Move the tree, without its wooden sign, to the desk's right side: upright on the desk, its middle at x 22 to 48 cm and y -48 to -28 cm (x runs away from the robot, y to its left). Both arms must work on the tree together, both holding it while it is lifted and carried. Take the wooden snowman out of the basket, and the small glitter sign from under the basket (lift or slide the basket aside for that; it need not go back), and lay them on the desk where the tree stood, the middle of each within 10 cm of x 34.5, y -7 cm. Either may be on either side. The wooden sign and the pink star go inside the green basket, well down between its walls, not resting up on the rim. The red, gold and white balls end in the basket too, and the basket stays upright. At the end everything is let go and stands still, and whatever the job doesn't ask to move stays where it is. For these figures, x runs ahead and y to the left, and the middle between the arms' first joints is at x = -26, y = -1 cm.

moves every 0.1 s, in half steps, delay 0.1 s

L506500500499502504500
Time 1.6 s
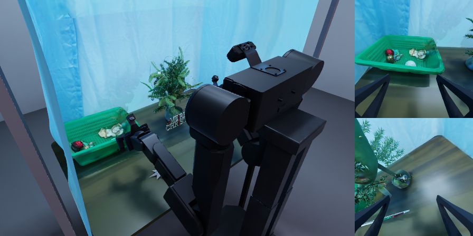C535 R537650515450562561587539532099e595662429 L447651441439537570575499566099e515661345

L513498500498506509500
L532502497492512517500
L548502494488518524500
L557502494489522526500
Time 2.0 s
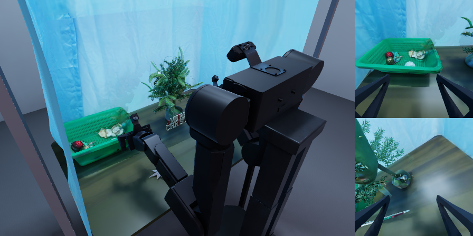C535 R537650515450562561587539532099e595662429 L450651441440534573578507562099e515660342

L557498494489522528500
L559498495489522528500
L560500497489522528500
L558502500489524528500
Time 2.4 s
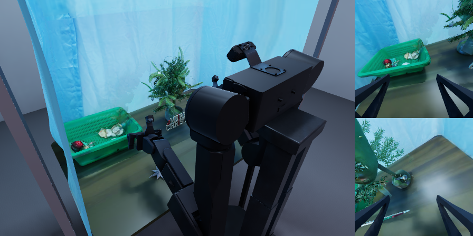C535 R537650515450562561587539532099e595662429 L461650441445527579583527549099e515658333

L556502500492524529500
L553502503492522529500
L554506507491522528500
L552506514494522529500
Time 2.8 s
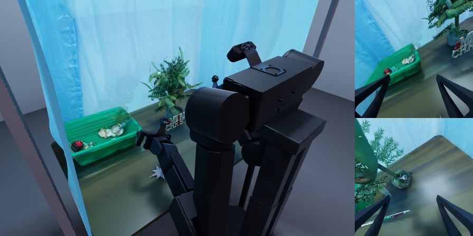C535 R537650515450562561587539532099e595662429 L471650442452521585581548534099e513656327

L550508515494522529500
L549514517495522526500
L545518518496522528500
L540526524494522529500
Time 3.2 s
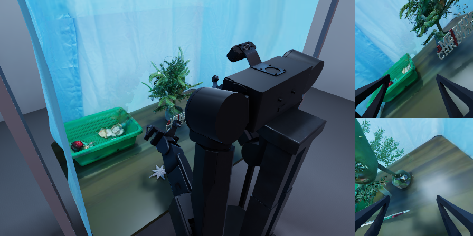C535 R537650515450562561587539532099e595662429 L480649446462512591572566522099e510655326

L537524529494522529500
L531518535498520530500
L528512538501520531500
L528520540499522532500
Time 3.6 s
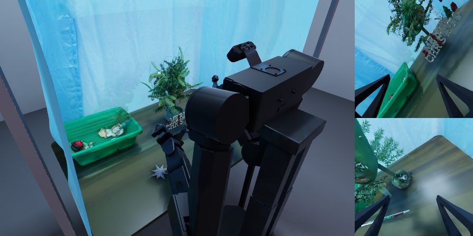C535 R537650515450562561587539532099e595662429 L488653451473507596559580511099e506654327

L528520538499522532500
L526520538499520532500
L530520537499520532500
L530520537498522530500
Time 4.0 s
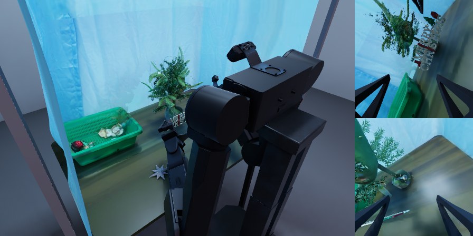C535 R537650515450562561587539532099e595662429 L495655458486501599541591505099e501655333

L528520538499522532500
L523518535499520532500
L522520531500518527500
L515516523500514521500
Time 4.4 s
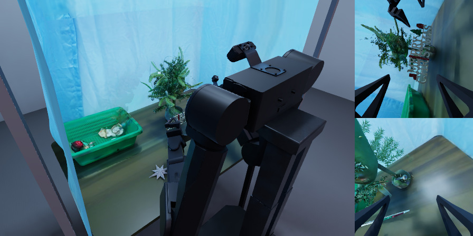C535 R537650515450562561587539532099e595662429 L501657465500499600521598501099e495655340

L512516519496510516500
L511510518499510517500
L511506516500510515500
L506508515500508513500
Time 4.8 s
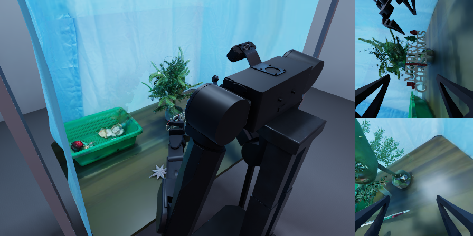C535 R537650515450562561587539532099e595662429 L504659469507499600511599500099e492655344

L506508513500508513500
L508508512500508513500
L508506514500506513500
L505504509500504508500
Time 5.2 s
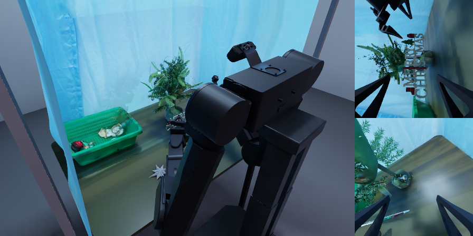C535 R537650515450562561587539532099e595662429 L506660471511500599504600500099e490654346

L502502506
L501502504
L502502506
L502500506
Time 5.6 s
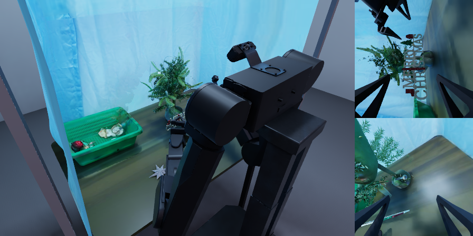C535 R537650515450562561587539532099e595662429 L506660471512500599502600500099e490654347

L502500506
L501500504
L502498506
L501500504
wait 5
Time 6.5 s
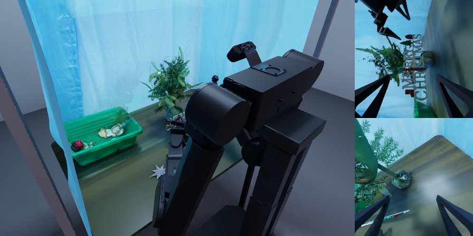C535 R537650515450562561587539532099e595662429 L506661472512500599502600500099e489654348

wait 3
L502500506
L503498512
L505500526
L512498540
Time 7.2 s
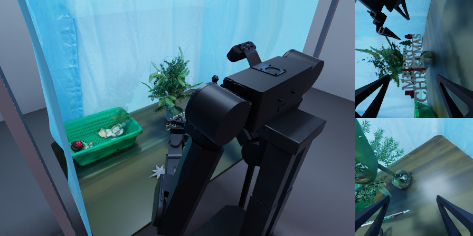C535 R537650515450562561587539532099e595662429 L506661473513500599500600500099e489654349

L518496549499502498500
L519496544
L512496534
L512500528
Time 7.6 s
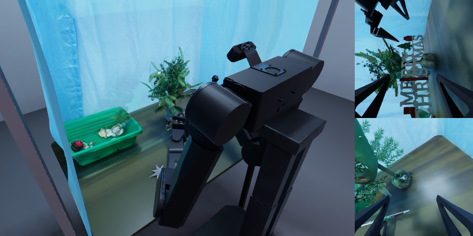C535 R537650515450562561587539532099e595662429 L508660481514500599500600500099e490655357

L511500524
L509500522
L509498518
L509498518
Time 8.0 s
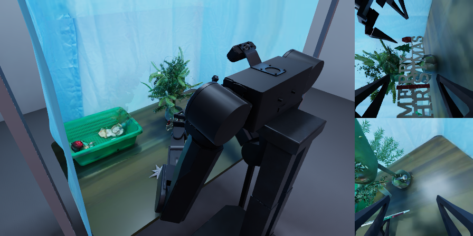C535 R537650515450562561587539532099e595662429 L509661485514501599500600499099e490655361

L508498512
L508496514
L508498514
L508496512
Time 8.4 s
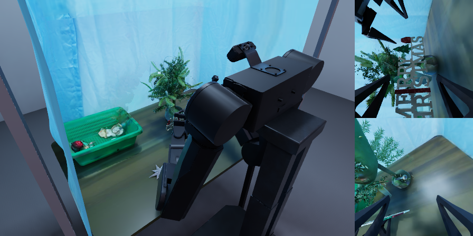C535 R537650515450562561587539532099e595662429 L509661487514501599500600499099e491656363

L507496508502502499494
L506498505502500499494
L503498503499500498488
L507496502501500498488
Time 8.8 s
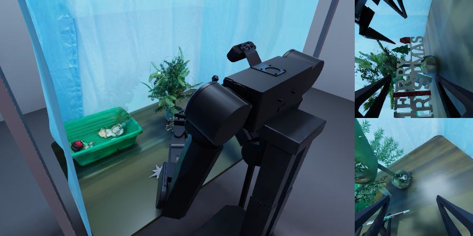C535 R537650515450562561587539532099e595662429 L509661488514501599499600499091e491656364

L505494503501500498488
L505496503501500498488
L505494503501500498488
L507498502499500498488
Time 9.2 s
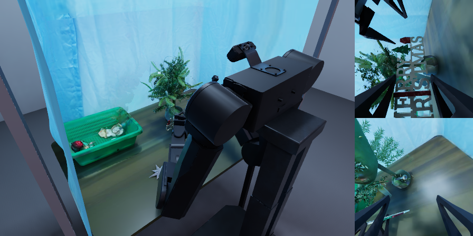C535 R537650515450562561587539532099e595662429 L509661488514501599499600499071e491656364

L505496503501500498488
L507496502501500498488
L505498503499500498494
L507498502499500498494
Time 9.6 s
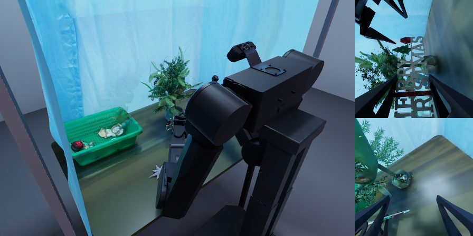C535 R537650515450562561587539532099e595662429 L509661488514501599499600500066e491656364

L507496502501500498494
L507496502501500498504
L507498502
L507498502
L507498502
L507498502
L507498502
L504500501
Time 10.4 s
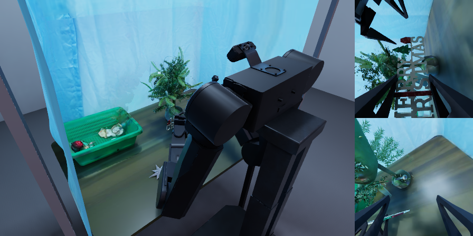C535 R537650515450562561587539532099e595662429 L510660488514500599500600500066e491656364

hold
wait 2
L501498483
L501494468
Re529500523 L498486442
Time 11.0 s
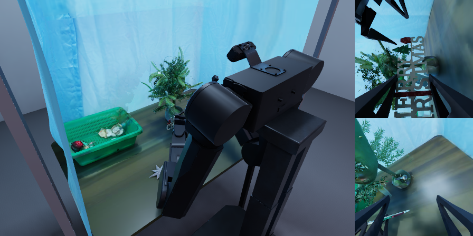C535 R537650515450562561587539532099e596662430 L511660488514500599500600500066e491656363

Re536500531 L494486421
R498498501503496497500 L487488420498498501500
L481480426498494492500
R496504495e521498517 L469470430499488488500
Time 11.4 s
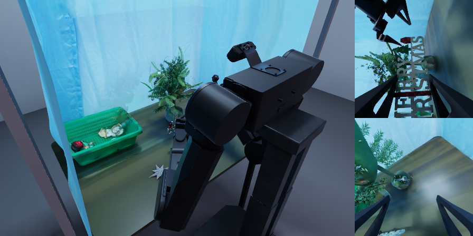C535 R537650516451562562587539531099e599662434 L511658476514501599502600499066e490655353

R496504495e527498521 L471478444498490494500
R501504498503496495500 L466480447497488488500
R503504497 L453476447496480478500
R501506496 L442472438494476479500
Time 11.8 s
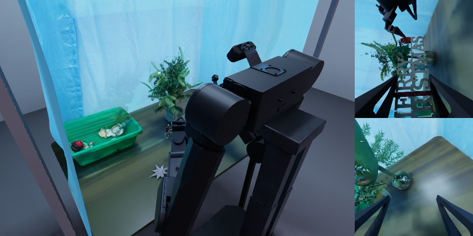C535 R537650516450561562587539531099e602662436 L506654467505503600514599497066e491654343

R499506496502496499500 L443474440493476477500
R497510497506494500500e534498509 L442468444496476478500
R499514496508494500500e540498509 L444468443494476479500
R501516496510492497500 L444470443494478479500
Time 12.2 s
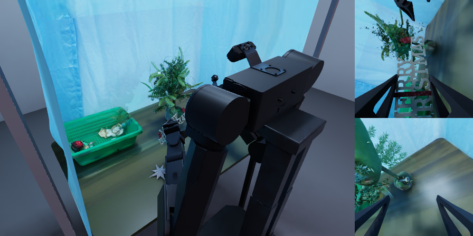C535 R536649516448558563585540534099e604662437 L495650457488509599534594495066e495653333

R494518493509490502500 L444468443496478478500
R492522494513488500500 L443470446494476479500
R495528497514488498500 L443470446492476479500
R492532494515486500500 L440470453494476481500
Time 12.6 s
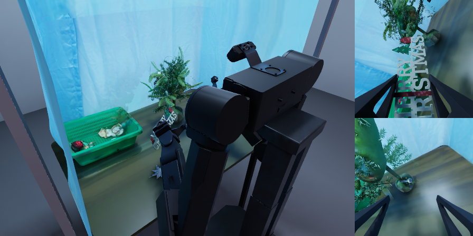C535 R534650516443549565582537544099e610662436 L485647448475519595553585497066e497651326

R490532495517484501500 L438472458494476481500
R490538495519484501500 L438480466494476479500
R491540496521484500500 L434478473496476480500
R488542493521480500500 L431478485498476478500
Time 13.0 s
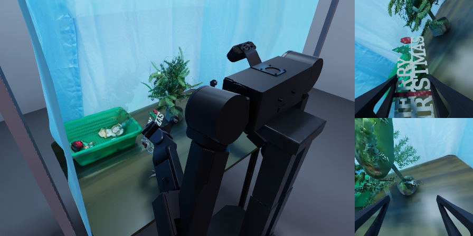C535 R531652516434535566575532558099e617661436 L474645441464531588568573502066e498651325

R486544494523480500500 L424472495499474482500
R489546497523482500500 L421476508501474481500
R486548496523480500500 L422490510498474478500
R488548495525480499500 L420494517497476476500
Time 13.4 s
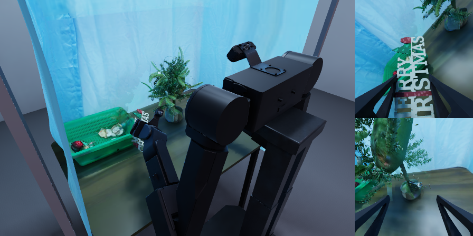C535 R526655515423517562564522574099e624659439 L461642440455541579579560513066e496653331

R491550498524482497500 L419494521500476477500
R494538502513490496500 L442494515500484487500
R494534502512490497500 L446498516500484485500
R485520500522484504500 L436502516498478478500
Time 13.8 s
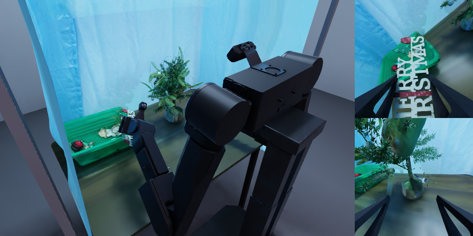C535 R524661514417507555555511583099e628657444 L449643443452550572584549522066e492654342

R490522507516488497500 L443492519500484485500
R497522511507496496500 L444492516500484485500
R495510504510494499500 L433502513498478478500
R494510500506494498500 L444496516502484485500
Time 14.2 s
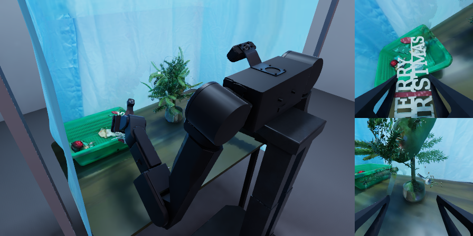C535 R523663513413499550550503587099e629656447 L439644446451559564587538532066e488654351

R498506507 L443490519502484485500
R500502506 L436502516498480478500
R499500504 L445496518500484485500
R499502504 L445492518500484485500
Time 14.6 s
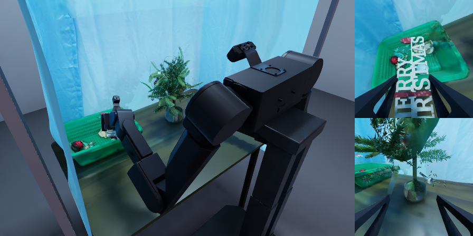C535 R522664513412499548548502588099e629656448 L428644450451566558587527542066e483652361

R499502504 L437504514497480476500
R499502504 L447498518501484483500
R499500504 L444492516500484485500
R499500504 L440504515496480478500
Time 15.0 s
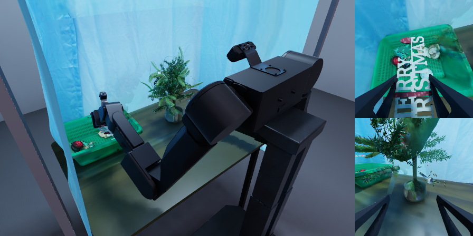C535 R522664513412499548548502588099e629656448 L418645453454573551584517551066e478648371

L446500516499484484500
L444496516499484484500
L439512513495478476500
L437528518493480477500
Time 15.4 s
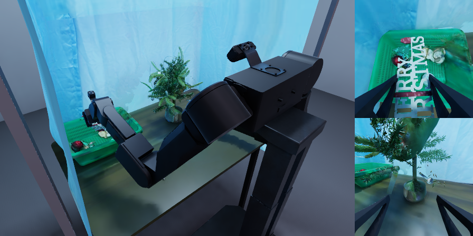C535 R522664514412499548548502588099e629655448 L409646456459580544579507561066e473643379

L449536519494486479500e463458530
L470566505491490482500e476474511
L481574499488496487500
L487560491489498491500
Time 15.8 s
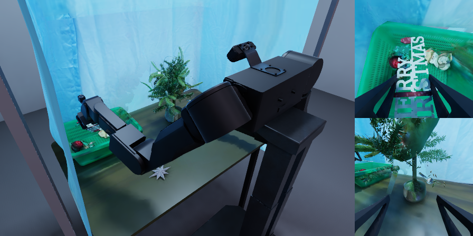C535 R522664514412499548548501588099e629655449 L402655461467586538574499567066e468637386

L486542494492498494500
L484530496
L486526494495498497500
L488522493495498497500
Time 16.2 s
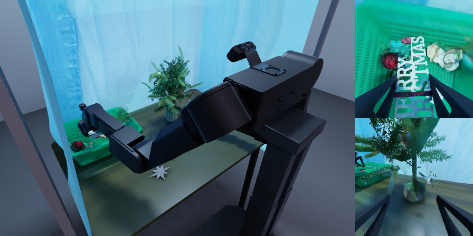C535 R522664514412499548548501588099e629655449 L401666461471590534574498568066e467636386

L486514494496498499500
L486508494
L486506494
L488506493496498501500
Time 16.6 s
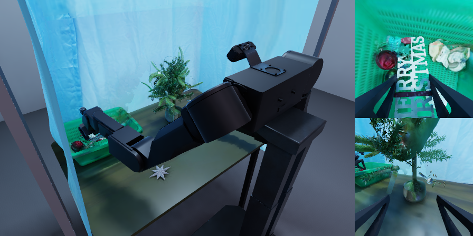C535 R522664514412499548548501588099e629655449 L401670461473591532573498568066e467635387

L486506494
L486504496498500501500
L486498494
L486492494
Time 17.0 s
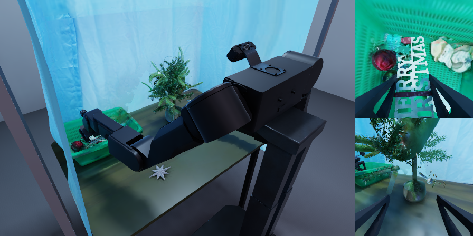C535 R522664514412499548548501588099e629655449 L401674461474592530573498568066e466635387

L486490496
L486488496
L486488496
L486488496
L486488494
L486488494
L488488493
L488488495
L486488496
L486488494
L486488494
L486488494
L488488495
L488488495
L486488496
L486488494
L486488494
L486488494
L488488493
L488488495
L486488496
L486488494
L486488494
L486488494
L486494494
L488500495
L488502493
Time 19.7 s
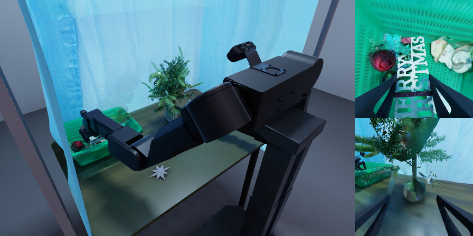C535 R522664514412499548548501588099e629655449 L401674461474592531573498568066e466635388

L488504493
L487506491
L487502491
L487502491
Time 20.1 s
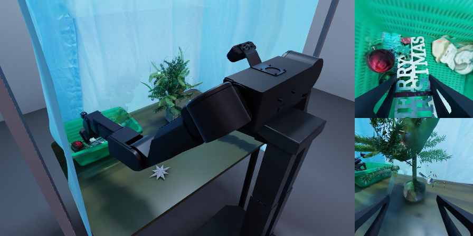C535 R522664514412499548548501588099e629655449 L401676461474592531573498568066e466635388

L488506493
L490504493
L489504491
L487506491
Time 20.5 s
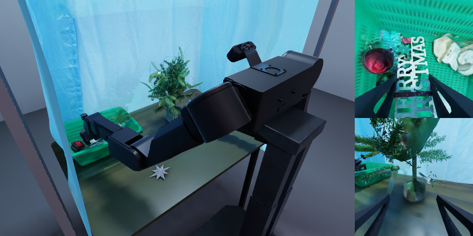C535 R522664514412499548548501588099e629655449 L401678461474592531573498568066e466635388

L489506491
L489508491
L488512489
L490512486
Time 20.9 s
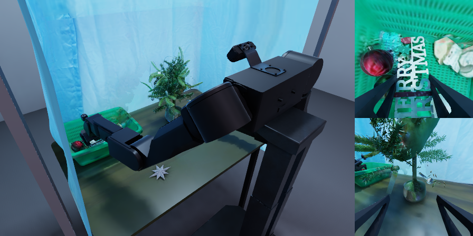C535 R522664514412499548548501588099e629655449 L400680462473591532573498568066e466635388

L500500500500500500500
L500500500
hold
L497500497
L497500497500500500518
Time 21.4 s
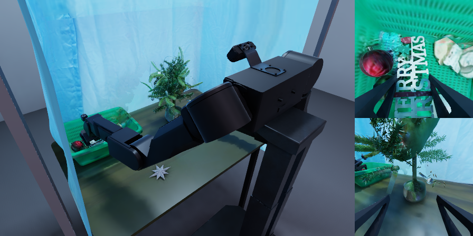C535 R522664514412499548548501588099e629655449 L400680462473591532573498568066e466634388

L497500497500500500518
L497500497500500500512
L497498497
L495498497
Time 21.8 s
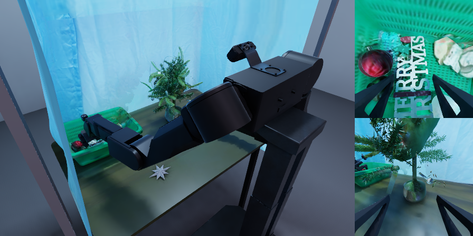C535 R522664514412499548548501588099e629655449 L400680462473591532573498568082e466634388

L494498495
L496482495501498504500
L498466494504498505500
L503428495511500509500
L511410486514502511500
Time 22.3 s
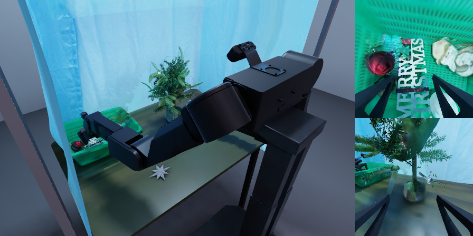C535 R522664514412499548548501588099e629655449 L400675462472590532574499568082e467635387

L516402485520508513500
L520400484524514512500
L522414475522518510508
L523424472523522508508
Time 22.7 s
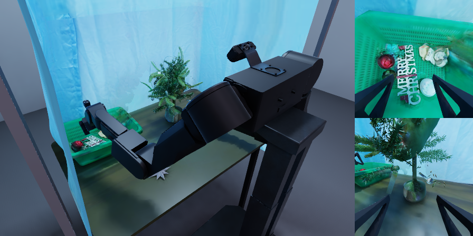C535 R522664514412499548548501588099e629655449 L407658463472584547580493559084e470640382

L518432461521522508509
L512432455521522508505
L517436460521522507507e484500438
L516442462519518507505e480494437
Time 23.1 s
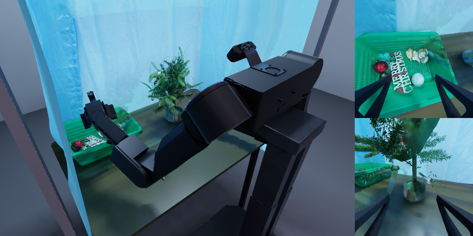C535 R522664514412499548548501588099e629655449 L416644461483573566591485539094e471643376

L508462464509514510500
L505476476504510507500
L504490484501504504500
L493498481e488494474
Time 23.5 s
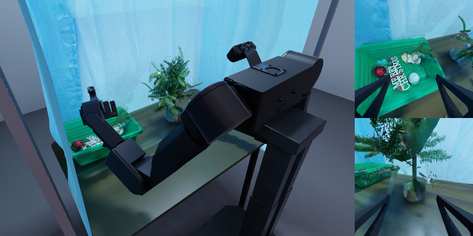C535 R522664514412499548548501588099e629655449 L419637458489566574595485528097e469642369

L491500482e488494474
L493502481
L494500485
L494500487
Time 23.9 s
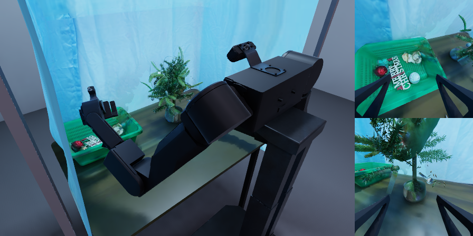C535 R522664514412499548548501588099e629655449 L419636457488567573595486528097e468642368

L494502487
L494502487
L494502487
L494502487
L494502487
L494502487
L496500493
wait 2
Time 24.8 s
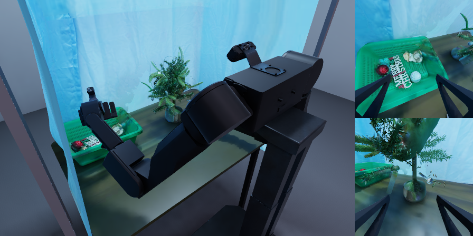C535 R522664514412499548548501588099e629655449 L418637456487567573595487529097e468642366

hold
L501494504502502501500e498498499
L510480520507504502500e491492505
L519462543510508505500e482484511
L532440566515514508500e475474522
L541414584522518510500e465464531
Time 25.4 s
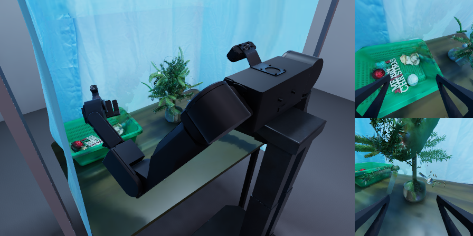C535 R522664514412499548548501588099e629655449 L422635461490564576596486524097e466640367

L552398593525520514500e461456536
L567398595525522514500e459450537
L584398596527524513500e457444538
L596402593527526513500e455436540
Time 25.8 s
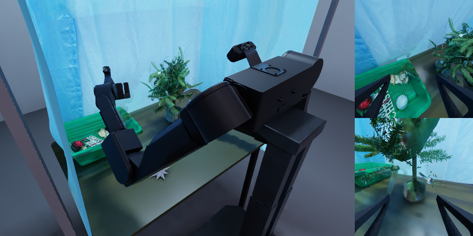C535 R522664514412499548548501588099e629655449 L435617480498548588599488508097e459632374

L606408586524526512500e456430542
L610418576522526510500e458426543
L615428565520526511500e462422542
L609444554515524508500e466420539
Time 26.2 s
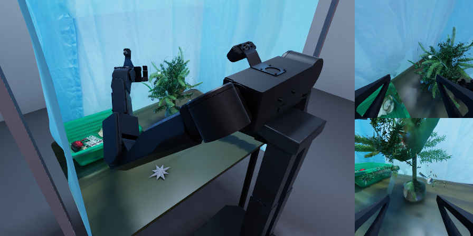C535 R522664514412499548548501588099e629655449 L457601497513531594599493488097e452620381

L604460543512522507500e469418536
L591472534510518507500e472418533
L582486524507516508500e477422529
L568496518504512507500e481424526
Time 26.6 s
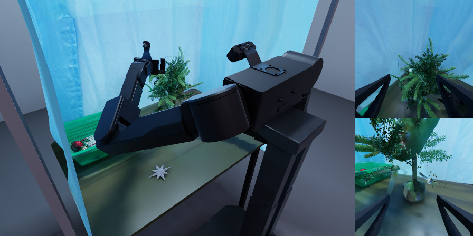C535 R522664514412499548548501588099e629655449 L478595506526522594596495474097e446605388

L555504511504508505500e483428521
L539508505502506508500e489434518
L530510502500504506500e489440514
L517508501e493448512
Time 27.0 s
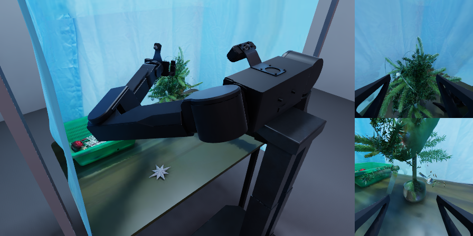C535 R522664514412499548548501588099e629655449 L489598508531521593595497469097e443593392

L512506499502502506500e494456508
L504502499e495466506
L500496500e497476503
L498488501e499484502
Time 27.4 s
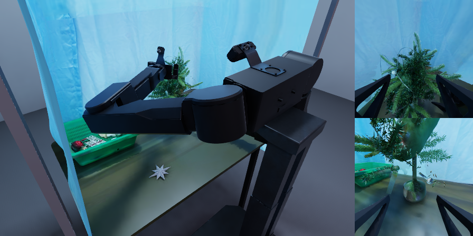C535 R522664514412499548548501588099e629655449 L491602508532521592595498468097e443587394

L498486501
L496484501
L494484502
L497484503
L495484504
L497484503
L495484504
L497484503
L495484504
L497484503
L495484504
L497484503
L497484503
L497484503
L497484503
L497484503
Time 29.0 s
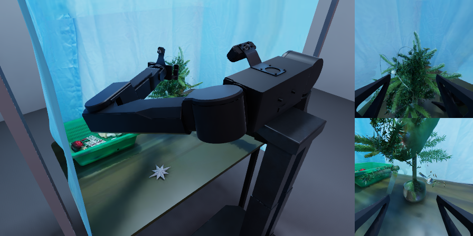C535 R522664514412499548548501588099e629655449 L491602508532521592595498468097e442586394

L496488501
L496494501
hold
hold
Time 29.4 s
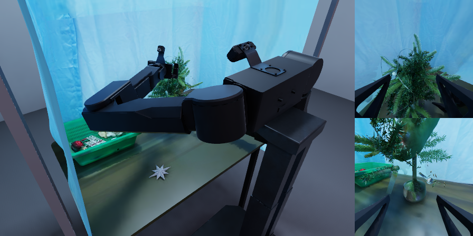C535 R522664514412499548548501588099e628655449 L491600508531521593595499468097e442585395

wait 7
R497500503 L502500506
R493500504 L505502509
R480500510 L509504524
R470502513 L514506535
R463502517 L524508545
R460504514 L535508548502504501500
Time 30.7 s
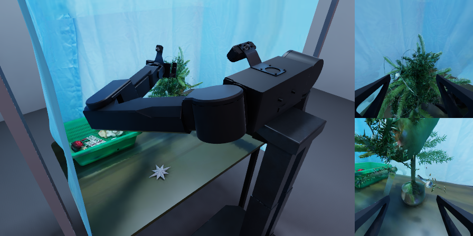C535 R519664517412499548548500588099e626655452 L489601512529521593595499470097e443585397

R455506511 L530510547
R455506509 L524512547502500501500
R459506510 L524510545
R463506509 L526512540
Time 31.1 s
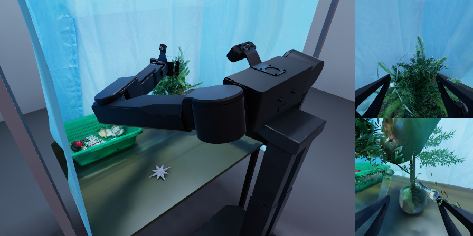C535 R513664521412499548548500588099e619655456 L493601520530519594595499470097e447585404

R470506505 L523510531
R475506501 L520508525
R477504500 L517506524502502501500
R477504500 L521504523
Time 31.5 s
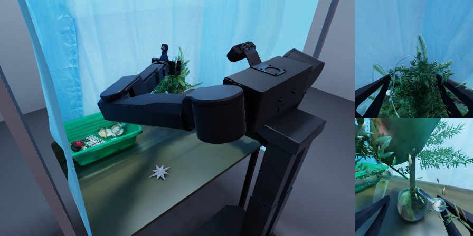C535 R509664523412500548548500588099e615655458 L494603525530518594595499470097e450586409

R477502498 L523508521
R480502497 L522506519
R482502497 L521506517
R480502497 L521506517
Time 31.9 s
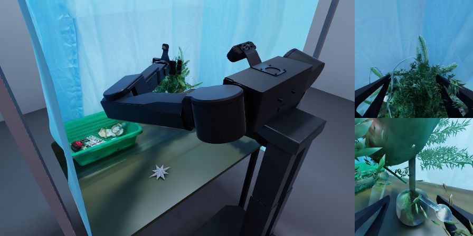C535 R506664525412500548548500588099e613655460 L495603528529518594595499470097e452586411

R482502495500500500495 L520504513500504500495
R485500492498500501495 L519502509500504500495
R489502491498498501495 L517502508501502502495
R491500492499498502495 L517500508501502502495
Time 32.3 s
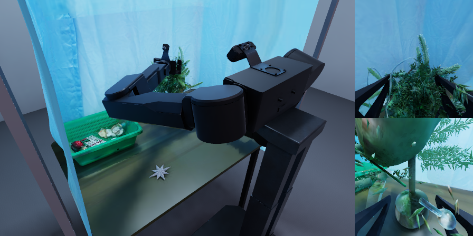C535 R505664525413500548548500587094e612655460 L496604529530518594595498470093e453586413

R491500492499500502495 L518500505501502502495
R492500494498500501495 L516502506500502500495
R492500494498500501495 L516502506500502500495
R494500493498500501495 L516502506501502502495
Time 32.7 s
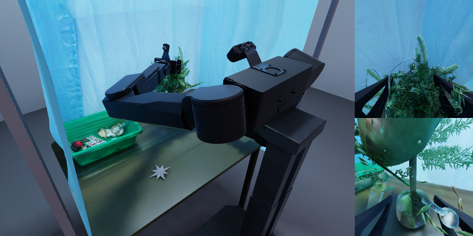C535 R505664525412500548548500588087e612655460 L496604529530518594595498469085e453586413

R494500493499500502495 L516502506501502502495
R494500493499500502495 L516502506500502500495
R494500493498500501495 L516502504500502500495
R494500493498500501495 L514502504500502500495
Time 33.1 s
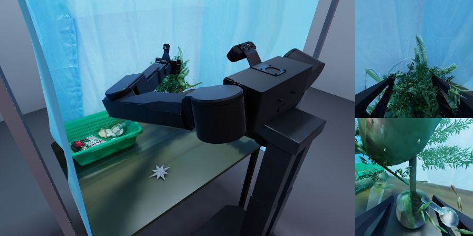C535 R505664525412500548548500588081e612655460 L496603529531518594595498469078e453586413

R494500493499500502495 L514502504501502502495
R494500493499500502495 L512502505501502502495
R494500493 L514504504500502500495
R494500493 L512504505500500500495
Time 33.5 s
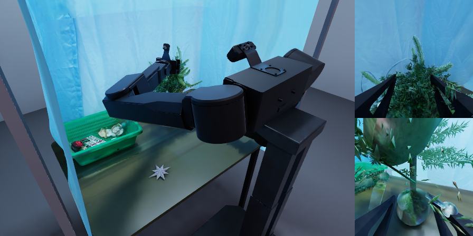C535 R505664525412500548548500588075e612655460 L496603529531518594595499469072e453586413

R494500493 L514504504500502500495
R494500493 L516504504500502500495
R494502495 L514504504500502500495
R497502497 L516504504500502500495
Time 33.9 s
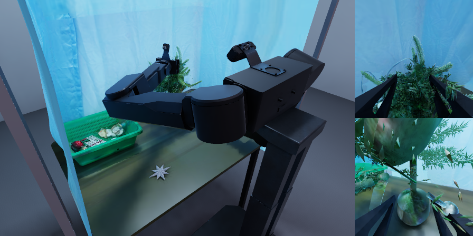C535 R505664525413500549549500587075e611655460 L496603529530517594595499470067e453586413

R497502497 L514504504500502500495
R497502497 L516504504500502500495
L514504504500502500508
L516504504
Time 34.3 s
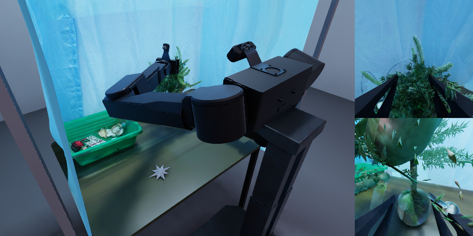C535 R504664525413499549549501587075e611655460 L496603529530518594595499470065e453586413

L514504504
L514504504
L514504504
L514504504
L513504502
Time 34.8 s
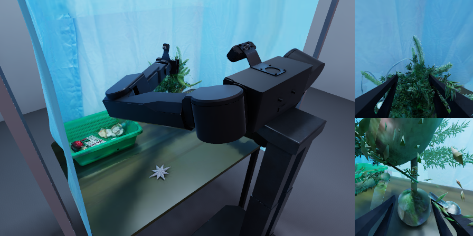C535 R504664524413499549549501587075e611655459 L496603530530517594595499470065e453586413

L511504501
L510504499
L508502500
L508502500
L508502500
L508502500
L508502500
L506502500
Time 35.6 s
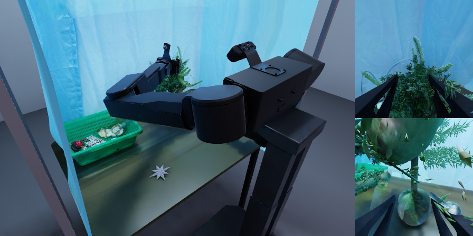C535 R504664525413499549549501587075e611655459 L497603530530517594595499469065e453586414

L506502498
L506502498
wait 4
R498500501500500500515
R496500501500500500515
R496500507502500499508
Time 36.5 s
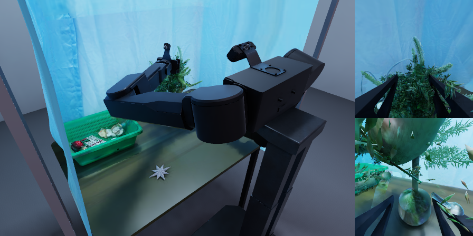C535 R504664524412499548548501588085e611655459 L497603530530517594595499469065e454586414

R493498512
R494498514
R493494512
R494494508502500499495
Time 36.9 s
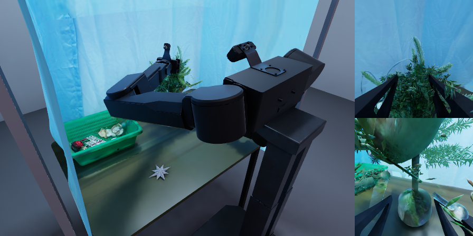C535 R503665525412500548548501588089e610655460 L497603530530517594595499470065e454586414

R496492507502500499495
R497492505502500499495
R497492503502500499495
R497492503502500499495
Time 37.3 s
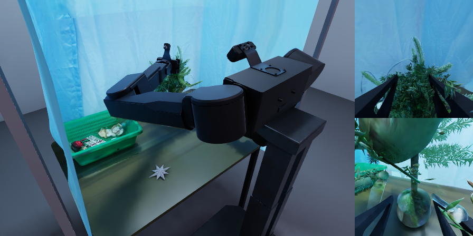C535 R503665526413500549549501587083e609655460 L497603530530517594595499470065e454586414

R496492501502498499495
R496492501502498499495
R496492501502498499496
R496492499
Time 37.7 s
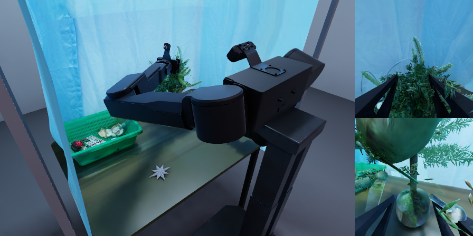C535 R503665526413500549549501587079e609655460 L497603530530517594595499470065e454586414

R496492499
R496492499
R496492499
R496492499
R496492499
R496492499
R496492499
R496492499
R496492499
R496492499
R496490501
R496486501
R497482503502498501495
R500478506502498501508
R500476508
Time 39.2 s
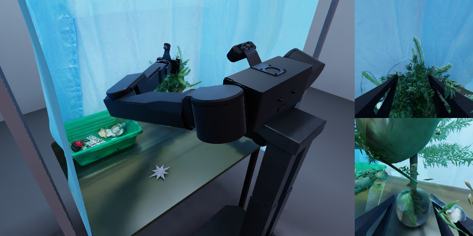C535 R503665526413501549549501587078e609655461 L497603530530517594595499470065e454586414

R500474508
R500474508
R500476508
R500476508
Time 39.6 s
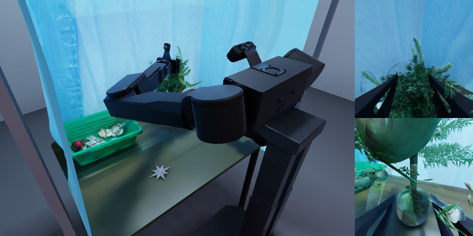C535 R503665526413502548548501587078e610655461 L497603530530517594595499470065e454586414

R500476508
R500476508
R500476508
R500476508
R500476508
R500472508 L502500499
R500468508 L502498499
R500458508 L504492499
R500450508 L505488496
R500436508504500507500 L509478495
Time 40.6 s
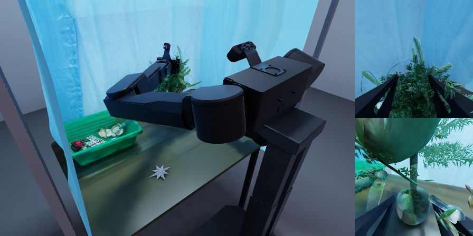C535 R503665526412504548548501588078e610655461 L497603530530517594595499470065e454586414

R501422510507500508500 L509468495
R503412510509500510500 L507462496
R503406512510502512500 L505458496
R503400516512502513500 L503454497
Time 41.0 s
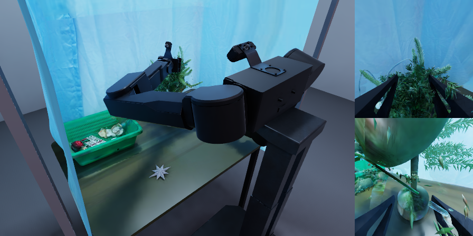C535 R502663524412508547547502588077e610655460 L498601529530519593595499470065e453585414

R503400518513502515500 L503458497
R503410518512502513500 L501468498
R503416518512502513500 L499474498
R504420520512502513500 L499478498
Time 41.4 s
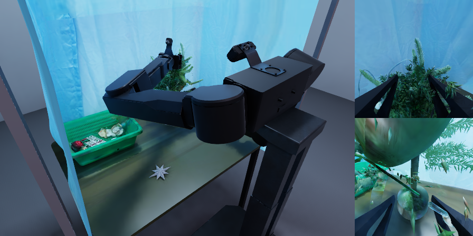C535 R502659524412508547547502588077e610655460 L499597529530518594595499469065e453583414

R504422520512502513500 L499482498
R504422520512502513500 L497482497
R504422520512502513500 L499482496
R504422520512502513500 L499482496
R504424520512502513500 L498482499
R503424518513502515500 L498484499
R501432516510502514500 L497490497
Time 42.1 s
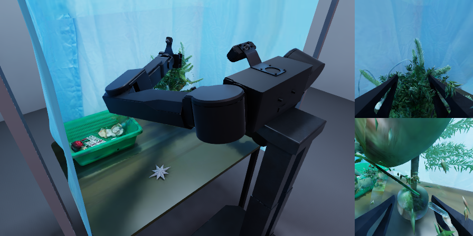C535 R502658524412507547547502588077e610655460 L499595529530517594595500469065e453583414

R500440515509502510500 L497492497
R500440515509502510500 L497494497
R501440516509500510500 L497494497
R501440516509500510500 L497494497
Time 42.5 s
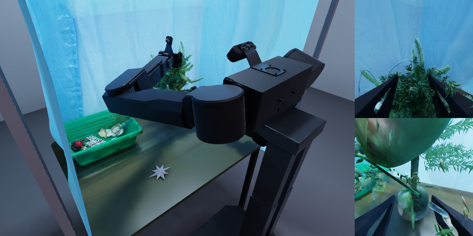C535 R502657524412507547548503588077e610655460 L499595529530517594595500469065e453582414

R501440516511502509500 L497494497
R501440516512502511500 L497494497
R500442515511502509500 L495494497
R500442515511500509500 L495496497
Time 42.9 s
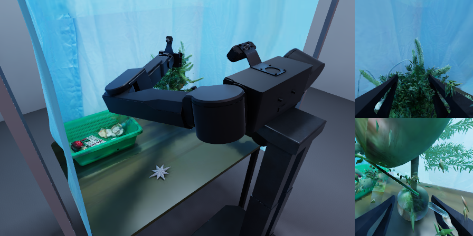C535 R502657524412506547548503588077e610655460 L500595529531517594595499469065e453582414

R500442515509500510500 L495496497
R500444515511500509500 L493496498
R498444515509502510500 L493496498
R498444515509502510500 L493498498
R505444517511502509500 L500498500
R512444521511502509500 L505498503
R527444528509504510500 L522498512500502500500
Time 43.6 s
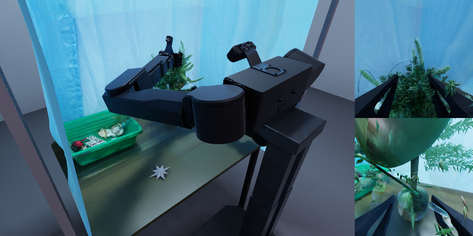C535 R503657524412506547547503588077e611655460 L500594529530517594595499469065e453582414

R542446536509506510500 L541498519500504500500
R563448544510508507500 L563498532500506500500
R572450546510510507500 L573502535499508502500
R549452534509506508500 L549504525499506502500
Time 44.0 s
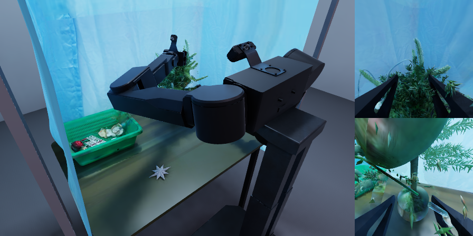C535 R510656529413505550550502587077e615654461 L507594533533516593594499467065e457582419

R546452530509506508500 L547504524499504502500
R554450536509506508500 L548504530499504502500
R552452535509506508500 L549504525
R560452543512508505500 L553504526501506502500
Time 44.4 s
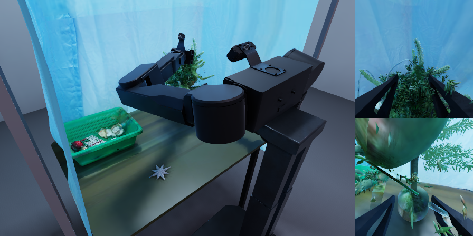C535 R519656533415506552553503585077e622653461 L517594538536517592593498464065e463582425

R562450540509506508500 L552504529
R557452538509506508500 L548506528499504502500
R563454544512508505500 L555504526499506502500
R565452544510508507500 L553504532499504502500
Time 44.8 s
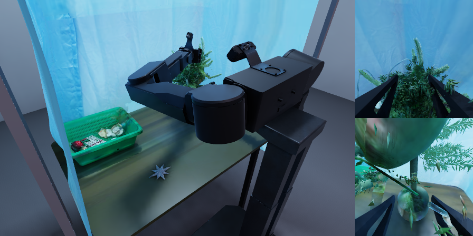C535 R529656538417505555555503583077e628651461 L526594542540516590592498460064e470581431

R555454540510508505500 L545506526
R555462540509508504500 L547510524501504502500
R552462537508506506500 L545514525
R545478535508506506500 L535522521499502502500
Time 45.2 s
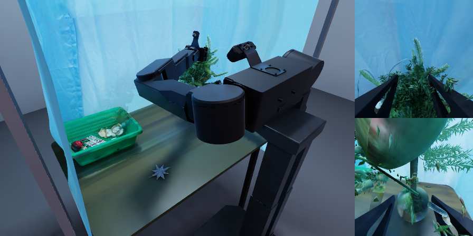C535 R538655542418504557557503582077e633649461 L535593547542516589591498458064e476580436

R534490532509506504500 L527526513
R516508520507504502500 L501534510
R513522517507504502500 L494536508
R508534514 L492534509
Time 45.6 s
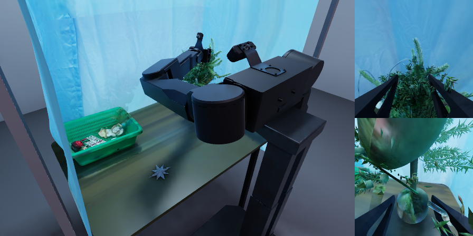C535 R542658545419501559559502581077e635648461 L539597548544516588590499455064e480581439

R506534515 L492526509e507500504
R504524513 L494516508e507496504
R504524513 L494514508
R505530511 L496512507
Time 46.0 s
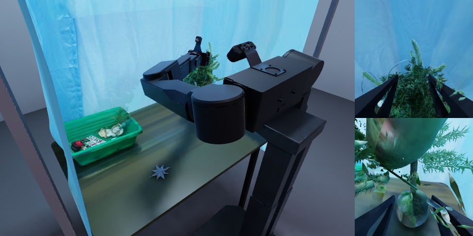C535 R543662546419498559559500581077e634648462 L538600549544516589590498456064e481582439

R505534509496502495500 L498514507
R506540507496502495500 L501514504
R510544505496504493500 L503514503
R510548505494504493500 L501516504
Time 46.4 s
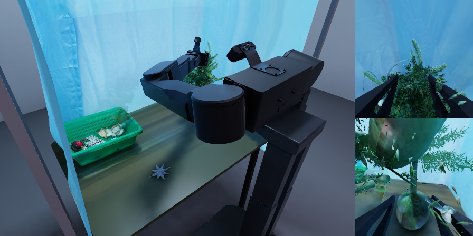C535 R543663546419495559559500581077e633648463 L536601550543516589590499457064e481582439

R509550504494502493500 L501516504
R509550502493502492500 L503516503
R511546501493504490523 L505514503498500501536
R511542501493504492523 L507514502498500501536
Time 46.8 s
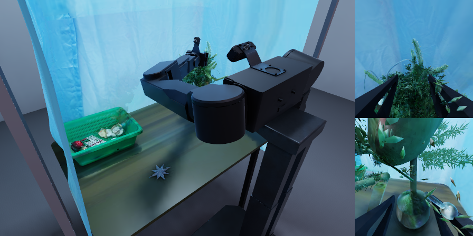C535 R543665547419495559559500581082e632648463 L536601550543516589590499456071e481582439

R510534499494502495512 L503512503498500501522
R511528501496502495500 L495508506
R511526503496502495500 L490506507
R511524501496502495500 L490506507
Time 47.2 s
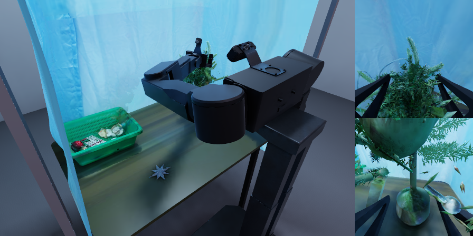C535 R543667547419497559559500581099e632648463 L538602549545517588589499454099e482582439

R511524501496502495500 L492504507
R511522503496502495500 L493504504
R511522501496502495500 L493504504
R511522503496502495500 L495504504
R511522503496502495500 L495504504
R511522503496502495500 L495504504
R511522503496502495500 L495504504
R511522503496502495500 L495504504
R511518503 L495504504
R509512502 L495504504
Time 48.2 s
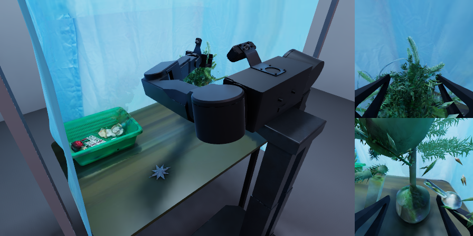C535 R543669547419499559559501581099e632648463 L538603550545517588589499455099e482582439

R504508499 L495504504
R502504499 L495502504
L495502504
L496502501
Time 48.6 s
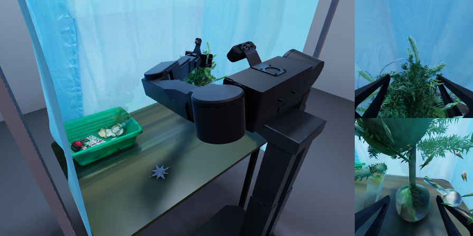C535 R543669547419499559559501581099e632648463 L538603550544517588589499455099e482582439

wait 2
R507502496 L493498492
R512500492 L489496484
R533500476 L480492460
R553500462 L462490442
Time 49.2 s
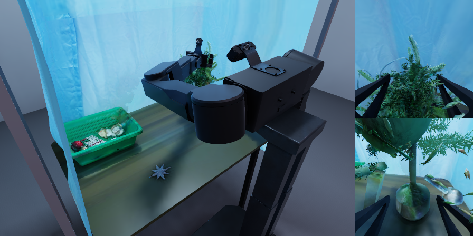C535 R544670545419500559559501581099e633648462 L539602548544517588589499455099e480582438

R565492458 L448490434500496500500
R565484465 L448490434500494500500
R541476478505502503500 L469486451
R522478475502498499500 L462490457500494500500
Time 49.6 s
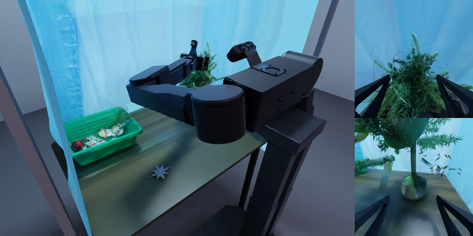C535 R555673537420502559559501580099e643648454 L531602537542519589591499458099e469584430

R509474466501494498500 L443492456500486500500
R512474461501494496500 L436492450500488500500
R491474455497492490500 L430496452498486501500
R468470449494488487500 L434492452501484502500
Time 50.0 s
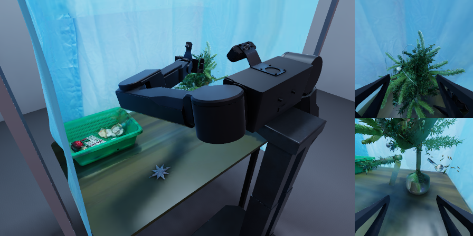C535 R556672530418508557557500582099e647647450 L521603529534521592594498465099e461585422

R454458443497484488500 L437492449501486502500
R451462437494482487500 L436500450496486499500
R452468435494482487500 L430502452496484499500
R453466439494484487500 L432502453496484499500
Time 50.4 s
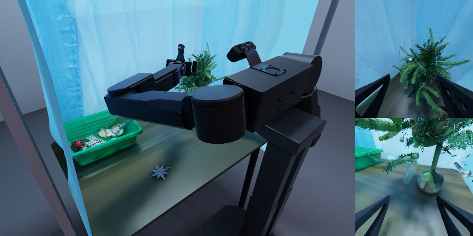C535 R549669520415522548549499587099e649646449 L510604520524524594597499476099e454585414

R454468436494484487500 L431508456494484500495
R451466437497484488500 L429510458494484500495
R449468440497484488500 L428514460491484498495
R450468442497482490500 L429522462489482497490
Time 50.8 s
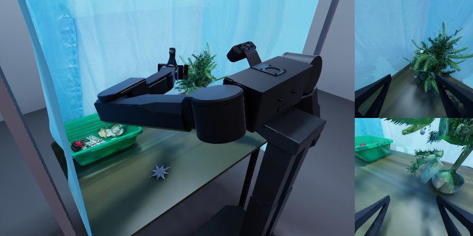C535 R542668508416538537540498592099e648646450 L498607513514530595599498486094e448585406

R447464447500482494500 L427526465487482498495
R448468444500482494500 L430530466487484498490
R462474461499488498500 L446516478494488500492
R464474463501488498500 L448522478489488499490
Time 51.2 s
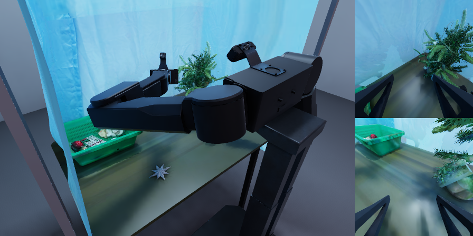C535 R534666498416548527529497596099e644647453 L487612507504537593600496497081e445586399

R463482459502486491500 L441532476484484496490
R453478447502482493500 L423538470482482497490
R462478463503488497500 L436530475487486500493
R467482464503486497500 L433530478487484500490
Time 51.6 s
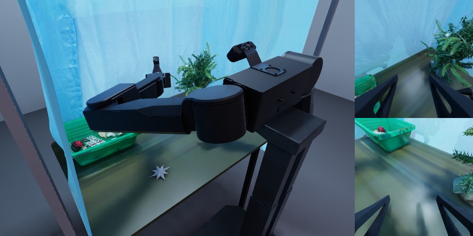C535 R529666491419555519520496598099e640649455 L479618503499547588600494505066e443585395

R465486458504484493500 L431538476485482498490
R458484450506482492500e459514510 L417544472483480499490
R464480461503486497500 L430536474487484500493
R466484462503486497500 L431532476487484500490
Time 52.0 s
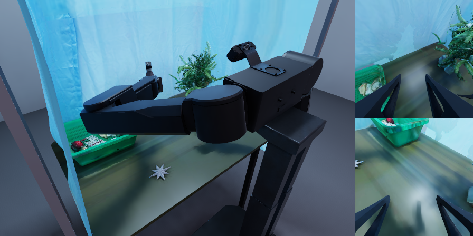C535 R523667483422562512510493599099e635650457 L469625500492555583599493514051e442585393

R466488462507482494500 L430538473482482497490
R459488452506480492500 L416544468481478499490
R467488466503488497500 L428530475487482500493
R469488465503486497500 L432530474487484500490
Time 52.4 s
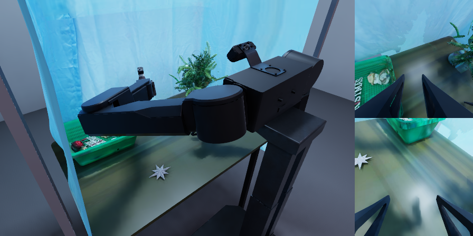C535 R518668475426568505498491600099e629651459 L460632496486564575597494523036e441585391

R470496461505484490500 L427536471485482498490
R457492454506482492500 L415544466483480499490
R465490464503486497500 L428530473487482500493
R471498465502486493500 L431534472487482500490
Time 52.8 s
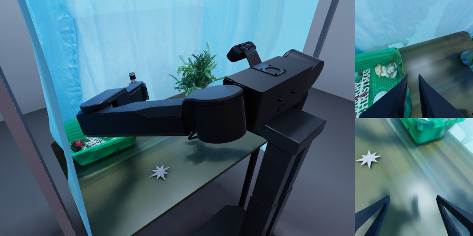C535 R513668467431572499487488598099e622653461 L450639493481571567594495532020e441585390

R470504463505484488500 L431540470485484498490
R456500450503480489500 L422550467480480497492
R468496468503488495500 L440530474490484501500
R467498466502486493500 L456534484494490502495
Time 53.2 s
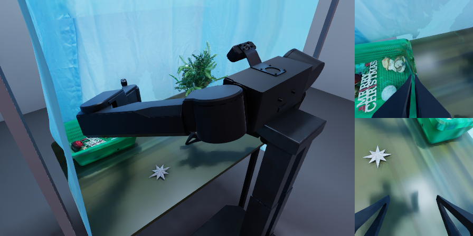C535 R508669459438578494475488596099e613653463 L440647488476578557591498542005e441586390

R467506451504480484500 L466552483493492498500
R456496450504480491500 L461554480492488500500
R455494446502480491500 L473556485494492500500
R461506445504478484500 L490554501
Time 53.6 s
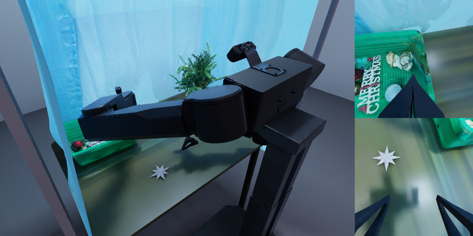C535 R503671451447584490462488592099e602653464 L434656485474581553589499546000e441589390

R460502449501482489500e433484521 L494550500
R457498446501480489500e430478524 L497552497
R462504449506476484500 L494548502
R462504455502482487500 L496540501
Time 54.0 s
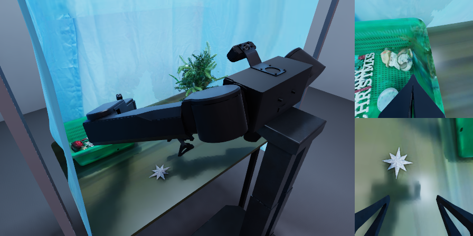C535 R497673441459590486449490585099e590651467 L434666485474581552589499546000e443594392

R459500443501480489500 L509524510
R461506445504478484500e414460521 L518508520
R463504452502482487500e420454532 L522498525
R461500459509478489500 L528498525
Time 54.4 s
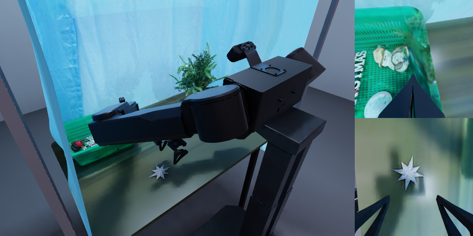C535 R490674429472594482436495577099e575647467 L437671488474582552588499547000e446597395

R462508449506478484500 L526498526
R469506451502484487500e425458501 L525500522
R474498468500490494500e442454515 L533498528
R483500492507490494500 L536500529
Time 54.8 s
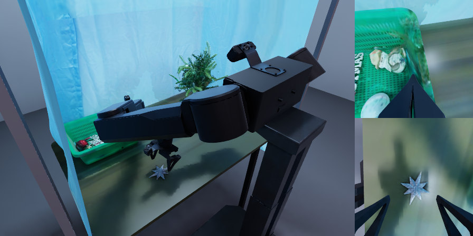C535 R484675419482596481426500568099e560639468 L442670492474581552588499547000e448598400

R490504495503496495500 L520476519
R492498488e476468517 L505452503
R495492491e477462528 L479426493505500503514
R495492510504496501500 L462402497510500505514
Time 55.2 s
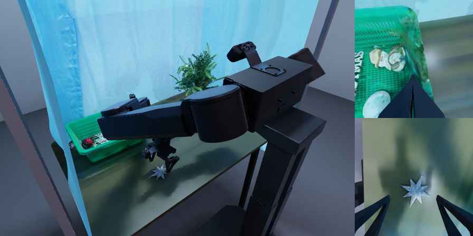C535 R483676418485597482425501566099e555634471 L448668494475583551589498546001e449597402

R499494502 L455410494510498507510
Re488470522 L461420495510498507523
Re483462528 L472428498510498505523
R501496516507498502500 L469428501510498505513
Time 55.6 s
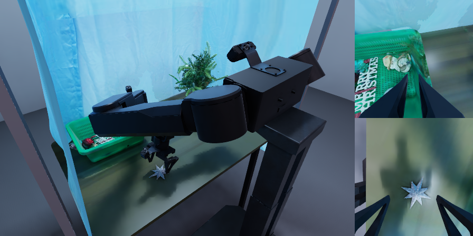C535 R482676417486597480424502565099e552629473 L444657493473580554589499546028e445591398

R502496508 L467432501510498505500
Re490474517 L468442499508498506500
R501496498e485466519 L472450498506498505500
R501492510505496503500 L475454499506498505509
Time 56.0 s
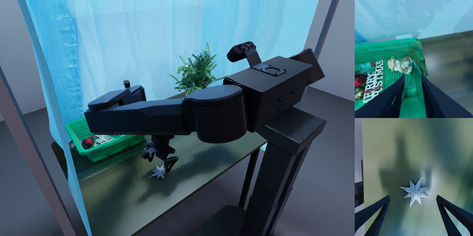C535 R482676417486597481425502566099e550625476 L443649493473578556589499545035e444588396

R501492504 L472456498507496504509
R504496499 L472458496507496504505
R504496499e489472514 L472458498506496505500
R504496499e486468517 L473456500506498505500
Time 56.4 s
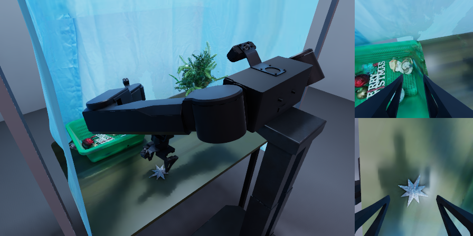C535 R482676418485597482425501566099e549622477 L442647493472577557589499545043e443586395

R501492510 L475458501507498504500
R501492504 L476466497505496503500
R502494499 L478472496
R502494499 L479472500505498503500
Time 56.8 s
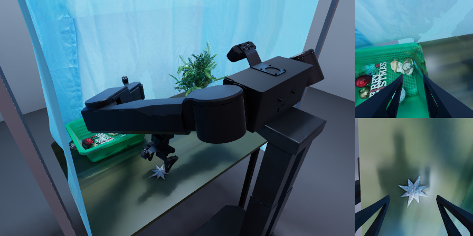C535 R482676418485597483424500565099e547619479 L441644493472577558589499545043e443585395

R502494499 L479472500505498503500
R502494499 L479472498505496503500
R502494499 L477472498505496503500
R502494501 L479472498
R501494502 L479474498503498503500
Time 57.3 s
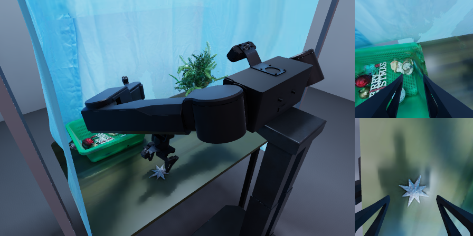C535 R482676418485597483424500565099e547619479 L441644493472577558589499545043e443585395

R498496501 L479474498505498503500
L476472497506496505500
L476474497503496503500
L479476498
L477474498505496503500
L477474498505496503500
L479474498
L479476498
L479476498
L479476498
L479476498
L479476498
L481478499
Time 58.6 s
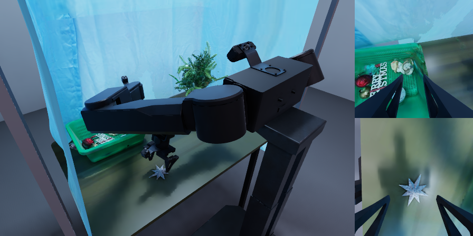C535 R482675418485597482424500565099e547618479 L440643493471576558589498546043e442585394

L490486501
L496494499
L498496499
hold
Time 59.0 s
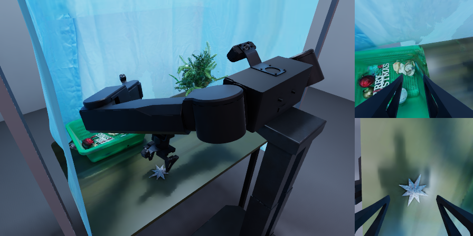C535 R482675418485597482424500565099e547618479 L439641493470575559588499547043e442584393

L499494502e499500498
L498488509504502501500e499504498
L499476519509504502500e501510496
L498472523510506499500e501520496
L500470529513506496500e503528495
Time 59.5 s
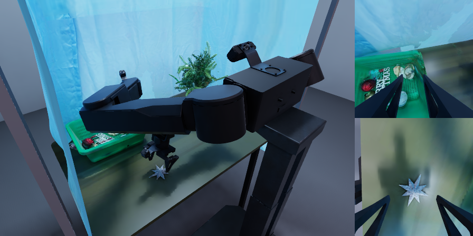C535 R482675418485597482424500565099e547618479 L438635496471571564590498544043e442585393

L493476527513504496500e505540496
L486472525514504498500e507546494
L480464525516504497500e509550495
L477466521514504498500e512554497
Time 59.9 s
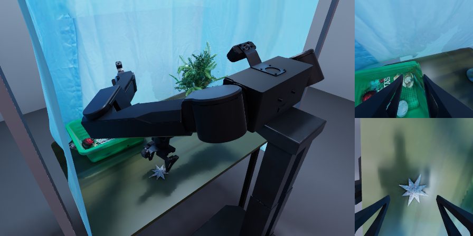C535 R482675418485597482424500565099e547618479 L434625501472563573592495539043e442590390

L466472512512500499500e515558496
L454482501512498497500e517562493
L444494487510494497500e519564488
L434510473503490497500e521566488
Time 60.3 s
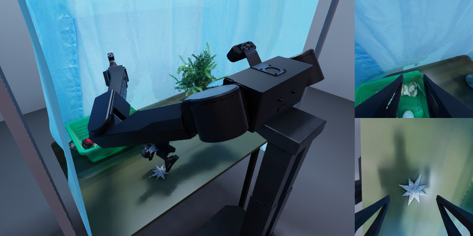C535 R482675418485597482424500565099e547618479 L425614502471554579593495537043e444600387

L431526462499490496500e525568486
L425542451496490493500e527568486
L426562438493488492500e530568483
L425578428489484491500e532568482
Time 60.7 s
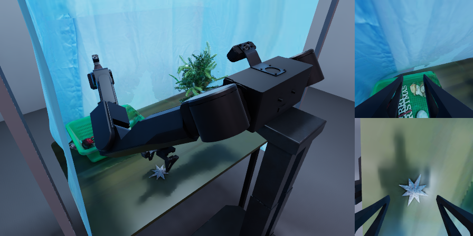C535 R482675418485597482424500565099e547618479 L408615492465554577590499543043e448612384

L438596422486486487500e534566482
L448602421485486486500e535562484
L457610415481486485500e537558483
L470612417482488482500e537554485
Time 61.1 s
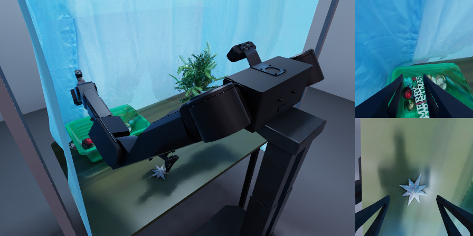C535 R482675418485597482424500565099e547618479 L393629474458562566585502552043e453623379

L480610423482490482500e536550487
L490608430484492482500e534544488
L499598440487494483500e530538489
L508586450487496485500e527532492
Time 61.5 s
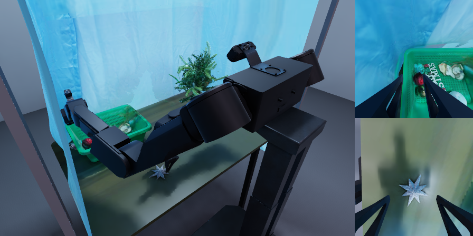C535 R482675418485597482424500565099e547618479 L386645457459573555581502558043e458630376

L513570465490498486500e524526495
L514550483495500491500e516518499
L516532499498500494500e513512502
L518528503498500494500
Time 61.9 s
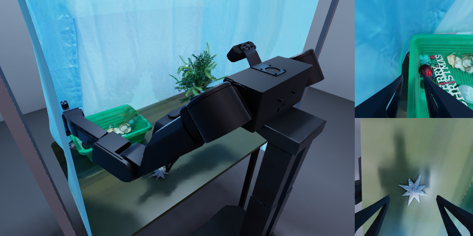C535 R482675418485597482424500565099e547618479 L385653450462577550580501560043e460633374

L519524507
L517524508
L517524508
L517524508
L519524507
L519524507
L517524508
L517524508
L516522506
L516524506
L516522506
L516524506
L516524506
L516524506
L516524506
L516524506
L514520504
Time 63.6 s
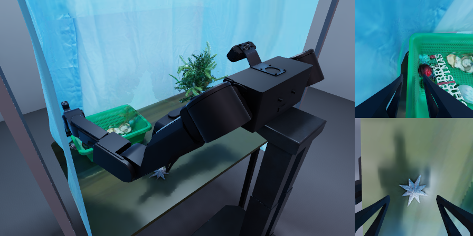C535 R482675418485597482424500565099e547618479 L386654450462578550580500560043e461634375

L509512502
L502504499
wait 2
R501506502 L499508502
R503510503 L497514503
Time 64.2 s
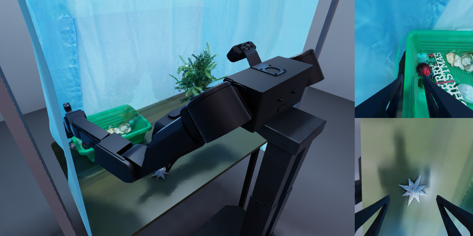C535 R482675418485597482424500565099e547618479 L387656451463578550581500559043e462634375

R504514505 L499516502
R506518507e497492503 L497512505498502501500
R507524508e497490503 L495512506
R508522514 L495510504
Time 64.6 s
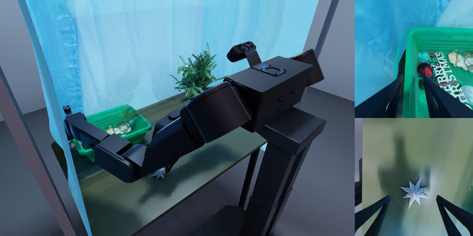C535 R482676417484597481424500565099e547618479 L386660451464579550580499560043e462634375

R504520515 L495510504
R505524517 L493506504
R506528519 L492506507498502501500
R507530519 L490502507
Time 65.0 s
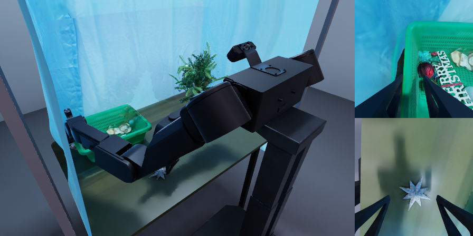C535 R482678417483597480423500564099e546617480 L386664451465579550580499559043e461634375

R507530517 L487498506
R507528517 L487494506501502504500
R508530514 L487496506
R510532514 L487498504
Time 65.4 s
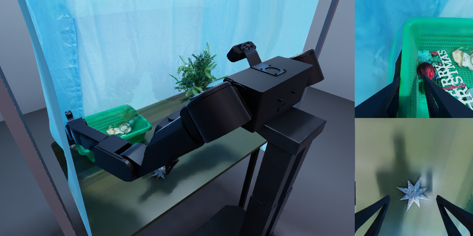C535 R482679418483597481424499564099e547617480 L386667452465579550581498559043e461634375

R512534513 L485496506
R512534511 L487490504
R512534511 L488486503
R511532509 L488482503
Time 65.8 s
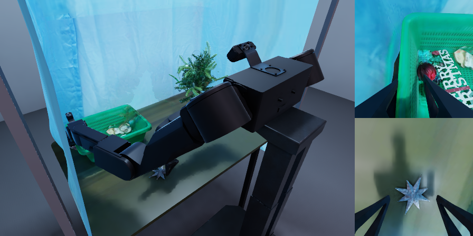C535 R482682419483597481424499565099e547618479 L386669453466579550581498558043e460633376

R510534507 L488482503
R509534508 L488480503
R510532507 L490480503
R509532504 L490484501
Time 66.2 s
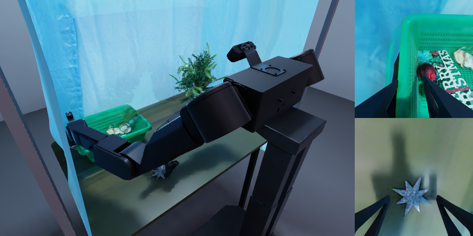C535 R482685420483597482424499565099e547619479 L386669453466579551581498558043e460633376

R509532504 L491488498
R509532504 L491488498
R509530502 L491488498
R509530502 L491488498
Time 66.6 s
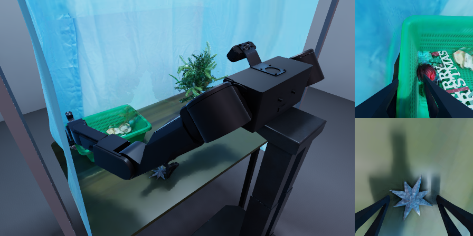C535 R482687420483597482424499565099e547620478 L385669453466579551581498558043e460632376

R509530502 L491488498
R509530502 L491488498
R500500500500500500500 L500500500500500500500
R500500500 L500500500
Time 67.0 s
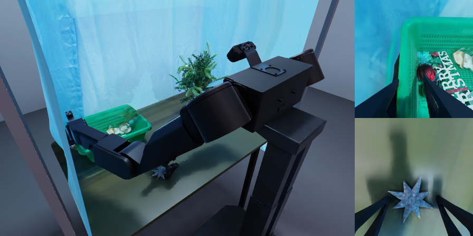C535 R482689420483597482424499565099e547620478 L385668454465579551581498558043e460632377

hold
R504506499
R502506499500500500495 L500502500500500500495
R502506499500500500495 L500500500500500500495
R504506499499500498490 L500502500500500500490
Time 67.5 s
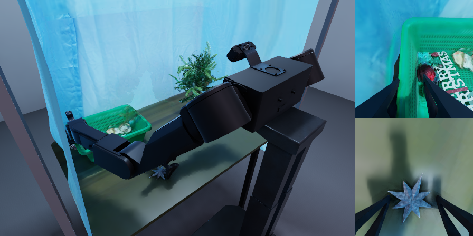C535 R482689420483597482424499565096e547620478 L385668454465579551581498558040e460632377

R504506499499500498490 L500502500500500500490
R504508501502500499490 L502502499500500500490
R504508501502500499490 L501502498500500500490
R504506499499500498490 L499500498500500500490
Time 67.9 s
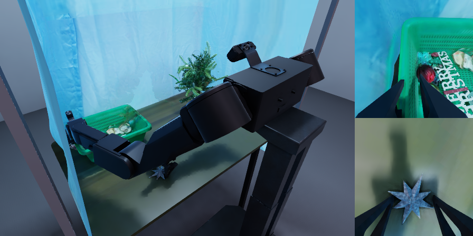C535 R482689420483597481424499565080e547620478 L385668454465579551581498558024e460632377

R502504499499500498490 L502502499500500500490
R502506499500502500490 L502502499500500500491
R502508501500502500490 L502502499500500500493
R504506499499500498490 L502502499500500500495
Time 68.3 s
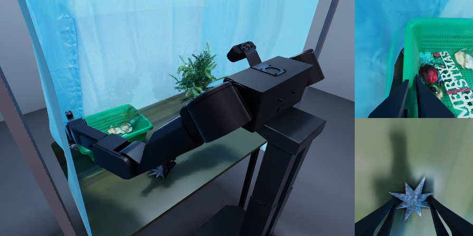C535 R482689420483597481424499565065e547620478 L385668454465579551581498558011e460632377

R504504499501500498495 L502502499500500500495
R504506499502500499495 L502502499500500500495
R504508499500500500495 L501504498500500500505
R502506499499500498505 L502504499
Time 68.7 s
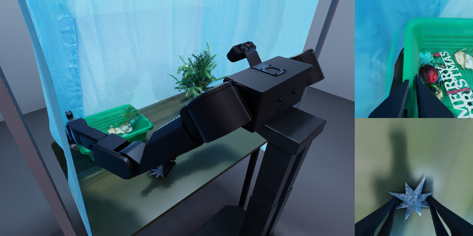C535 R482689420483597482424499565064e547620478 L385668454465579551581498558011e460632377

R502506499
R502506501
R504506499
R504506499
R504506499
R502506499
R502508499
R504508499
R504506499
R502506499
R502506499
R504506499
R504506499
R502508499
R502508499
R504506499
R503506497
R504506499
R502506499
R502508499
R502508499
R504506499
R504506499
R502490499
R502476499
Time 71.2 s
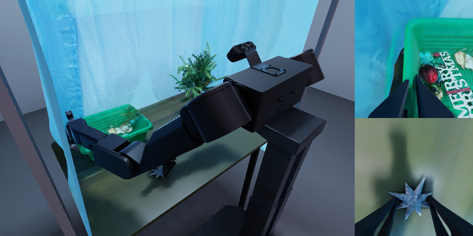C535 R482689420484597482424499565064e547620478 L385668454465579551581498558011e460632377

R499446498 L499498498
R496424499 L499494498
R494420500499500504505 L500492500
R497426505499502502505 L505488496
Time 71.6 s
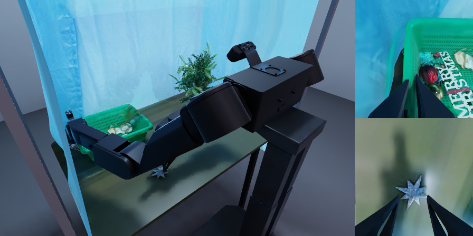C535 R482678419484597482423500564058e547617480 L385668454465579551581499558011e460632376

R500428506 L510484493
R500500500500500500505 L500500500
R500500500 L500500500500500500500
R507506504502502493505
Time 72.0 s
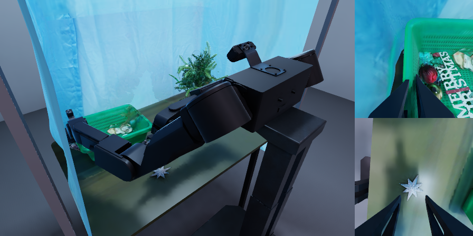C535 R481668419482597481423499564050e546613483 L386666453464578551582500558010e461633376

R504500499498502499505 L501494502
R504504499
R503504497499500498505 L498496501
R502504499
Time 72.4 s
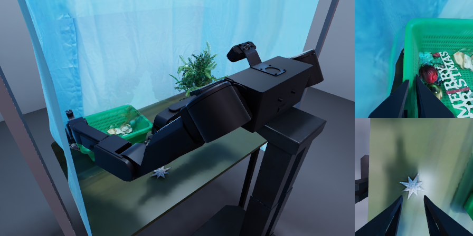C535 R482668419484597482424500565044e546613483 L386666453464579550581500558010e461633376

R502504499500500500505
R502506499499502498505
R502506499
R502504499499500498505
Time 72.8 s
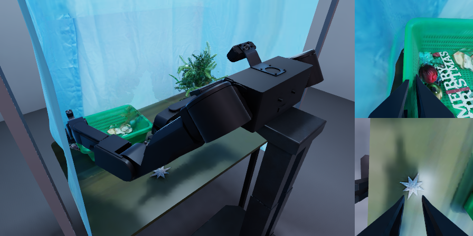C535 R482668419484597482424500565036e546613483 L386666453464579550581500558010e461633376

R502504501
R502506499499502498505
R502506499499502498505
R502506499
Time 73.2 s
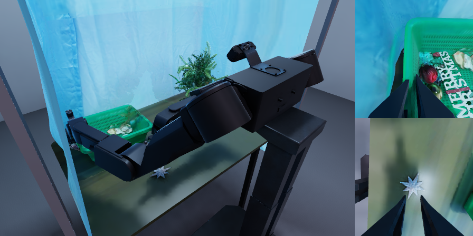C535 R482668419484597482424500565029e546613483 L386666453464579550581500558010e461633376

R502506499500500500505
R502506499
R502504501499500498505
R502504499499500498505
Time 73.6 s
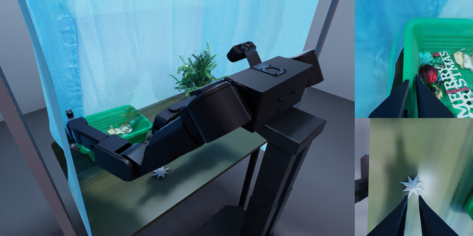C535 R482668419484597482424500565022e546613483 L386666453464579550581500558010e461633376

hold
R500504500500502500505
hold
R500504500500500500505
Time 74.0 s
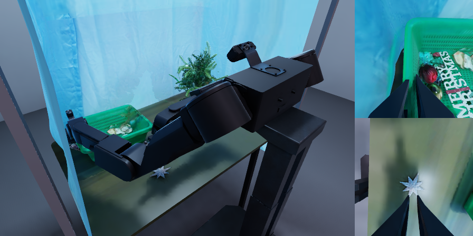C535 R482668419484597482424500565015e546613483 L386666453464579550581500558010e461633376

R502504499500500500505
R501504502
R502504499500500500505
hold
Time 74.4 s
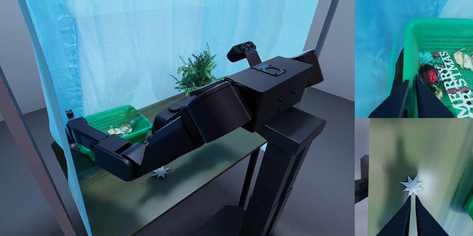C535 R482668420484597482424500565008e546613483 L386666453464579550581500558010e461633376

R502504499499500498505
R502504499499500498505
hold
R500502500500500500505
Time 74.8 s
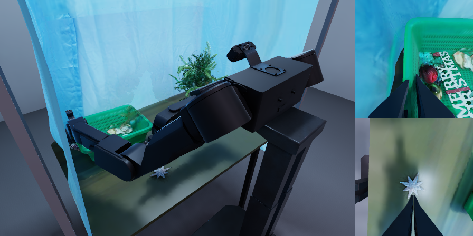C535 R482668420484597482424500565001e546613483 L386666453464579550582500558010e461633376

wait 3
R502508501500500500540
R504514501500500500540
R506516498499500498540
R507520502499500498540e494490502
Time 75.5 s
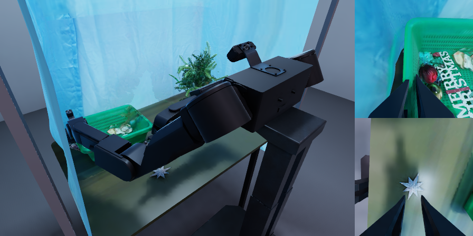C535 R482668419484597481424500564039e546613483 L386666453464579550582500558010e461633376

R506524505501500498540e495486504
R508524512505500496538
R498516515504502499522
R501518512504500499508
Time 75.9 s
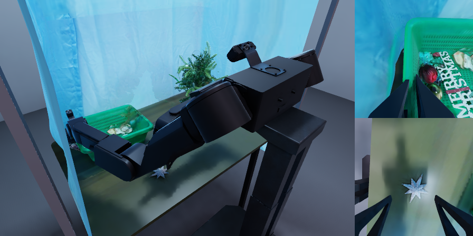C535 R483672418485597480423501564095e546613482 L386666453464579550582500558010e461633376

R501518512
R503520512
R503522512
R505522511e499494502
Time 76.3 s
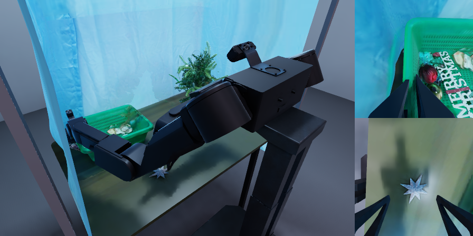C535 R483673418484597480423501563099e546613482 L386666453464579550582500558010e461633376

R505524511e499494502
R508524512
R502518514
R504520513
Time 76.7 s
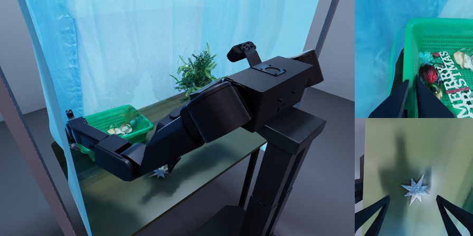C535 R484676418485597480422501563099e545613482 L386666453464579550582500558010e461633376

R506522513
R506522515
R506524515503500497500
R508528512
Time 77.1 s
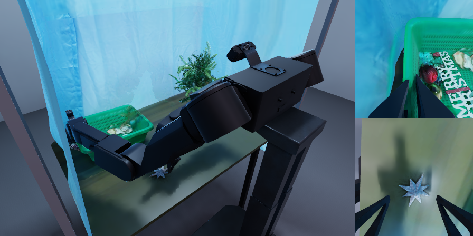C535 R484678418484597480422500563099e545613482 L386666453464579550582500558010e461633376

R507528510
R509526508
R508528506
R507526508
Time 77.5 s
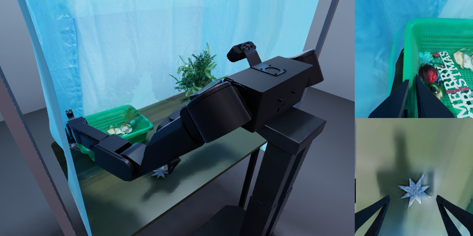C535 R484681419485597481422500563099e546614481 L386666453464579550582500558010e461633376

R506526507
R506526505
R506526505e508520493
R507526502e508522491
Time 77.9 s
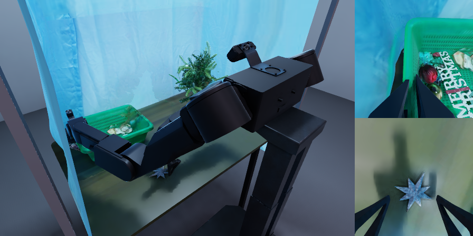C535 R484684420485597481422500563099e546615481 L386666453464579550582500558010e461633376

R504524499
R499518504
R500518506
R503522503
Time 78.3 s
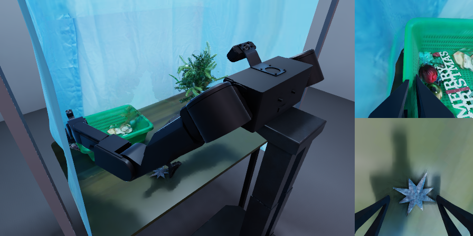C535 R485687420485597481422500563099e547617480 L386666453464579550582500558010e461633376

R502522501
R503522503
R503524503
R505524503
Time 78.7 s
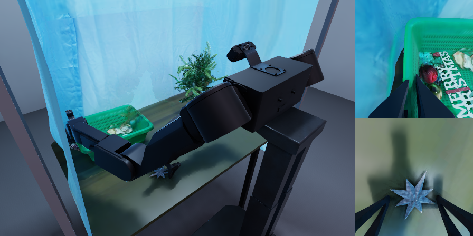C535 R484689421485597481423500564099e547618480 L386666453464579550582500558010e461633376

R500500500500500500500
hold
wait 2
R502502499500500500495
R500502500500500500495
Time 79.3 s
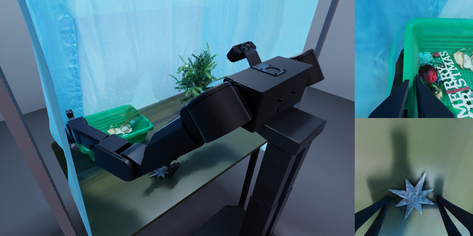C535 R484689421485597481423500563098e547618480 L386666453464579550582500558010e461633376

R500502500500500500490
R500502500500500500490
R502502499500500500490
R500502500500500500490
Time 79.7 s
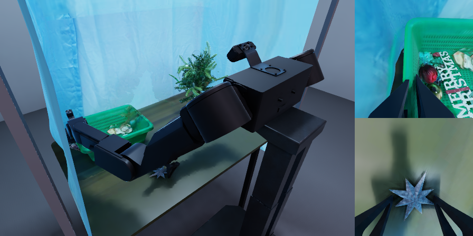C535 R484689421485597481423500563084e547618480 L386666453464579550582500558010e461633376

R500500500500500500490
R500500500500500500490
R502502499500500500490
R500502500500500500490
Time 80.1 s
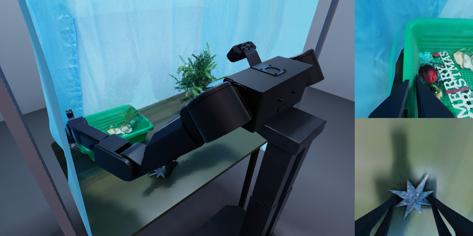C535 R484689421484597481423500563071e547618480 L386666453464579550582500558010e461633376

R502502499500500500490
R500502500502500499495
R501500498500500500495
R502502499500500500495
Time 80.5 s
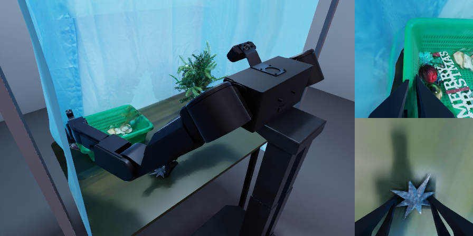C535 R484689421484597481423500563069e547618480 L386666453464579550582500558010e461633376

R502502499500500500505
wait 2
R500496500
R500488500
R500466500
R499444496
R494422495 L500498500
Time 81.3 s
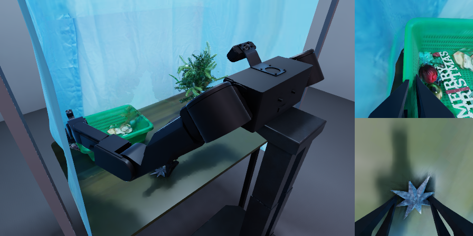C535 R485687420486597481423501563069e547617480 L386666453464579550582500558010e461633376

R493414506 L500496500
R494414508 L500494500
R497438503 L500496500
R493438506 L519496486
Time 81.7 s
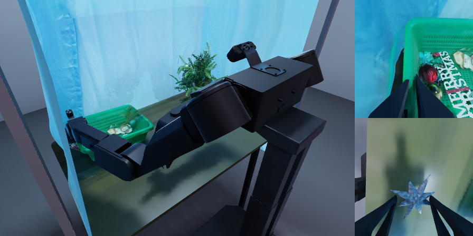C535 R485673419486597481423501563069e547612483 L386666453465579550582500558010e461634375

R496430509496504501500 L538494472
R491436511497504505500 L535502471
R489454514493504506500e500460523 L549514467
R490468515490508503500e502464522 L563510465
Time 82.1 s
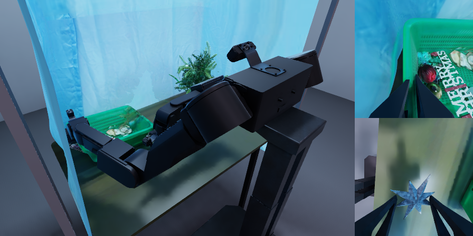C535 R484662419484596478424503565069e547608486 L390663448463579550581500559009e465638371

R491476526499508502500 L562514470
R491482519492508502500 L561516468
R489482514487510504500 L566510462
R489484518491510505500 L560512464
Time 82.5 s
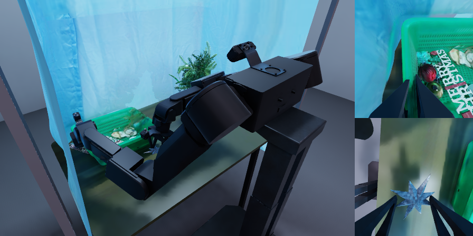C535 R481658422481595474428505569069e547605488 L400663441464579550581500559010e472645365

R488488522490512503500e513488515 L560512464
R485490519487514504500e513490515 L566508462
R488494524492512502500 L562512463
R487494529492512502500 L562510463
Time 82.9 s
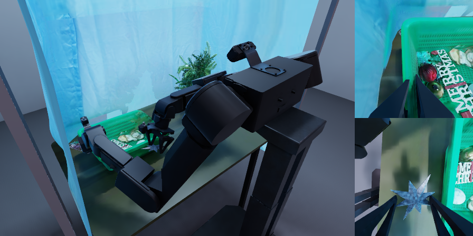C535 R479656423476592467432509573069e550605490 L410663434464579550581501558010e481651358

R479490529488514503500 L565508458
R483494528488514501500 L560510462
R484498530488516503500 L560510462e543514448
R484502525486516502500 L565508458e546510443
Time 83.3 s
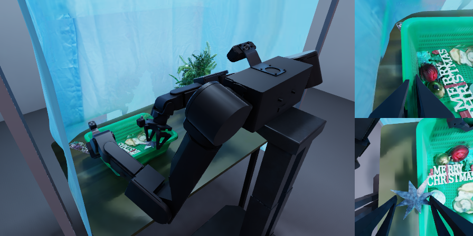C535 R476654427471588463437511577069e552605492 L420664427464578550581500559010e490655351

R490504522489512499500 L560510462
R484506523490514501500 L562508461
R479506521486514502500 L562504455
R487510520489512499500 L561510459
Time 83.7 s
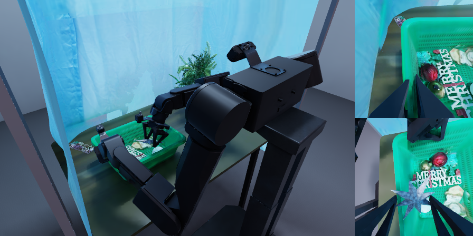C535 R472654429466584459443516581069e554607493 L430664420463578550581501558010e497656343

R478526517494510500500 L561510459e546498443
R467534509494508502500 L563508459e544494437
R469536507495508497500 L560510462496506499500
R469534494 L537510477
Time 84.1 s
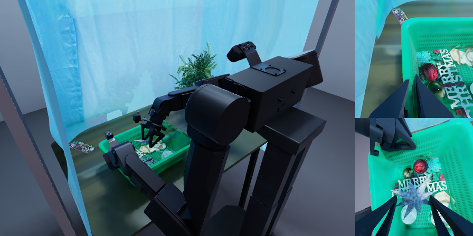C535 R468658433463582457448520583069e554609491 L440665413464578551581499559010e506657334

R469530488e477518469 L517510487
R472534491e480518473 L513514488
R479530493 L515516487
R481520499 L515516487e502490470
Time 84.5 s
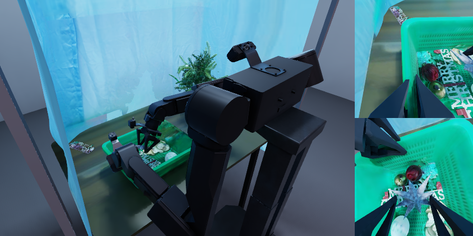C535 R463664431463582456448521583069e550612487 L443665411464578551582499558010e508656331

R485516498 L514516490e500488471
R486514496 L512514490
R488514493 L510512491
R490518493 L510514491
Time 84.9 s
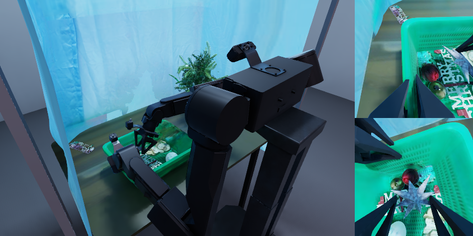C535 R460666432462582456449521583069e548612485 L443666411464578551581499558010e508655329

R491520492 L510516491
R493516492 L510516491e495490476
R496510495 L509514489e495490476
R498506494 L509514487
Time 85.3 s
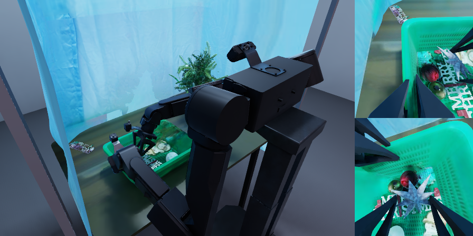C535 R459668431462582456449521584069e547613483 L443666412464578552581499558010e508655329

R501506496 L507512488
R500506494 L509512489
R501506496 L507512488
R500506494 L509514489
R500506494 L507514488
R500506494 L509514489
R501506496 L509512489
R500506494 L509512489
R500504494 L509512489
R501502496 L509514489
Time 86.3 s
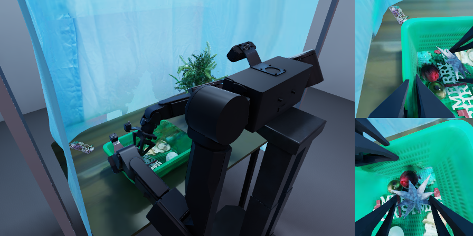C535 R459668431462582456449521584069e546613483 L443666412464578552581499558011e507655328

R501502496 L507514490
R501502496 L509514489
R501502496 L509512489
R501502496 L509512489
R501502496 L509512489
R501502496 L507514490
R501502496 L507512490
R499502496 L504508493
L505506494
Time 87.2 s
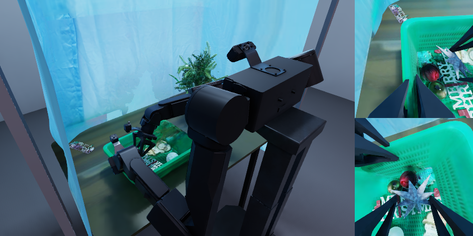C535 R459669431463582456449521583069e546613483 L444667411464578552582499558011e507655327

L505506494
L505506494
L505508494
L505508494
L505506494
L503504497
R499506502 L503504495
R497510503500496500500 L503506495
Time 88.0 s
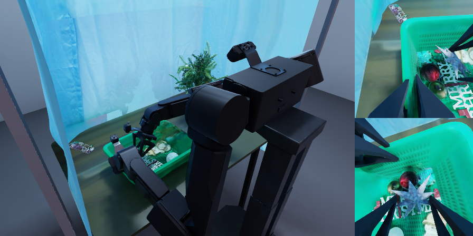C535 R459669431463582456449521583069e546613482 L444667411464578551582499558011e507654327

R497512503 L503506495
R495512506 L503504497
R495512506500498500500 L503504497
R495512504 L503504497
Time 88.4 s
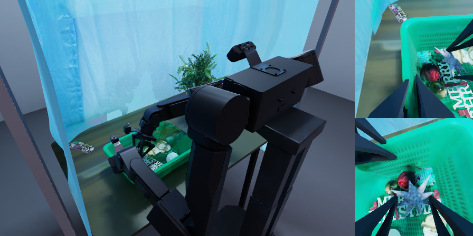C535 R458671431464582455447521582069e545613482 L444667411464578551582499558011e507654327

R493512506502498499500 L503504497
R495512504 L503504497
R495510506502498499500 L503504497
R495510506 L503504497
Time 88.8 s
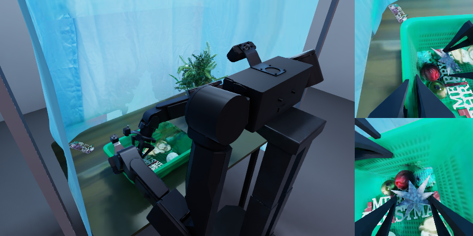C535 R457674431465582455445521581069e544613480 L444667411465578551582500557011e507654327

R495510506500498500500 L501504498
R495508506
R495510506
R497512503
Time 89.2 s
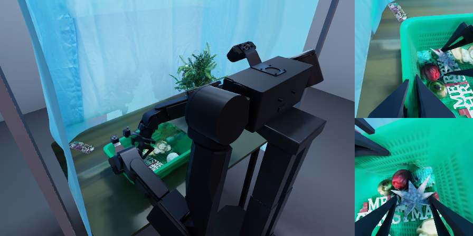C535 R457676432465582454444521580069e543613479 L444667410465579551582500557011e507654326

R498512501
R500514500
R500516500
R500512500
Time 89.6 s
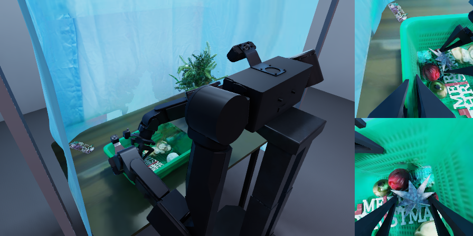C535 R457678432465582454444521580069e542613478 L444667410465579551582500557011e507654326

R502512499
R499514498
R499514498
R502516499
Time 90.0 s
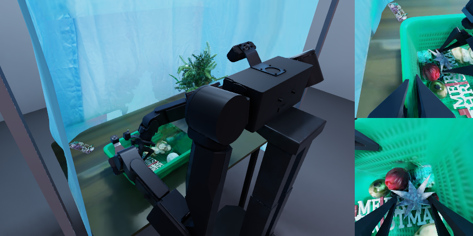C535 R456680432465582454444521580069e541613477 L444668410465579551582500557011e507654326

R504520501
R500500500500500500500
R500500500
hold
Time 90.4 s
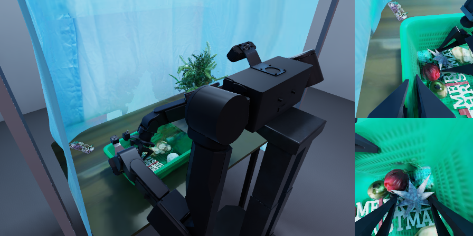C535 R455681432464581454444521580069e541613476 L444668410465579551582500557012e507654326

hold
R502500499500500500514
R502500499500500500512
R502500499500500500507 L501496502
hold
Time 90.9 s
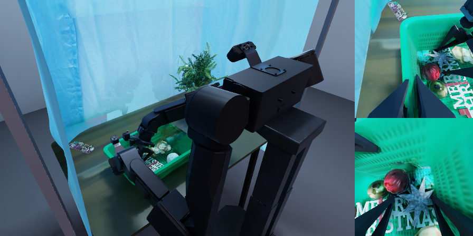C535 R455681432464581454444520580080e541613476 L444668410465579551582500557012e507654326

hold
hold
R503484503
R506468505
R515450514504498499500
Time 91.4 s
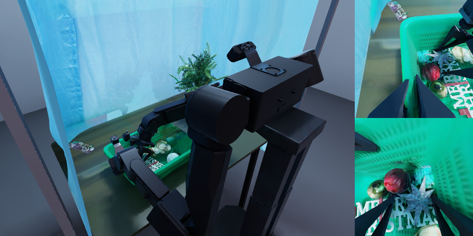C535 R456680431466582455444520580080e541613477 L444668410465579551582500557012e507654326

R528446538511502495500
R534456559520504490500
R538468560525502486500
R542480550527500486500
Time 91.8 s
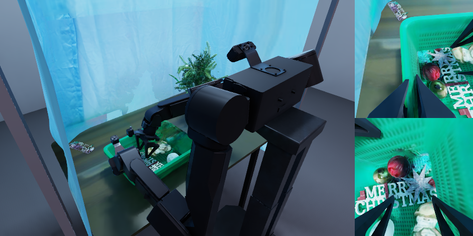C535 R464676439473590465447516583080e546611483 L444668410465579551582500557012e507654326

R540488545525500486500
R530490537518500491500e516492518
R520490534517500493500e513494515
R517490530513502494500
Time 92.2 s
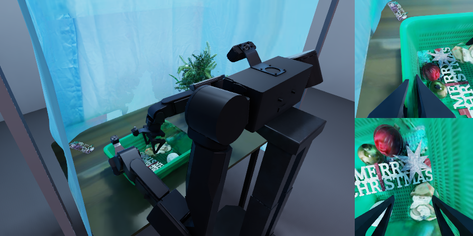C535 R472676446484597481449508585080e548608487 L444668410465579551582500557012e507654326

R514490527512500497500
R512490528510502497500
R510490528510502497500
R505490526508500500500
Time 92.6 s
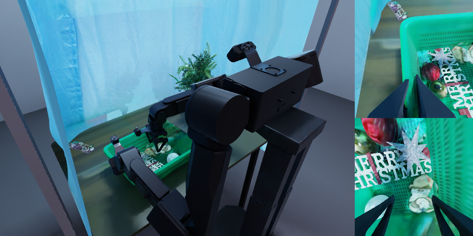C535 R475676449488598487450506586080e549608488 L444668410465579550582500557012e507654326

R505490524508500500500
R507490525510500497500e495470512
R507490525510500497500e493466512
R503486524508500500500
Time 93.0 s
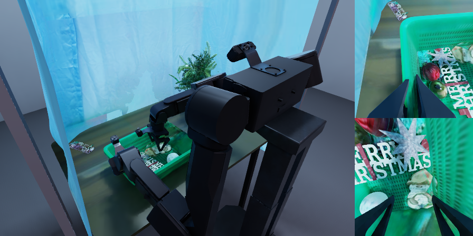C535 R477676451491599492450502587080e549606489 L444668410465579550582500557012e507654326

R500488515
R501492510
R499490511
R499490511
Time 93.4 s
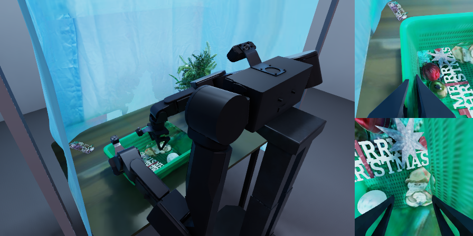C535 R478676452491599494450501586080e549604490 L444668410465579550582500557012e507654326

R500490513
R498492513
R498492513
R498492513
R498492513
R498492513
R499492511
R498494507
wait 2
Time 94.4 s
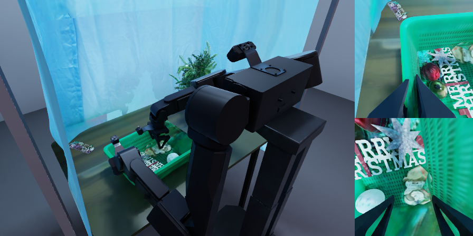C535 R477675454491599495450500587080e549604491 L444668410465579550582500557012e507654326

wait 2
R502502499
R504508499498498499500
R506512500
R507516504499498498500
R508522506
R509522508501500498500e498496499
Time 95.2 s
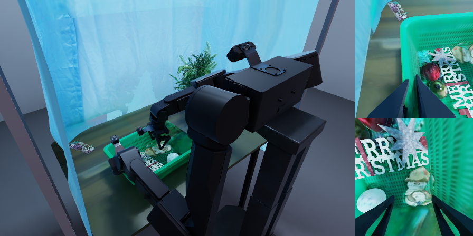C535 R478676453491599493448501585080e549603490 L444668410465579550582500557012e507654326

R509522510501498498500e496494501
R509520510
R502512514
R504514513502500499500
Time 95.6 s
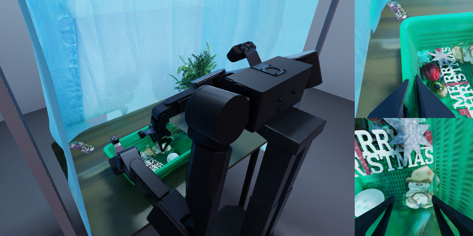C535 R479679453492599493446501584080e548603490 L444668410465579550582500557012e507654326

R507520510502498499500
R507520510
R507520510501500498500
R507522510
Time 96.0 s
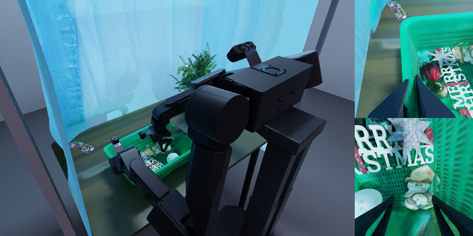C535 R480680453491599493444501583080e549603490 L444668410465579550582500557012e507654326

R505522509503500497500
R506524507
R505526503
R505524496
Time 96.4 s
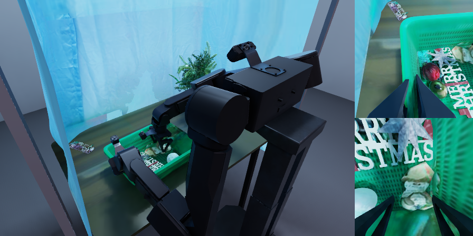C535 R480682455492599494444500583080e549603490 L444668410465579550582500557012e507654326

R507526494
R505528494
R503528497
R505528496
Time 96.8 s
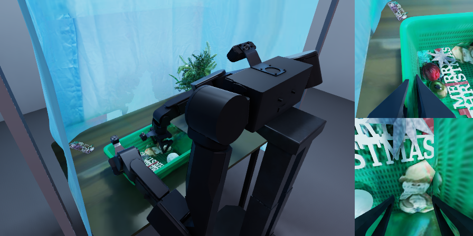C535 R480685456492600494445500583080e549604490 L444668410465579550582500557012e507654326

R502526493
R503524489
R500500500
R500500500500500500500
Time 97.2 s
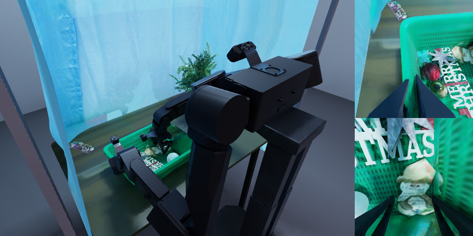C535 R480686457492600494444500583080e549605490 L444668410465579550582500557012e507654326

hold
R500504492
R499502490
R500500487
R501498481
R504496478
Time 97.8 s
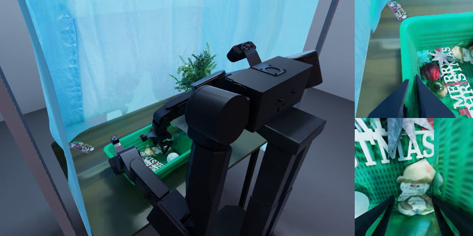C535 R480686457492600495445500583080e549605490 L444668410465579551582499557012e507654326

R504496478
R505498480498496501500
R504498484
R503500489
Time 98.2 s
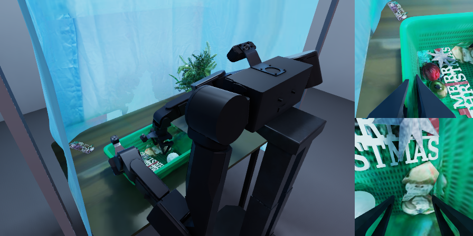C535 R481685454492600495444500583080e549605490 L444668410465579551582499557012e507654326

R504502491
R503504495
R503502495
R501502496
R503504495
R503504495
R503504495
R501502496
R501502496
R501502496
R501502498
R503504497
R501502498
R503502495
R501502498
R501504498
R501504498
R501504498
R501504498
R501504498
R501504498
R501504498
R501502498
hold
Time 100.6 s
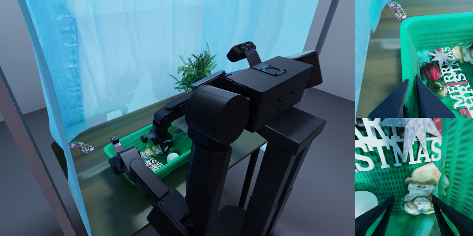C535 R481685453492600494443500582080e549605489 L444668410465579551582499557012e507654326

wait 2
R500506500
R501512502
R501512502
R501514504
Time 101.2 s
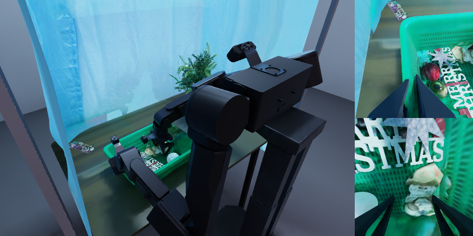C535 R481686453491599494443500582080e549606489 L444668410465579551582499557012e507654326

R498516507
R500500500500500500500
R500500500
hold
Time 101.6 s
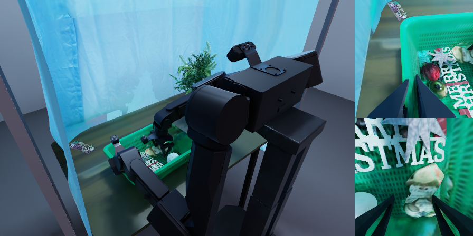C535 R481686453491599493442500582080e549606489 L444668410465579550582499557012e507654326

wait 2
R500502500
R499498502
R496496507
R493494512
R492492517501500498500
R493494519
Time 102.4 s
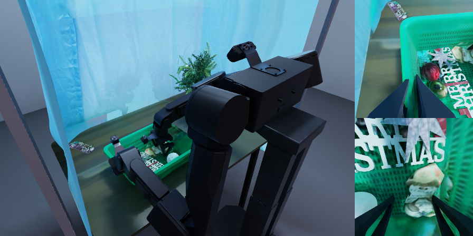C535 R481686453491599493442501581080e549606489 L444668410465579550582499557012e507654326

R492494521
R493494521504504499500
R493496521504506499500
R492494517
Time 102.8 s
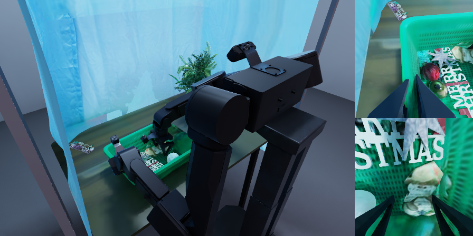C535 R482686454493599493442501581080e549606489 L444668410465579551582499557012e507654326

R494494514
R494494514
R494494514
R494494514
R493494512
R495494510
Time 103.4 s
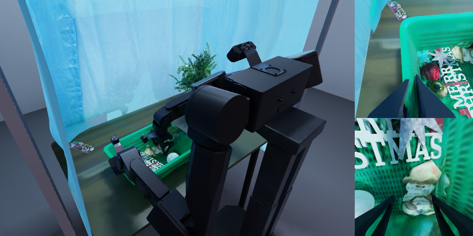C535 R481686455493600494443501582080e549606489 L444668410465579551582499557012e507654326

R497496503
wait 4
R499504498
R499510498
R499512498
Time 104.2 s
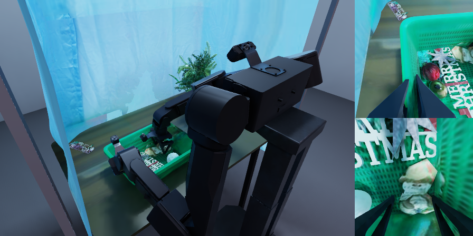C535 R481686456493600494444501583080e549605490 L444668410465579551582499557012e507654326

R501516496
R502520491
R500500500
R500500500500500500500
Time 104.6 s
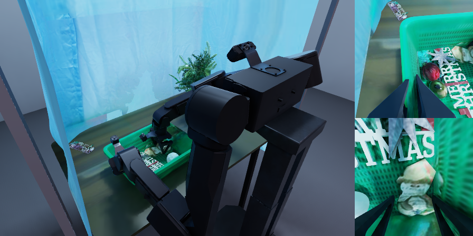C535 R480686457492599494444500583080e548605489 L444668410465579550582499557012e507654326

hold
R501504498
R503504497500500500495
R503504497500500500495
R503504497500500500490
R503504495498498501490
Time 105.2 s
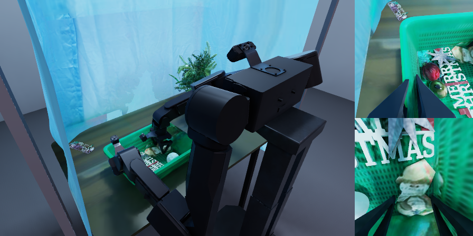C535 R480686457492600494444500583073e548605489 L444668410465579551582499557012e507654326

R503504495498498501490
R503504497500500500490
R503506497500500500490
R505506496499500498490
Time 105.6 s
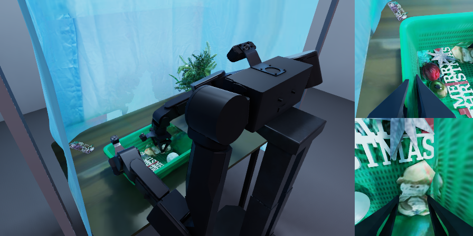C535 R480686456491599494444501583058e548605489 L444668410465579551582499557012e507654326

R505506496499500498490
R504506499500500500490
R504506499500500500490
R504506499500500500490
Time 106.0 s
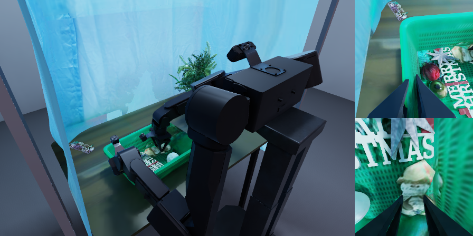C535 R480686457492599494444501583041e548605489 L444668410465579551582499557012e507654326

R503506497499500498490
R503506497499500498490
R504506499500500500490
R504506499500500500490
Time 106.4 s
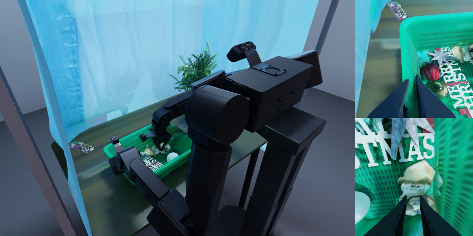C535 R480686456492599493444501583025e548605489 L444668410465579551582499557012e507654326

R504506499502500499490
R504506499500500500491
R506506498499500498493
R505506496499500498495
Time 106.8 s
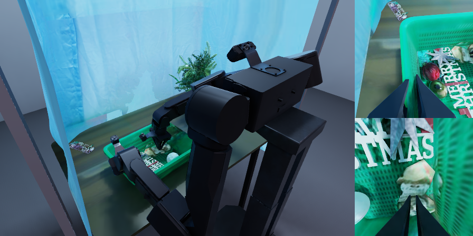C535 R480686457492599494444501583009e548605489 L444668410465579551582499557012e507654326

R505506496500500500495
R504506499
R505506496
R505504494
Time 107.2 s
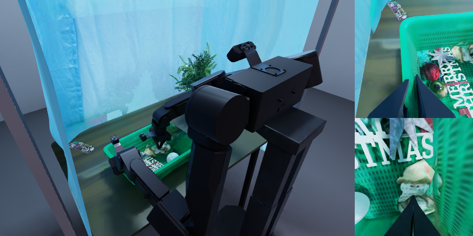C535 R480686457492599494445500583000e548605489 L444668410465579551582499557012e507654326

R505504494
R503504495
R505506494
R505506494
R505506494
R505504494
R503504495
R504504493
R505506494
R505506494
R505504494
R505504496
R505504494
R504506493
R505506494
R505504494
R505504494
R505504494
R505504494
R503504495
R501504496
R501502498
R501502498
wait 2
R503502497
R501502498500498500507
R501502498500498500507
R499502498500500500519
R499502498500500500516
R499502496500498500524
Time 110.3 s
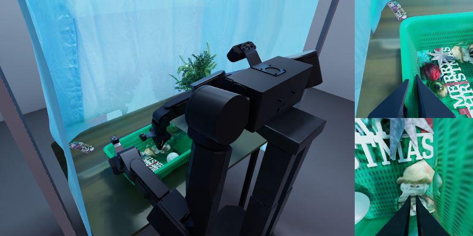C535 R480686457491599494444501583014e548605489 L444668410465579551582499557012e507654326

R499500496500500500517
R499500496502500499525
R496500495500500500517
R496500493500498500523
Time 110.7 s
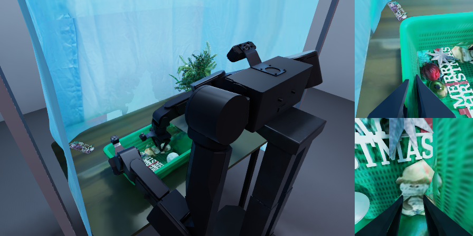C535 R480686457492599494445500583046e548605489 L444668410465579551582499557012e507654326

R495500491500498500515
R495500491500498500513
R496500495500500500506
R497500497
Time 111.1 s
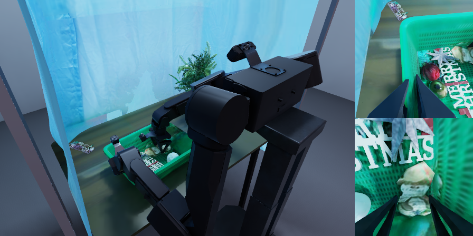C535 R479686456491599494444500583068e548605489 L444668410465579551582499557012e507654326

R497500497
R497500497
R497500497
R497500497
R497500497
R499500496
hold
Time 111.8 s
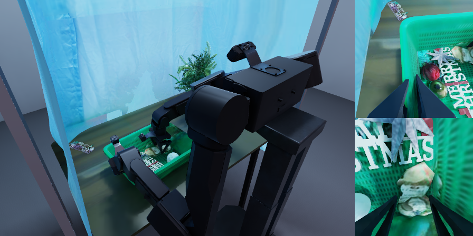C535 R479686456491599494444500583069e548605489 L444668410465579551582499557012e507654326

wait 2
R497500497
R497500497
R494500495
R495500497
R496502499
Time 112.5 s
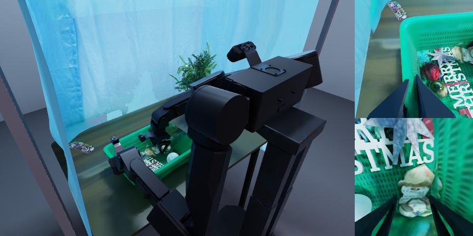C535 R478686455491599494444500583069e547605488 L444668410465579551582499557012e507654326

hold
R498508501
R499512498
R501516498
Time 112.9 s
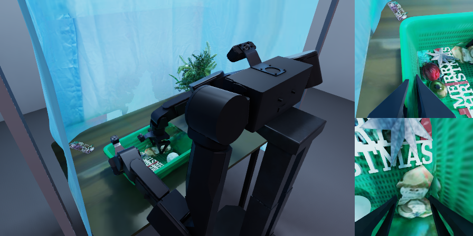C535 R478686456491599494445500583069e547605488 L444668410465579551582499557012e507654326

R503522497
R506524498
R506522498
R506522498
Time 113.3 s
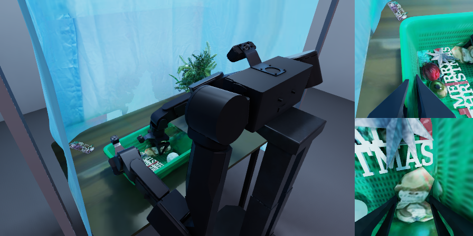C535 R477688455491599494445500583069e546606487 L444668410465579551582499557012e507654326

R500500500
hold
hold
hold
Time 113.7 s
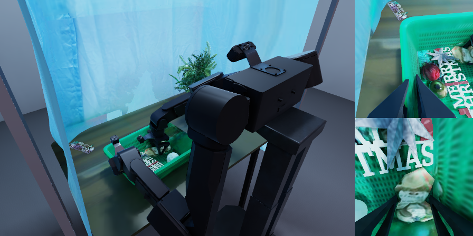C535 R477688455491599494444500583069e546606487 L444668410465579550582499557012e507654326

hold
R500502500501500502495
R500502500501500502495
R502502499498498501490
R502502499500498500490
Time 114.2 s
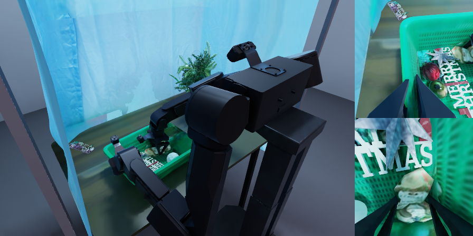C535 R477688455491599494444500583062e546606487 L444668410465579550582499557012e507654326

R502502501500500500490
R502502501500500500490
R502502501500500500495
R503502503500500500495
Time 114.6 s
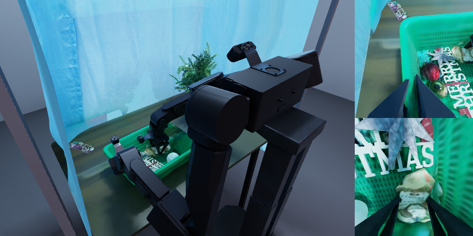C535 R477688455491599493444500583057e546606487 L444668410465579550582499557012e507654326

R502502501500500500495
R502502501500500500505
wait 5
R502496501
R502490501
R502468501
R504450499
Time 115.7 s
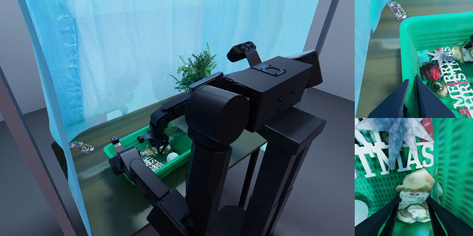C535 R477687455491599494444500583057e546605487 L444668410465579550582499557012e507654326

R498428501
R489412505
R487406500 Le490494488
R491434498 Le490492486
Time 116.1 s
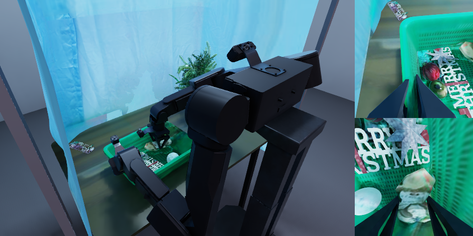C535 R478676454493600494444501583057e547601490 L444668410465579550582499558012e507654326

R495438504499500502500 L499500496501502502506
R499430511498504501500 L498500494
R493420512499504504500 L498502492
R497430532499514504500 L496500493498498499516
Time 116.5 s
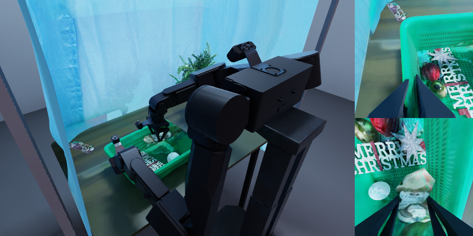C535 R478665455493600494445501584057e548595493 L445668411465579551582499557012e506654326

R507448546499522502500e523454529 L496498495498498499516
R516470568501528502500e533458534 L484476509501500502518e469492501
R518480584506528500500 L475458520501500502509e450490513
R518494555500520500500 L471454523501500504505
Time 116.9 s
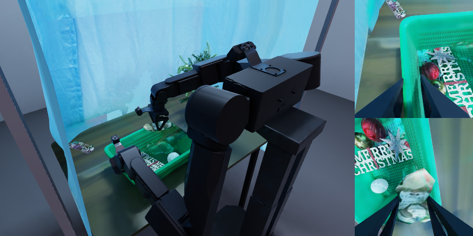C535 R478657465490599496460500592057e552589498 L445667411467580549582499557032e504653326

R515496546498518501500 L462450534506498505500
R514496548498522501500e521480517 L459456539502496501500
R514494554498524501500e522476519 L448450544505494503500e430486539
R518492568504524499500 L438466543503490503511e432482538
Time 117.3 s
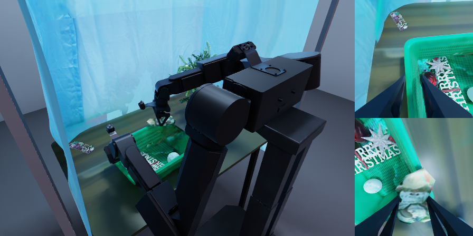C535 R481657474490599496475502597057e557587501 L439658418465579550581499558034e495653333

R515490564502526499500 L436488537499490502511
R515494564500526500500 L434492546502488501506
R507492544500516500500 L459498531502492499500
R507494546499518502500 L459500531502490499509
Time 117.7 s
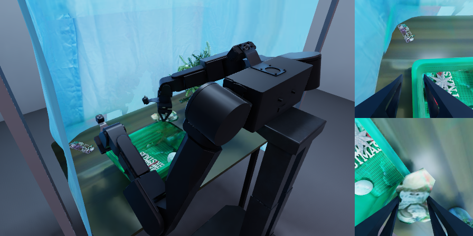C535 R484658484491600499489500599057e561586504 L427654426459578548578501563044e484650342

R506496550499524502500e513484509 L451502539502486499509e462486540
R513502565498528501500e515486510 L441496555506486498505e454482557
R510498555504518499500 L458496535502492499500
R508504550502520499500 L456502527501488498509
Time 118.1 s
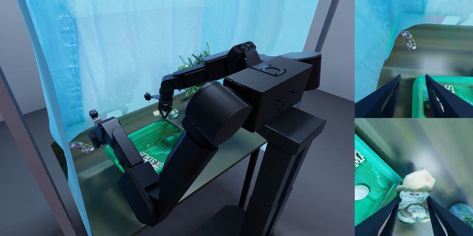C535 R486659492490600499503501600057e563585505 L419653433455576546573501569052e478648350

R508512548500522500500 L446502536502486499509
R510520557500526500500 L441496555504486499505
R511516545500520500500 L464500540501492498500
R513528538498520499500 L464506535501492496509
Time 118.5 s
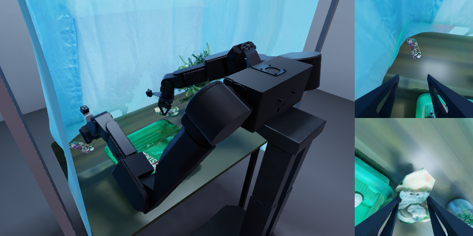C535 R486661501490599503516498599057e564586505 L408652440450575543567502574060e473646359

R510538541496524499500 L452504541502488499509
R510546549496528499500 L441496555504486499505
R506532534498520501500 L464498542503492497500
R503534530498520501500 L466514535501490496509
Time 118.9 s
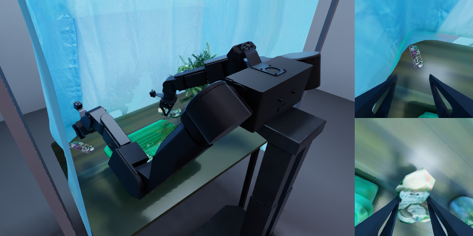C535 R489668510491600504531499595057e564590505 L399651447446574540561502579068e469642368

R497544534496522501500 L459524537501486498509
R501558539496526501500 L458524548503486497505
R503562541498528499500 L465536544504486499500
R501560539498530499500 L471560536501484498500
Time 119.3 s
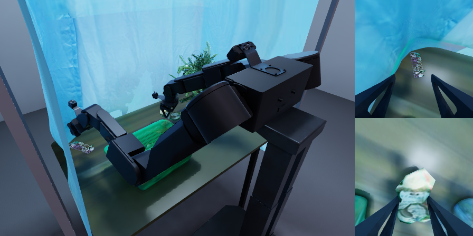C535 R490677518491599506544499590057e562595502 L390653453441572537554501584076e466638377

R497550534498526501500 L483572528498486494500
R499538517496514501500 L489574526500488494500
R500526508496508501500 L488572522501486496500
R498520501 L493574519501486496500
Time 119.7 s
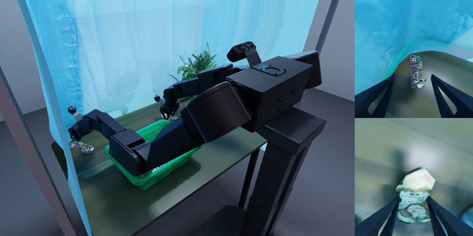C535 R490686524493599507555498583057e558600498 L385665458437571532546501589076e466636385

R494514493 L498562515500490494500
R495514489 L501552510500492494500
R495508491 L498526507501492496500
R495504491 L502512506501496496500
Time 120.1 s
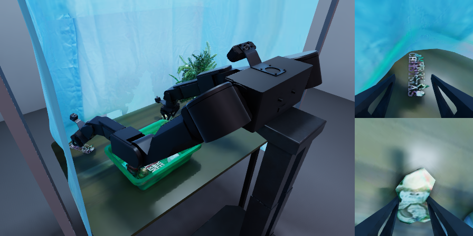C535 R490688524493599507556498583057e556601497 L383675460435571527540501592076e466634390

R493502492496500501515 L503500510
R493502492496500501515 L502498508
R493502492498502501510 L504500507
R495502491 L504498507
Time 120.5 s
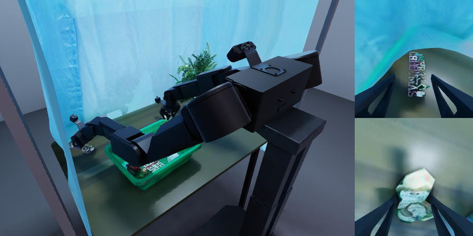C535 R490689524493600507556498583071e556601497 L383676460436572527539501592076e466633391

R495502489 L504498507
R493500490 L502500508
R495486489 L504500507
R495470489 L504498507
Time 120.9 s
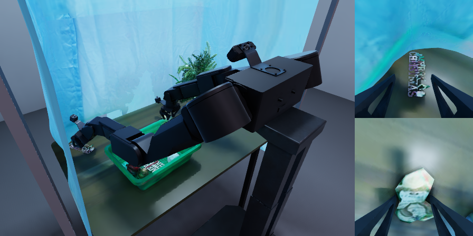C535 R490689525493600507557498582071e557601497 L383676460436572527539501592076e466633391

R494442485497496505500 L502500508
R498420494500498508500e550474537 L502500508
R499408502503500510500e553470539 L504500507
R496414487504500515500 L504500507
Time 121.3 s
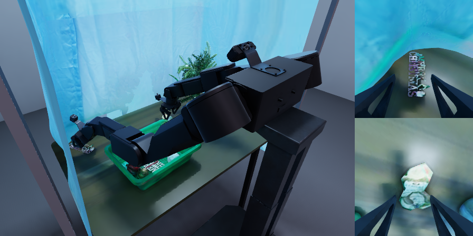C535 R492680522493600507558498582071e562598501 L383676460435572527539501592076e466633391

R496416472507496519500 L504500507
R502414470510496520500 L504498507
R499436482506496515500 L502498508
R498436478507496517500 L502498506
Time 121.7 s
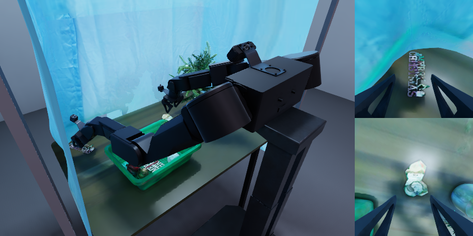C535 R493667519485598513560499580071e572594507 L383676460436572527539501592076e466633391

R504428478512500519500 L502498506
R511414474515498523500 L502498506
R503434482509498516500e537496512 L502498506
R500442477506496515500e529500508 L502498506
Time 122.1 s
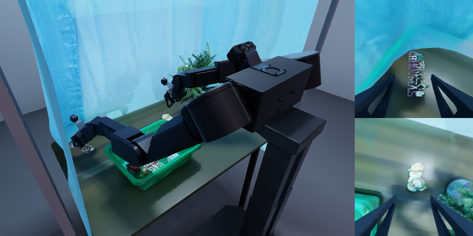C535 R495656516475594522561498579071e579592510 L383676460436572527539501592076e466633391

R501446481507500517500 L502498506
R510454476506496513500 L501498504
R509460487505498511500
R505462490505500511500
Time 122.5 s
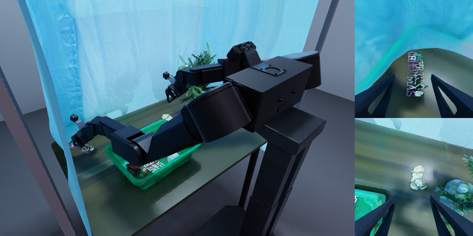C535 R496647513467591526561499579071e583592511 L384676461436572527539500592076e466633392

R504468493505500509500
R502472493504500507500
R503474497504500507500
R503474497504500507500
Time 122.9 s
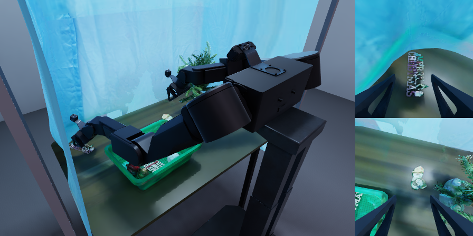C535 R497644511464589528562500579071e585591511 L384676461436572527539500592076e466633392

R504472501504500507500
R504472499504500507500
R502476501504500505500
R499480502
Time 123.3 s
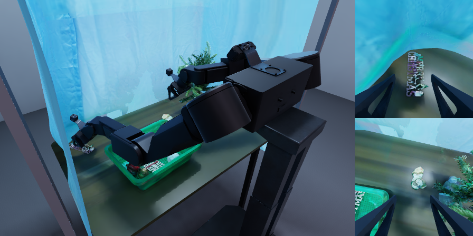C535 R498642510462587530562500578071e586591512 L384676461436572527539500592076e466633392

R500482506
R500482506
R500484506
R500484506
R500484506
R500484506
R500484506
R499486504
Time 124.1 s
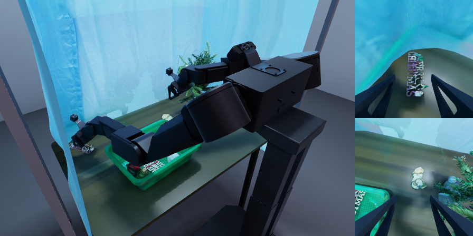C535 R498641510461587531562500578071e586591512 L384676461436572527539500592076e466633392

R499492502
hold
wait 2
L501506502
L501512502
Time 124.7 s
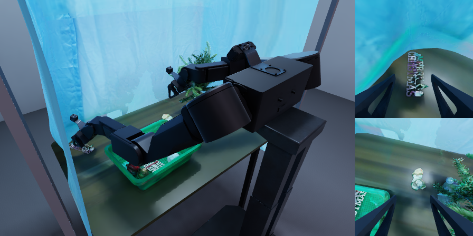C535 R498640510461587531562500579071e587590512 L384676461436572527539500592076e466633392

L502514501
L502516499
L501514502
L502512501
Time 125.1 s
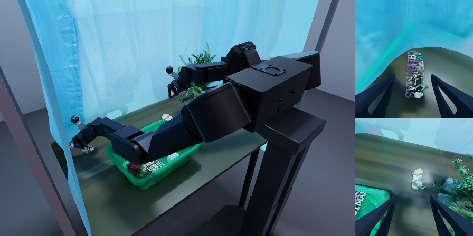C535 R498640510461586531562500579071e587590512 L384678461436572527539500592076e466633392

L502512501
L502514501
L502514499
L502514501
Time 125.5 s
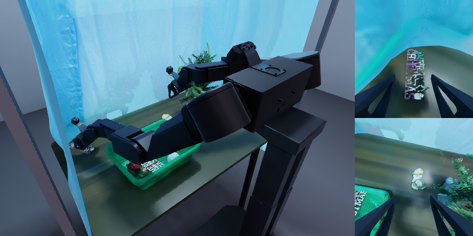C535 R498640510461586531562500579071e587590512 L384681461436572527538500592076e466632393

L501514502
L502512501
L502514499
L502516499
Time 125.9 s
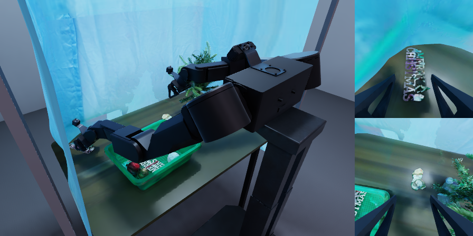C535 R498640510461586531562500579071e587590512 L384683462436572527538500592076e466631394

L502514499
L502514501
L501514502
L502514501
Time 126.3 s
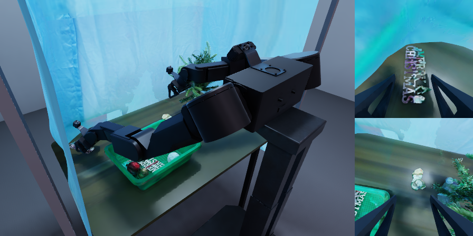C535 R498640510461586531562500579071e587590512 L384685462435571527538500592076e466631395

L502514499
L502516499
L502514499
L501514498
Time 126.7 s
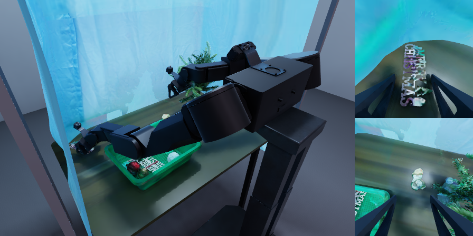C535 R498640510461586531562500579071e587590512 L384688462435571527538500592076e465629396

L501516498
L501514498
L500500500500500500500
L500500500
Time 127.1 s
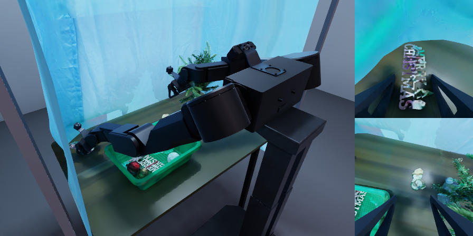C535 R498640510461586531562500579071e587590512 L384689462435571527538500592076e464628397

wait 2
L500502500
L500504500
L502504499500500500495
L502504499500500500495
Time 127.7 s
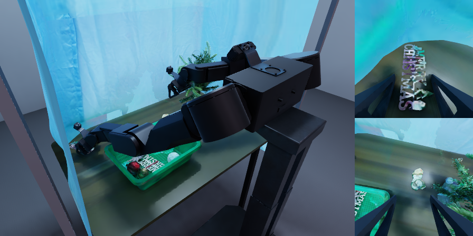C535 R498640510461586531562500579071e587590512 L383689462435571527538500592076e464627397

L502504499500500500490
L501504498499500498490
L501504498499500498490
L499504498500500500490
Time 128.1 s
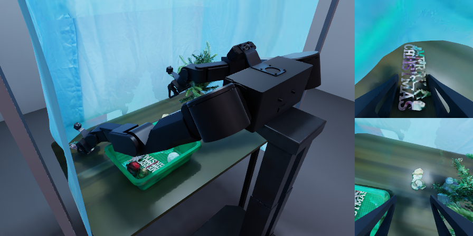C535 R498640510461586531562500579071e587590512 L383689463435570528538500592062e464627397

L499502498500500500490
L501504498499500498490
L501504498500500500490
L501502498500500500490
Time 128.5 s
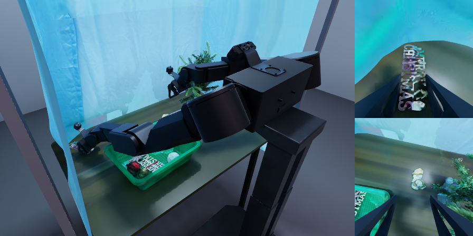C535 R498640510461586531562500579071e587590512 L383689463435570528538499592051e464627398

L501504498500500500495
L501506498498500501495
L503506497498500499495
L504504499499502498505
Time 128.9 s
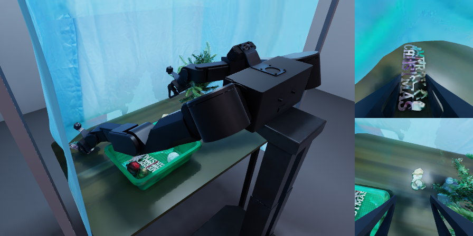C535 R498640510461586531562500579071e587590512 L383689463435570528538499592051e464627398

hold
L501506496
L499504496
L502508493
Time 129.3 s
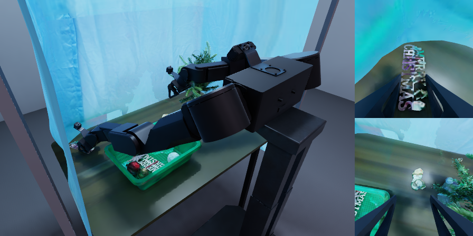C535 R498640510461586531562500579071e587590512 L383688463435571528539499592051e464627397

L500506494
L500506494
L500506494
L500506494
L500506494
L500506494
L500506494
L500504494
L498502494
L498502494
L498504494
L498502494
L500504494
L498502494
L498504494
L498504494
L500504494
L498502494
L498504494
L501490498
L504476501
L508440512
L516418520
L533414542503514510500
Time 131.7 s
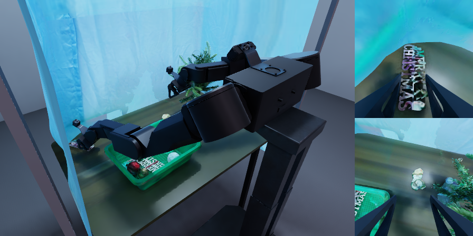C535 R498640510461586531562500579071e587590512 L385682463438574526537499593051e466630396

L544426552502522508500
L559462545499526504500
L564484542497528505500
L552496529497520503500
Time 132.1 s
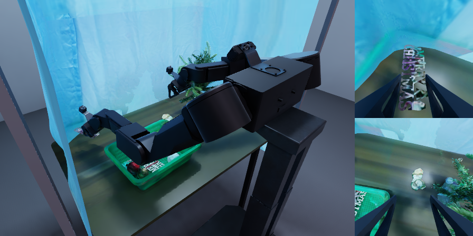C535 R498640510461586531562500579071e587590512 L393670472441572536550499586051e469634394

L553502531499522502500
L561500537499528502500
L556504529496522501500
L559506533498524501500
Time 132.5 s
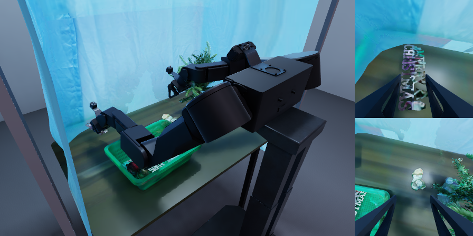C535 R498640510461586531562500579071e587590512 L403670478447572544564500577051e472637392

L566504539498528501500
L556504529498522501500
L561506532498524499500
L567506537496528499500
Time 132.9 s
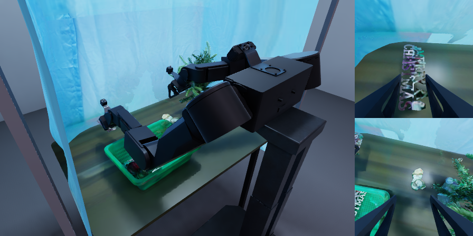C535 R498640510461586531562500579071e587590512 L414670485455573551576501565051e474639392

L559506531498524501500
L562506534498524499500
L566508533496526499500
L559506531498524501500
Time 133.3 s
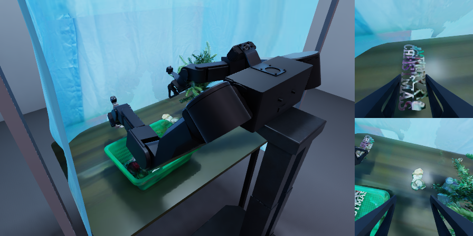C535 R498640510461586531562500579071e587590512 L425670492465575557586501551051e474639393

L560504535500524500500
L563504536498526499500
L558502533498524499500
L557504538498522501500
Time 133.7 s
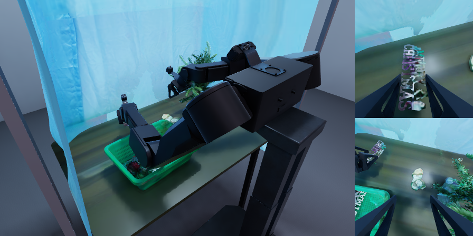C535 R498640510461586531562500579071e587590512 L437671498477575562594500535051e475639395

L555502540498524501500
L549502538498520501500
L546512537498514501500
L549528538498512501500
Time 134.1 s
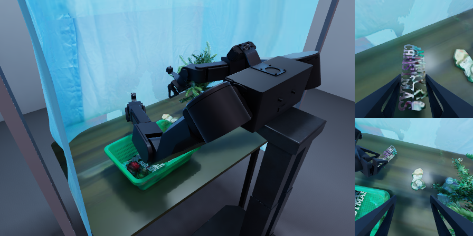C535 R498640510461586531562500579071e587590512 L447672505487576564598500521051e477637399

L547532534496512501500
L544540531494508502500
L537546533
L536550529
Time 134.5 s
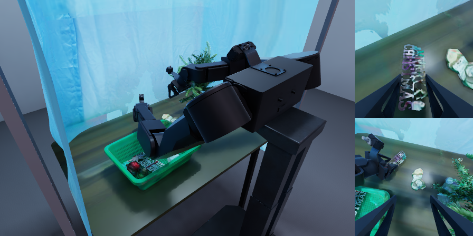C535 R498640510461586531562500579071e587590512 L456679512491576564599499515051e479636405

L523542516
L505532503
L493518498
L494510500
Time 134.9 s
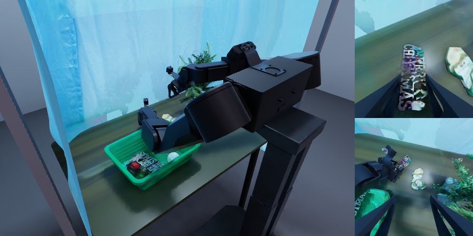C535 R498640510461586531562500579071e587590512 L460687515492576564599498515051e481634410

L496506501
L499504498
L502504499499502502515
L502504499499502502515
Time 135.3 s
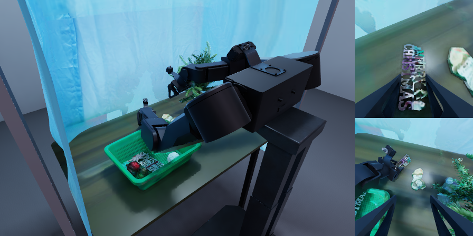C535 R498640510461586531562500579071e587590512 L459687515491576564599499515054e481633410

L501504498497500503510
hold
hold
L504502501
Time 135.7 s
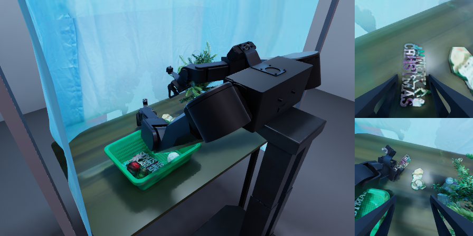C535 R498640510461586531562500579071e587590512 L459687515491577564599499516065e481633410

L504490501
L504476501
L498436501e488506481
L491416492504498501500e483510471
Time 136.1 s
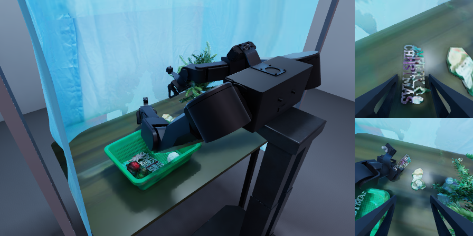C535 R498640510461586531562500579071e587590512 L460684515491578562599499515065e481634409

L469406473509492508500
L446412451510482505500
L443416440509480504500
L443414440512480505500
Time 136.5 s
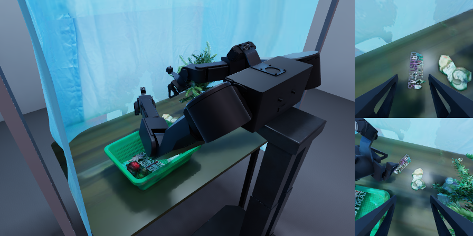C535 R498640510461586531562500579071e587590512 L456666511486576563598500522065e479637404

L445412445512480505500
L448418444509480504500
L461444457507486504500
L470466469506492505500
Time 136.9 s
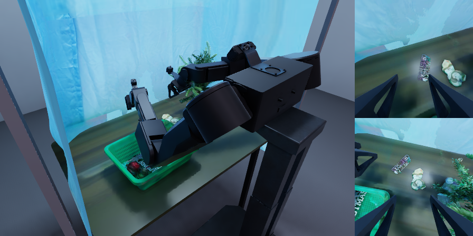C535 R498640510461586531562500579071e587590512 L448650502476572565594499534065e478639398

L481492476
L484504482
L487510483
L487510483
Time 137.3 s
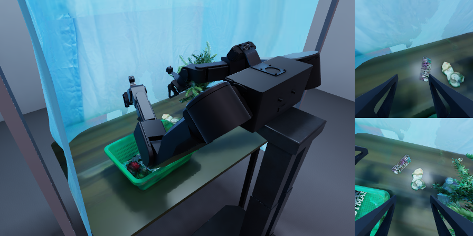C535 R498640510461586531562500579071e587590512 L447646500475570567593500536065e477639396

L487510485
L485508486
L485508486
L485508486
L485508486
L490508488
L496506493
hold
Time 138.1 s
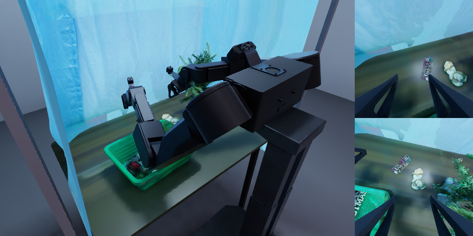C535 R498640510461586531562500579071e587590512 L445647499474571566593500537065e477640395

hold
hold
hold
hold
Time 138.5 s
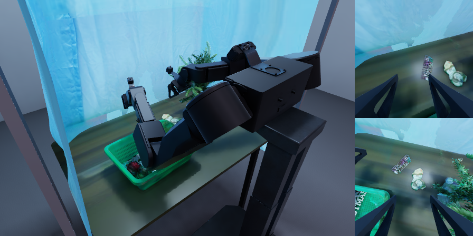C535 R498640510461586531562500579071e587590512 L445647499474571566593500537065e477640395

hold
hold
hold
hold
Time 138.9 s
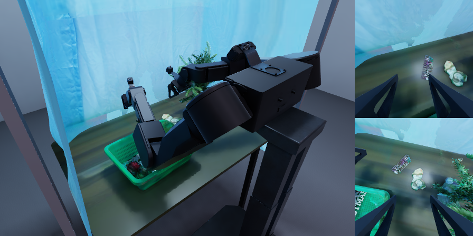C535 R498640510461586531562500579071e587590512 L445647498474571566593500537065e477640395

hold
hold
hold
hold
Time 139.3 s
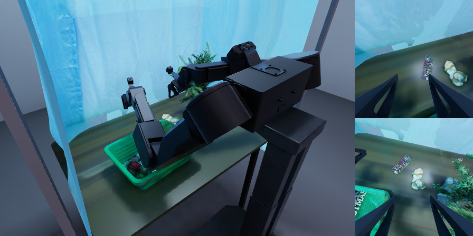C535 R498640510461586531562500579071e587590512 L445647498474571566593500537065e477640395

done
